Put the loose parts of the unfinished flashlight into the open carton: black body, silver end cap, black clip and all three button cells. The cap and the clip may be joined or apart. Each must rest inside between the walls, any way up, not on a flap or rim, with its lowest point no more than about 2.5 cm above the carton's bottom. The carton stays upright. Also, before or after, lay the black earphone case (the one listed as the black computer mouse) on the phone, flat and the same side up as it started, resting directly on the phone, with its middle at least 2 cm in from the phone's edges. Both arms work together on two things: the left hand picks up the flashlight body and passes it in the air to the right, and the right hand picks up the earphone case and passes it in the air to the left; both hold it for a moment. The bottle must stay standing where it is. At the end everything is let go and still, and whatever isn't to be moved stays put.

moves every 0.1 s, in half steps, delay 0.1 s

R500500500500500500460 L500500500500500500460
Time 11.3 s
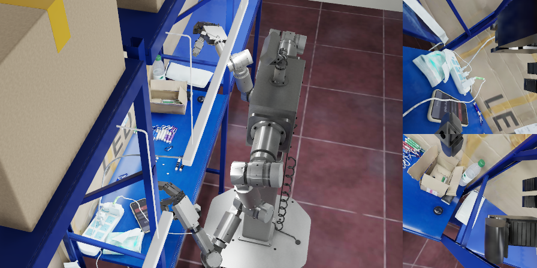C545 R496854751449585512475499403124e558892703 L458901546424561523441421516129e542901551

R500500500500500500460 L500504494500498498460
R500500500500500500487 L500504494500498498470
R500500500500500498482 L500504498500500500465
R500500500500500498505 L500504498500500500512
L499502496
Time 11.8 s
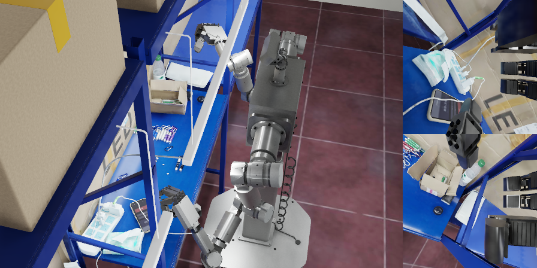C545 R496854751449585512475499403060e558892703 L459901546424561523441421516049e542901551

hold
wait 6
R500504498502500500500e502502501
R492516492505502495500e509506502
R486534487509504487500e511508503
R481554482512504483500e520512505
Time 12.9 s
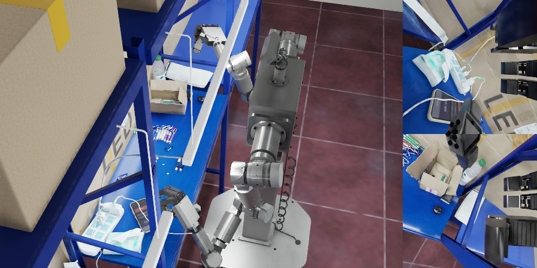C545 R495856749451586515475503403061e559893703 L459901546424561523441421516049e542901550

R479574481513504478500e524514504
R481594482515504471500e528514505
R488612485517504469500e531516507
R498626490516506467500e533516508
R509636496516506465500e533514506
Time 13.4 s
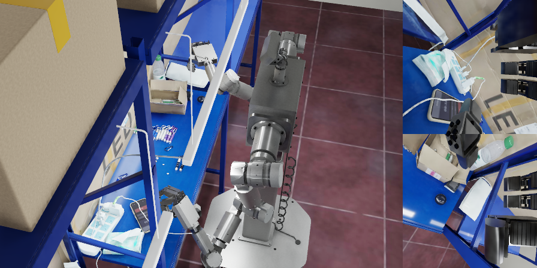C545 R490880745474592529474522406061e566897704 L459901546424561523441421516049e542901550

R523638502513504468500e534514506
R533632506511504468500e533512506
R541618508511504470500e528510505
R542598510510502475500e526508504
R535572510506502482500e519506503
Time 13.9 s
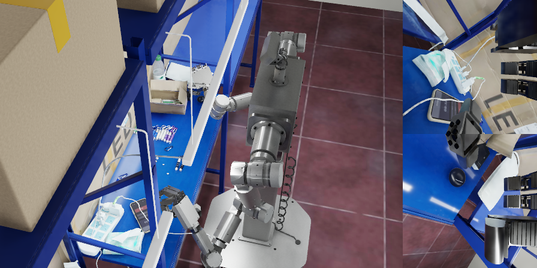C545 R498915746501592540479540411061e574899706 L459901546424561523441421516049e542901550

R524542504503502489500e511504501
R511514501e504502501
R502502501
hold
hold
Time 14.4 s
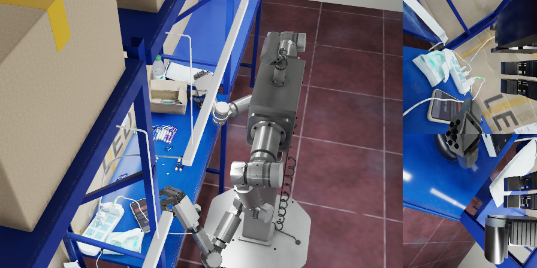C545 R502923747509590542481543412061e576900706 L459901546424561523441421516049e542901550

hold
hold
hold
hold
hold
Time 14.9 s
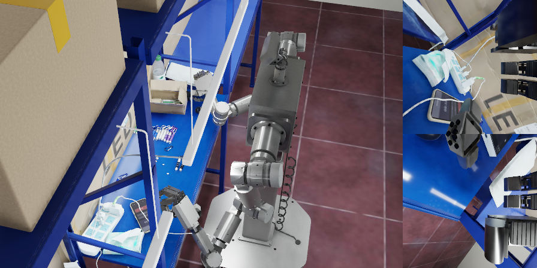C545 R502923747509590542481543412061e576900706 L459901546424561523441421516049e542901550

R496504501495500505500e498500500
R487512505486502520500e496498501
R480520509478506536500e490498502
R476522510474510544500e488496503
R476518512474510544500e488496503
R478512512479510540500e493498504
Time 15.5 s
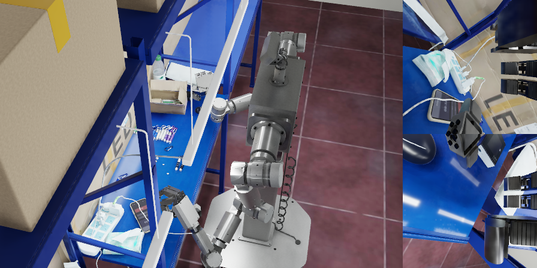C545 R497927749483595526468520408061e575900707 L459901546424561523441421516049e542901550

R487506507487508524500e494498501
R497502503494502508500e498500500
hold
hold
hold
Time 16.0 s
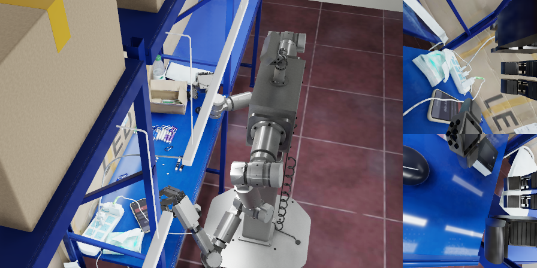C545 R495928751469593519461506408061e574899707 L459901546424561523441421516049e542901550

hold
R501494489499498496500
R503488479496496493500
R504488476496496491500
R504488476496494491500
R504486476494494491500
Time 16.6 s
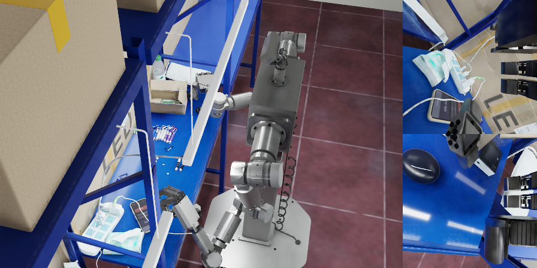C545 R496926747475595516464506407061e575900706 L459901546424561523441421516050e542901550

R505488478494496491500
R504492476496496491500
R506496474496494491500
R506498474494494491500
R504498476494496491500
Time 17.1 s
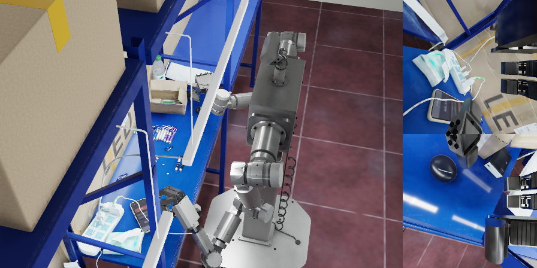C545 R497923740483598510469505405061e576899703 L459901546424561523441421516050e542901550

R503498479496496493500
R503498481497496495500
R503500487497498497500
R503504487497498497500
R503506487497496495500
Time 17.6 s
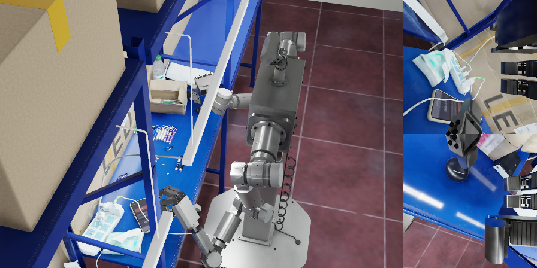C545 R498923735488599506473503404061e576899700 L459901546424561523441421516050e542901550

R503504487497496495500
R503504487499498494500
R501504489e493500506
R502504491497498497500e494502510
R502504493
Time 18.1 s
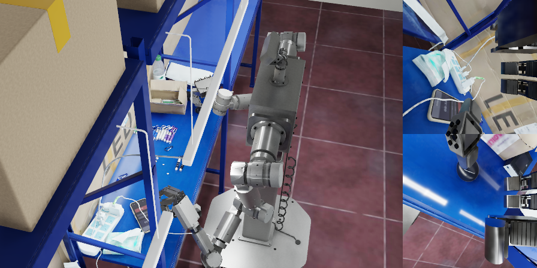C545 R499925731494600504475502403061e576899700 L459901546424561523441421516050e542901550

R500502492498498499500
R500502494
R502504493499500496500
R502502493
R501502496
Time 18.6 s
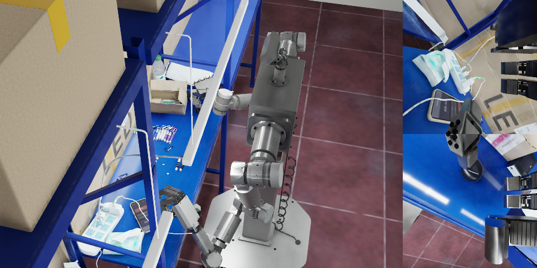C545 R499925730496600502477501403061e576899700 L459901546424561523441421516050e542901550

R501502496500498498500
R501502496e497502511
R501502496e495502512
R501502496498498499500
R501500496
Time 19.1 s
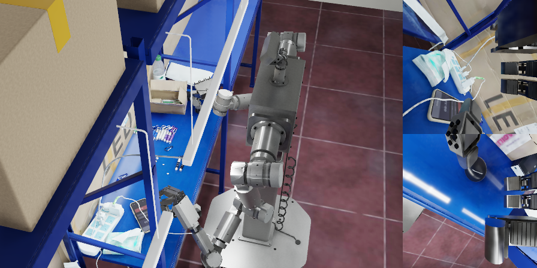C545 R500926728497600501477501403061e575899700 L459901546424561523441421516050e542901550

R501500496
R501502496500500498500
R501502496
R499502496500498498500
R501502496
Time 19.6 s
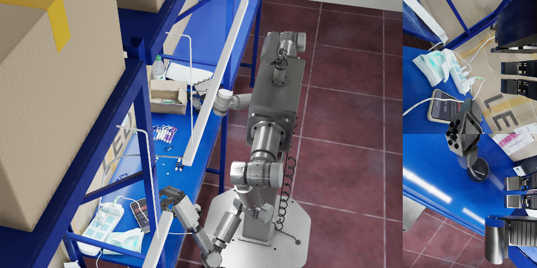C545 R500926727499600501478500402061e575899700 L459901546424561523441421516050e542901550

hold
hold
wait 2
R499518496e500500498
R499552488e501498496
R500558485e500498494
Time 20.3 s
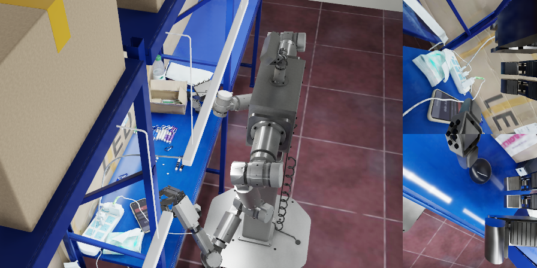C545 R499931726498600501479500402061e575898700 L459901546424561523441421516050e542901550

R502530493e501498496
R502506500
R500500500
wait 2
Re500500500
R500504500e500500500
R500506500e500500500
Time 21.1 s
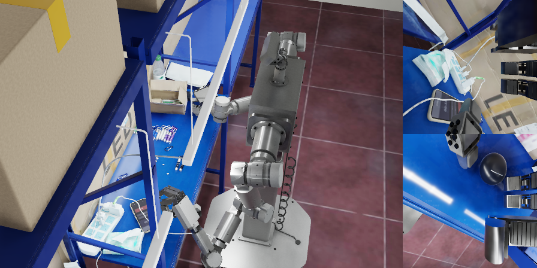C545 R500935725499600501479500402061e575898699 L459901546424561523441421516050e542901550

Re500500500
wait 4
Re500500500
R500504500e500500500
R500506500e500500500
Re500500500
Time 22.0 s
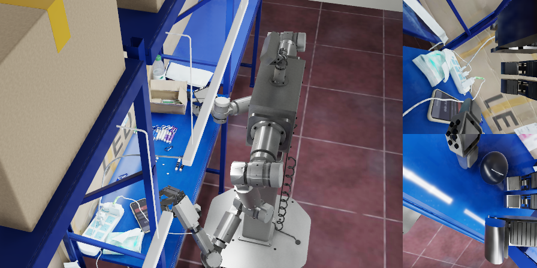C545 R500936725499600501479501402061e575898699 L459901546424561523441421516050e542901550

hold
hold
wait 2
R500500498498500499471
R500500498498500499471
R500502500500500500507
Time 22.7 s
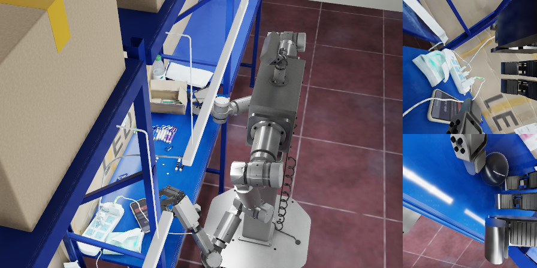C545 R500936725499600500479500402035e575898699 L459901546424561523441421516050e542901550

hold
hold
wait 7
R491488490497496505500e504500499
R467454467493486514500e510502498
R449414445488474526500e515504494
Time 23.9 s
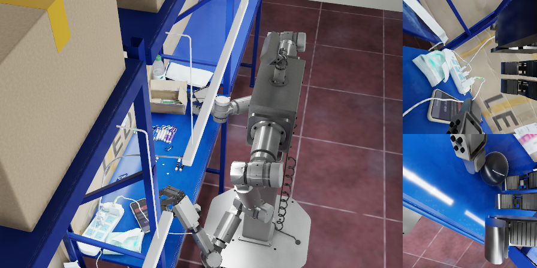C545 R498934723497600498481498402035e576898699 L459901546424561523441421516050e542901550

R447386431484468535500e521506493
R462380433484470535500e522504490
R479396448485476529500e518502491
R490434468490484517500e511502495
R497476488496494507500e506500499
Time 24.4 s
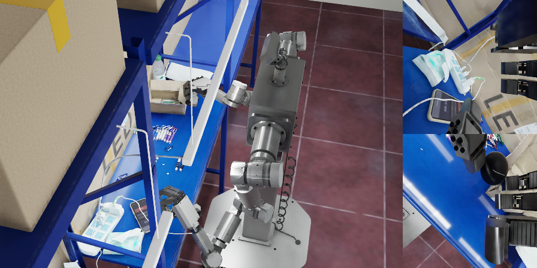C545 R488907707472594481509483402035e580899697 L459901546424561523441421516050e542901550

hold
hold
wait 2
R495500497501496498500e498500500
R481500482507484496500e493500504
R462498464513470495500e488500509
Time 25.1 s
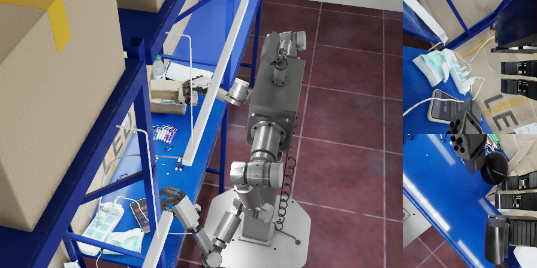C545 R487905705473594480514483402035e580899697 L459901546424561523441421516050e542901550

R446498448518458491500e481500513
R437496431522448490500e475498517
R434494418525440494500e474498521
R435490407526436498500e473498523
R440486402527436501500e470496522
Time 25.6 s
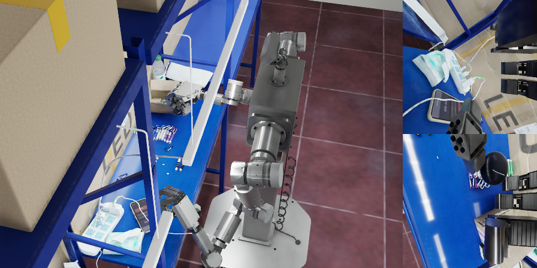C545 R470904685488599493562502421035e575899702 L459901546424561523441421516050e542901550

R448482400526438506500e469494522
R457478404523442509500e469494522
R465470410517448512500e472494521
R476470423514456513500e476494519
R484472438511466512500e481494515
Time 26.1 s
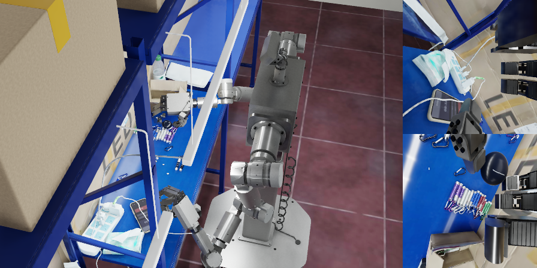C545 R459898663480598506590521461035e568898707 L459901546424561523441421516050e542901550

R491476455507476511500e484496510
R496486474502486508500e492498508
R498496492e497500503
hold
hold
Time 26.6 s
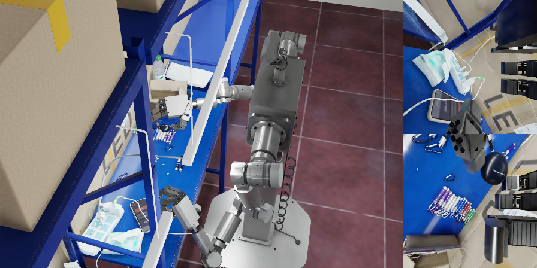C545 R457894655472596506593528476035e565897710 L459901546424561523441421516050e542901550

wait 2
L498500509496502499500e500500500
L492498533487510499500e498500500
L485496564478520502500e495500497
L484496591466528504500e493500496
L489498610456534507500e491500496
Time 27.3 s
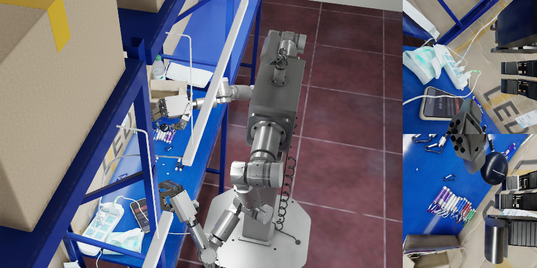C545 R457894655472596506593528476035e565897710 L457901556426564522444424532050e542901550

L495502619447536511500e490500494
L503508617440536515500e490500494
L511508611437534522500e490498494
L514508597435530529500e490498492
L514508581436528533500e490500492
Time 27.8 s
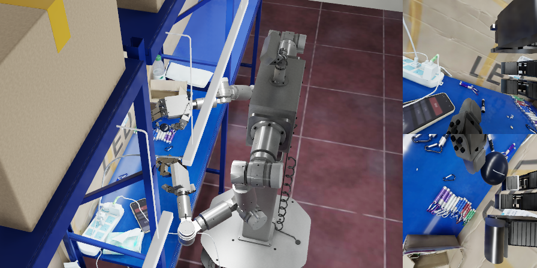C545 R457894655472596506593528476035e565897710 L457902586422561512473449582050e539901549

L512508563441524536500e489498490
L509502545447516536500e494500491
L506494533455512536500e496500491
L504490524465510532500e494500493
L501492512475506523500e495500495
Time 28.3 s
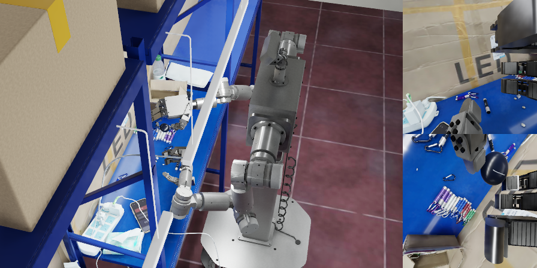C545 R457894655472596506593528476035e565897710 L460902600407536502499491600050e537901546

L500494506485504514500e497500497
L500498502495502505500e498500499
hold
hold
hold
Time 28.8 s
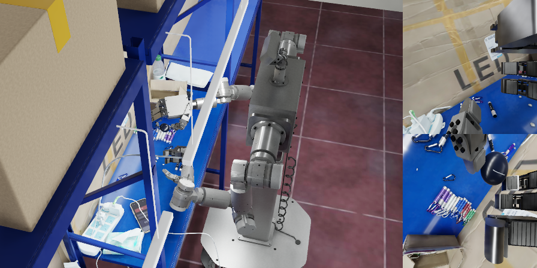C545 R457894655472596506593528476035e565897710 L460901602404527501501501600050e536900546

hold
L499500504498502500500e496500501
L498500517495506505500e492498502
L496500534489512513500e487496505
L498500548484516518500e481492507
L499498560480522526500e475490506
L501498568473528534500e469488508
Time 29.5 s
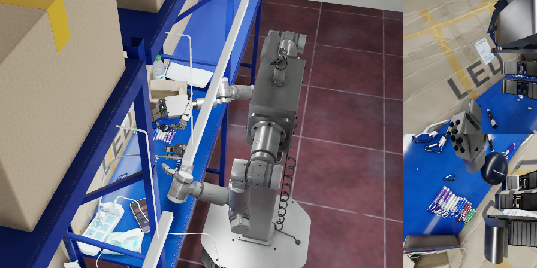C545 R457894655472596506593528476035e565897710 L459901612402513512514514598050e532899547

L506500573469532539500e465486509
L506502573466534544500e463484507
L507504568461536551500e462482505
L510502564458538556500e462480504
L510504555456538561500e459480502
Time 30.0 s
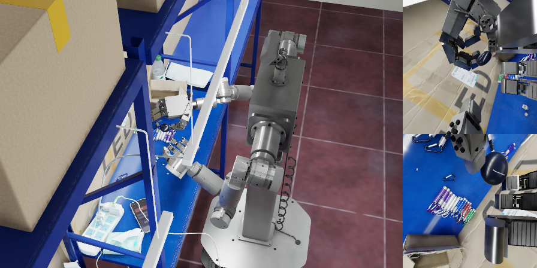C545 R457894655472596506593528476035e565897710 L462901631413480545528555578050e523894548

L508504548456540563500e461478500
L504502538458540562500e463478499
L499500529458536562500e464478497
L495498520461530557500e467480498
L494496516467526550500e470482497
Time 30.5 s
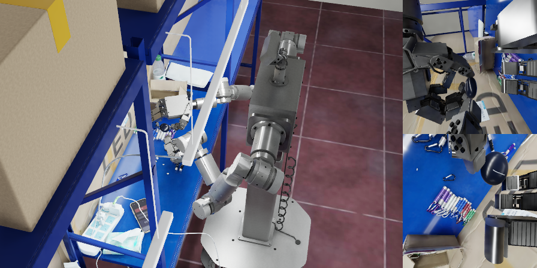C545 R457894655472596506593528476035e565897710 L463902641449466579509589545050e514890548

L495496512473522542500e476484496
L496496507481516530500e483488498
L495496503488508517500e490494501
L498498500496502507500e496498501
hold
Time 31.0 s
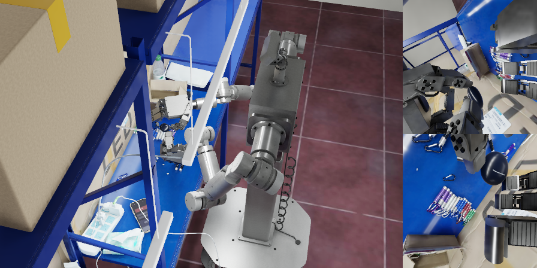C545 R457894655472596506593528476035e565897710 L462902643472471591487596527050e509886548

hold
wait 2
L491490521e497490519
L478472559e492470560
L480466567e493466564
L492482533e498482532
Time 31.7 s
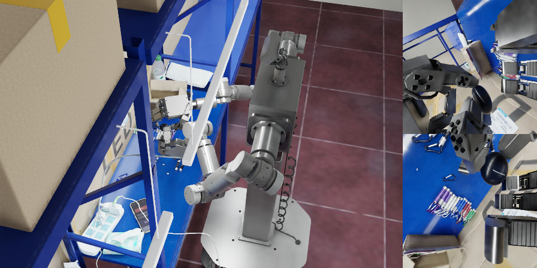C545 R457894655472596506593528476035e565897710 L459899650472471592487596526051e508883554

L500492508
hold
hold
hold
L500500500500500500465
L500500500500500500465
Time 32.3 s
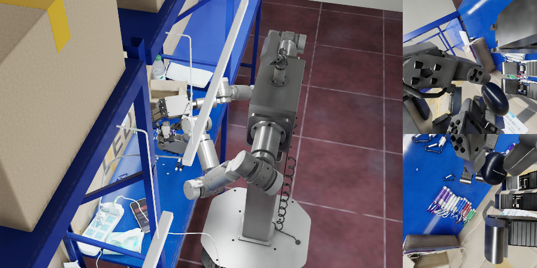C545 R457894655472596506593528476035e565897710 L458896653472470591487595527034e507881558

L500500500500500500506
hold
hold
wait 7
R500500500500500500531
R500500500500500500531
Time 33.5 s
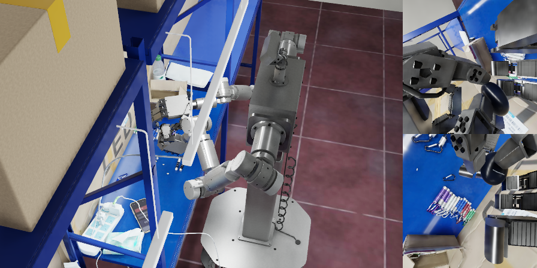C545 R457894655472596506593528476042e565897710 L458896653473471592487595527017e507881558

R500500500500500500510
hold
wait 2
R503482512
R506464523
R510458541
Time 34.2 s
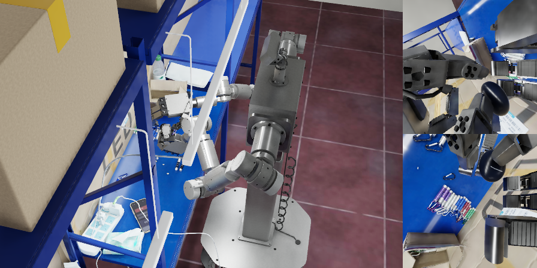C545 R458891657472596506593529476059e564897711 L458896653473471592487595527017e507881558

R514456556
R515462552500498498474e498500532
R512472547500500498474e503502522
R506484523498500500510
R501496504
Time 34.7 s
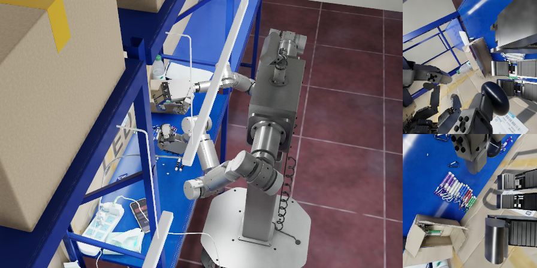C545 R461881669473596506593528476031e562897720 L458896653473471592487595527017e507881558

hold
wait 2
L498500499501500498500e500502498
L495502495505496495500e500504494
L489506490512490491500e502506491
L484508485517484485500e503510487
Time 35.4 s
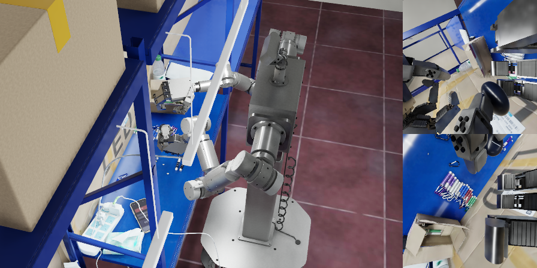C545 R461881669472596506593528476032e562897720 L457897652469469590488595529016e507881557

L478512479520478481500e505510486
L475514473525474477500e505514480
L468516465529470474500e506516476
L464520457530466472500e508518473
L463524450533462469500e509518471
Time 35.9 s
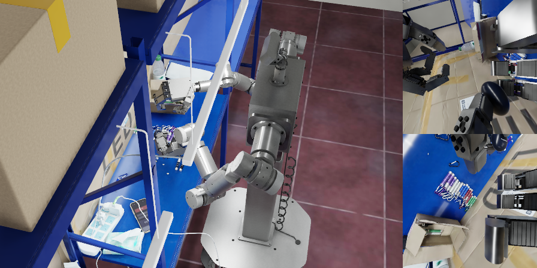C545 R461881669472596506593528476032e562897720 L450900645441459570498587549016e509885552

L461526442537456466500e511520468
L461530434537452466500e510520467
L461532427538452464500e512520464
L463536421538450464500e513520464
L468538415538446464500e513518462
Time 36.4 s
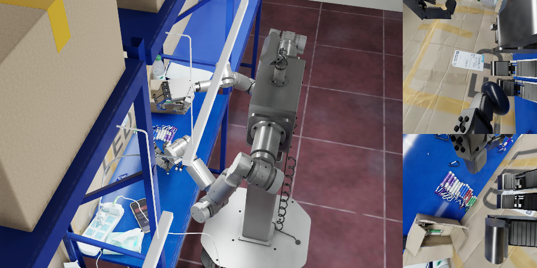C545 R461881669472596506593528476032e562897720 L439908627407469521495565576016e511890544

L472540412540446461500e515518461
L475538411540446463500e515516461
L482536412538446464500e514514459
L489534416538448464500e514512459
L494532419537448466500e515512461
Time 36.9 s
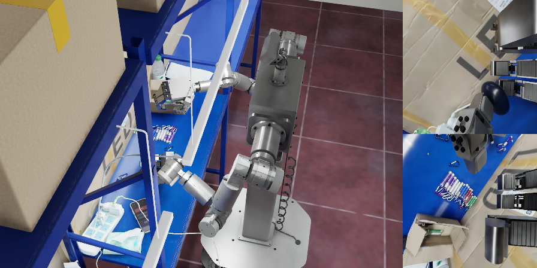C545 R461881669472596506593528476032e562897720 L433919602409512460467537587016e516895532

L497528424535452468500e515510461
L499522432536456470500e515508461
L503516439534458473500e513506464
L505512445530462474500e512504466
L505508453527466477500e511504470
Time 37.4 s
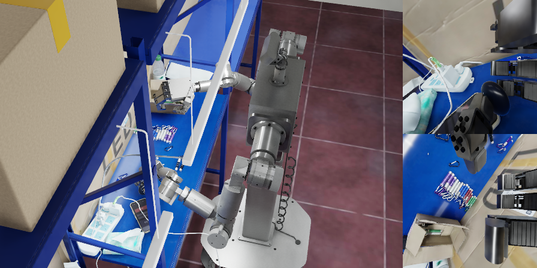C545 R461881669472596506593528476032e562897720 L433925585438549439442524578017e519897523

L504502460526470481500e512502472
L504500466525474483500e510502475
L504498474519478487500e509500479
L503498481514484490500e506500484
L502498485511490493500e505500486
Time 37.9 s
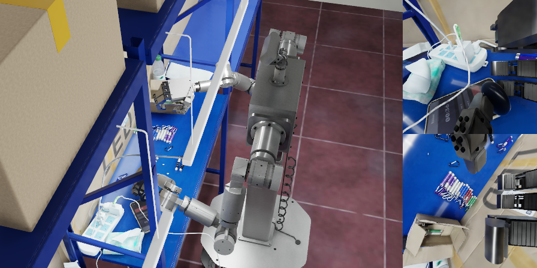C545 R461881669472596506593528476032e562897720 L435925576466572440427520565017e522897517

L500498492507494496500e502500491
L499498496e500500498
hold
hold
hold
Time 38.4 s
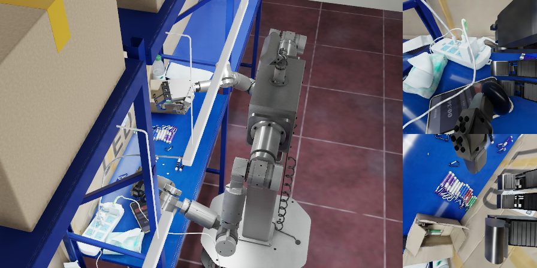C545 R461881669472596506593528476032e562897720 L435925575469575442425519564017e523897515

hold
L499510490e506500492
L500530469e517502477
L504532466e520502474
L504518483e509500487
L501504496
hold
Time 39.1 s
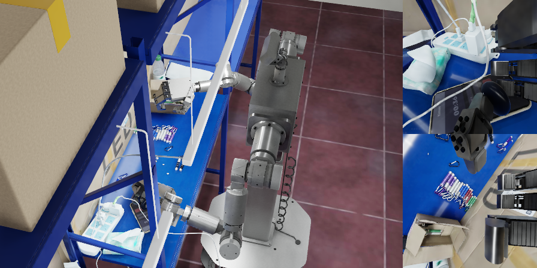C545 R461881669472596506593528476032e562897720 L436931570469575442425519564016e526898511

hold
hold
L497496505500500500528
L494490510500500500528
L493486512500500500525
L491486515500500500517
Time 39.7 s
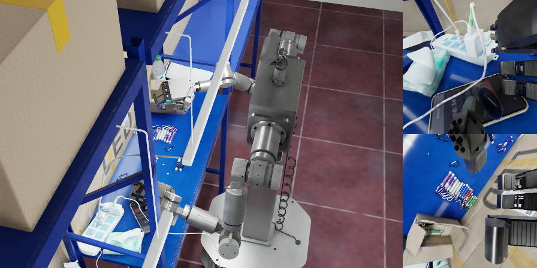C545 R461881669472596506593528476032e562897720 L435929571469575442425519564044e524898512

L489486515500500500514
L490488517500500500509
L490488517
L490488517
L491488515
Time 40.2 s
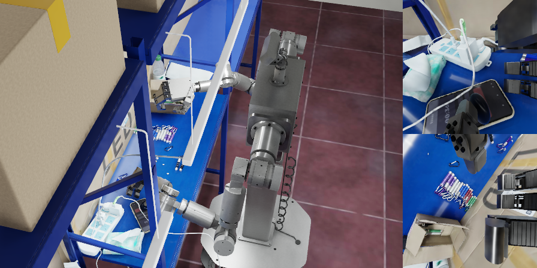C545 R461881669472596506593528476032e562897720 L433926575469575442425519564062e520897516

L493490514
L494474510
L496458507
L494444508499500502490
L492434510498500500490
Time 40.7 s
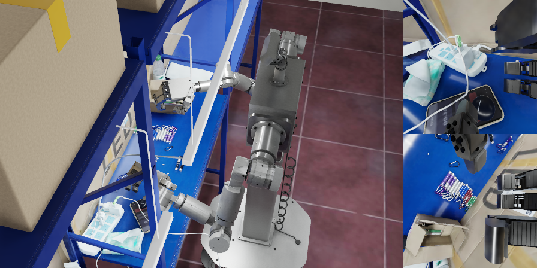C545 R461881669472596506593528476032e562897720 L431919579470575442426519564058e516895518

L493460506
L496488501
hold
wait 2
L500502502502500501500e504502499
L498504507503498503500e507504496
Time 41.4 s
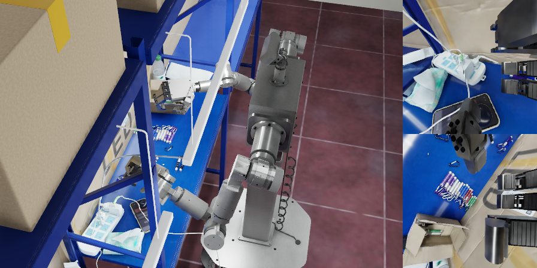C545 R461881669472596506593528476032e562897720 L430911580469575442425519564051e511893520

L495506512505496505500e511504495
L492508517508494508500e517508494
L493512520511492510500e522510490
L493512522513492511500e528510489
L493510522516490513500e530510488
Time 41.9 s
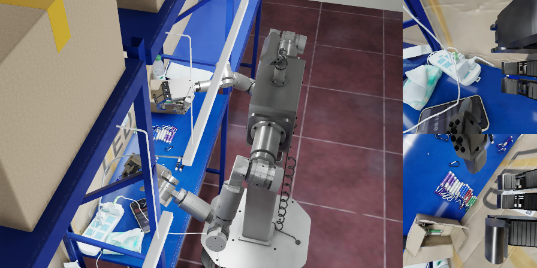C545 R461881669472596506593528476032e562897720 L428913584467577446421509561051e516895518

L498510523516490515500e534510487
L499510521516488515500e535510485
L504512516517488512500e535508485
L507508513518488514500e537508484
L513508509517486512500e537506484
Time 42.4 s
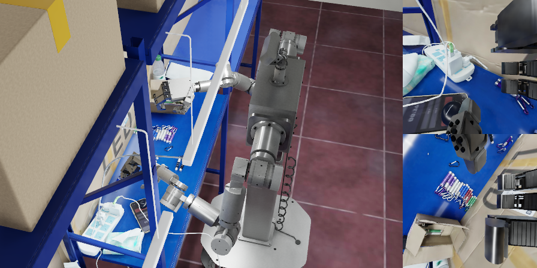C545 R461881669472596506593528476032e562897720 L428915589462580454415490552051e524897515

L512504505517486512500e533506485
L513502501516488513500e531504486
L518502498515488511500e530502486
L516500496513490509500e526502489
L513500495510492506500e521502493
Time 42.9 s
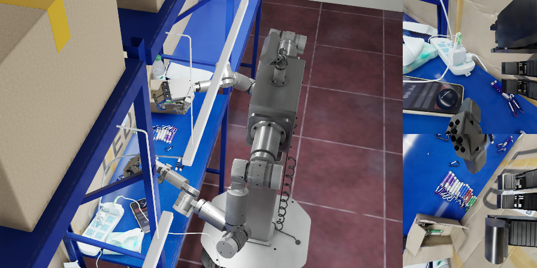C545 R461881669472596506593528476032e562897720 L432916591458582462412473540051e532899511

L511502495507494502500e515500492
L507500494503496503500e509500496
L503500497e505500497
hold
hold
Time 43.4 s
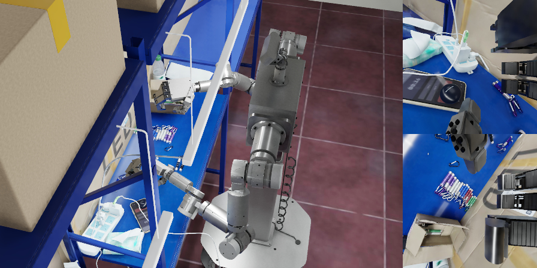C545 R461881669472596506593528476032e562897720 L434917590458583464411470535051e535899510

hold
hold
L498500500502498500500e499500502
L492500510508496500500e495502512
L485498520514492499500e491504523
L479498532523488494500e489506540
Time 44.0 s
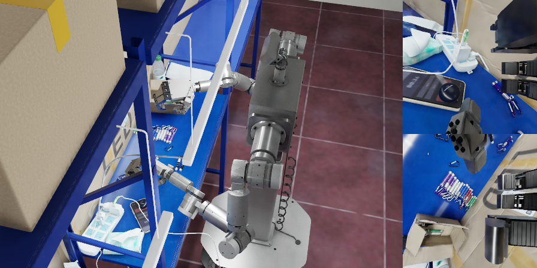C545 R461881669472596506593528476032e562897720 L433917591459584466410469532051e535899512

L477498539528484495500e483504546
L475500541530480495500e481502554
L476506543531476490500e479500563
L481514546528474489500e476496568
L488518544526472487500e474490570
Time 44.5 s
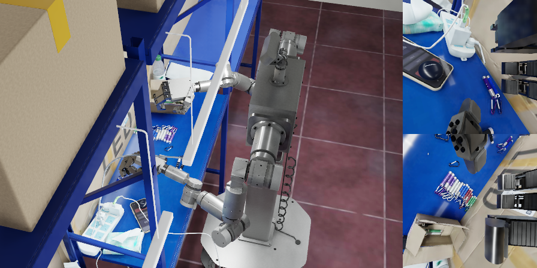C545 R461881669472596506593528476032e562897720 L427919601470593481405471507051e530899526

L494516541520470489500e475486572
L504524540513472486500e475482574
L514522538509474485500e477478572
L518518529505474488500e480474567
L521514519500474492500e481472563
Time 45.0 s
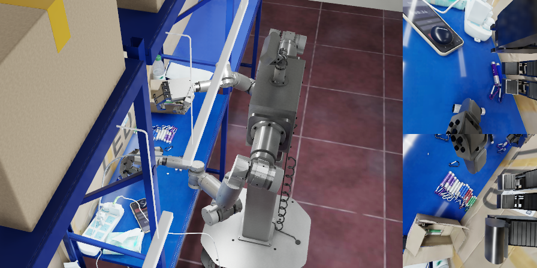C545 R461881669472596506593528476032e562897720 L428927610487598486404484478051e524895544

L524508514496478493500e483472556
L523500509494480493500e488474549
L520496505495484497500e491478539
L514492505496488501500e495484528
L507492502498494500500e496490516
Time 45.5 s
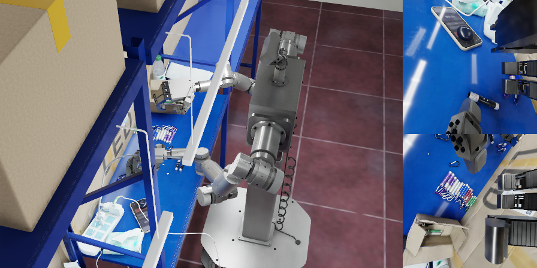C545 R461881669472596506593528476032e562897720 L434929612497597478409489461051e520889557

L501492506e499498504
L498494507
L497494505
L497494505
L497494505
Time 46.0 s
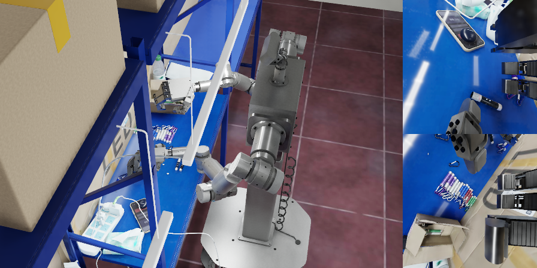C545 R461881669472596506593528476032e562897720 L435929612499597477409489459052e520888559

L499496502
hold
hold
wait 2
L500514498e500500500
L499542490e500500498
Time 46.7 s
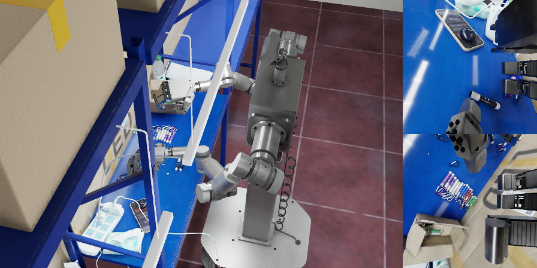C545 R461881669472596506593528476032e562897720 L435929612498597478409488459052e520888559

L501544487e499502496
L500520494e500500498
L500504498
hold
hold
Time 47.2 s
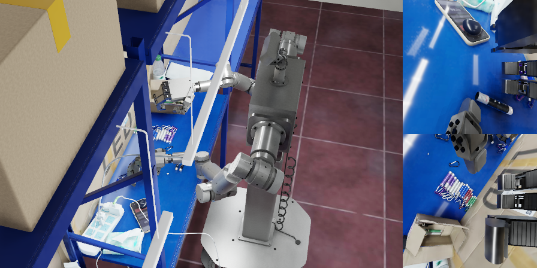C545 R461881669472596506593528476032e562897720 L435936610498598478409489459051e520888559

hold
L500502500e500500500
L500504500e502500501
L500504500e502500501
Le500500500
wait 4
L500504500500500500490
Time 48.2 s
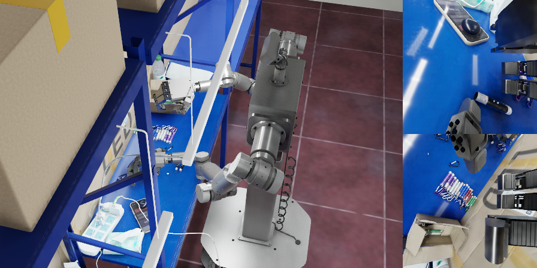C545 R461881669472596506593528476032e562897720 L434936610497597478409488459051e520887559

L500506500500500500490
L500508500500500500495
L500508500500500500492
L500508500500500500493
L500508500500500500494
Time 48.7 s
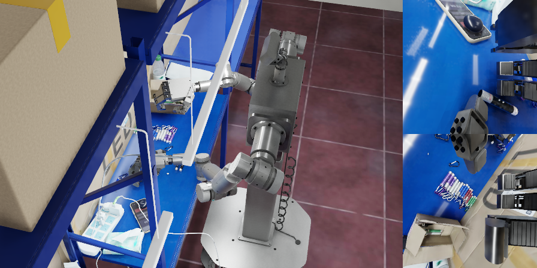C545 R461881669472596506593528476032e562897720 L435938611497597478409488459028e520887559

L500508500500500500493
L500508500500500500494
L500508500500500500493
L500508500500500500493
hold
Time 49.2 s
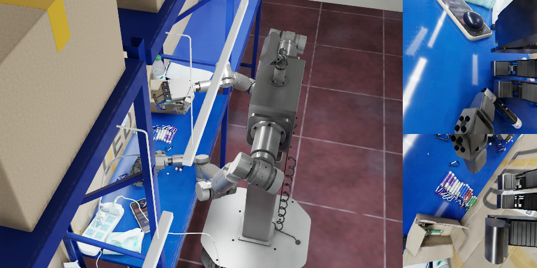C545 R461881669472596506593528476032e562897720 L434939611497597478409488459010e520887560

L500500502500500500506
L500488500
L502478500500500500505
L502460500500500500505
L500442500
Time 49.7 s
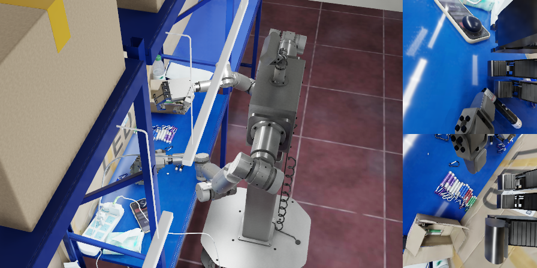C545 R461881669472596506593528476032e562897720 L434936611497597477409488460008e520887560

L500464502502500500506
L500492500502500500507
L500502498500500500506
L500500500500500500506
L500500500500500500507
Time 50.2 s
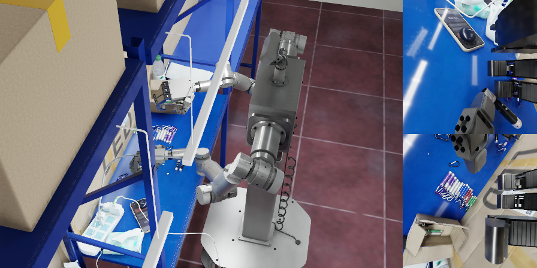C545 R461881669472596506593528476032e562897720 L434930611497597478409488460008e520888557

L500500500500500500507
L499502502500502500505e498500499
L491504513501508498500e493498496
L484508525501516496506e485498491
L478512535500522494508e479496489
L476514543500528492506e474492486
L476514551501534489500e468492481
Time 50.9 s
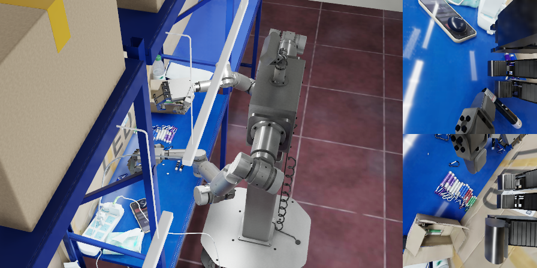C545 R461881669472596506593528476032e562897720 L431933617498598479404492472008e517888555

L478512553503536489505e465490478
L483510556503540489506e463486476
L489504552501542489505e461484475
L494500551503542489500e461482475
L502496547503540489500e463480476
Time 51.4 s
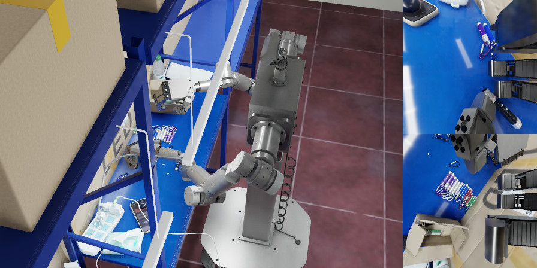C545 R461881669472596506593528476032e562897720 L427935631501598481400503509008e507885549

L508492541504540491500e465480476
L513488534506538490500e467480475
L515486525504534493500e471482476
L515484519504530493500e477482481
L516484513501526496500e480484485
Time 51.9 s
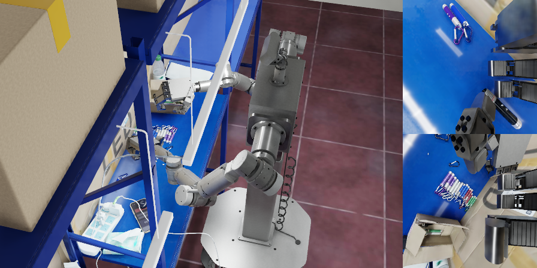C545 R461881669472596506593528476032e562897720 L430933641504599484410511543008e499880543

L510486508501516498500e487488489
L505492503502510500500e495494495
Le498498499
hold
hold
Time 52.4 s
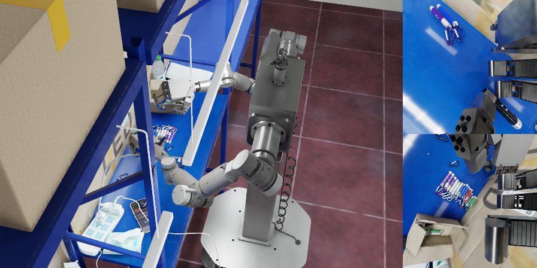C545 R461881669472596506593528476032e562897720 L432931642504599485416511553008e496878540

hold
hold
L500500502500500498500e498496500
L505498505504500493500e498498500
L510494508511504487500e504506499
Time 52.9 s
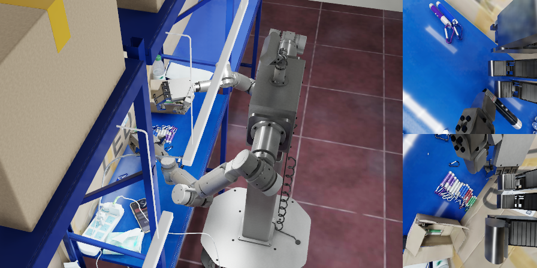C545 R461881669472596506593528476032e562897720 L433930643506599486416512553008e496877540

L515492509517506479500e506508499
L521488509522506474500e507510496
L522482507526506471500e507510496
L525476502529508466500e507512496
L529470493530510464500e509512496
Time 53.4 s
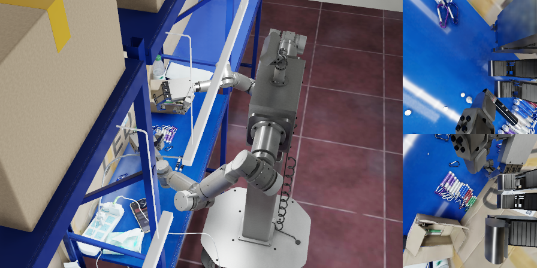C545 R461881669472596506593528476032e562897720 L437925645527596505423518561008e497880540

L527464483530512465500e509512494
L529462474530512465500e507512494
L530458465530512465500e508512492
L528456456529514466500e506510492
L530458449527514468500e506510492
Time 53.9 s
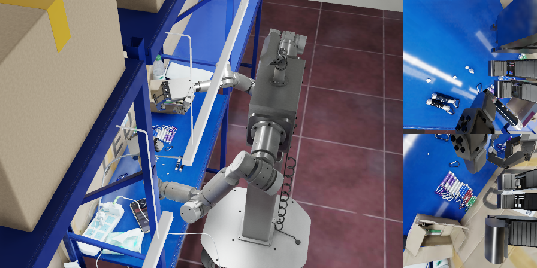C545 R461881669472596506593528476032e562897720 L444914638558577526438521575008e500883538

L527460446524512473500e507510488
L527464446521512476500e506508490
L527468450517512479500e504506493
L522476457514510482500e502504493
L516482467509508487500e501504496
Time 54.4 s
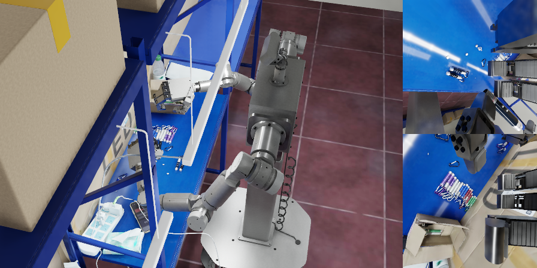C545 R461881669472596506593528476032e562897720 L451903624576556533451517585008e501886536

L510490481504504493500e501502498
L505498495e500500498
L504502499
hold
hold
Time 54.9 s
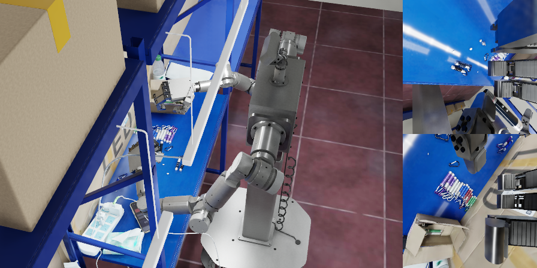C545 R461881669472596506593528476032e562897720 L452902620579551533453516587008e502886535

hold
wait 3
R498498499e498500499
R490492492501498506500e498498499
R482486484503496514500e496498501
R473480476504492517500e494496501
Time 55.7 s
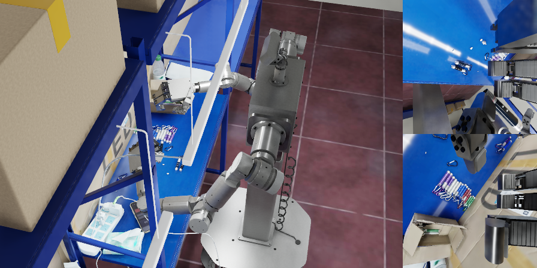C545 R459881668469595507592531478032e562896721 L453902620580551533454517587008e502886535

R469478469505488521500e492496500
R472476455506484525500e492496500
R475476449509482529500e490494501
R480480439511478528500e490494501
R487488433513474528500e487494499
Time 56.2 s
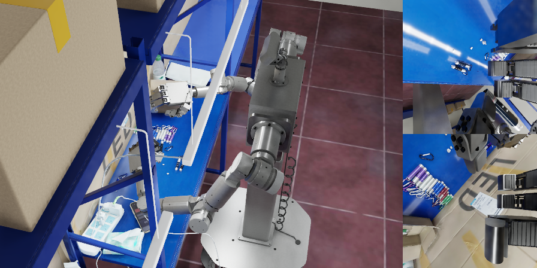C545 R452875656448585506585553494032e560895721 L453902620580551533454517587008e502886535

R498496428513470528500e490494501
R509506423515468525500e490494501
R518518425514466521500e488492501
R526524430513466519500e488494501
R535530433514466515500e490494501
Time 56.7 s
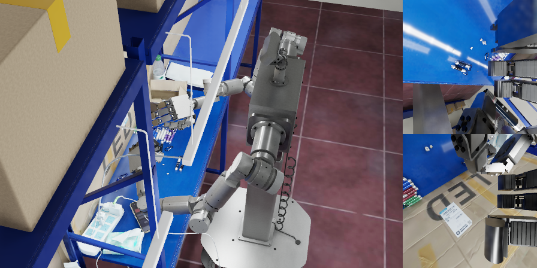C545 R454876637429570498567570524033e557894721 L453902620580551533454517587008e502886535

R535536444513468509500e492494500
R534536456513472509500e492494500
R534532464510476508500e494496501
R525524475507482504500e496496499
R515516486504490501500e498498499
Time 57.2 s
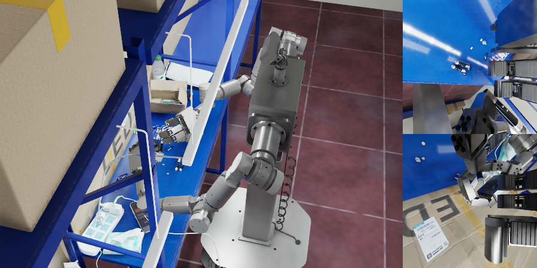C545 R463885624425565485552571548033e555892721 L453902620580551533454517587008e502886535

R505506497e498500500
hold
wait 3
R488504503e496498493
R461512508503502503500e484488479
R440520507e473476466
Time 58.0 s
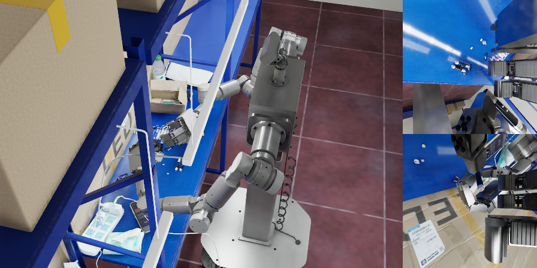C545 R462888623425564484550570551033e553891719 L453902620580551533454517587008e502886535

R441524503e469470458
R460520496497498497500e474472461
R480512493495498497500e483480473
R495500495e493492489
R500498498
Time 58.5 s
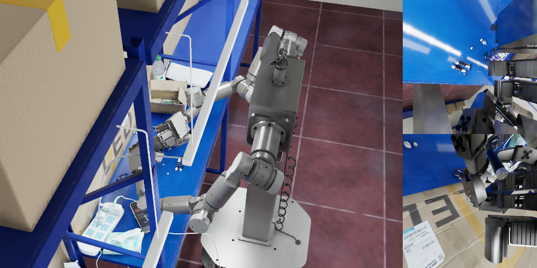C545 R451892623425564484550571550033e547886711 L453902620580551533454517587008e502886535

hold
hold
hold
R502498501
R507494502
R506494500500500500493
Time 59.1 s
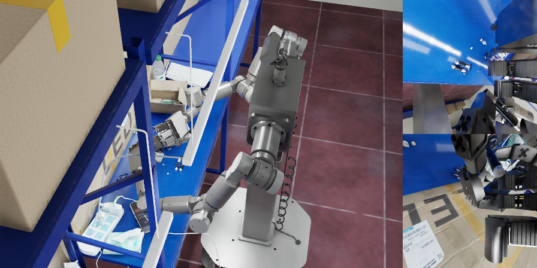C545 R451891623425564483549571550033e547886711 L453902620580551533454517587008e502886535

R504496501500500500493
R502498501500500500483
R500500502500500500483
hold
R500500500500500500505
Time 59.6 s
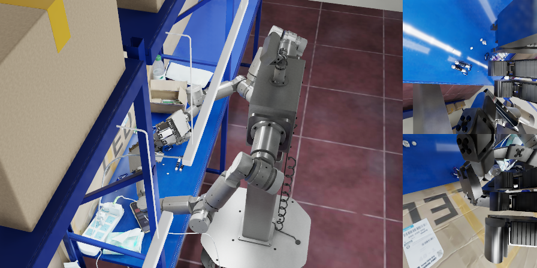C545 R452890624425564483549571550009e548886712 L453902620580551532454517587007e502886535

hold
R500500500500500500505
R500500500500500500506
R500500500500500500506
R500500500500500500505
hold
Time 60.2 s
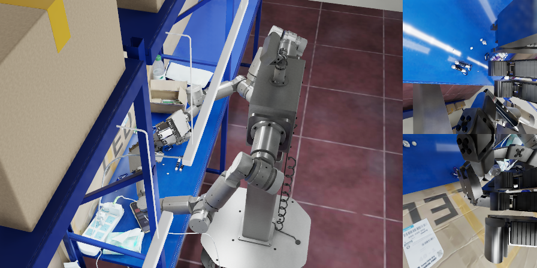C545 R452890624425564483549571550009e548886712 L453902620580551532454517587007e502886535

hold
R500500500500500500505
R500500500500500500505 L500500500500500500527
R500500500500500500505 L500500500500500500527
R500500500500500500505 L500500500500500500510
R500500500500500500505
R500500500500500500506
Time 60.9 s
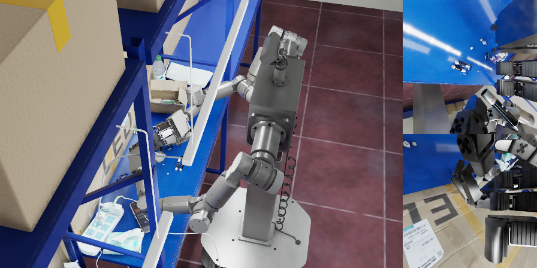C545 R452890624425564483549571550009e548886712 L453902620580551532454517587030e502886535

R500500500500500500506
R500500500500500500505
hold
R500500500500500500505
R500500500500500500505
L476482486501498512500e484488500
L416436447502494539500e449458492
L364378404504490565500e415422482
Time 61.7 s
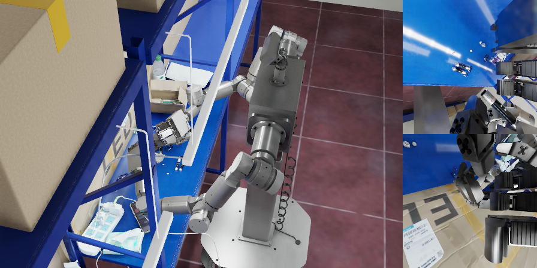C545 R452890624425564483549571550009e548886712 L448900617575557533452513587030e499884534

L351334383506488579500e407400474
L379326390507488575500e421398473
L431376425506492548500e454432481
L476450469502498518500e482470492
L497492495
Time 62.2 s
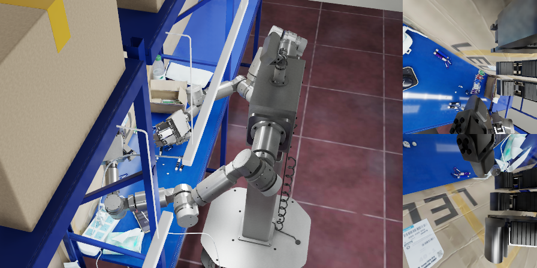C545 R452890624425564483549571550009e548886712 L420864593530586542446478581030e481864529

hold
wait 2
R499498502e500500502
R492496508499506496500e503502503
R482492519497512495500e509508502
R475490531494518493500e515512500
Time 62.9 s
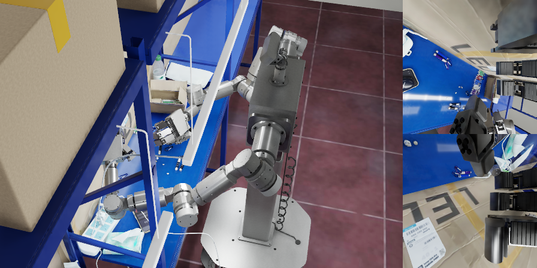C545 R450889625425565486553571547009e549887713 L419864592529586542446478581030e481863529

R472486542491524490500e519514501
R470484553488528486500e521518503
R471482563486530485500e526518504
R475482572483534482500e528520503
R480480583479536481500e532520502
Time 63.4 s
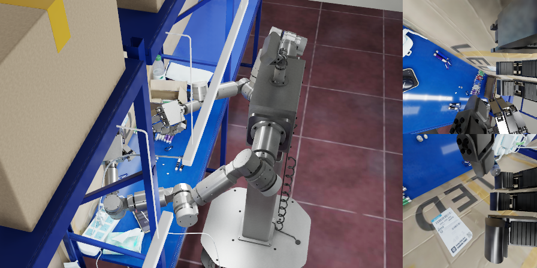C545 R443885639431573496570567524009e554891713 L419864592529586542446478581030e481863529

R486484592477536481500e533520502
R494486598474538480500e534520504
R504488604470538479500e536520503
R514496604470536479500e537518501
R522502602467536477500e535516501
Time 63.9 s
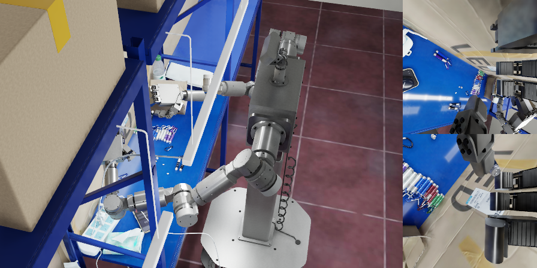C545 R441880665446584497583553482009e563896714 L419864592529586542446478581030e481863529

R530506594466534480500e533516502
R533510591468532481500e533514502
R537508581469528483500e532512502
R539514571471524485500e527510501
R536514559476520487500e525508502
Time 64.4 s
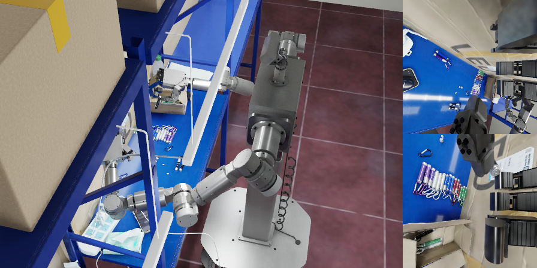C545 R451883691460590483578524443009e572900714 L419864592529586542446478581031e481863529

R530512544481516488500e519506501
R524508531485512491500e513504501
R515506517491506496505e508502500
R503502505e504500499
hold
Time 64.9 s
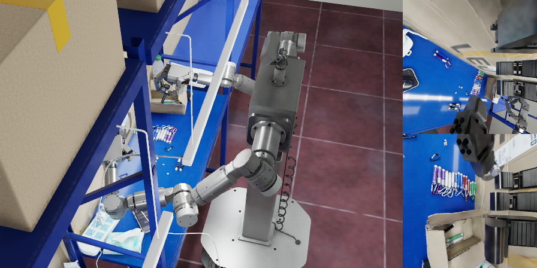C545 R456885698464590476574512434009e576901715 L419864592529586542446478581031e481863529

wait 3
R498504507501502498500e496500501
R491512523507506494500e488496501
R483522546513510486500e477492500
R477530566518514481500e465488499
R476536578520518474500e456484499
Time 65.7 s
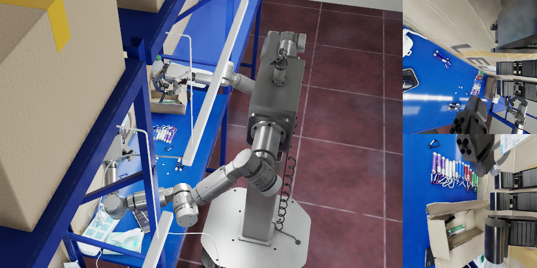C545 R454889706470594485571511430009e573900715 L419864592529586542446478581031e481863529

R479540588521518468500e448478497
R485540595520518464500e446474497
R493542588516514459500e443468496
R504538580513510455500e443464494
R512536565511506454500e443460494
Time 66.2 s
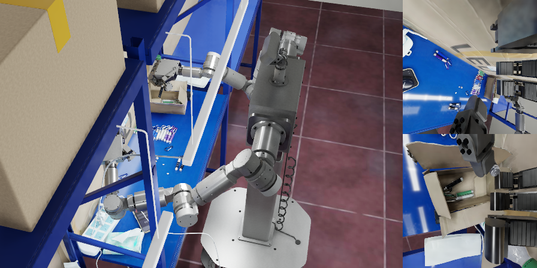C545 R451901731504600507562503422009e559893714 L419864592529586542446478581031e481863529

R516532547505500453500e444458491
R519528528501492454500e448454490
R521518509497486457500e454456489
R521512495495482462500e458456488
R516506483492480469500e464458488
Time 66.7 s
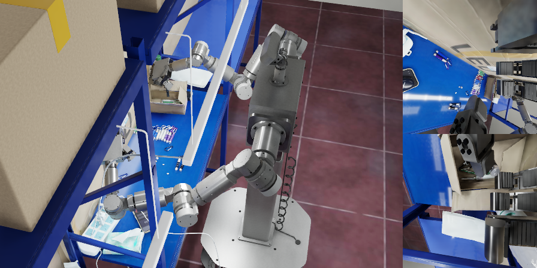C545 R456908740545588513563479425009e545882712 L419864592529586542446478581031e481863529

R512500474490480476500e471462491
R510498473491480480500e477468491
R507496480495484487500e484476494
R503498487496490493500e493488496
R500498494e496494499
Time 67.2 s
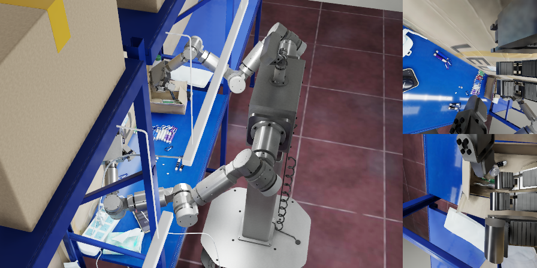C545 R459909735559579517569461439009e539874709 L419864592529586542446478581031e481863529

hold
hold
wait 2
R497522503e506510507
R491574504e519530524
R492610502e529544534
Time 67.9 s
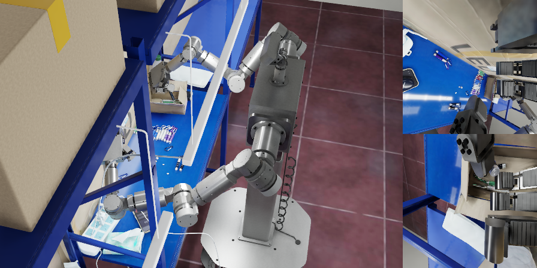C545 R458912734559579517570461440009e539874710 L419864592529586542446478581031e481863529

R500594502e527536526
R504544501e514518513
R500508500
hold
hold
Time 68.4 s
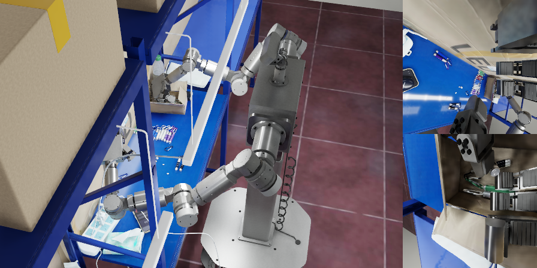C545 R458928734560578516569460440009e543880715 L419864592529586542446478581031e481863529

hold
R500500500500500500522
R500500500500500500522
R500500500500500500508
hold
hold
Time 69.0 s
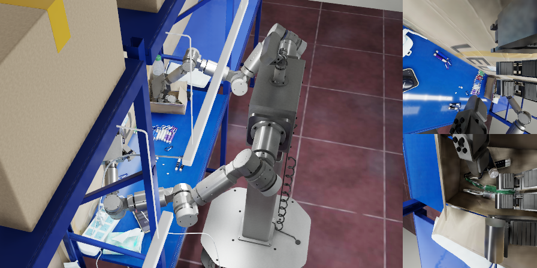C545 R458928734560578516569460440025e543880715 L419864592529586542446478582031e481863529

hold
hold
R502476500
R504454499
R502432500
R504418499e479470472
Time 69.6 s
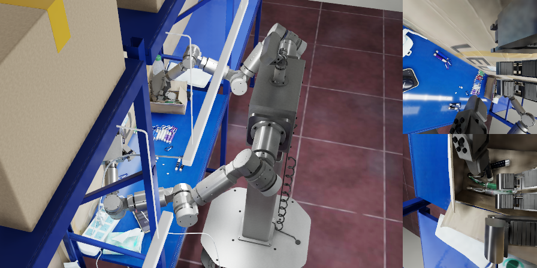C545 R459921735560578516569460440025e542878714 L419864592529586542446478582031e481863529

R504428499500500502505e482470469
R501442498500500502505
R500470498
R500494500
hold
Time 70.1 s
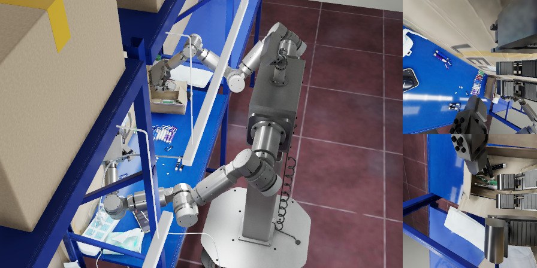C545 R459906734559579517570461440029e538873711 L419864592529586542446478582031e481863529

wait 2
R500500502500502502500e502502501
R497500505502508510500e510516508
R494500508504514517500e522532513
R492498502504516526500e535546516
R494496483503514534500e548556517
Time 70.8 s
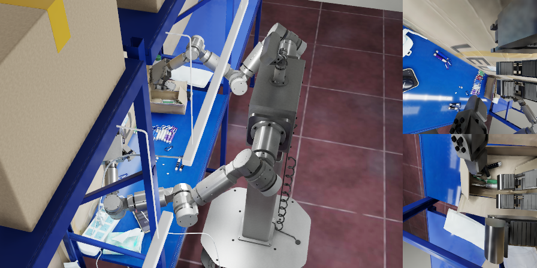C545 R458906734550586513568471433029e543880713 L419864592529586542446478582031e481863529

R497496455498508540500e560562516
R503494429491500539500e566560514
R513492404485494537500e569554511
R524490393480488534500e568548510
R531490395478486528500e564538507
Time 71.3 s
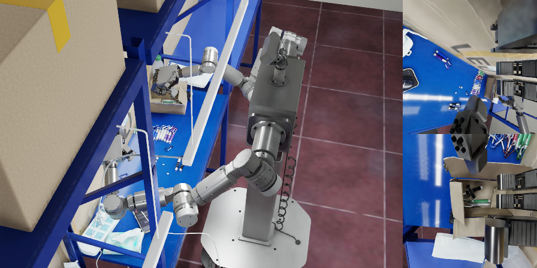C545 R458903717519598504574488434029e556892716 L419864592529586542446478582031e481863529

R532492416478488518500e549526504
R522494449486492510500e530514503
R509498479495498503500e511506501
R503500495
hold
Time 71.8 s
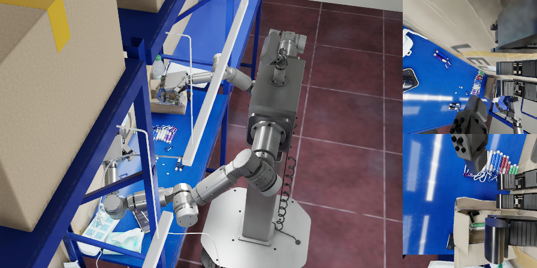C545 R463901702507599492580490440029e565898717 L419864592529586542446478582031e481863529

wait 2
R495502497e500500500
R484508487500500502500e497498495
R471518476501502504500e493496489
R460526465503502505500e487494483
R452534450505498505500e484490477
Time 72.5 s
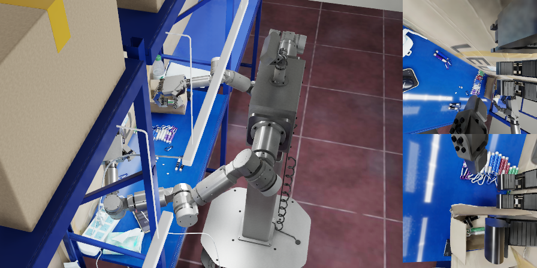C545 R459905698505600492579491440030e565897715 L419864592529586542446478582031e481863529

R449538437506494507500e481488474
R450538424506492509500e481488474
R455544412509486510500e480486470
R463546402509480510500e480484470
R472546398510478508500e478482470
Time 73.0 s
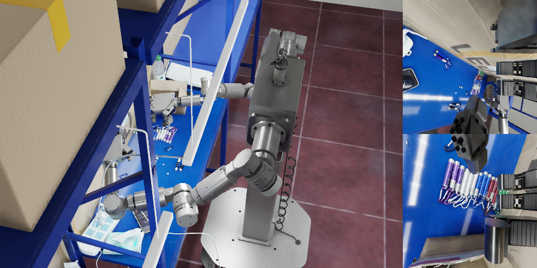C545 R445918675497600498585502448030e559893708 L419864592529586542446478582031e481863529

R484548395510474506500e481482472
R497546398509472504500e483484475
R506544408509472502500e486484477
R509538423507476502500e489486480
R510530442504482501500e492490485
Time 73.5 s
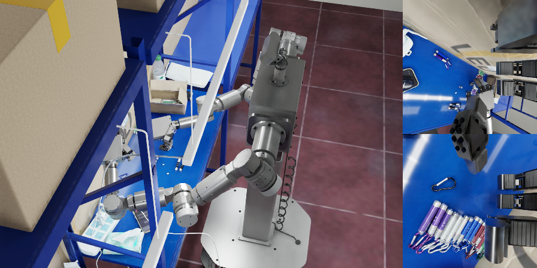C545 R444928651493600504595507469030e555889702 L419864592529586542446478582031e481863529

R507516469502490500500e494494491
R503506489e498498499
hold
hold
hold
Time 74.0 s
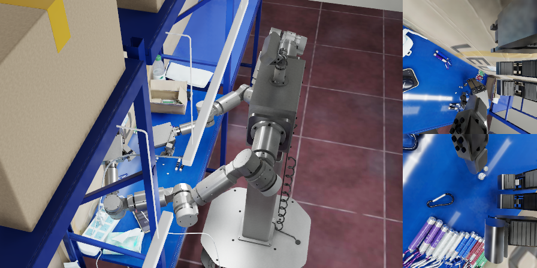C545 R445931645493600504597508475030e554888700 L419864592529586542446478582031e481863529

hold
R497508503e500498498
R494526508e500496492
R496540507e501496487
R499534502e501496489
R499514502e501498496
hold
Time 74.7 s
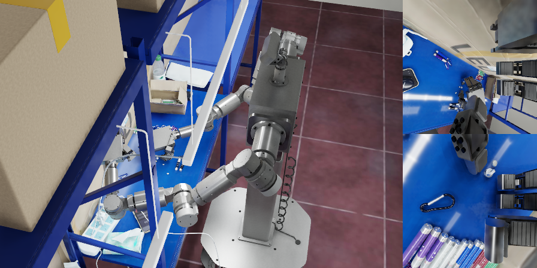C545 R444938645493600504597508475030e554887698 L419864592529586542446478582031e481863529

hold
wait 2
R500502502500500500495
R501504504500500500495
R500506502500500500495
R500506500500500500495
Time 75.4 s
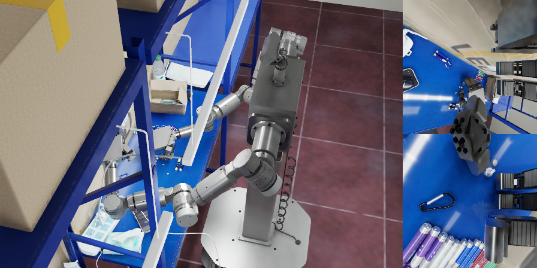C545 R444938646493600504597508475023e554887698 L419864592529586542446478582031e481863529

R500504500500500500495
R500502500500500500495e489498513
R500502500500500500495e489498513
R500500500502500501495
R500500502500500500495
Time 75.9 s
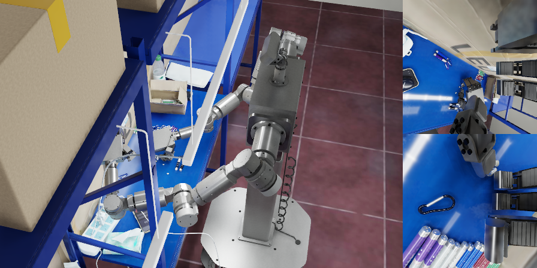C545 R444939646492600505597509476005e552887699 L419864592529586542446478582031e481863529

R500502502500500500495
hold
hold
hold
R500488500500500500507
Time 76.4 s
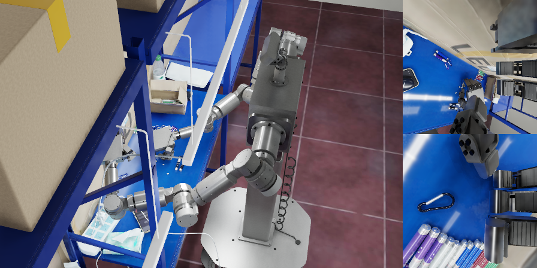C545 R444939646492600505597509475000e552887699 L419864592529586542446478582031e481863529

R500476500
R501458498
R501442498
R501466498e488500519
R502494500e491498513
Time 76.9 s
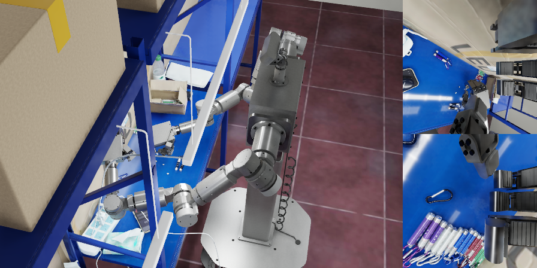C545 R444928646492600504597509476000e552888702 L419864592529586542446478582031e481863529

hold
hold
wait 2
R499496504498502500500e500500502
R495486520496508499500e503504503
R490474544493516498500e507506504
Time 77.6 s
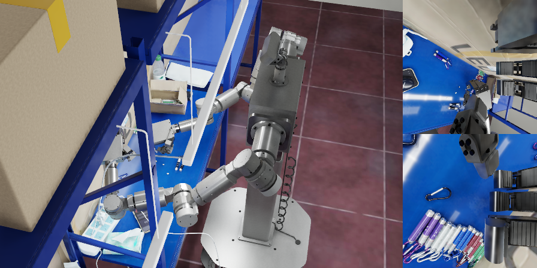C545 R444928647492600504596509474000e552888704 L419864592529586542446478582031e481863529

R489464563491522496500e512510507
R491458581488526495500e517512510
R499454595488528493500e519516512
R510456603485528491500e522516513
R519456607485526491500e524516513
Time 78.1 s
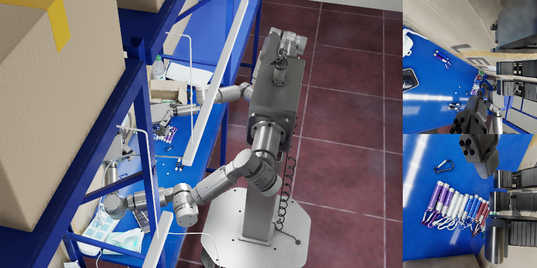C545 R442917668497600496588501453000e555891706 L419864592529586542446478582031e481863529

R527458607487522491500e524516513
R534460603487518491500e524514513
R538464592488514493500e521512511
R538468577490512494500e519510510
R536474561495508495500e516508506
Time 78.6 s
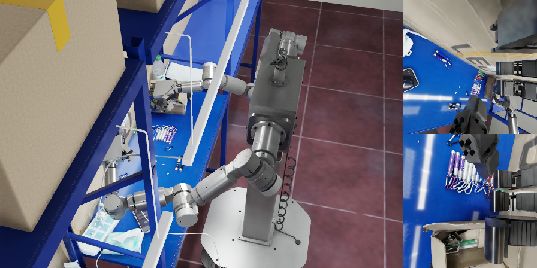C545 R450906696503599486578489438000e561894709 L419864592529586542446478582031e481863529

R528480545e514506505
R516490523498502499500e509504504
R508498508e503502503
hold
hold
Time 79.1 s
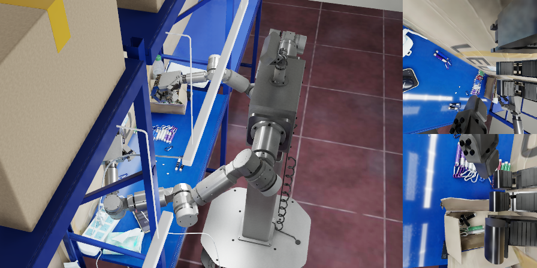C545 R456903704505599484575486436000e563895710 L419864592529586542446478582031e481863529

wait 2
R496502509501500498500e496498501
R492510535508504492500e484492502
R490520566515508484500e469482502
R490524589518508475500e456472499
R495526596516506467500e446462497
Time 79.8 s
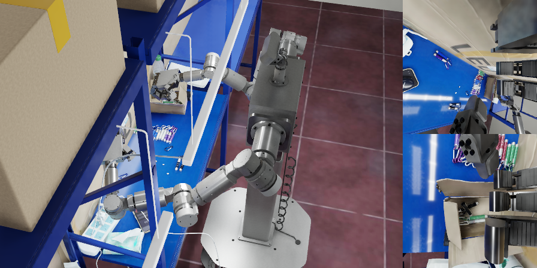C545 R455907715514599492572484432000e559893711 L419864592529586542446478582031e481863529

R504524590513502464500e443456496
R508518574507498463500e443450494
R514516548501490463500e444446491
R517510525496484466500e450444490
R513506501491480473500e458448490
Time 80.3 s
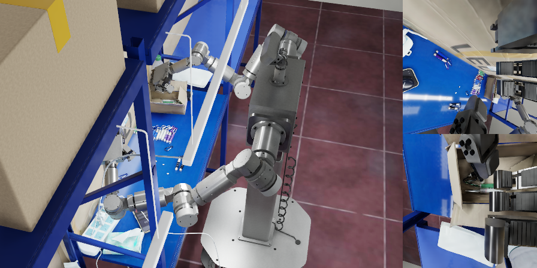C545 R457913735548588503565466432000e545881709 L419864592529586542446478582031e481863529

R509500487489480480500e467454490
R508498482490482486500e477464491
R502496485494490493500e486478495
R500498494e496492499
hold
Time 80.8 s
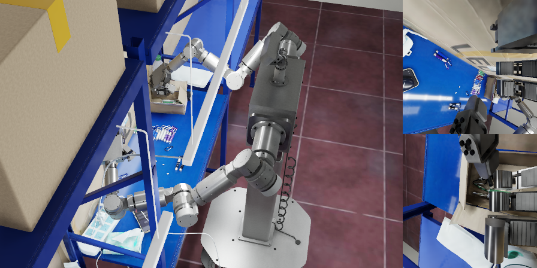C545 R460914733560580505568452445000e538872707 L419864592529586542446478582031e481863529

hold
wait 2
R494522501e502506508
R486570503e512522522
R488604503e520532530
R498588500e519528524
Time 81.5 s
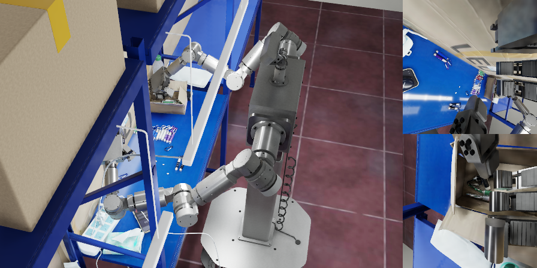C545 R457923732559580504569452445000e539874709 L419864592529586542446478582031e481863529

R501540504e507512513
R500508502
hold
hold
hold
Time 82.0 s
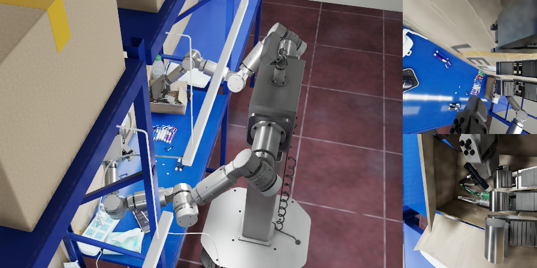C545 R458932733560580504568452445000e542877712 L419864592529586542446478582031e481863529

R500500500500500500520
R500500500500500500520
R500500500500500500508
hold
hold
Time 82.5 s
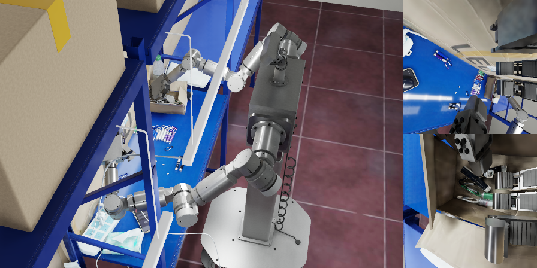C545 R457931733560580504569452445016e541877712 L419864592529586542446478582031e481863529

hold
R502478500
R504456499
R506432499
R508414498e480466470
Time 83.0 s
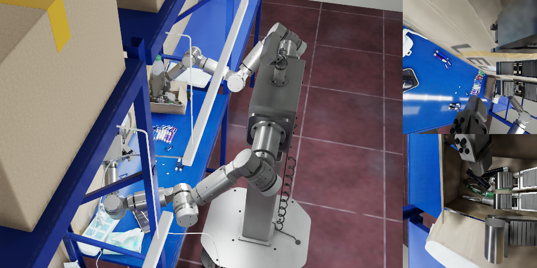C545 R459926733560580504568452445017e541876711 L419864592529586542446478582031e481863529

R508424498500500500528e482466469
R505436497500500500528
R503466497500500500512
R500492500
hold
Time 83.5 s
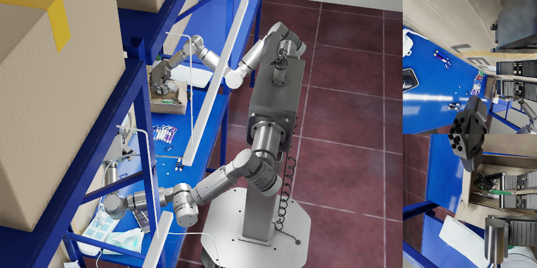C545 R459910733559580505569452445044e537870706 L419864592529586542446478582031e481863529

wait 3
R500500500500502500500e500502502
R500500502499508502500e505508503
R500500506498514507500e509516504
R500500506497520511500e517526508
R500498502495524514500e521532509
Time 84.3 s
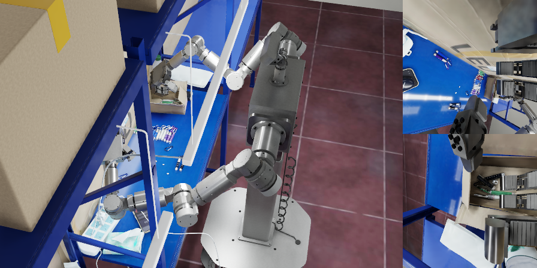C545 R460910733557582498566453441044e539872707 L419864592529586542446478582031e481863529

R500498498494524516500e525536510
R498496490491524521500e530540511
R497492478487524524500e535542510
R498488468486522524500e537540509
R499486457482518525500e540540511
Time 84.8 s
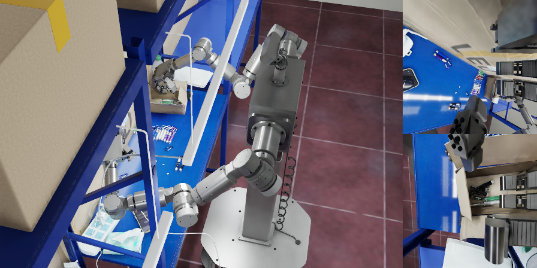C545 R459907728535591476558459430044e548884710 L419864592529586542446478582031e481863529

R501484448480514526500e543538508
R506480441475512525500e543536506
R510480435475508523500e543532506
R510478435474506521500e540528504
R514478441476504519500e536524503
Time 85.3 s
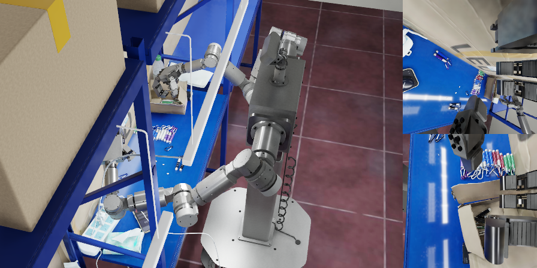C545 R459902714512588454560457432044e558892711 L419864592529586542446478582031e481863529

R514480449481502513500e532518502
R513484462484500510500e521512501
R509492479491500506500e515508500
R504498491e504502501
hold
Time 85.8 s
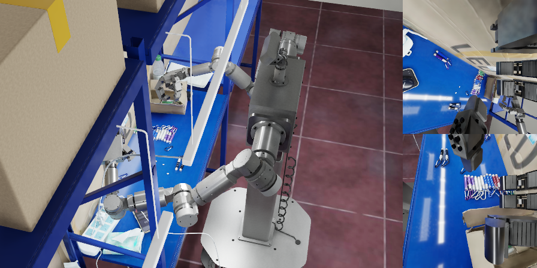C545 R462898704502582442563454438044e564896712 L419864592529586542446478582031e481863529

hold
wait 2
R494504485502496500500e497500503
R485518448508486500500e491498504
R480538404516474500500e487496507
R482558372522464498500e482494509
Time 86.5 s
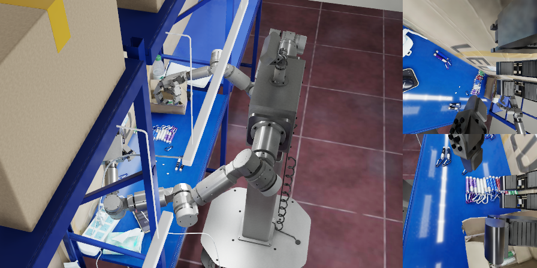C545 R461901695507584446568457441044e563896712 L419864592529586542446478582031e481863529

R495576357529458499500e479494507
R511586357531456500500e481494507
R525584378529460501500e483494506
R529576410525468500500e487496505
R520546449515480502500e493498504
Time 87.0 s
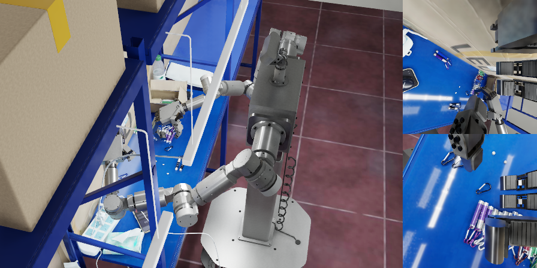C545 R463923658523595477588470463044e558894714 L419864592529586542446478582031e481863529

R508518482504492501500e499500502
R501504498
hold
hold
hold
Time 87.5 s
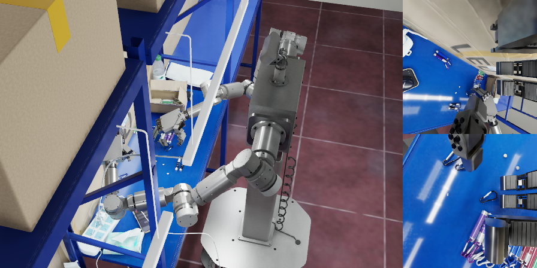C545 R464926656523595480589471465044e558894715 L419864592529586542446478582031e481863529

R514518499e516510500
R542552496e548526500
R550558495e553526499
R528530497e529514499
R506506499
hold
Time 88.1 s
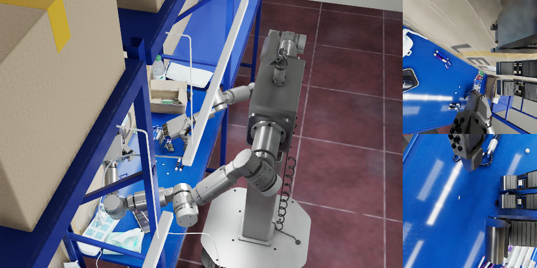C545 R471933655522595480589472465043e566898715 L419864592529586542446478582031e481863529

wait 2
R512500505
R524500506
R520502505
R520502505
R525500508
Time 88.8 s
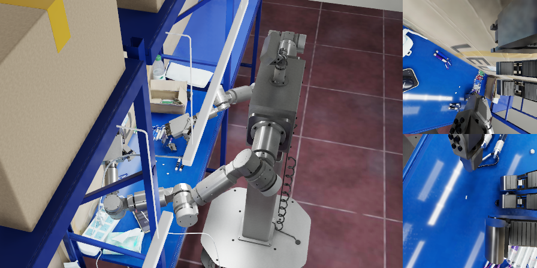C545 R474933656522595479589472465044e569899716 L419864592529586542446478582031e481863529

R518500508e527508491
R519500510e531510486
R523500509500502500500
R518504508
R516502513500506500500
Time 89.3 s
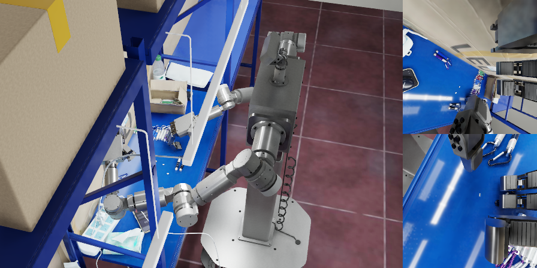C545 R480933658522596480589472464044e576902715 L419864592529586542446478582031e481863529

R518500516500508500500
R516500513
R517500512500506500500e531504484
R522502515500508498500e541504475
R515500511500506498500
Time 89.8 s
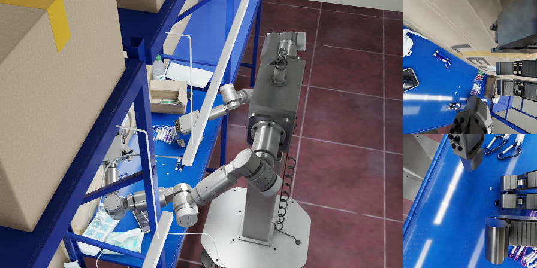C545 R485933662521595479587472459044e584903713 L419864592529586542446478582031e481863529

R517500508500506500500
R523500511500508500500
R518500508
R520502505500506500500
R526500504500508500500e544498470
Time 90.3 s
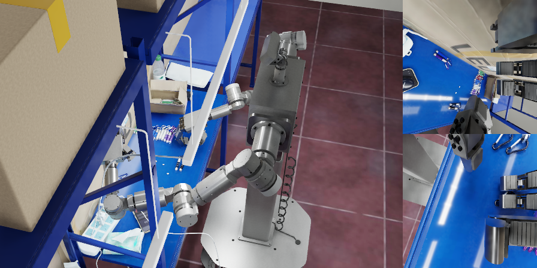C545 R490933665520596478584472454044e591903710 L419864592529586542446478582031e481863529

R519500503e538496470
R520500499500504500500
R526500498500506500500
R518502499
R518502498500504500500
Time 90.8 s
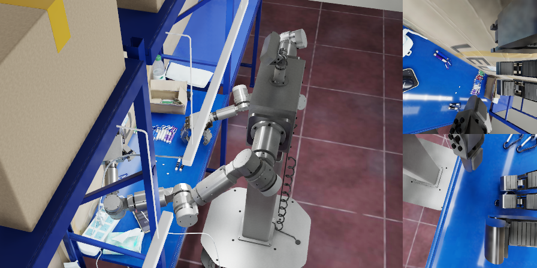C545 R496933665518596477582472450044e600902704 L419864592529586542446478582031e481863529

R525500494e541488467
R521500495500504500500e537486466
R521500493
R525500494500504500500
R519500495e532484471
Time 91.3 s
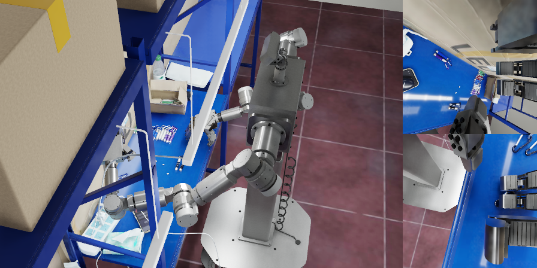C545 R501933663517596476580472447044e608900698 L419864592529586542446478582031e481863529

R519500495500504500500e533480467
R523500494500506500500
R520502497
R521500495500504500500
R525500494500506500500e539472465
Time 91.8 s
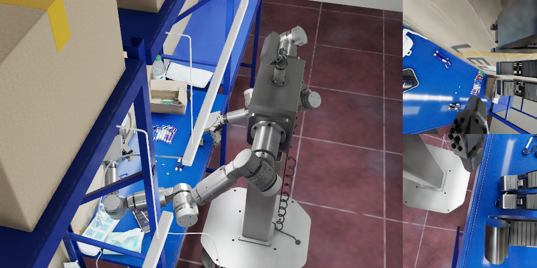C545 R507933662516596476579473444044e616896692 L419864592529586542446478582031e481863529

R520500497e532472465
R519500495500504498500
R523500494500504498500
R519500495500504500500
R517500496e526476479
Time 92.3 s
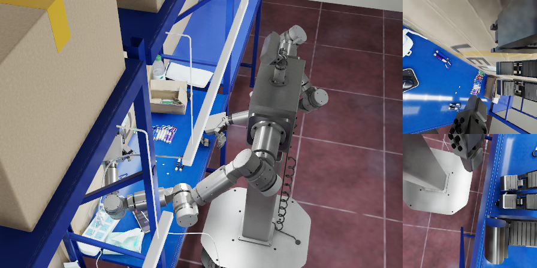C545 R513933660516596475576472442044e624890686 L419864592529586542446478582031e481863529

R520502497500504500500e524476481
R517500496
R514500499
R508492498
R502484500
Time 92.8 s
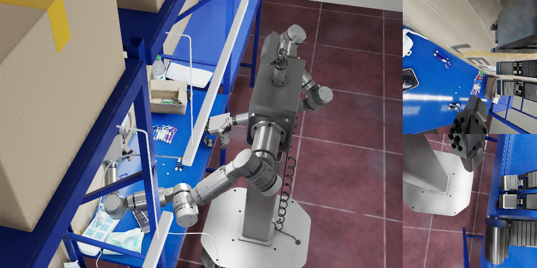C545 R517933659515595474575472440044e629886683 L419864592529586542446478582031e481863529

R500470502500502500491
R500456500500502500491
R500472498
R500496500
hold
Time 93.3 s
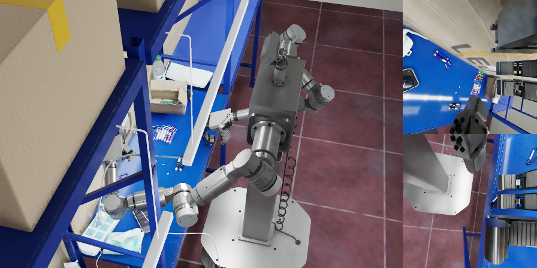C545 R517926659515595474574472439034e630885682 L419864592529586542446478582031e481863529

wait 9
R498500507505492511500
R495500514508482525500
R496502516511480528500
R496504516511480528500e531504548
R498506515511480528500
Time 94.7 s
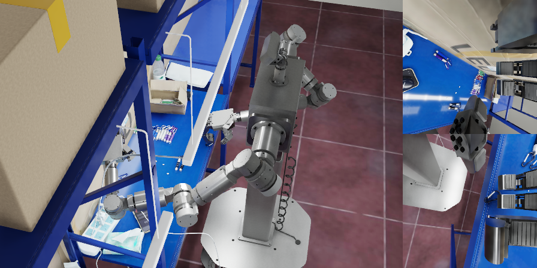C545 R516927662499598481585491449034e634889694 L419864592529586542446478582031e481863529

R497504513511480528500
R498508515513480528500
R496508516513480528500
R499506511512488515500
R499506511510490516500
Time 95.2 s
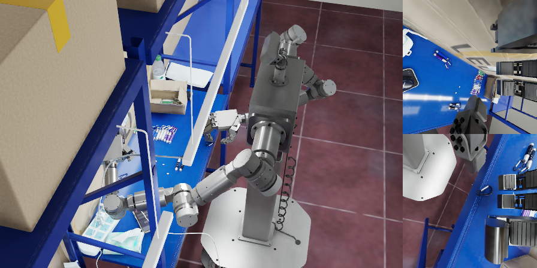C545 R516929665480597488592514462034e636892710 L419864592529586542446478582031e481863529

R498506509507486521500
R501508510511486518500e478514561
R496506509508490516500e481508540
R498506507506490515500
R498506507506488515500
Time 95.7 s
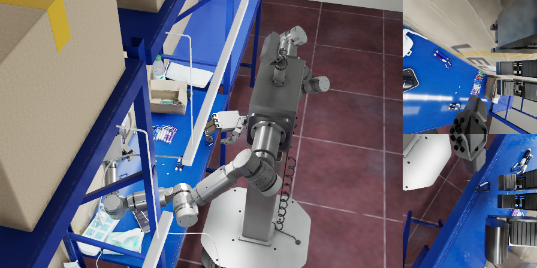C545 R515930667467594490592529473034e629897726 L419864592529586542446478582031e481863529

R496502509505492513500
R499506504507492511500e494500510
R499506504505492511500e497500505
R499506504505494511500
R497504505504494509500
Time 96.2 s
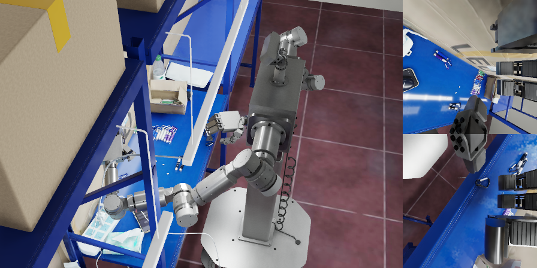C545 R515932669456590491589542483034e624898733 L419864592529586542446478582031e481863529

R497502505504494507500
R499502504504496507500e500500498
R500502502501498506500e507500488
R499502502501498506500
R499504502504494507500
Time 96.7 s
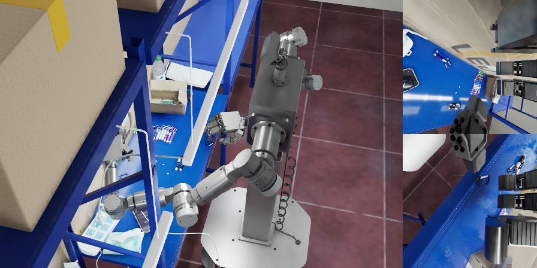C545 R515933669451587491587547487034e622899736 L419864592529586542446478582031e481863529

R499504502504494507500
R499502504504496507500e498500499
R499504504502496508500e500500494
R499502502502494508500
R499502502504494509500
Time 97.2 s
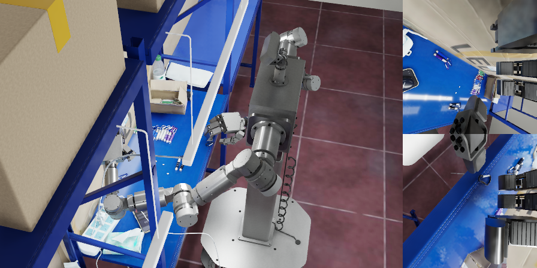C545 R515934670446584491584553492035e620899737 L419864592529586542446478582031e481863529

R499502502504496507500
Re502500493
Re508500490
hold
hold
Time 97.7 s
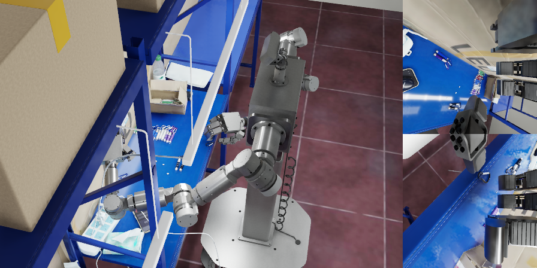C545 R514933670443581491582557495035e619899737 L419864592529586542446478582031e481863529

hold
R496506501
R494512500
R496512499
R494508501
R494508501
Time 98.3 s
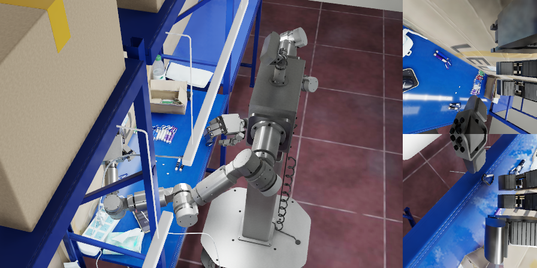C545 R514936670443582491582557496035e618900736 L419864592529586542446478582031e481863529

R494508500e502502483
R496508499e503502481
R498506499
R496506499
R496504501
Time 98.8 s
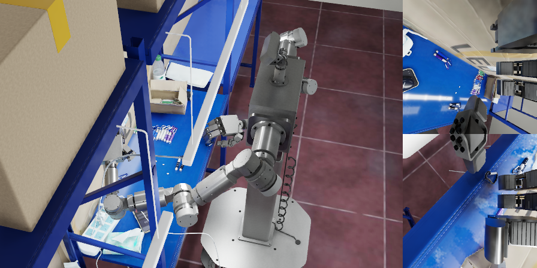C545 R512938670443582491582557496035e617900734 L419864592529586542446478582031e481863529

R498504500
R500504500
R500504500
R498504500
R498504500
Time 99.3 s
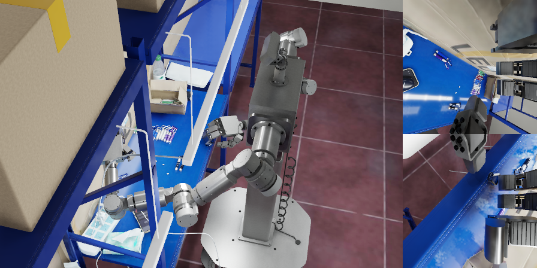C545 R512939670443582491582557496035e616901734 L419864592529586542446478582031e481863529

R500504500e503500489
R500504500e503500489
R498504500
R498506500
R500504498
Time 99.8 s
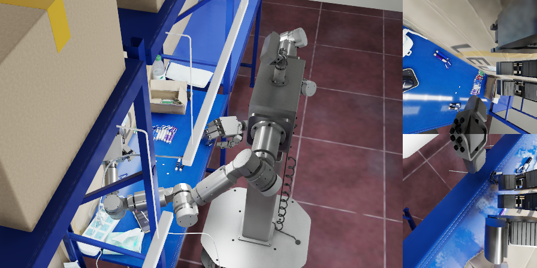C545 R511940670443582491582557496035e616901732 L419864592529586542446478582031e481863529

R500504500
R500504500
hold
hold
hold
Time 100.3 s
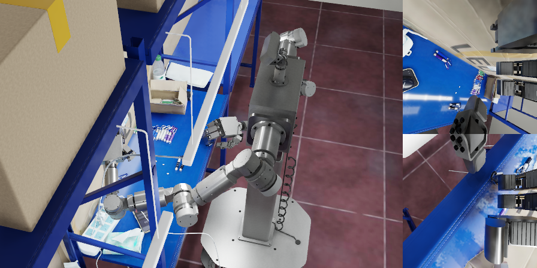C545 R511940670443581491582557495034e615901732 L419864592529586542446478582031e481863529

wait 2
R500500500
R500500500500500500495
R500500500500500500495
R500500500500500500495
R500500500500500500495
R500500500500500500495
R500498500500500500495
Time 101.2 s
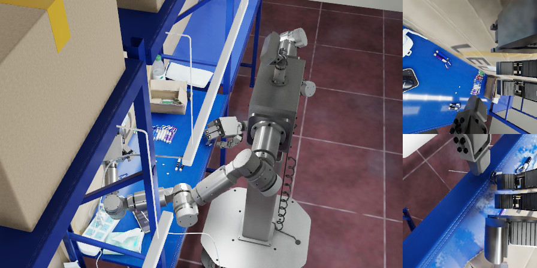C545 R511940670443581491582557495021e615901732 L419864592529586542446478582031e481863529

R500500500500500500495
R500500500500500500495
R500498500500500500495
R500500500500500500495
hold
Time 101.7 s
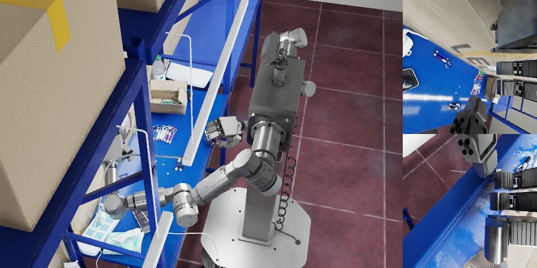C545 R510940670442581491582557495004e615901732 L419864592529586542446478582031e481863529

hold
R500500500500500500496
hold
hold
hold
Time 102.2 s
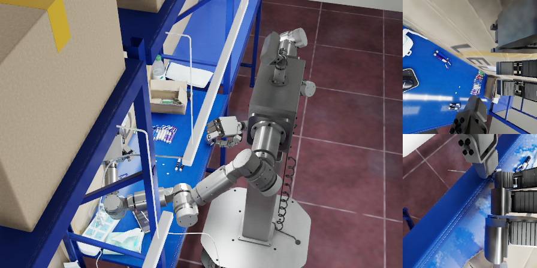C545 R510940670442581491582558495000e615901732 L419864592529586542446478582031e481863529

hold
R500500500500500500508
hold
hold
hold
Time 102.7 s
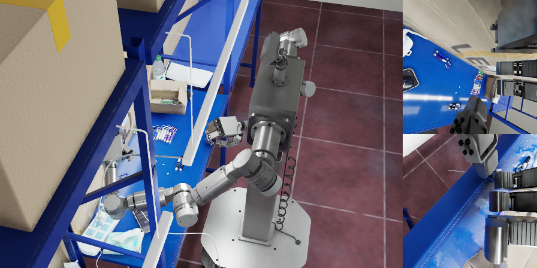C545 R510940670442581491582558495001e615901732 L419864592529586542446478582031e481863529

hold
R502500500
R504500501
hold
R504500499
R506500499
hold
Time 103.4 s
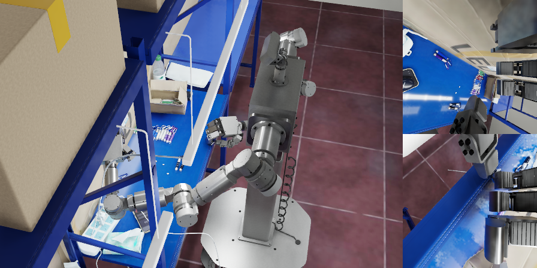C545 R511940670442581491581558495001e615901732 L419864592529586542446478582031e481863529

R502498500500500500517
R500496500500500500517
R498492500500500500517
R498490500500500500511
R500494500500500500505
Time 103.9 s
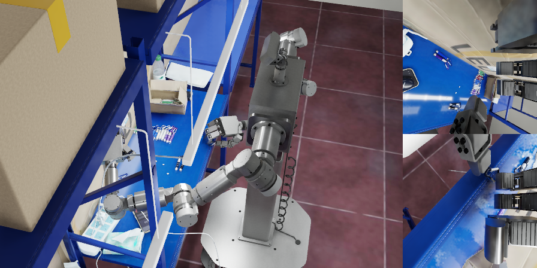C545 R511939670443581491582557495022e616901732 L419864592529586542446478582031e481863529

hold
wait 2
R498500500
R498502500
R498504500
R496502501
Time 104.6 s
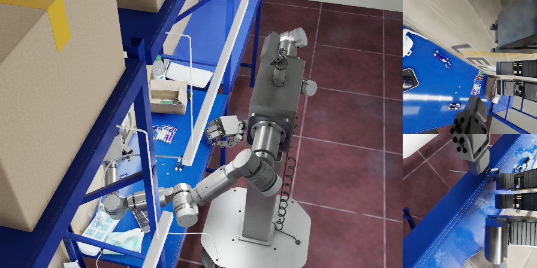C545 R512939670443582491582557496025e617901732 L419864592529586542446478582031e481863529

R498502500
R498504500
R498506500
hold
R500500500500500500495
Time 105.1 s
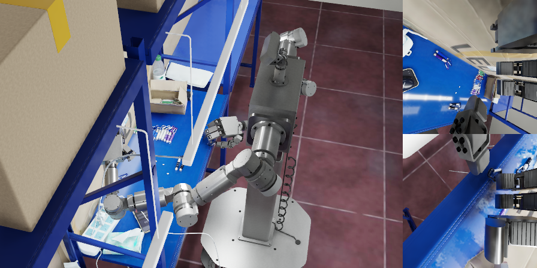C545 R511940670443582491582557496025e616901732 L419864592529586542446478582031e481863529

R500500500500500500495
R498500500500500500495
R498500500500500500495
R500500500500500500495
R500500500500500500495
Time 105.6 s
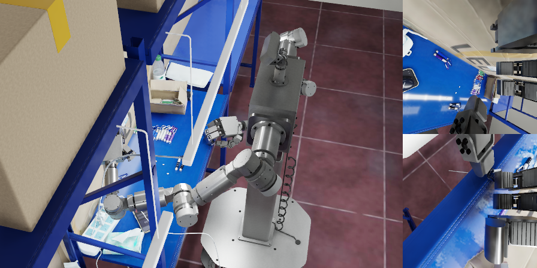C545 R511940670443582491582557496013e616901732 L419864592529586542446478582031e481863529

R500500500500500500495
R500500500500500500495
hold
hold
hold
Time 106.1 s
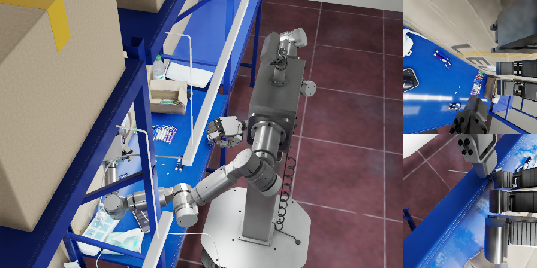C545 R511940670443582491582557496000e616901732 L419864592529586542446478582031e481863529

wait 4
R500494500
R500488500
R500484500
R498478500
R492466502
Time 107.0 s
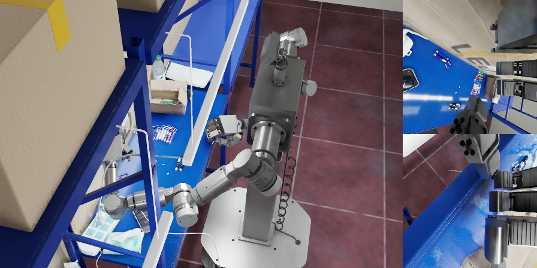C545 R510937671443581491582557495000e617901733 L419864592529586542446478582031e481863529

R486456503
R479452505
R473450507
R484472504
R498494500
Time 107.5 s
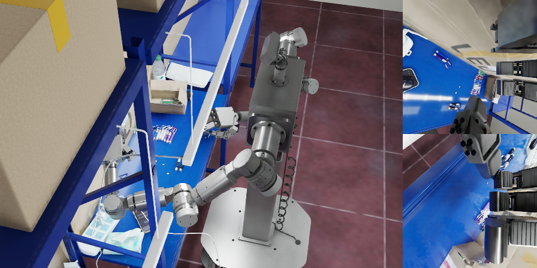C545 R505926672442581491582557495000e619900735 L419864592529586542446478582031e481863529

hold
hold
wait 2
R495498503498502500500e498500499
R477488516497508503500e492504494
R456472532496516507500e484506487
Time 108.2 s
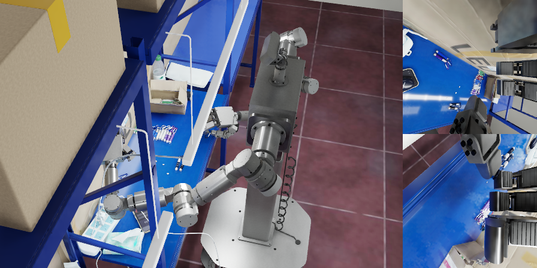C545 R505925673443582491582557494000e618900734 L419864592529586542446478582031e481863529

R441460546494524510500e477510483
R429450563492530508500e470510479
R420442576488536509500e463512474
R417440587484542510500e453512469
R420438592484544508500e448512466
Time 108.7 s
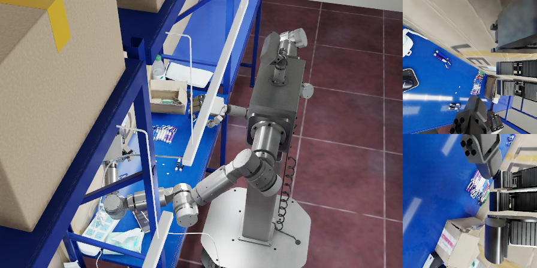C545 R487913689435576503572562468000e611902729 L419864592529586542446478582031e481863529

R426440597481544507500e444510465
R432444598478546503500e439506462
R439450594475544500500e434504461
R448460581472540495500e434498461
R455468567471536491500e432494459
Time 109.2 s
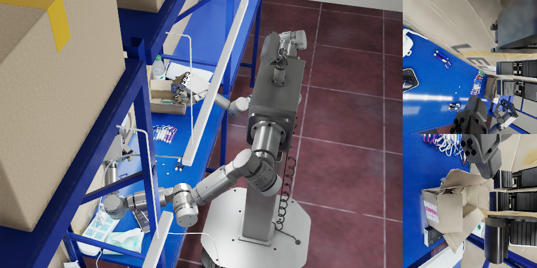C545 R467898717439577518546553428000e593904718 L419864592529586542446478582031e481863529

R460476547468530489500e432490459
R465480532470524487500e434486461
R466482513471518485500e435482463
R470484495471512485500e440480466
R473484482473504484500e445478469
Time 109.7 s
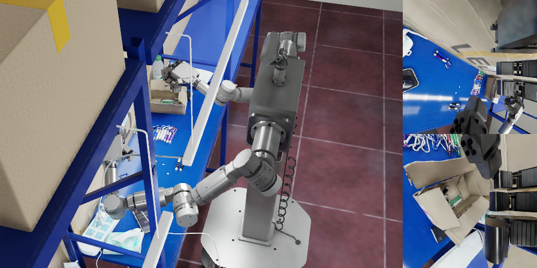C545 R458893725452587510533529410000e578901709 L419864592529586542446478582031e481863529

R477482473476500486500e453478469
R477480467478496487500e456478474
R481482466483494490500e464480478
R486482469486494493500e473482482
R492484477490496494500e480486486
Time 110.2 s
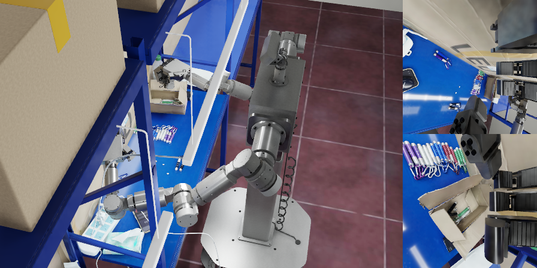C545 R453888718464593493537507407000e567896702 L419864592529586542446478582031e481863529

R495492487495498497500e488492493
R497498495e495498497
hold
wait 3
R500502502500500498500e498500500
R501510510502500493500e494498501
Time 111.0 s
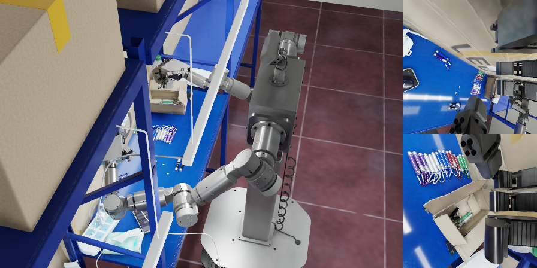C545 R452887715466594489538503408000e564894700 L419864592529586542446478582031e481863529

R499522521505500486500e491496504
R499532527505502480500e483492506
R500536533506502474500e479490507
R504542540507502469500e475488508
R507546546506500467500e476486510
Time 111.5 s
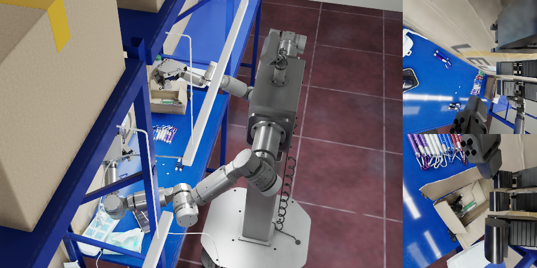C545 R452895723484599495537501407000e560892702 L419864592529586542446478582031e481863529

R509548545505498464500e474484511
R513548544502496460500e469480510
R516544539500492459500e469478510
R516540531498490461500e468476510
R517536525495486462500e469476510
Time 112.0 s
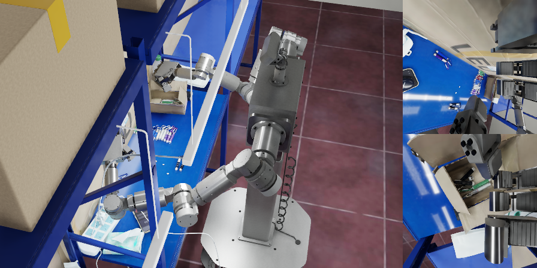C545 R456908735521598500540491409000e552887704 L419864592529586542446478582031e481863529

R518530520491482465500e471474507
R517524510490480468500e473474507
R513518501489478472500e473472507
R507512494486476477500e474472504
R506508490485474481500e476472504
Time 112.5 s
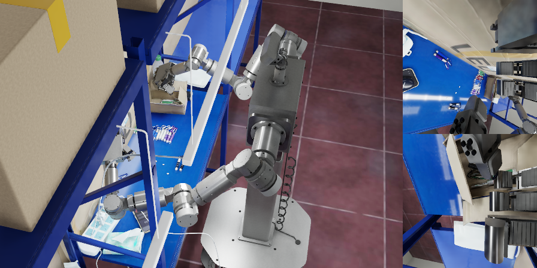C545 R461915739551586500551470419000e545880706 L419864592529586542446478582031e481863529

R500500484486472487500e480474503
R495496481485474491500e480474503
R493492481486478493500e482476502
R494492483487480497500e486478501
R494490483489482499500e489484499
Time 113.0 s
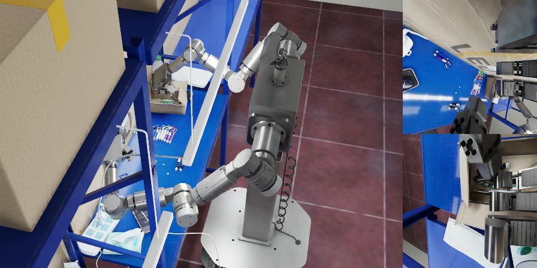C545 R460915735560580504564455437000e540874707 L419864592529586542446478582031e481863529

R495492487492488500500e492488500
R496496493496494501500e496494499
R499498496e498498500
hold
hold
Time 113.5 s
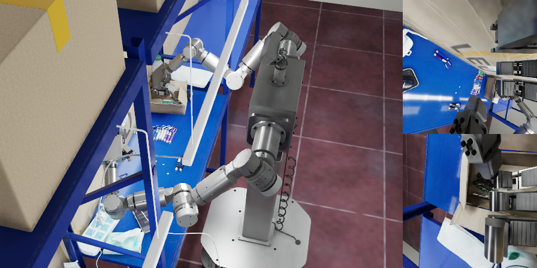C545 R460914732560580504568452445000e539873708 L419864592529586542446478582031e481863529

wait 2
R494520501e504506507
R486570503e514522521
R486604503e520534530
R497588503e519528524
R503542503e509514510
R500508502
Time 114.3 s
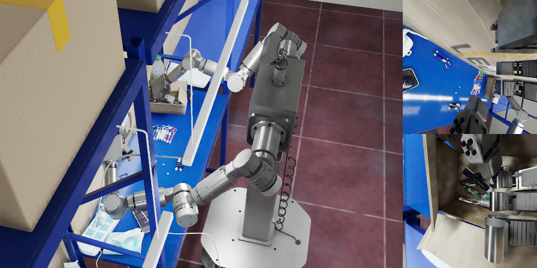C545 R458932732561579504568451445000e541877711 L419864592529586542446478582031e481863529

hold
hold
hold
R500500500500500500520
R500500500500500500520
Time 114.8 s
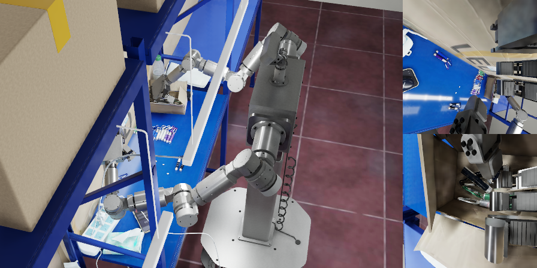C545 R458932733560580504568451445004e542877712 L419864592529586542446478582031e481863529

R500500500500500500509
hold
hold
hold
R502478500
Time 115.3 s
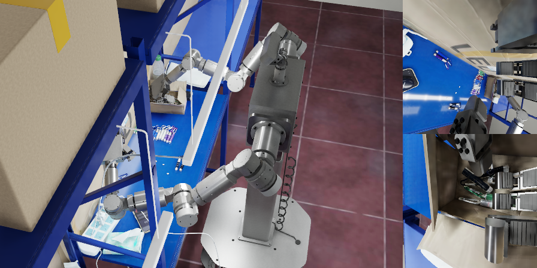C545 R457931733560580504568452445016e541876711 L419864592529586542446478582031e481863529

R504456499
R508434498
R509414496e481468468
R507424496500500500528e482466469
R503436497500500502528
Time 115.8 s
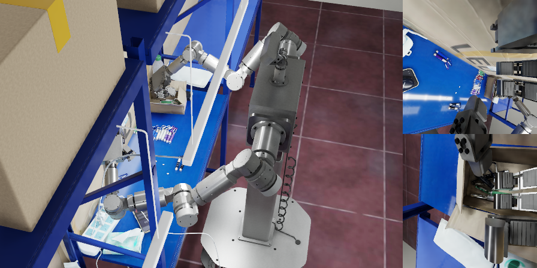C545 R459916732560580505568452445025e539873708 L419864592529586542446478582031e481863529

R502466500500500500512
R500492500
hold
hold
hold
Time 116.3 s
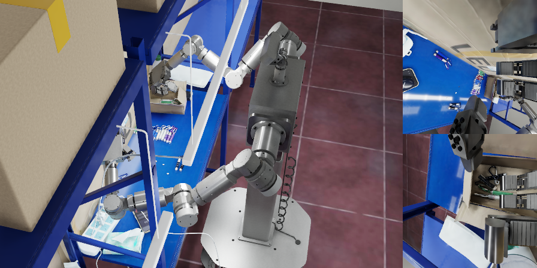C545 R459910732560580505568452445044e537870707 L419864592529586542446478582031e481863529

R500500502500502502500e504506501
R502498508501508506500e510518506
R501496512503514512500e519532510
R500492508504516517500e528544514
R503488495503516522500e539552517
R506488474499514527500e548560517
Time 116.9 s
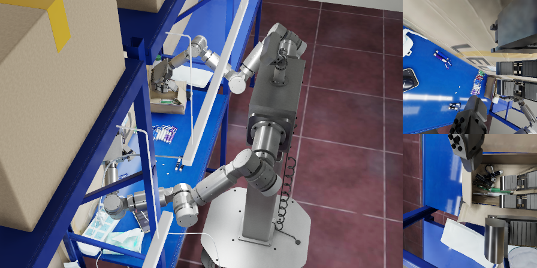C545 R460907733549587499566462436044e543878709 L419864592529586542446478582031e481863529

R509488446493508529500e555560515
R516484426489502530500e557556514
R524486409484498527500e561552511
R531486401479494524500e558542508
R536488406478492518500e553534505
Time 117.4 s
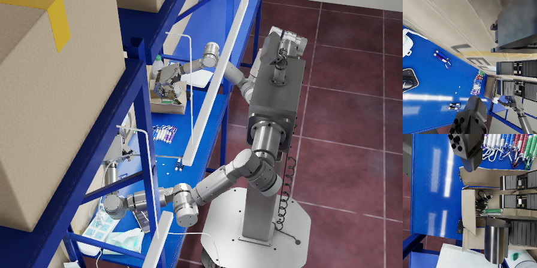C545 R463903715527596487572471437044e555891712 L419864592529586542446478582031e481863529

R533490426481492513500e540524504
R521492453487494507500e525514502
R510498481e508504500
R503500495
hold
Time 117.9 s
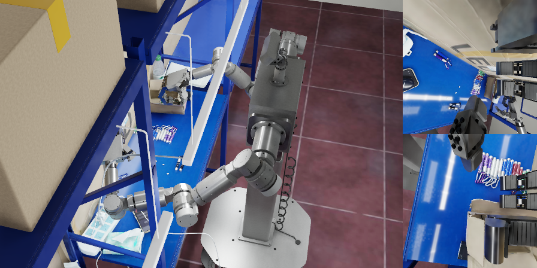C545 R469902702520595477577471444044e563896713 L419864592529586542446478582031e481863529

R501498496
R501498496
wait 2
R496502493e500500500
R486506477500496500500e494498500
R474510453498494500500e486494495
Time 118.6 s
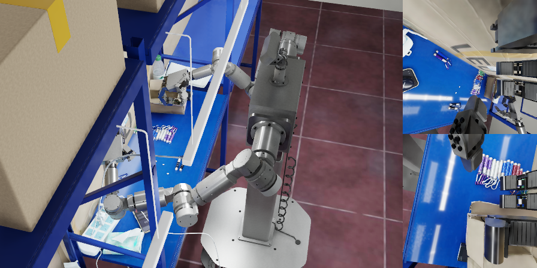C545 R468902700520595477578470445044e563896713 L419864592529586542446478582031e481863529

R461516429497492503500e482490492
R457522410499488502500e475486492
R458526397499486502500e470482489
R461532388499484502500e468480487
R468538382498482500500e466478488
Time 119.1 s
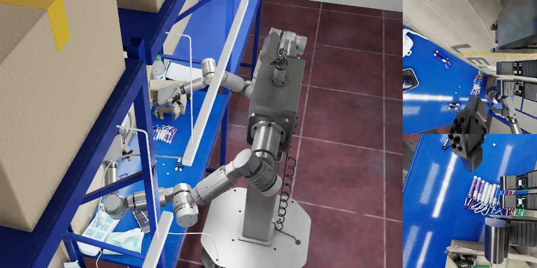C545 R457909674521595476584470455044e556892711 L419864592529586542446478582031e481863529

R476542382500480502500e466476486
R485546390502480501500e469476485
R495548400502480500500e469476485
R503548413502482500500e474476488
R505546429504484501500e477478489
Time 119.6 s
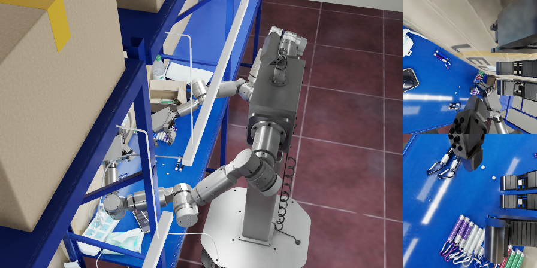C545 R453920648524595479590470469045e549886708 L419864592529586542446478582031e481863529

R505536447504486501500e481482490
R507528463502490500500e488488493
R505516478e493492496
R500504494e498498499
hold
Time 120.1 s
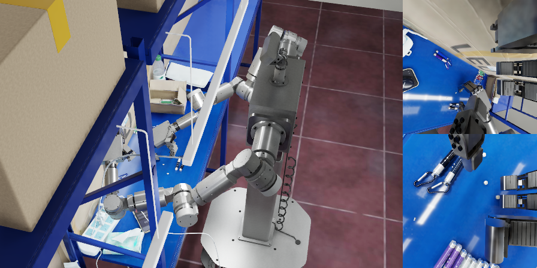C545 R455928637526595483593471477045e545883706 L419864592529586542446478582031e481863529

hold
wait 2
R504516499e504504499
R509544502e516514498
R509548504e518516498
R506524500e508508500
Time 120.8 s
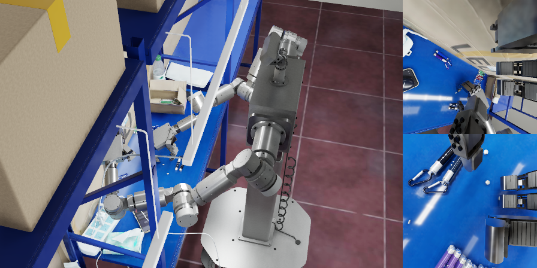C545 R455932636525595483593472478045e546883705 L419864592529586542446478582031e481863529

R502504501
hold
hold
hold
R508502508
R518500516
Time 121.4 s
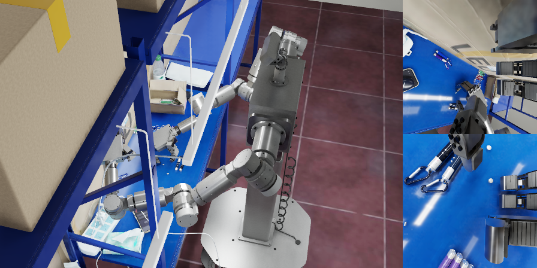C545 R456933637525595483593472477044e547885706 L419864592529586542446478582031e481863529

R516500515
R516502515
R519500518
R514500515
R514502515
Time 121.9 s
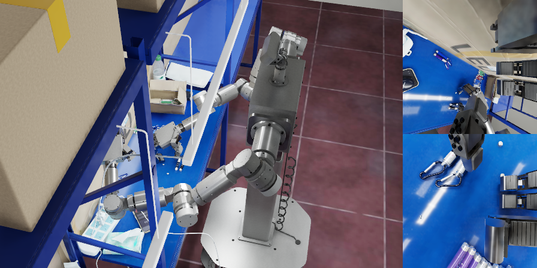C545 R460933641525595483593472477044e551889711 L419864592529586542446478582031e481863529

R519500518
R516500515
R516500515
R519500520e527518510
R514500515500498500500e526516504
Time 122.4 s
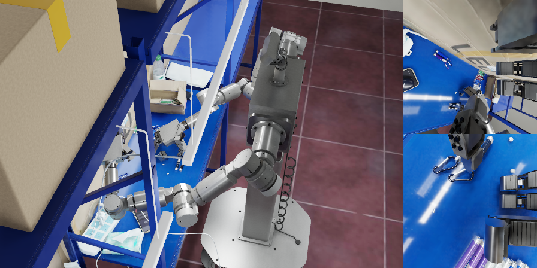C545 R465933645524596483593472478044e554892715 L419864592529586542446478582031e481863529

R516500513
R519502518
R516502515
R516500515
R519500518
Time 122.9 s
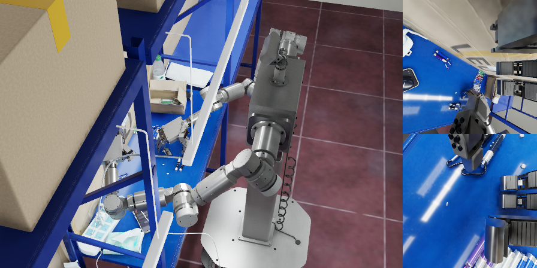C545 R469933650525595483594472478044e559895718 L419864592529586542446478582031e481863529

R516500515
R516500515
R519502518
R514502515e521510503
R514500515e521510503
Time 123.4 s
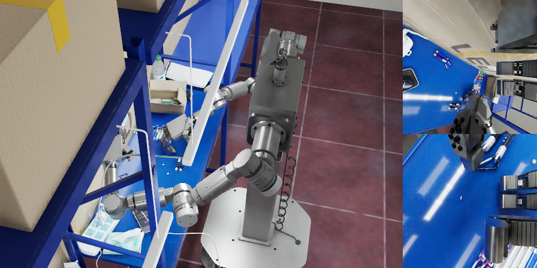C545 R473934654524596483594472478044e564897723 L419864592529586542446478582031e481863529

R520500515
R516500515
R516500515
R519500518
R514500515
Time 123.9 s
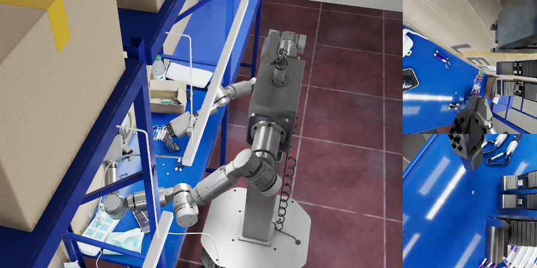C545 R478933658525595483593472478044e568899725 L419864592529586542446478582031e481863529

R514502515
R519502518
R516500515
R516500515
R519500518
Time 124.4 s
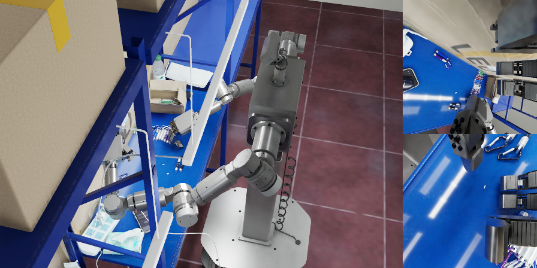C545 R482933663525595483594472478044e573900730 L419864592529586542446478582031e481863529

R514500515
R516500515
R522500515
R519502510
R518502508
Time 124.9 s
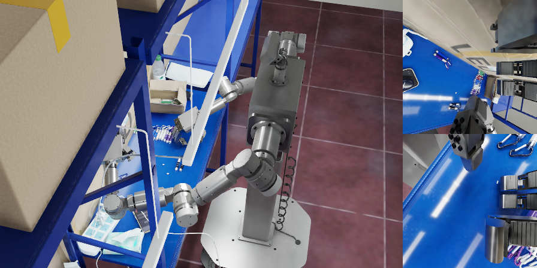C545 R487933666525595483593472478044e577901733 L419864592529586542446478582031e481863529

R523500511
R519500510
R520500505
R526500504
R521502501
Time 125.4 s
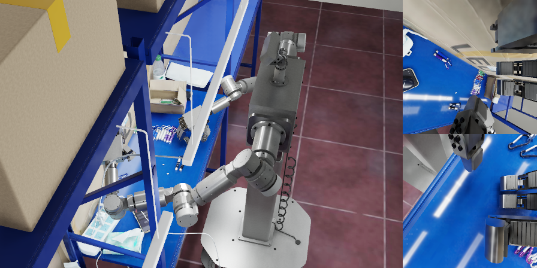C545 R492933668525595483593472478044e582902735 L419864592529586542446478582031e481863529

R520502499
R526500498
R522500498
R520500497
R524500496e534506481
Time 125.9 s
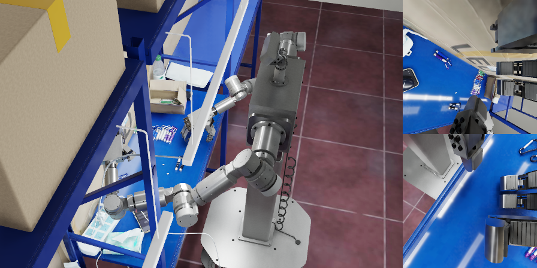C545 R498933668524595483594472478045e588903735 L419864592529586542446478582031e481863529

R522500497e534506479
R523500494
R525500494
R519500495
R520500497
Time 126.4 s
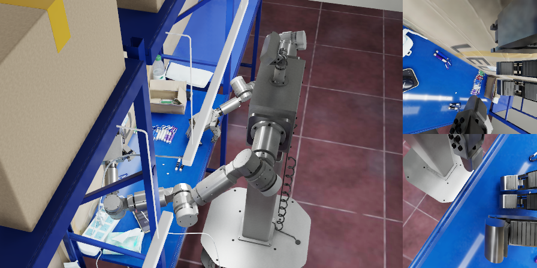C545 R504933667525595483593472478045e596904731 L419864592529586542446478582031e481863529

R526502496e542502477
R521502495e539502474
R523500494
R526500496
R520500497
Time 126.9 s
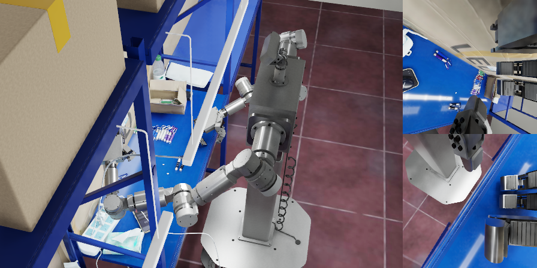C545 R511933666524596483594472478044e605904727 L419864592529586542446478582031e481863529

R522500497
R526500496e539496476
R521500495e538494472
R519500493
R517500496
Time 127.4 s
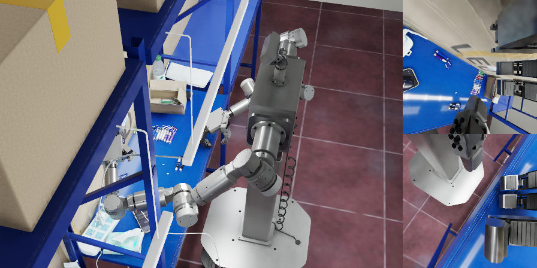C545 R516933664525595483594472478044e612903723 L419864592529586542446478582031e481863529

R518500498
R516500498
R508492498e517496479
R502484500e512496474
R501468498500500500491
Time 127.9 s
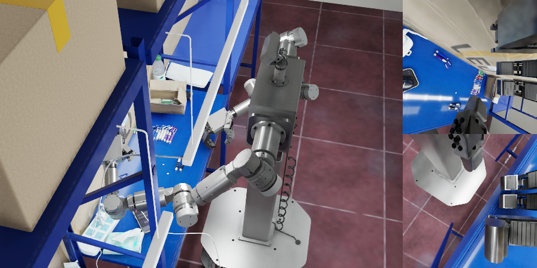C545 R520933664525596484594472479044e617902721 L419864592529586542446478582031e481863529

R500456498500500500491
R500474498
R500494500e505498488
Re506498492
hold
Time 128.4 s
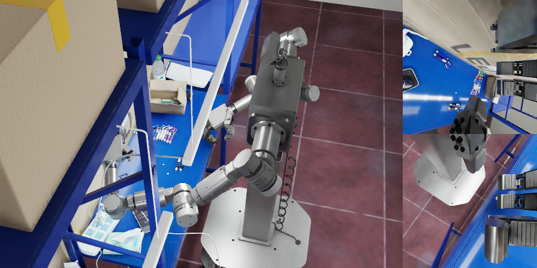C545 R520927664525596485593472478034e617902717 L419864592529586542446478582031e481863529

hold
hold
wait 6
R493502504501500514500
R484504508505498530500
R482506509506498533500
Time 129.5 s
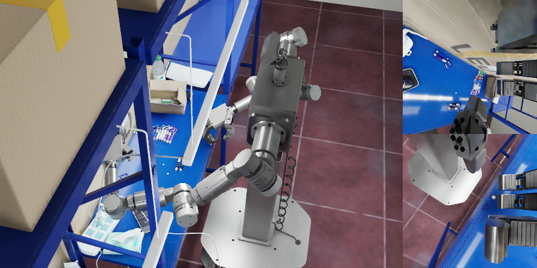C545 R518926664517597485595479478034e620901717 L419864592529586542446478582031e481863529

R484508508506498532500
R493506504505498519500
R495508503504498517500e529486482
R489510505504498524500
R493510506503500520500
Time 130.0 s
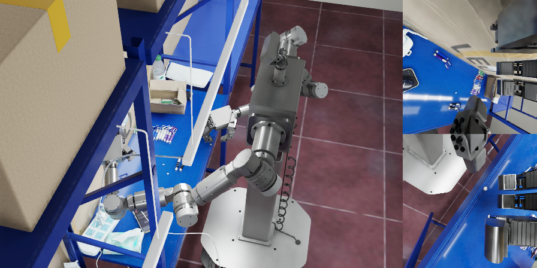C545 R515929666494599490598504480035e630896717 L419864592529586542446478582031e481863529

R495508503502500518500
R493508504502500518500
R493508504504500517500
R494506501503498514500
R494504501501498512500
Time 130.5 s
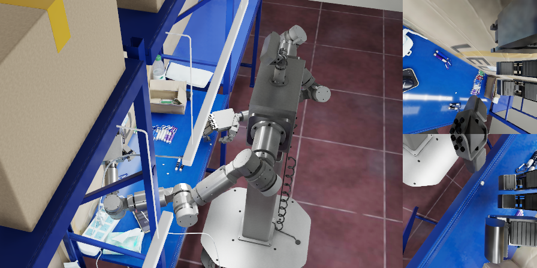C545 R513931667477597492596521480035e635892708 L419864592529586542446478582031e481863529

R494504501501500514500
R496506501501500512500
R496506501501500510500
R496504501502500510500
R496504501502500508500
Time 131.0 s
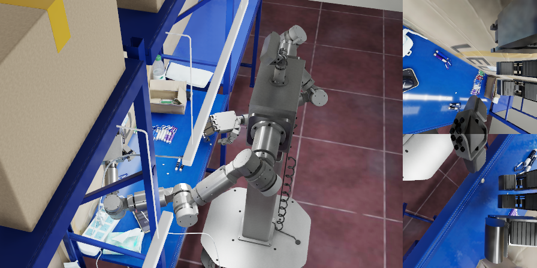C545 R512933667466594494593532482035e634891701 L419864592529586542446478582031e481863529

hold
R498502500500500506500
R498504500500500508500
R496504501501500506500
R496502501501498506500
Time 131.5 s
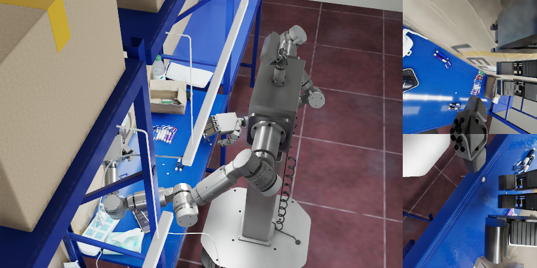C545 R512934668460592495591538482035e632890698 L419864592529586542446478582031e481863529

R498502500500498508500
R498504500500500508500
R496504501501500506500
R496502501501500506500
R498504500501500506500
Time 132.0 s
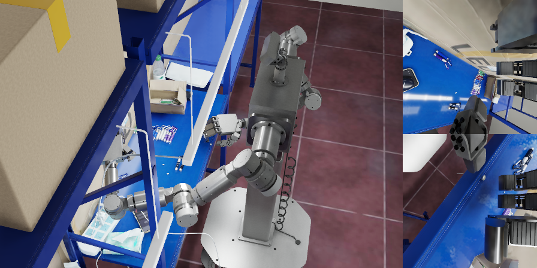C545 R511935668455589496588544483035e630891698 L419864592529586542446478582031e481863529

R498504500500500506500
hold
hold
hold
hold
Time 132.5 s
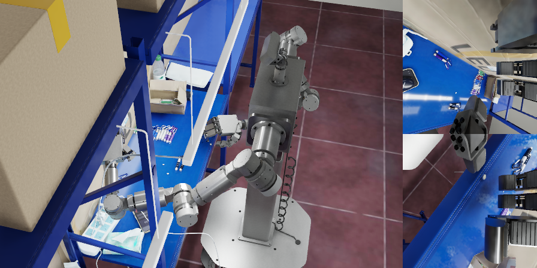C545 R511935668452587495587547483035e628892697 L419864592529586542446478582031e481863529

R497512503e492504502
R494530508e478510503
R492532508e476510502
R495514503e488506501
hold
hold
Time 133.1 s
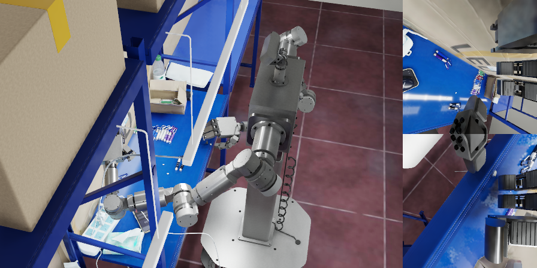C545 R509940669451587495586547483035e624894697 L419864592529586542446478582031e481863529

hold
hold
Re500500500
R498502500e498502500
R498504500e496502499
Re498500499
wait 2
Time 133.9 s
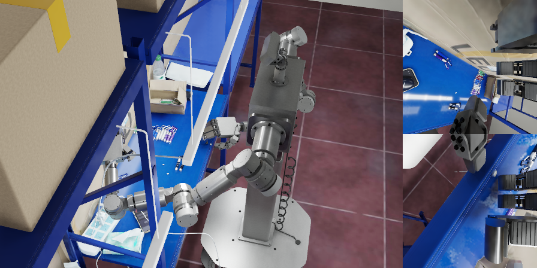C545 R509940669451587495586548483035e624894697 L419864592529586542446478582031e481863529

hold
hold
R498500499
R496500499
R496500499
R496500499
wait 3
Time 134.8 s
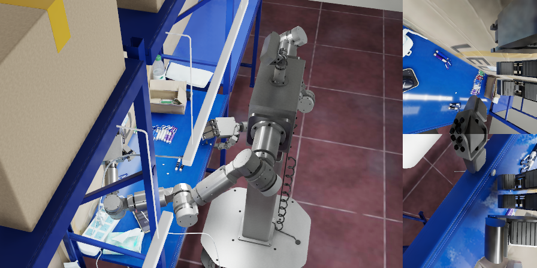C545 R508940669451587495586548483034e623894697 L419864592529586542446478582031e481863529

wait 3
R500498500
R500498500500500500495
R500500500500500500495
R500500500500500500495
R500498500500500500495
R500498500500500500495
R500500500500500500495
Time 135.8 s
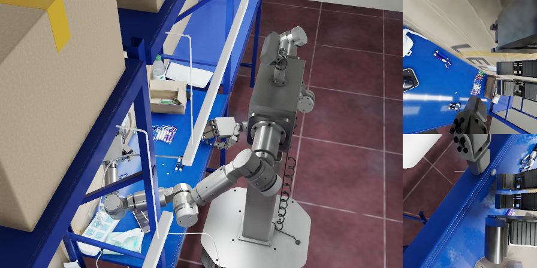C545 R508940669451587495586547483024e623894697 L419864592529586542446478582031e481863529

R500500500500500500495
R500500500500500500495
R500500500500500500495
R500500500500500500495
hold
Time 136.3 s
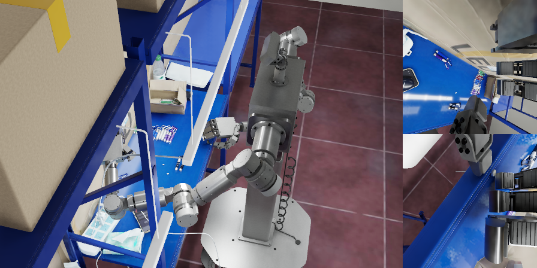C545 R508940669451587495587547483006e623894697 L419864592529586542446478582031e481863529

hold
hold
hold
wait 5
R502500500
R504500499
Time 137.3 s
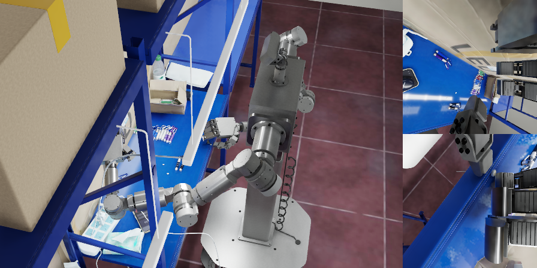C545 R508940669452587495587547483001e623894697 L419864592529586542446478582031e481863529

hold
hold
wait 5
R500490500
R500480500
R496476501
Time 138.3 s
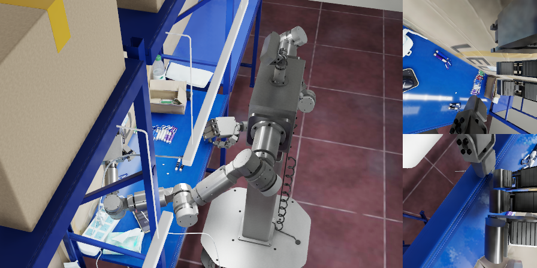C545 R508938670451587496586548483000e624894697 L419864592529586542446478582031e481863529

R490470502
R483468504
R477466506
R486480503
R496498501
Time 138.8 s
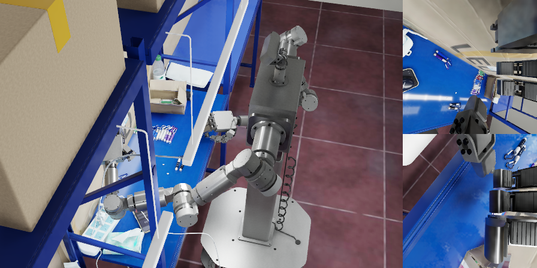C545 R504930670451587496586548483000e626893698 L419864592529586542446478582031e481863529

R500502500
hold
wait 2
R498500500e500500500
R490500502501502498500e494502500
R479502505503504497500e489504499
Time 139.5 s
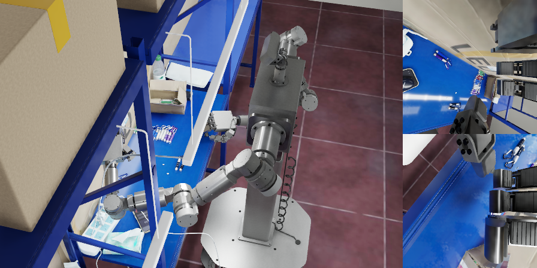C545 R504930670452587496587547483000e625894698 L419864592529586542446478582031e481863529

R469500508503506495500e481508499
R460498512502508493500e477510498
R453498516502508493500e470510497
R447496520504510491500e466512496
R442492523504512491500e462512497
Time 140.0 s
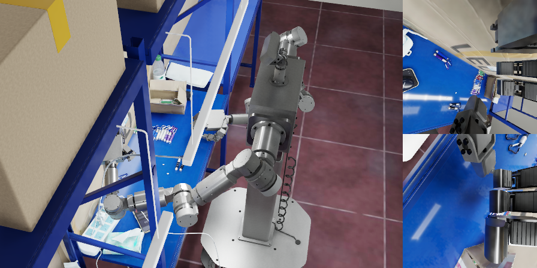C545 R494931674457590502588542478000e620896698 L419864592529586542446478582031e481863529

R440488525503514489500e458512496
R439484528503516489500e454512497
R440480532503518489500e452510498
R442476531501518487500e450508496
R444470533499518488500e445506495
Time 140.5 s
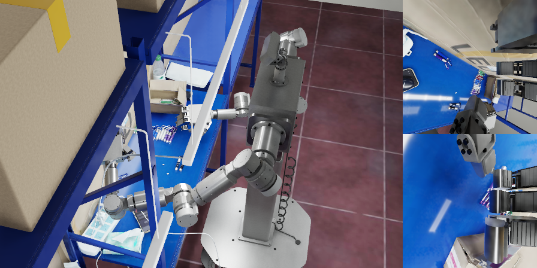C545 R478927681468594510588533467000e608899697 L419864592529586542446478582031e481863529

R449466536499520488500e445504495
R453460535497520488500e443502496
R462458536499520488500e444500498
R469458531497520488500e444498498
R474456529495522489500e443496496
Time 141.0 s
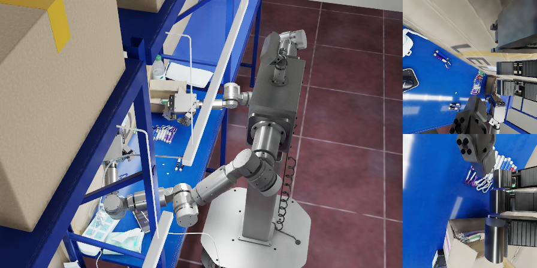C545 R466918690482598513584522450000e593900696 L419864592529586542446478582031e481863529

R481456530495522489500e445492495
R488454526493520489500e449490494
R495456522491518490500e451490496
R498460517491518490500e454488497
R503462514492516492500e458488496
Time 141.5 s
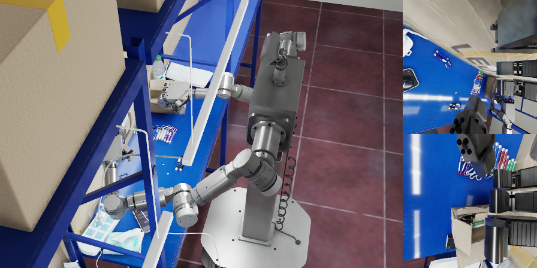C545 R462906697495599509574510434000e579898695 L419864592529586542446478582031e481863529

R507464511492514494500e464488497
R508470508492512492500e466488496
R508472506492512494500e468488498
R509476504495510495500e475490498
R509482502497506495500e481492499
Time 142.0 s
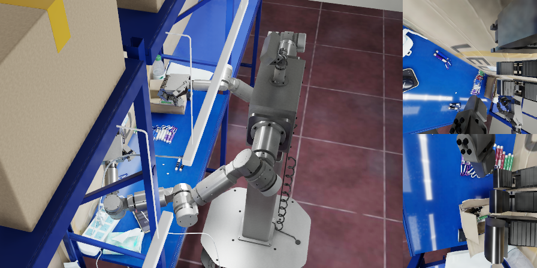C545 R464898699503600502566500425000e570895694 L419864592529586542446478582031e481863529

R504486501495506497500e487494497
R502492501e494496500
Re498500500
hold
hold
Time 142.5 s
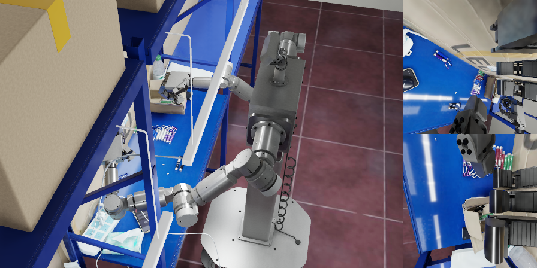C545 R465896699505600500563497423000e567893694 L419864592529586542446478582031e481863529

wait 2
R499504504501500498500e499500502
R496512516504500493500e491498506
R490520533509500487500e480494511
R488530549514498480500e473490515
R487538561514498474500e466486519
R486538567512500472500e460482520
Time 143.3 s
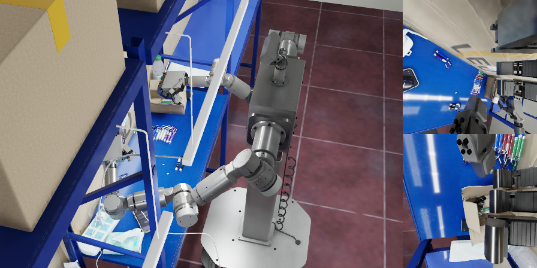C545 R463901708517598508564495423000e562891696 L419864592529586542446478582031e481863529

R490540575509498469500e458478521
R493538572504496468500e454474522
R496532565500494467500e454470522
R499528560494492468500e453464520
R497522546487492474500e457464519
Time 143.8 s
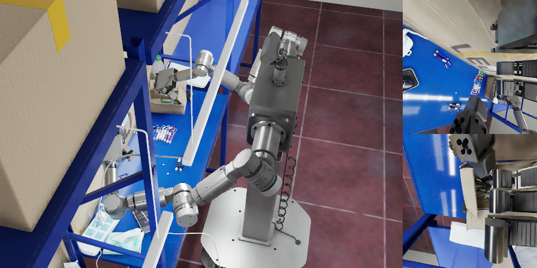C545 R462911727546588515563480425000e551885702 L419864592529586542446478582031e481863529

R498516533484490477500e461462516
R496508517481486482500e464462511
R493502506479486489500e469464510
R491498498480488493500e475468508
R492496494483490496500e481474505
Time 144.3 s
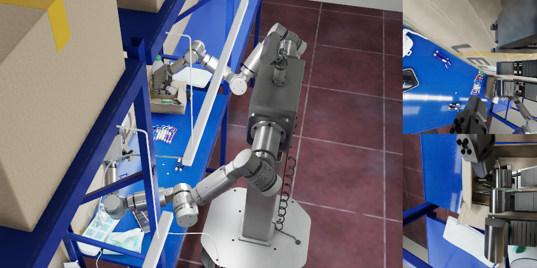C545 R461915733559580508566458438000e541875706 L419864592529586542446478582031e481863529

R491494490487492499500e486480503
R494496493492496500500e492488502
Re496496501
hold
hold
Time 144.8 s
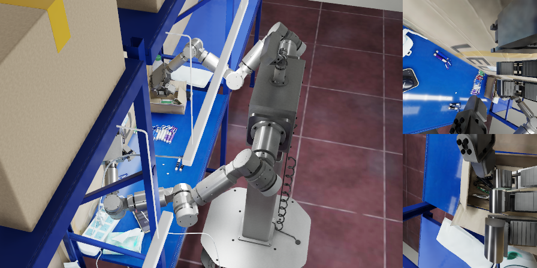C545 R459914732560580504568452445000e538872707 L419864592529586542446478582031e481863529

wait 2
R496522501e504506507
R488570503e514522521
R486604503e520532530
R496590501e517526525
R502540501e509512512
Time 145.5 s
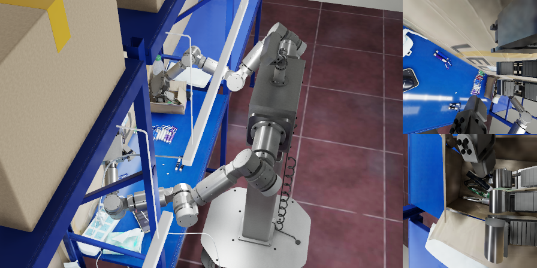C545 R458929733560580504568452445000e540875711 L419864592529586542446478582031e481863529

R502508501
hold
hold
hold
R500500498500500500520
R500500500500500500520
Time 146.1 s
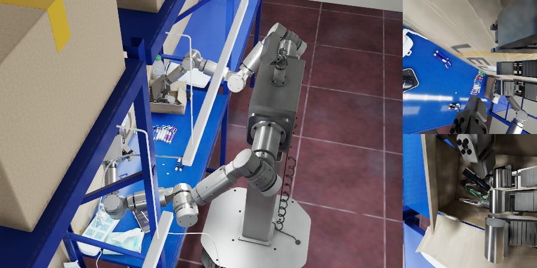C545 R458932733560580504568451445004e542877712 L419864592529586542446478582031e481863529

R500500500500500500509
hold
hold
hold
R502478500
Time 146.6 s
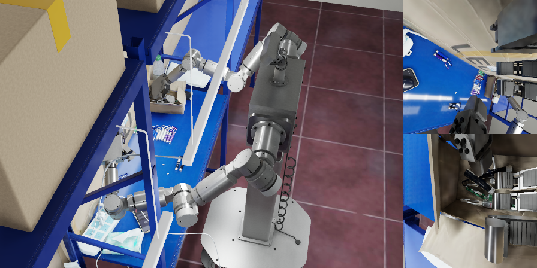C545 R458932733560580504568452445016e541877711 L419864592529586542446478582031e481863529

R504456499
R508434498
R510414498e482468469
R508424498500500500528e482466469
R503436497500500500528
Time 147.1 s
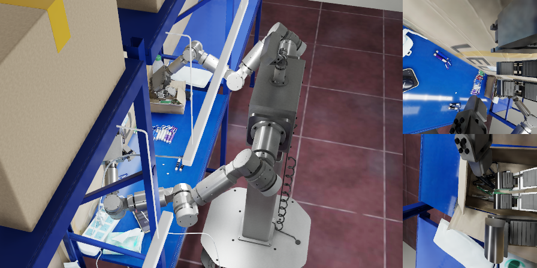C545 R459916733560580505568452445025e539873708 L419864592529586542446478582031e481863529

R501466498500500500512
R500490500
hold
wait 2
R500500502500502502500e502504501
R500498508501508506500e510516506
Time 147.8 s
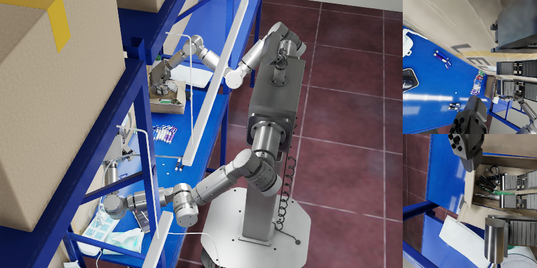C545 R460910733559580504568452445044e537871707 L419864592529586542446478582031e481863529

R501496512503514512500e517530512
R500492508504516517500e529544515
R503490495503516522500e537552517
R505486472499514527500e548558517
R507482447493508531500e553558515
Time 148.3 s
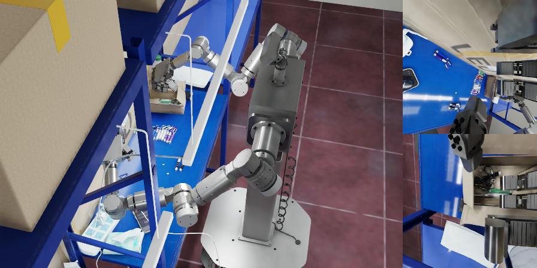C545 R460907732546589498567463435044e544880710 L419864592529586542446478582031e481863529

R517486428488502528500e559556514
R524484407484496527500e559550512
R532486399479492524500e560544508
R534484405478492520500e550534504
R532488424481494513500e540524502
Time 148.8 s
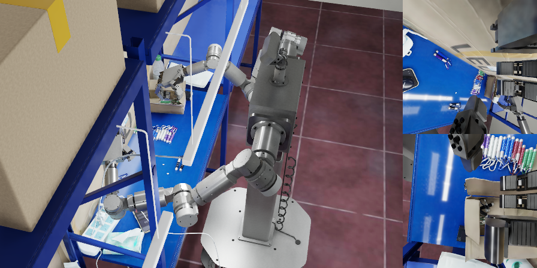C545 R465902710523596483575471440044e558893713 L419864592529586542446478582031e481863529

R522494455489494507500e523514502
R508498482e509506502
R501498496
hold
hold
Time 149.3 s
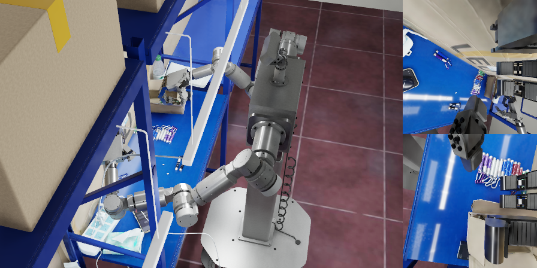C545 R468901702519595478578471444044e563896713 L419864592529586542446478582031e481863529

R501498498
hold
R498502490e500500498
R488508470498498500500e495498495
R478516444496494499500e490494492
R469522419496490499500e483490488
R466528399498488500500e480488485
R468536382498486500500e477486483
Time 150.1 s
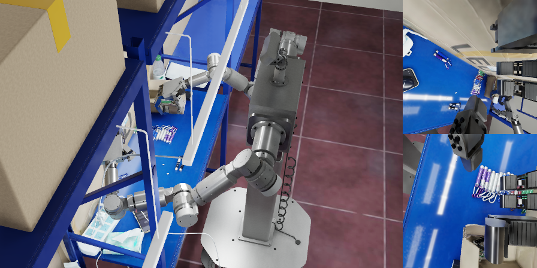C545 R464906687522595476580469449045e561894711 L419864592529586542446478582031e481863529

R475540370498482500500e477484481
R483542368499480502500e476482479
R494548370500480502500e476482479
R504544377503480503500e476482479
R510544392503480503500e479482481
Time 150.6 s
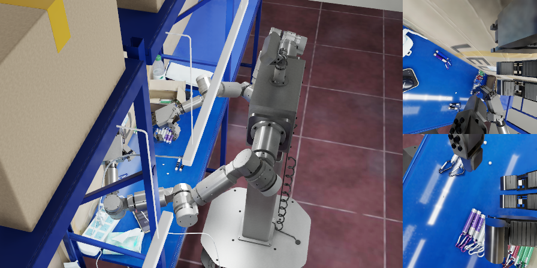C545 R459918652524594478588469464045e554890706 L419864592529586542446478582031e481863529

R516544407502480501500e481482482
R516536426502482501500e484486485
R513526447502488501500e489488488
R508516473502494501500e494494493
R502504491e497498497
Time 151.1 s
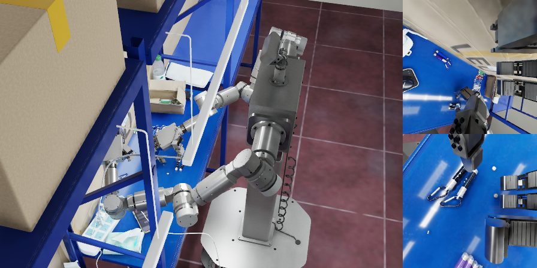C545 R463927632526595483593471477045e550887703 L419864592529586542446478582031e481863529

hold
hold
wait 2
R504516501e506506500
R515544502e519516501
R517548504e523518502
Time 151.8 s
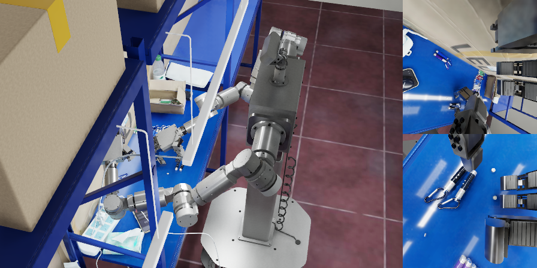C545 R463929631525595483593472478045e550887702 L419864592529586542446478582031e481863529

R511526503e513508501
R504506501
hold
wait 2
R503500512
R504500524
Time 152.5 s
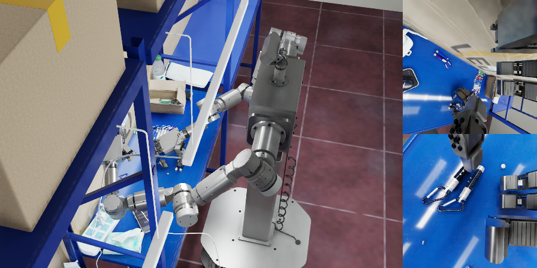C545 R465934631524596483594473478044e553889703 L419864592529586542446478582031e481863529

R503500520
R505502519
R506502525
R505500521e516512506
R505500521e517512504
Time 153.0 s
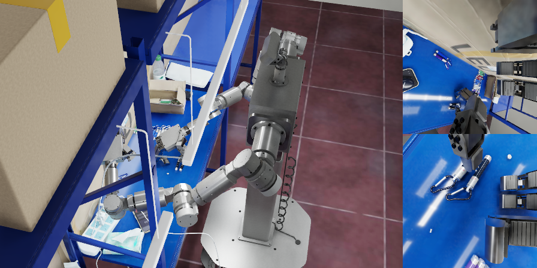C545 R466934637524596484594473478044e555891708 L419864592529586542446478582031e481863529

R509500520
R506500517
R507500519
R512500524
R511500518
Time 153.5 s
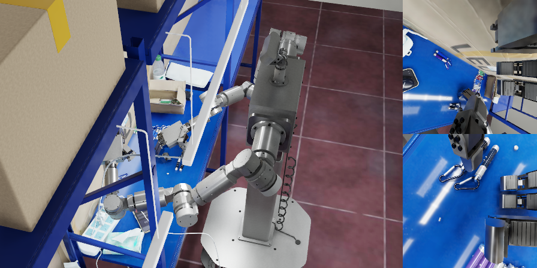C545 R468933643524596483594472478044e558894712 L419864592529586542446478582031e481863529

R510502516e517510504
R516502521e522512507
R514500515
R512500515
R516500521
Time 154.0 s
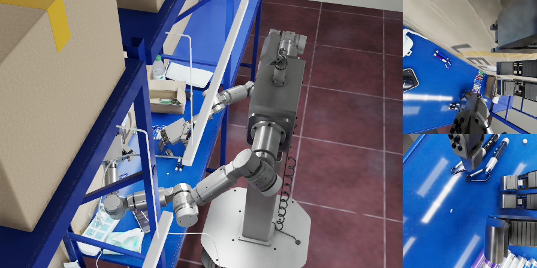C545 R471933648524596483594472478045e562896715 L419864592529586542446478582031e481863529

R513500517
R512502515
R515500519
R513500517
R515502517e518508506
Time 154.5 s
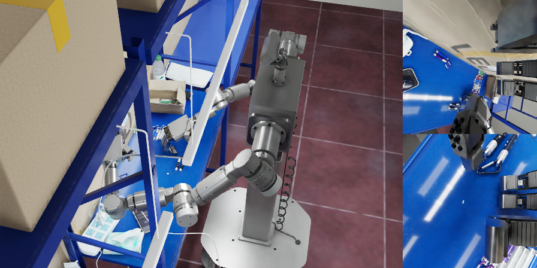C545 R475933653524596483593472478045e566898720 L419864592529586542446478582031e481863529

R517500518e521508509
R514500515
R515500517
R517500518
R512500515
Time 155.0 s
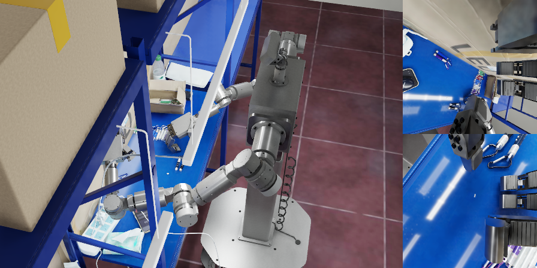C545 R479933657524596483593472478045e570900724 L419864592529586542446478582031e481863529

R512500515
R517500518
R514502515
R514502515
R519500518
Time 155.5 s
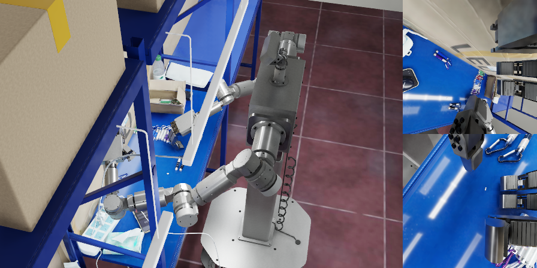C545 R483933662524596483594472478045e574901728 L419864592529586542446478582031e481863529

R516500515
R517500512
R522500513
R515500511
R517502510
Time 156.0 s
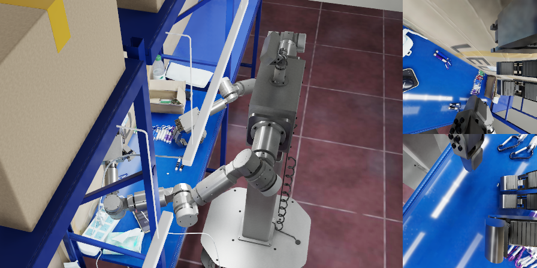C545 R488933665524595483593472478045e579902732 L419864592529586542446478582031e481863529

R524502513
R519500510
R520500505
R526500504
R517500504
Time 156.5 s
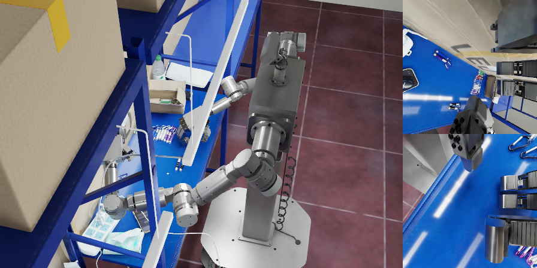C545 R493933667524595483593472478045e583902734 L419864592529586542446478582031e481863529

R517500502
R525500500
R520500499
R520500497
R525500494
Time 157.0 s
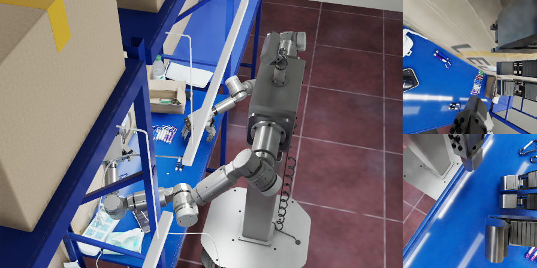C545 R498933668524596483593472478045e589903733 L419864592529586542446478582031e481863529

R519500495e528504481
R520500497e531504478
R525500494
R519500495
R520500497
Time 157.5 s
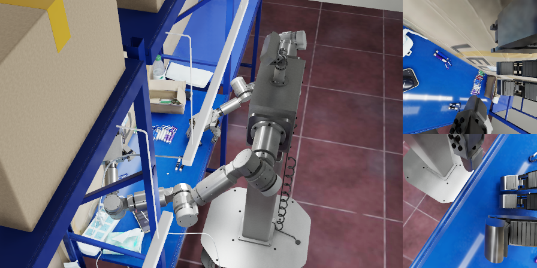C545 R504933666524596483593472478045e597904730 L419864592529586542446478582031e481863529

R526500496
R519500495e531500478
R519500495e535500475
R527500493
R522500497
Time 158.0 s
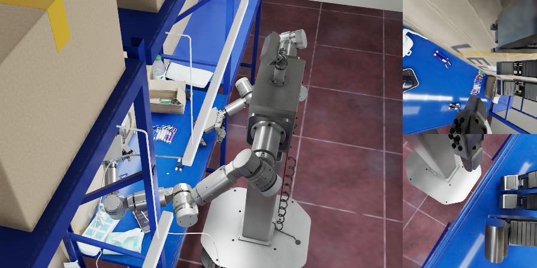C545 R510933665524596483593472478045e604904726 L419864592529586542446478582031e481863529

R520500497
R523500494
R519500495e533496475
R518500498e532494473
R519500495
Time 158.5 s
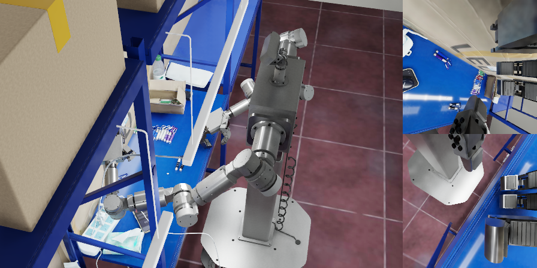C545 R516933664524596484594473478045e612903723 L419864592529586542446478582031e481863529

R517500496
R514500497
R508492498
R502484500e506498476
R500468500500500498491e506498467
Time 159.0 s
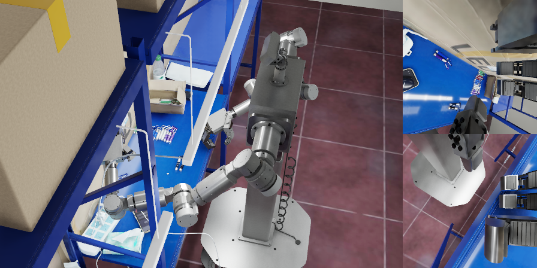C545 R520933664525596484593472478045e616902721 L419864592529586542446478582031e481863529

R499454496498500499491
R500474500
R500494500
hold
hold
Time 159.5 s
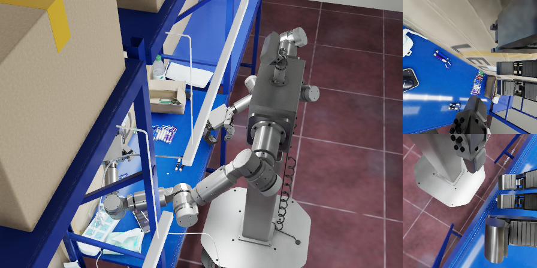C545 R520927663526595483593471478034e618901717 L419864592529586542446478582031e481863529

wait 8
R493502504501500514500
R484504508505498530500
R484506508506498533500
R485508508506498532500
R491506506505498519500
R493506504504498517500e529486482
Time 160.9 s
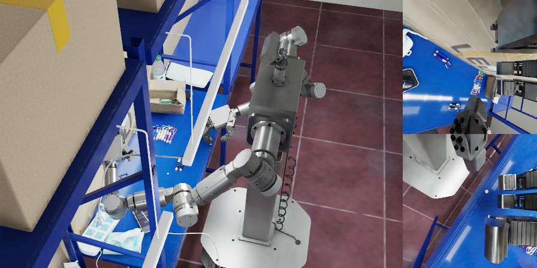C545 R516928665502599487598496478035e626898719 L419864592529586542446478582031e481863529

R491508504504500524500e535480468
R493506504503500520500
R493508504504498517500
R492510502503498520500
R493508504503500520500
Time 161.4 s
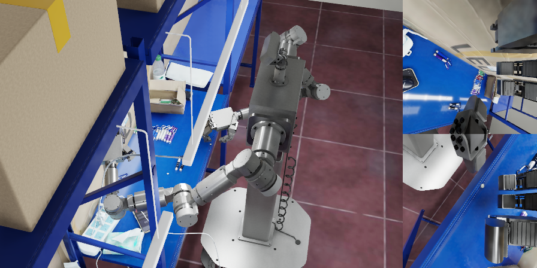C545 R513930666483598491597515480035e633894713 L419864592529586542446478582031e481863529

R495506503501500514500
R496506501503500512500e498494476
R494504501503500512500
R496504501499498513500
R496504501501498510500
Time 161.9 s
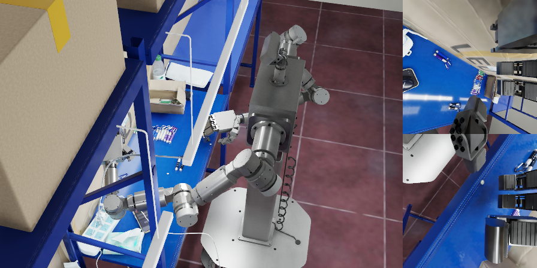C545 R513932667470595493594528481035e635891703 L419864592529586542446478582031e481863529

R496504501500500508500
R496504501501500510500e492496475
R498502500501500506500
R498502500501500504500
R498504500501500506500
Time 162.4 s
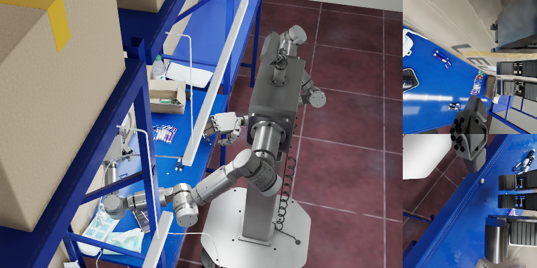C545 R512933667463593494592535482035e633890698 L419864592529586542446478582031e481863529

R496504501502500508500
R496502501500500508500
R498502500500500506500
R498504500500500506500
R496504501502500508500
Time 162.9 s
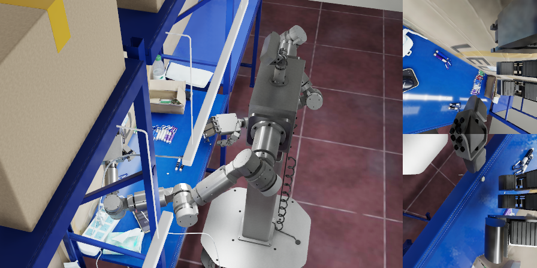C545 R511934667457590495589541482035e631890696 L419864592529586542446478582031e481863529

R496502501502498508500
R498502500500498506500
R498504500500500506500
hold
hold
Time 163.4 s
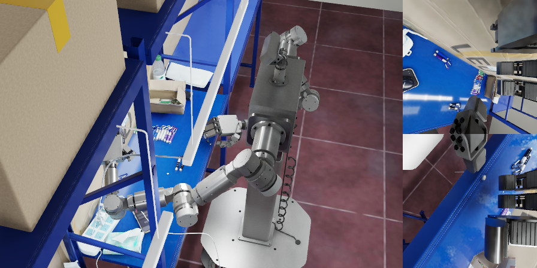C545 R511935668452587495587547483035e628892696 L419864592529586542446478582031e481863529

hold
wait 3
R497512503e492504502
R492532508e476512504
R492534510e474512504
R495516505e488506501
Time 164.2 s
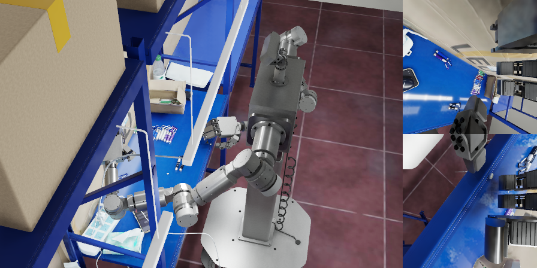C545 R510939669451587495587547483035e625893696 L419864592529586542446478582032e481863529

hold
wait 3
R498500500
R496500501
R496500499
R494500500
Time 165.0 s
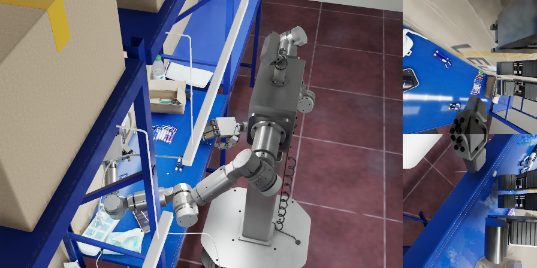C545 R509940669451587495586548483035e623894696 L419864592529586542446478582032e481863529

hold
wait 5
R502500500
R501500498502500500495
R500500500502500500495
R500500500500500500495
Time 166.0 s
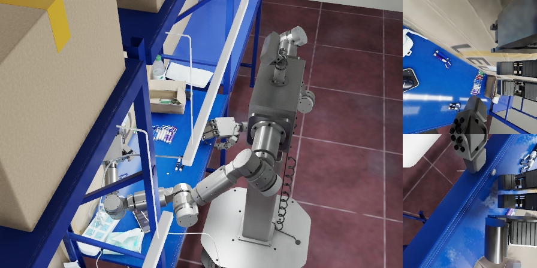C545 R508940669451587496586548483032e623894696 L419864592529586542446478582032e481863529

R500500500500500500495
R500500500500500500495
R500500500500500500495
R500498500500500500495
R500500500500500500495
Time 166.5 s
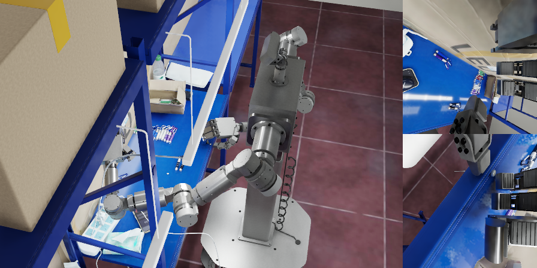C545 R508940669451587495586547484015e623894696 L419864592529586542446478582032e481863529

R500500500500500500495
R500500500500500500495
hold
hold
hold
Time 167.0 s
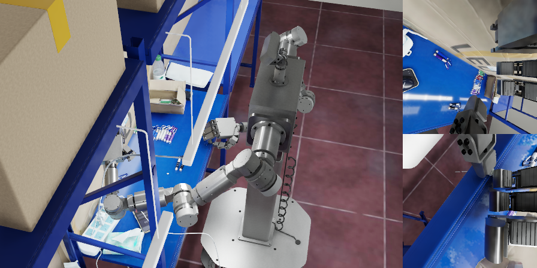C545 R508941669452588495587547484002e623894696 L419864592529586542446478582032e481863529

hold
hold
hold
hold
hold
R502498500
hold
R502500500
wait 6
R500490500
R500482500
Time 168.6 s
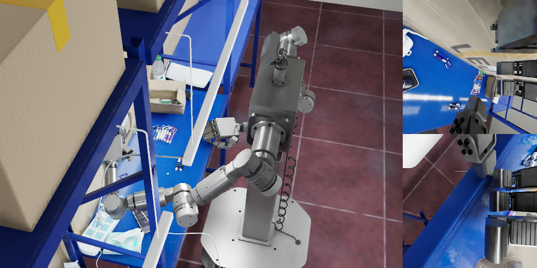C545 R509940669452587496587547483001e624893696 L419864592529586542446478582032e481863529

R496476501
R490468502
R484468504
R477466506
R484480504
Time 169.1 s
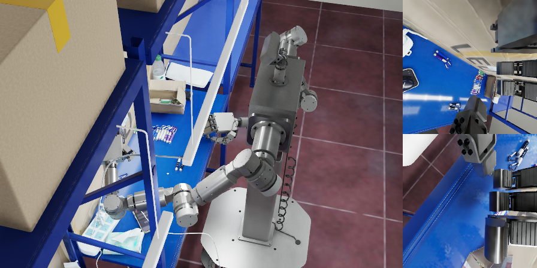C545 R505932670451587496586548483001e626893697 L419864592529586542446478582032e481863529

R496496501
hold
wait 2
R495498505500502500500e498500499
R478490518500508498500e491504496
R457480534498514499500e481506497
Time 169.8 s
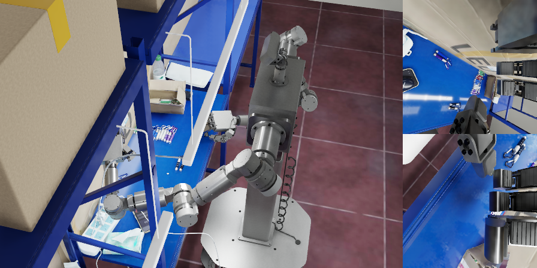C545 R503930671452587497586547482001e625893697 L419864592529586542446478582032e481863529

R439470551496518499500e472510495
R427458564493524498500e463510493
R423450571491528496500e458510490
R423442577486528495500e452510489
R427434580484528494500e450510490
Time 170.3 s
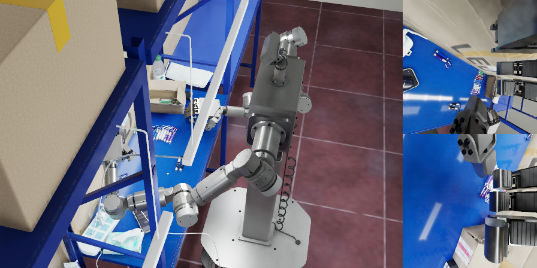C545 R486920687454589501582543461001e616896695 L419864592529586542446478582032e481863529

R435430576480528495500e446508489
R446430571478526495500e446506489
R454432561476522494500e444504489
R464432552474520496500e446502491
R473440540474516494500e450498488
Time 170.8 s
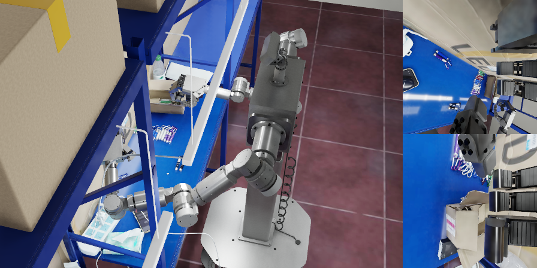C545 R470902706459591493571528435001e602898693 L419864592529586542446478582032e481863529

R481446530476512496500e454498491
R486450518477506498500e461496493
R491462515483504498500e467496494
R495470503484502500500e476496496
R499484502491502498500e487498497
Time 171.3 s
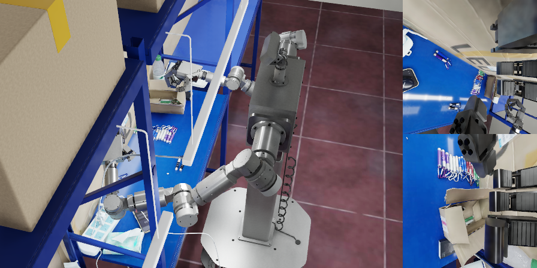C545 R466889712461589479566511426001e592897690 L419864592529586542446478582032e481863529

R498496500e494500500
hold
hold
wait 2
R497506503501500498500e497500503
R486524510508500490500e482500509
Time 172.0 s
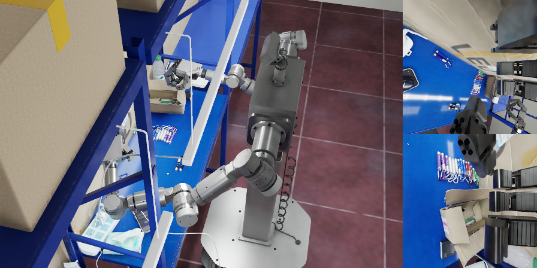C545 R466888713461589476566508425001e589897691 L419864592529586542446478582032e481863529

R474546519513500478500e460500514
R467564531516500467500e441496521
R463574542519500460500e426492527
R464574554520500456500e415484530
R471568563518498450500e406474530
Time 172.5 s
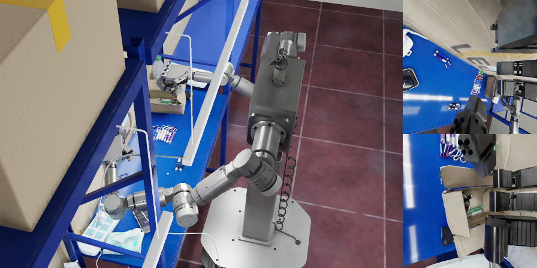C545 R458904721489599491567501426001e575895695 L419864592529586542446478582032e481863529

R480558559513496447500e401462531
R490542550510492448500e405454530
R497524536504488451500e408446529
R505510521496484453500e416440527
R510496506492482459500e427438523
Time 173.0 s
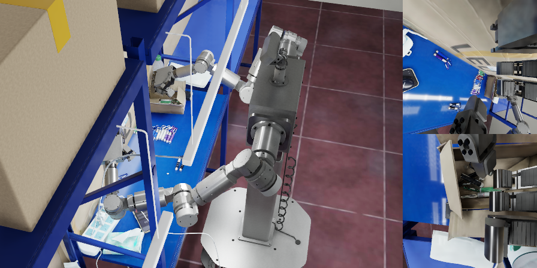C545 R456918734538593502567474430001e552885703 L419864592529586542446478582032e481863529

R511486495490482468500e442442517
R509478487492480475500e454448514
R505478486492484484500e468460510
R502484491494492491500e481474505
R501494496e494490501
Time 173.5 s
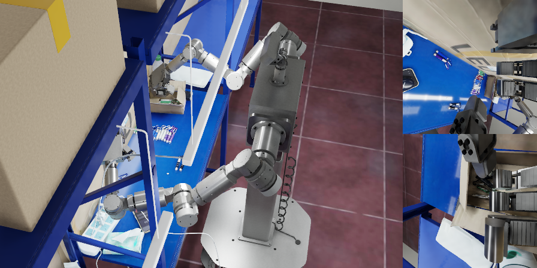C545 R458914733559580504568453444001e538872707 L419864592529586542446478582032e481863529

hold
hold
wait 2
R494520501e504506507
R486566503e512522522
R488600503e520532530
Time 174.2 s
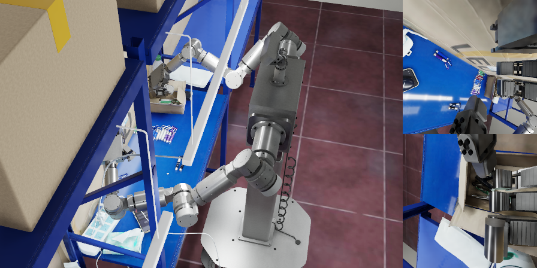C545 R457917732559580504568452445001e538871708 L419864592529586542446478582032e481863529

R497584503e518528522
R503538503e509512510
R500508502
hold
hold
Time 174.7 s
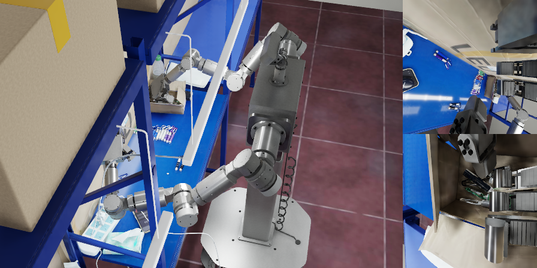C545 R457931733560580504568451445001e541876712 L419864592529586542446478582032e481863529

hold
R500498500500500500514
R500500500500500500514
R500500500500500500505
hold
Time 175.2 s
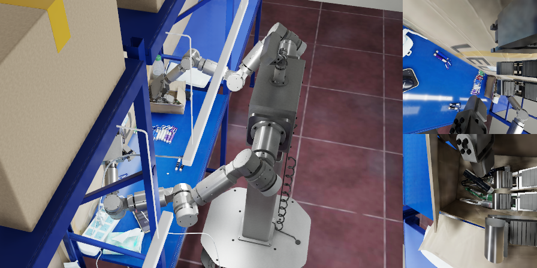C545 R457931733560580504568451445012e541876712 L419864592529586542446478582032e481863529

hold
hold
R502482500500500500505
R504464499500500500505
R506438499
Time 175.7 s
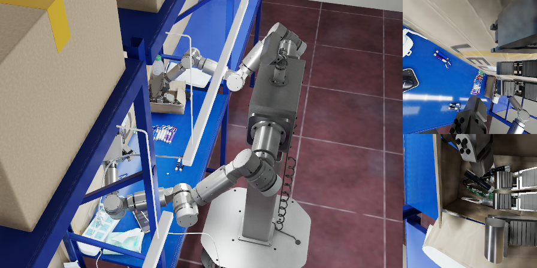C545 R457929733560580504568451445015e540875712 L419864592529586542446478582032e481863529

R510416498e483468467
R507420496500498500530e481466466
R505428497500500502530
R503462497500500500513
R500490500
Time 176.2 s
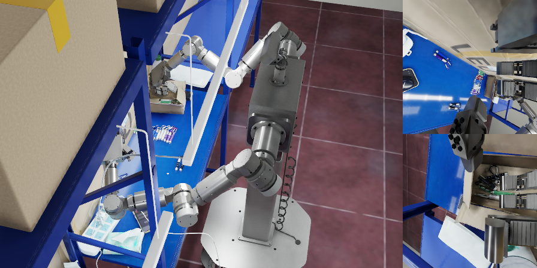C545 R459910733560580504568452445043e537869707 L419864592529586542446478582032e481863529

hold
hold
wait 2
R500500502500502502500e506508499
R501500504504510507500e516522498
R503500503506516515500e528540495
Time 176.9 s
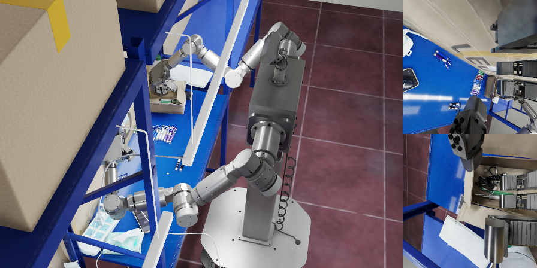C545 R459909732559581504568453444044e537870706 L419864592529586542446478582032e481863529

R505496495506518523500e542554494
R506490476501518529500e552560493
R507484455496514532500e556558492
R512478441491508531500e559554489
R515476436488504528500e555544488
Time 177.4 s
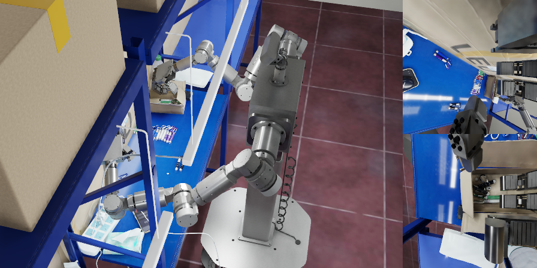C545 R460905726537593495568469433044e548883705 L419864592529586542446478582032e481863529

R514478443487502524500e545534489
R511486462491500515500e531522492
R505494488495500505500e512508497
hold
hold
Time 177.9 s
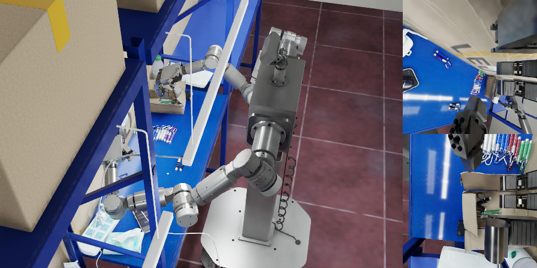C545 R462902716524596488571474435044e557890703 L419864592529586542446478582032e481863529

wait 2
R494500485e501500498
R476502444497492503500e495498497
R459504395494484508500e491496498
R453508347492476508500e487494497
R459516312492470508500e481490497
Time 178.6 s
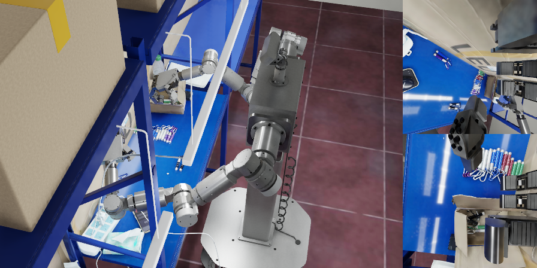C545 R456902699521597486577474441044e555889702 L419864592529586542446478582032e481863529

R477526287492466508500e480488495
R504544280491462504500e480486493
R528556286494460501500e480486493
R551564310494464501500e481486490
R563572342498468499500e485488491
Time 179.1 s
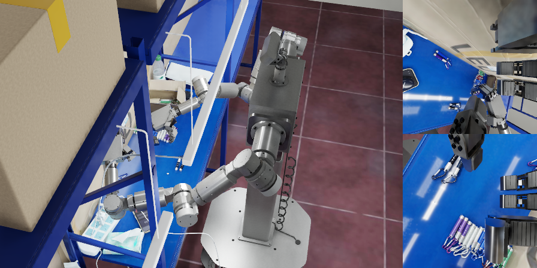C545 R456913642523596483592474472045e551886701 L419864592529586542446478582032e481863529

R564568379499472496500e487488491
R554558420501478496500e492492494
R532532457500488500500e495496497
R513514484e498498500
R501500498
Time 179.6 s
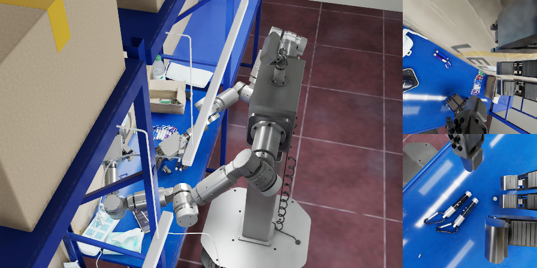C545 R469927617527595487595472491045e548884699 L419864592529586542446478582032e481863529

hold
hold
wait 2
R505516505e505506505
R516544515e519520512
R517548518e522524513
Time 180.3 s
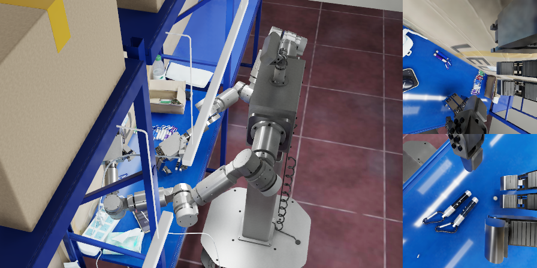C545 R470931619527595487596472491045e549884700 L419864592529586542446478582032e481863529

R508524508e512510505
R502506501
hold
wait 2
R492500508
R484500517
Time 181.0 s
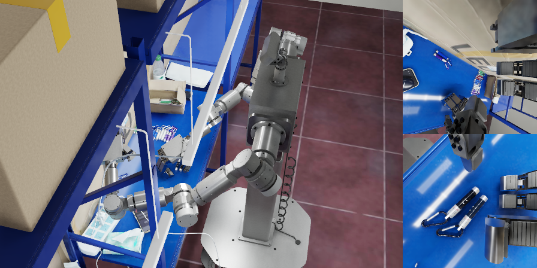C545 R471934620526596487596472491044e551887702 L419864592529586542446478582032e481863529

R485500514
R485500516
R484500518e501500504
R487500516501500498500e505502497
R493500514
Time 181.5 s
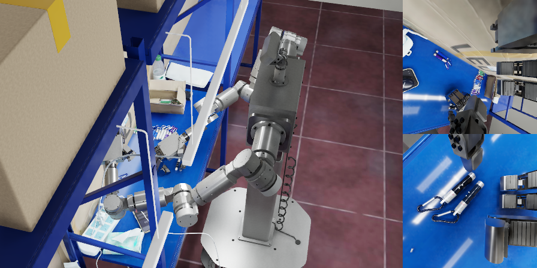C545 R467934625526596488596472491044e549886704 L419864592529586542446478582032e481863529

R493500522498502500500
R494500516
R498500517500504500500
R502500524500508500500
R502500518
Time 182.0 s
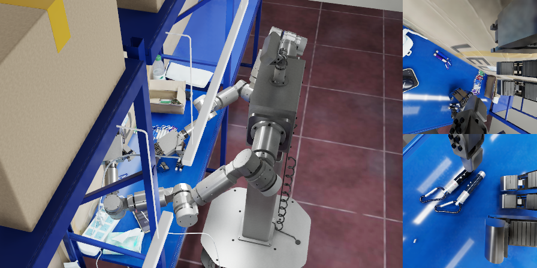C545 R466934629526595486595472489044e550888706 L419864592529586542446478582032e481863529

R503502520500504500500
R504500526500506500500
R503500520e520512497
R503500520502504500500e521512495
R506500523500508498500
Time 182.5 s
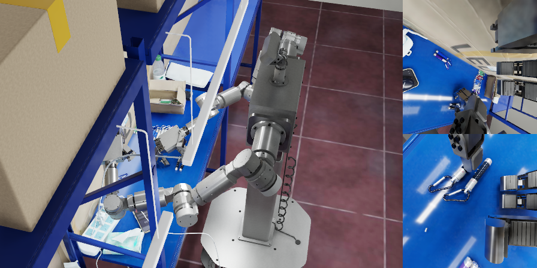C545 R466934635526596485595472484044e554891708 L419864592529586542446478582032e481863529

R505500519500506498500
R505500519500504500500
R506500525500506500500
R507502519
R509502518
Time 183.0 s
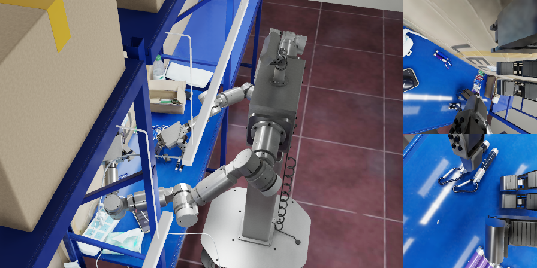C545 R468933641526595484593471479044e558894710 L419864592529586542446478582032e481863529

R512500522
R509500518
R511500518
R514500521e521512511
R511502518e520510507
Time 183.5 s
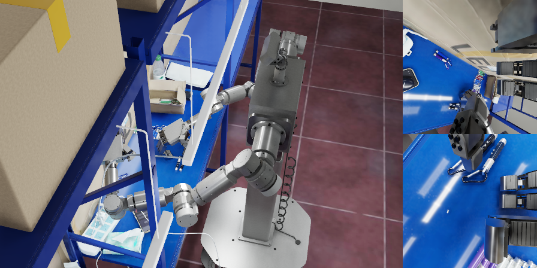C545 R470933647525595484593471479044e561896714 L419864592529586542446478582032e481863529

R512500515
R516500521
R513500517
R511500518
R514502521
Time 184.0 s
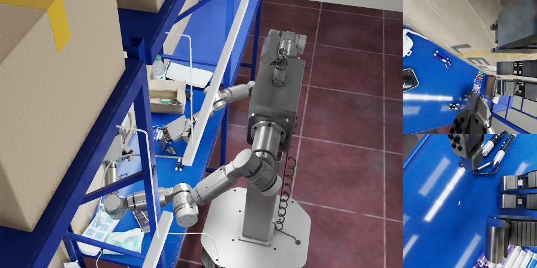C545 R473933652525595484593471478044e565898718 L419864592529586542446478582032e481863529

R512500515
R513500517
R516502521
R512502515
R515500517
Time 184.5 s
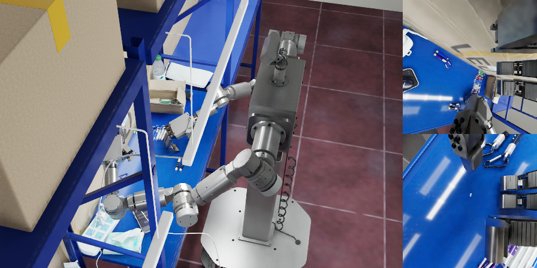C545 R477933657525595483593471478044e568899722 L419864592529586542446478582032e481863529

R518500520
R514500515
R514500515
R516500521
R513502517
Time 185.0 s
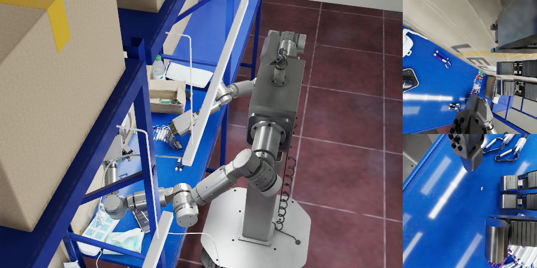C545 R481933662525595484593471478044e572900727 L419864592529586542446478582032e481863529

R514502515
R519500518
R516500513
R517500512
R522500515
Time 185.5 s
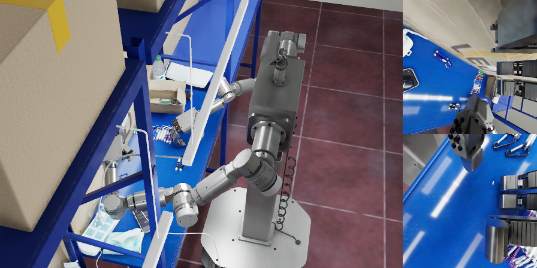C545 R485933665525595484593471478045e576901731 L419864592529586542446478582032e481863529

R516500513
R517502508
R523502511
R518500508e513500517
R520500505e512500514
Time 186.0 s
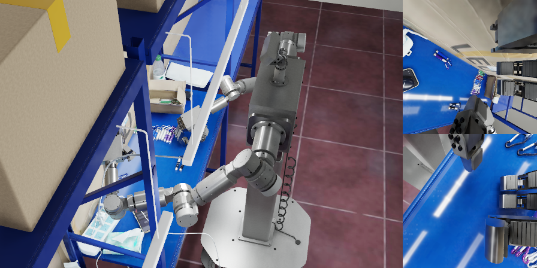C545 R491933668526595483593471478045e581902734 L419864592529586542446478582032e481863529

R524500506
R519500503
R519500501
R525500500
R520500497
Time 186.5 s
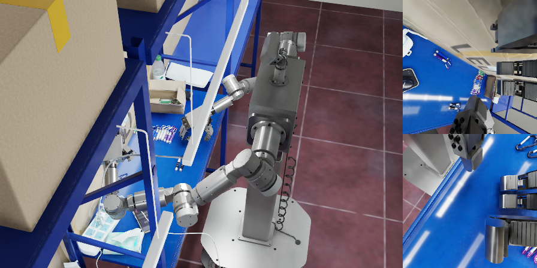C545 R496933669526595483593471478045e585902735 L419864592529586542446478582032e481863529

R520500497
R526500496
R519500495
R519502495e532506481
R526500496e541506475
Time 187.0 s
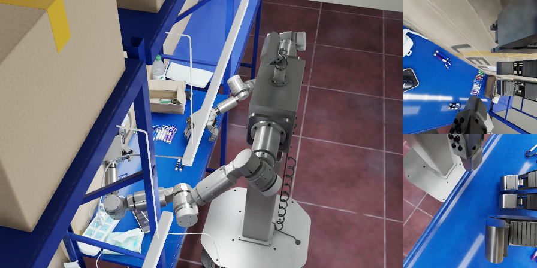C545 R502933668525595484593472479045e591903734 L419864592529586542446478582032e481863529

R521500493
R519500495
R526500496
R521500495
R521500495e536500479
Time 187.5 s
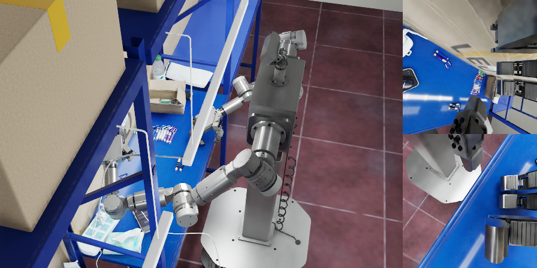C545 R508933667526595484593471478045e599904730 L419864592529586542446478582032e481863529

R526500496e543498475
R521500493
R519500495
R524500496
R519500495
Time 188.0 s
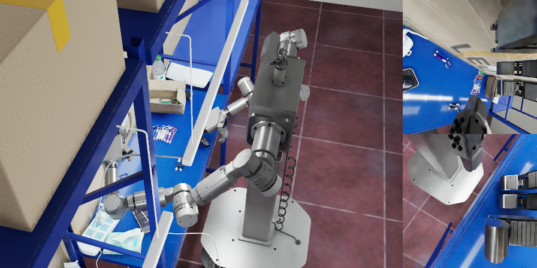C545 R513933666526595484593471478045e607904726 L419864592529586542446478582032e481863529

R517500496e533494477
R519500495e539494476
R519500493
R514500497
R506492499
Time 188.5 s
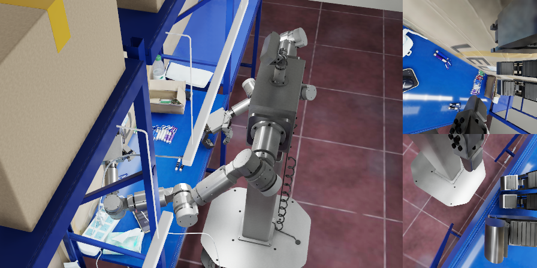C545 R518933664526595483593471478045e614902722 L419864592529586542446478582032e481863529

R502484500e510498481
R500468500500502500491e509498471
R500454500498502500491
R500474500
R500494500
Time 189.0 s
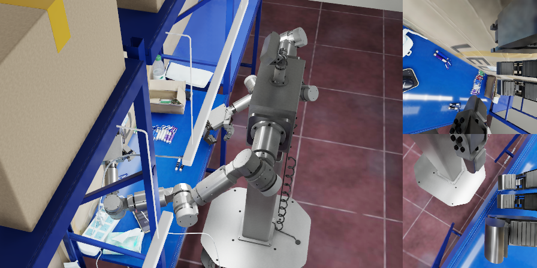C545 R519927664526595484593471478034e616902718 L419864592529586542446478582032e481863529

hold
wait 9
R493502504501500514500
R484504508505498530500
R484506508506496533500
R487510507506498533500
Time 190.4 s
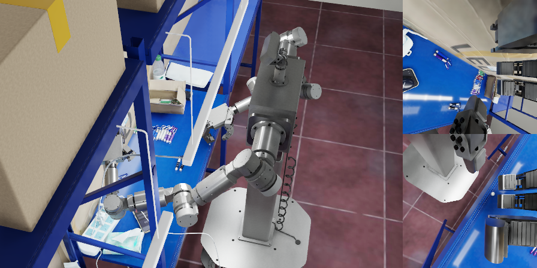C545 R517927665512598486596485478035e621900720 L419864592529586542446478582032e481863529

R493506504505500519500e536484487
R495508503504498516500
R491508504502498524500
R493508504503498522500
R493506504505498519500
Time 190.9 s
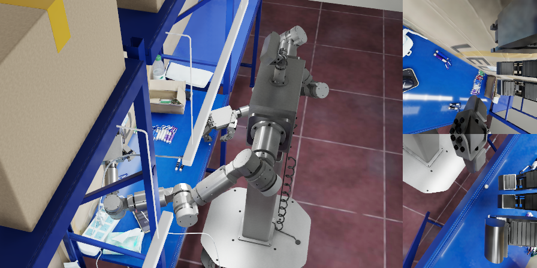C545 R515929667490599489598508480035e631896717 L419864592529586542446478582032e481863529

R494510501504500517500
R492506502502500518500
R494504501501500514500
R496506501501500512500
R496506501501498512500
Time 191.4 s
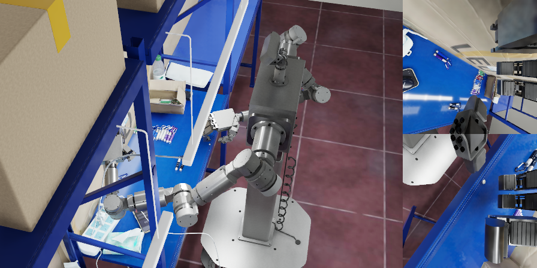C545 R513931668474596492595524480035e635892706 L419864592529586542446478582032e481863529

R496506501501498512500
R496504501501500512500
R496504501501500510500
R496502501502500508500
R498502499
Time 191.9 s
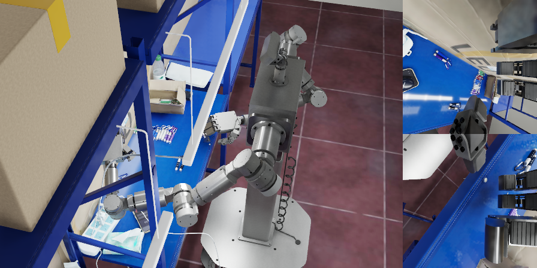C545 R512933668465593494592534482035e634890699 L419864592529586542446478582032e481863529

R498502499500500506500
R498504500500500508500
R498504500500500506500e492504500
R496502501501498506500e492506502
R496502501502498508500
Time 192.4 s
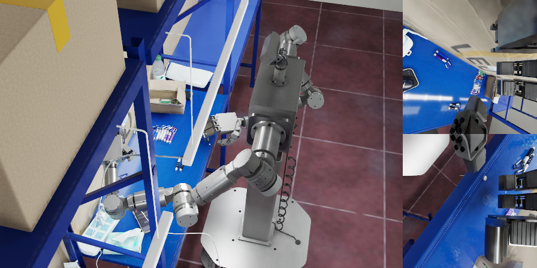C545 R511934668459591495590539482035e632890697 L419864592529586542446478582032e481863529

R498504500500500508500
R498504500500500506500
R496502501501500506500
R496502501500500508500
R498502500500500506500
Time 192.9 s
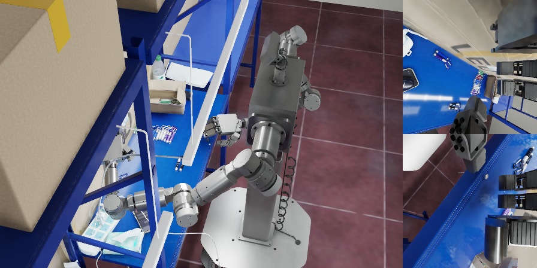C545 R511935669453588496588545483035e629891696 L419864592529586542446478582032e481863529

hold
hold
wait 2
R496512499e490506501
R486532501e469514502
R486534503e468514502
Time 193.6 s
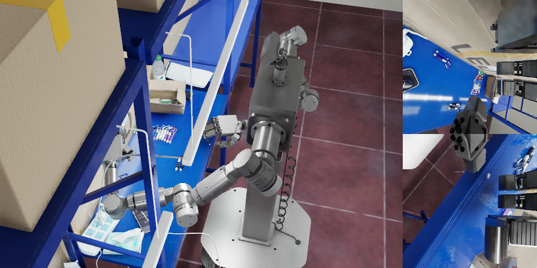C545 R510937669452588496587547483035e627892696 L419864592529586542446478582032e481863529

R492516502e484506500
hold
hold
hold
hold
R498500500
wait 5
R500498500
hold
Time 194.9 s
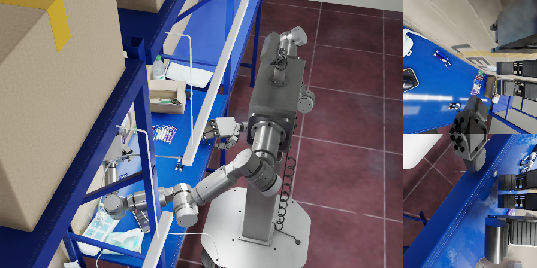C545 R508940669451587495586547483035e623893696 L419864592529586542446478582032e481863529

R500500500500500500495
R500500500500500500495
R500498500500500500495
R500498500500500500495
R500500500500500500495
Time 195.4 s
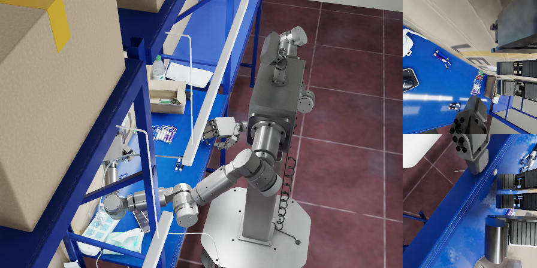C545 R508940669451587496586547483024e623893696 L419864592529586542446478582032e481863529

R500500500500500500495
R500500500500500500495
R500500500500500500495
R500500500500500500495
R500500500500500500495
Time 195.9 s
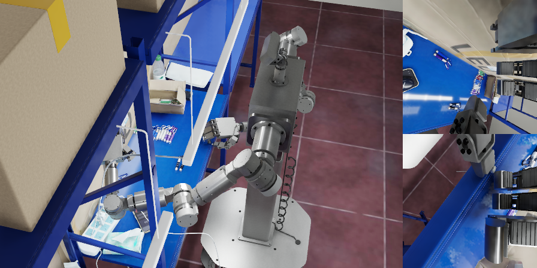C545 R508940669452588496587547483010e623893696 L419864592529586542446478582032e481863529

R500500500500500500496
hold
hold
hold
hold
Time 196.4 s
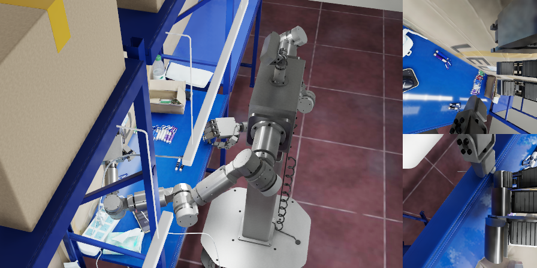C545 R508941669452588496587547483000e623893696 L419864592529586542446478582032e481863529

R500500500500500500508
hold
hold
hold
hold
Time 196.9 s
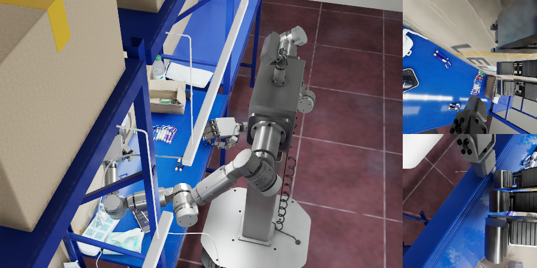C545 R509940669452588496587547483002e624893696 L419864592529586542446478582032e481863529

R502500500
hold
R504500499
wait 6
R498490500
R500482500
R496476501
R490468502
R483466504
R477466506
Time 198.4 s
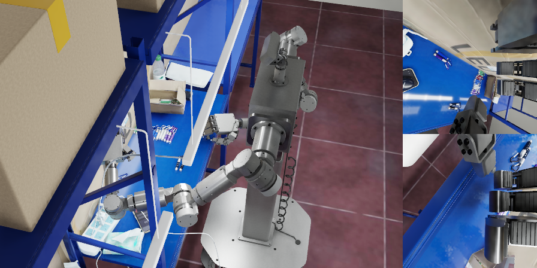C545 R506933670451587496586548483002e626893696 L419864592529586542446478582032e481863529

R487482505
R497498503
R500500500
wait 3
R496500501e498502500
R487498507500502500500e492504502
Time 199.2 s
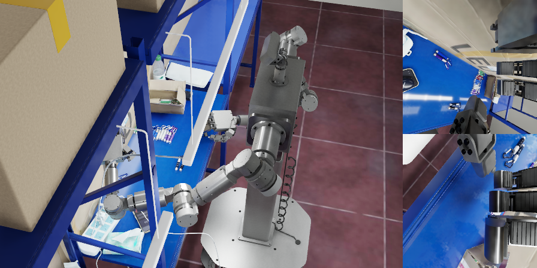C545 R504930670451587496586547483002e626893697 L419864592529586542446478582032e481863529

R475494515500506498500e488506501
R462490522499510496500e482508502
R452486531499512494500e476512504
R445482535498514492500e472514505
R439478538498514492500e466514504
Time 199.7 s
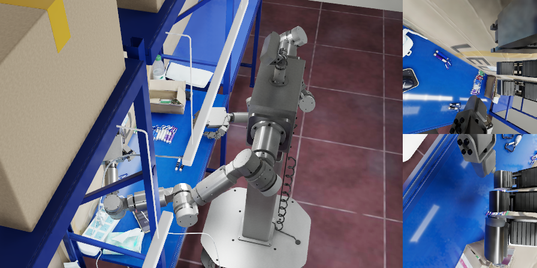C545 R495928676455589499587544476001e621895698 L419864592529586542446478582032e481863529

R439474542496516491500e462514505
R439468544494518491500e460514506
R440464542491518490500e456514507
R444460541489518490500e452514508
R450458537489516490500e451512508
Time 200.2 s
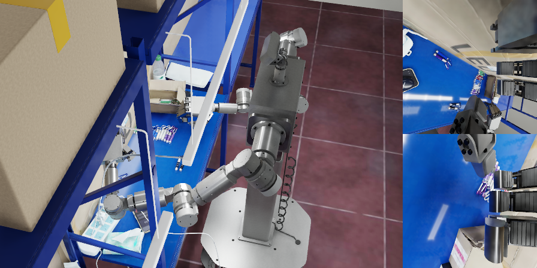C545 R479920688463593501585534460001e610899699 L419864592529586542446478582032e481863529

R454456532487516489500e449510509
R460456529484514487500e448508507
R468456527487514489500e449506511
R475456517483512490500e451504508
R483460515487510489500e452502508
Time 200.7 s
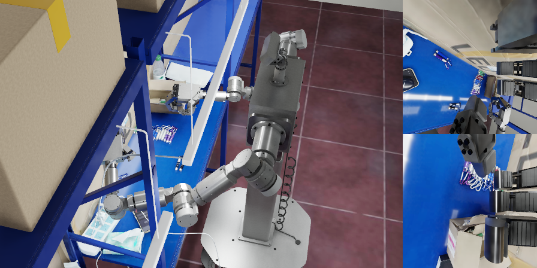C545 R468909695474596491581517444001e597901701 L419864592529586542446478582032e481863529

R488464509486508487500e454500507
R493466504487506489500e458498504
R496468499485504491500e462498505
R499472496487502491500e467498506
R501478498492502492500e472496503
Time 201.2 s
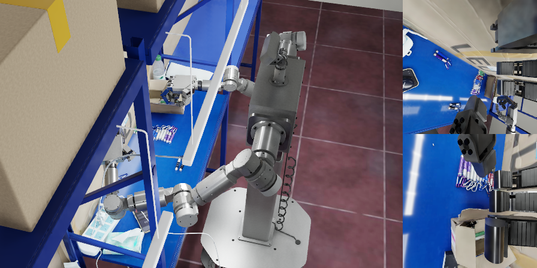C545 R466900697483597481578501438001e586901703 L419864592529586542446478582032e481863529

R503484497492502494500e480498503
R503488497495502495500e486498503
R501492498e492498502
Re498500500
hold
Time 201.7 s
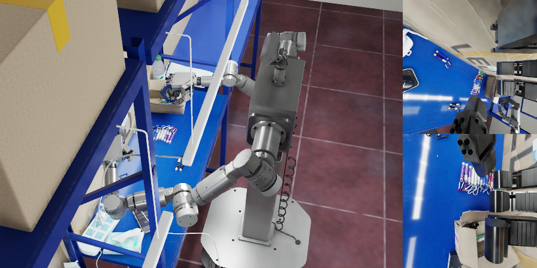C545 R466896696487596476577495437001e581901704 L419864592529586542446478582032e481863529

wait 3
R498504507501500498500e495500503
R486516526508502492500e481496507
R476530553517506485500e463492507
R470540578523510478500e449486509
R466544595526512471500e435478510
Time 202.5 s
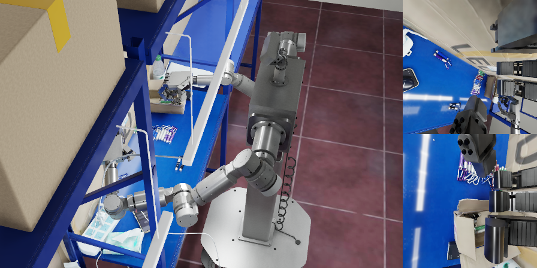C545 R463901705495599486575495434001e575899705 L419864592529586542446478582032e481863529

R471544604524510465500e426470510
R478540607521508460500e420462510
R487532596514504459500e420454508
R497526577506500459500e425448507
R499518552498494459500e425442505
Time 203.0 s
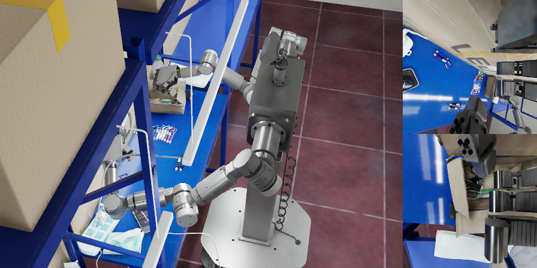C545 R458913732531595506567483427001e556890708 L419864592529586542446478582032e481863529

R500510525493490465500e433438503
R503502503488484470500e444442500
R502496485485482475500e454446497
R498490476485482483500e464452497
R498490476489484488500e476466496
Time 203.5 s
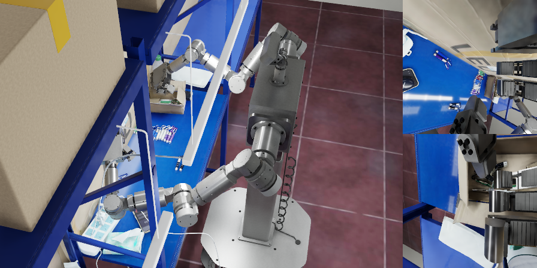C545 R459915736557582505567457439001e541875708 L419864592529586542446478582032e481863529

R498490484492492494500e485478498
R500496494e498494499
hold
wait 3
R494520501e505508505
R488566501e513522519
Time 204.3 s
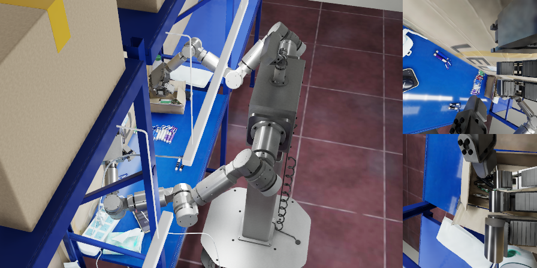C545 R458915732560580504568452445001e538872709 L419864592529586542446478582032e481863529

R488600503e521534528
R495584503e518528522
R500538502e508514508
R500508502
hold
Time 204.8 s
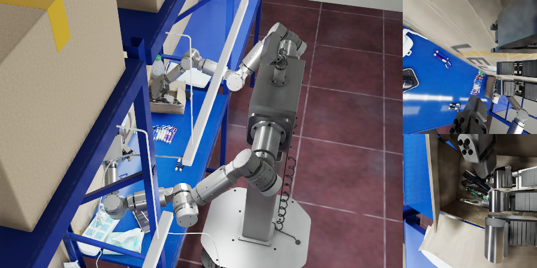C545 R457931733561579504568451445001e540876712 L419864592529586542446478582032e481863529

hold
hold
R500500500500500502514
R500500500500500500514
R500500500500500500505
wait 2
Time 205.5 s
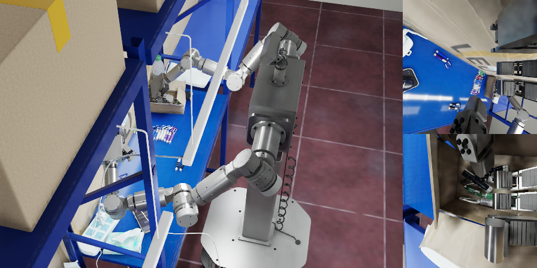C545 R456931733560580504568452445012e540876712 L419864592529586542446478582032e481863529

hold
R502482500
R504464499500500500505
R507438496500500500507
R510416498e481468468
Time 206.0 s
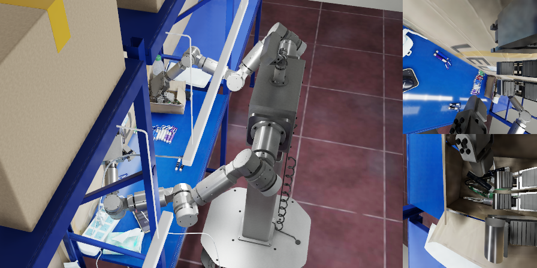C545 R458926733560580504568451445015e540875711 L419864592529586542446478582032e481863529

R508420498500500500529e481464468
R505426495498500500528
R503462497500500500512
R500492500
hold
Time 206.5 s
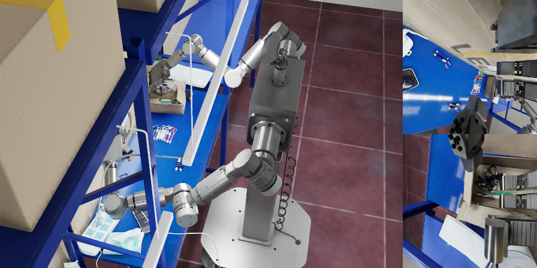C545 R458909733560580505568452445044e536869707 L419864592529586542446478582032e481863529

hold
hold
R514468497500500500514
R527436493500500500514
R539432490500500500520
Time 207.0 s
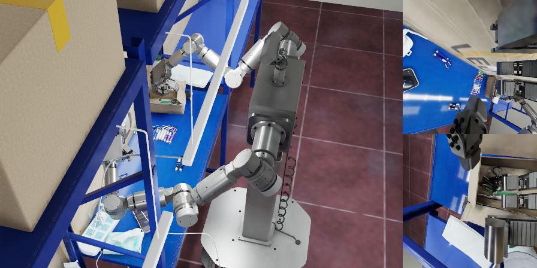C545 R461905732561579504568451445054e536868705 L419864592529586542446478582032e481863529

R543432489500500502516
R525464494498500500507
R506492499
hold
hold
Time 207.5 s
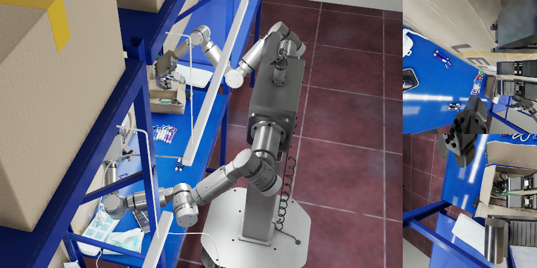C545 R467894730560580504568452445071e535866702 L419864592529586542446478582032e481863529

hold
hold
hold
hold
hold
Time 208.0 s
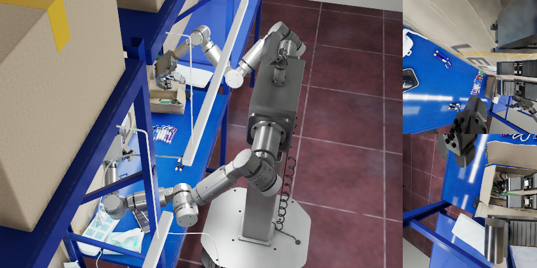C545 R467894730560580504568452445071e535866702 L419864592529586542446478582032e481863529

hold
hold
hold
hold
hold
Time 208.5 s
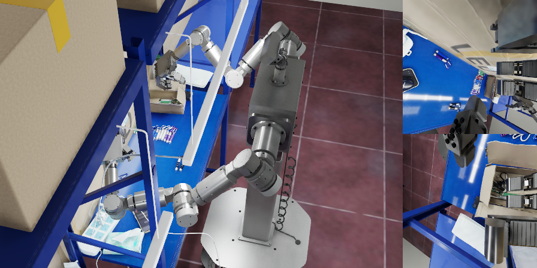C545 R467894730560580504568452445071e535866702 L419864592529586542446478582032e481863529

hold
hold
hold
hold
hold
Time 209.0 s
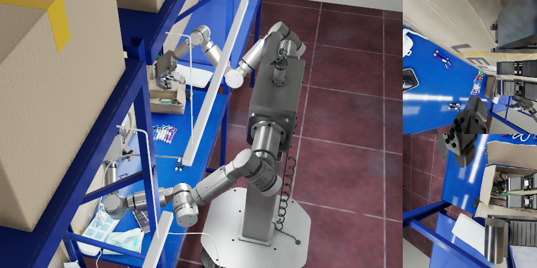C545 R467894730560580504568452445071e535866702 L419864592529586542446478582032e481863529

done
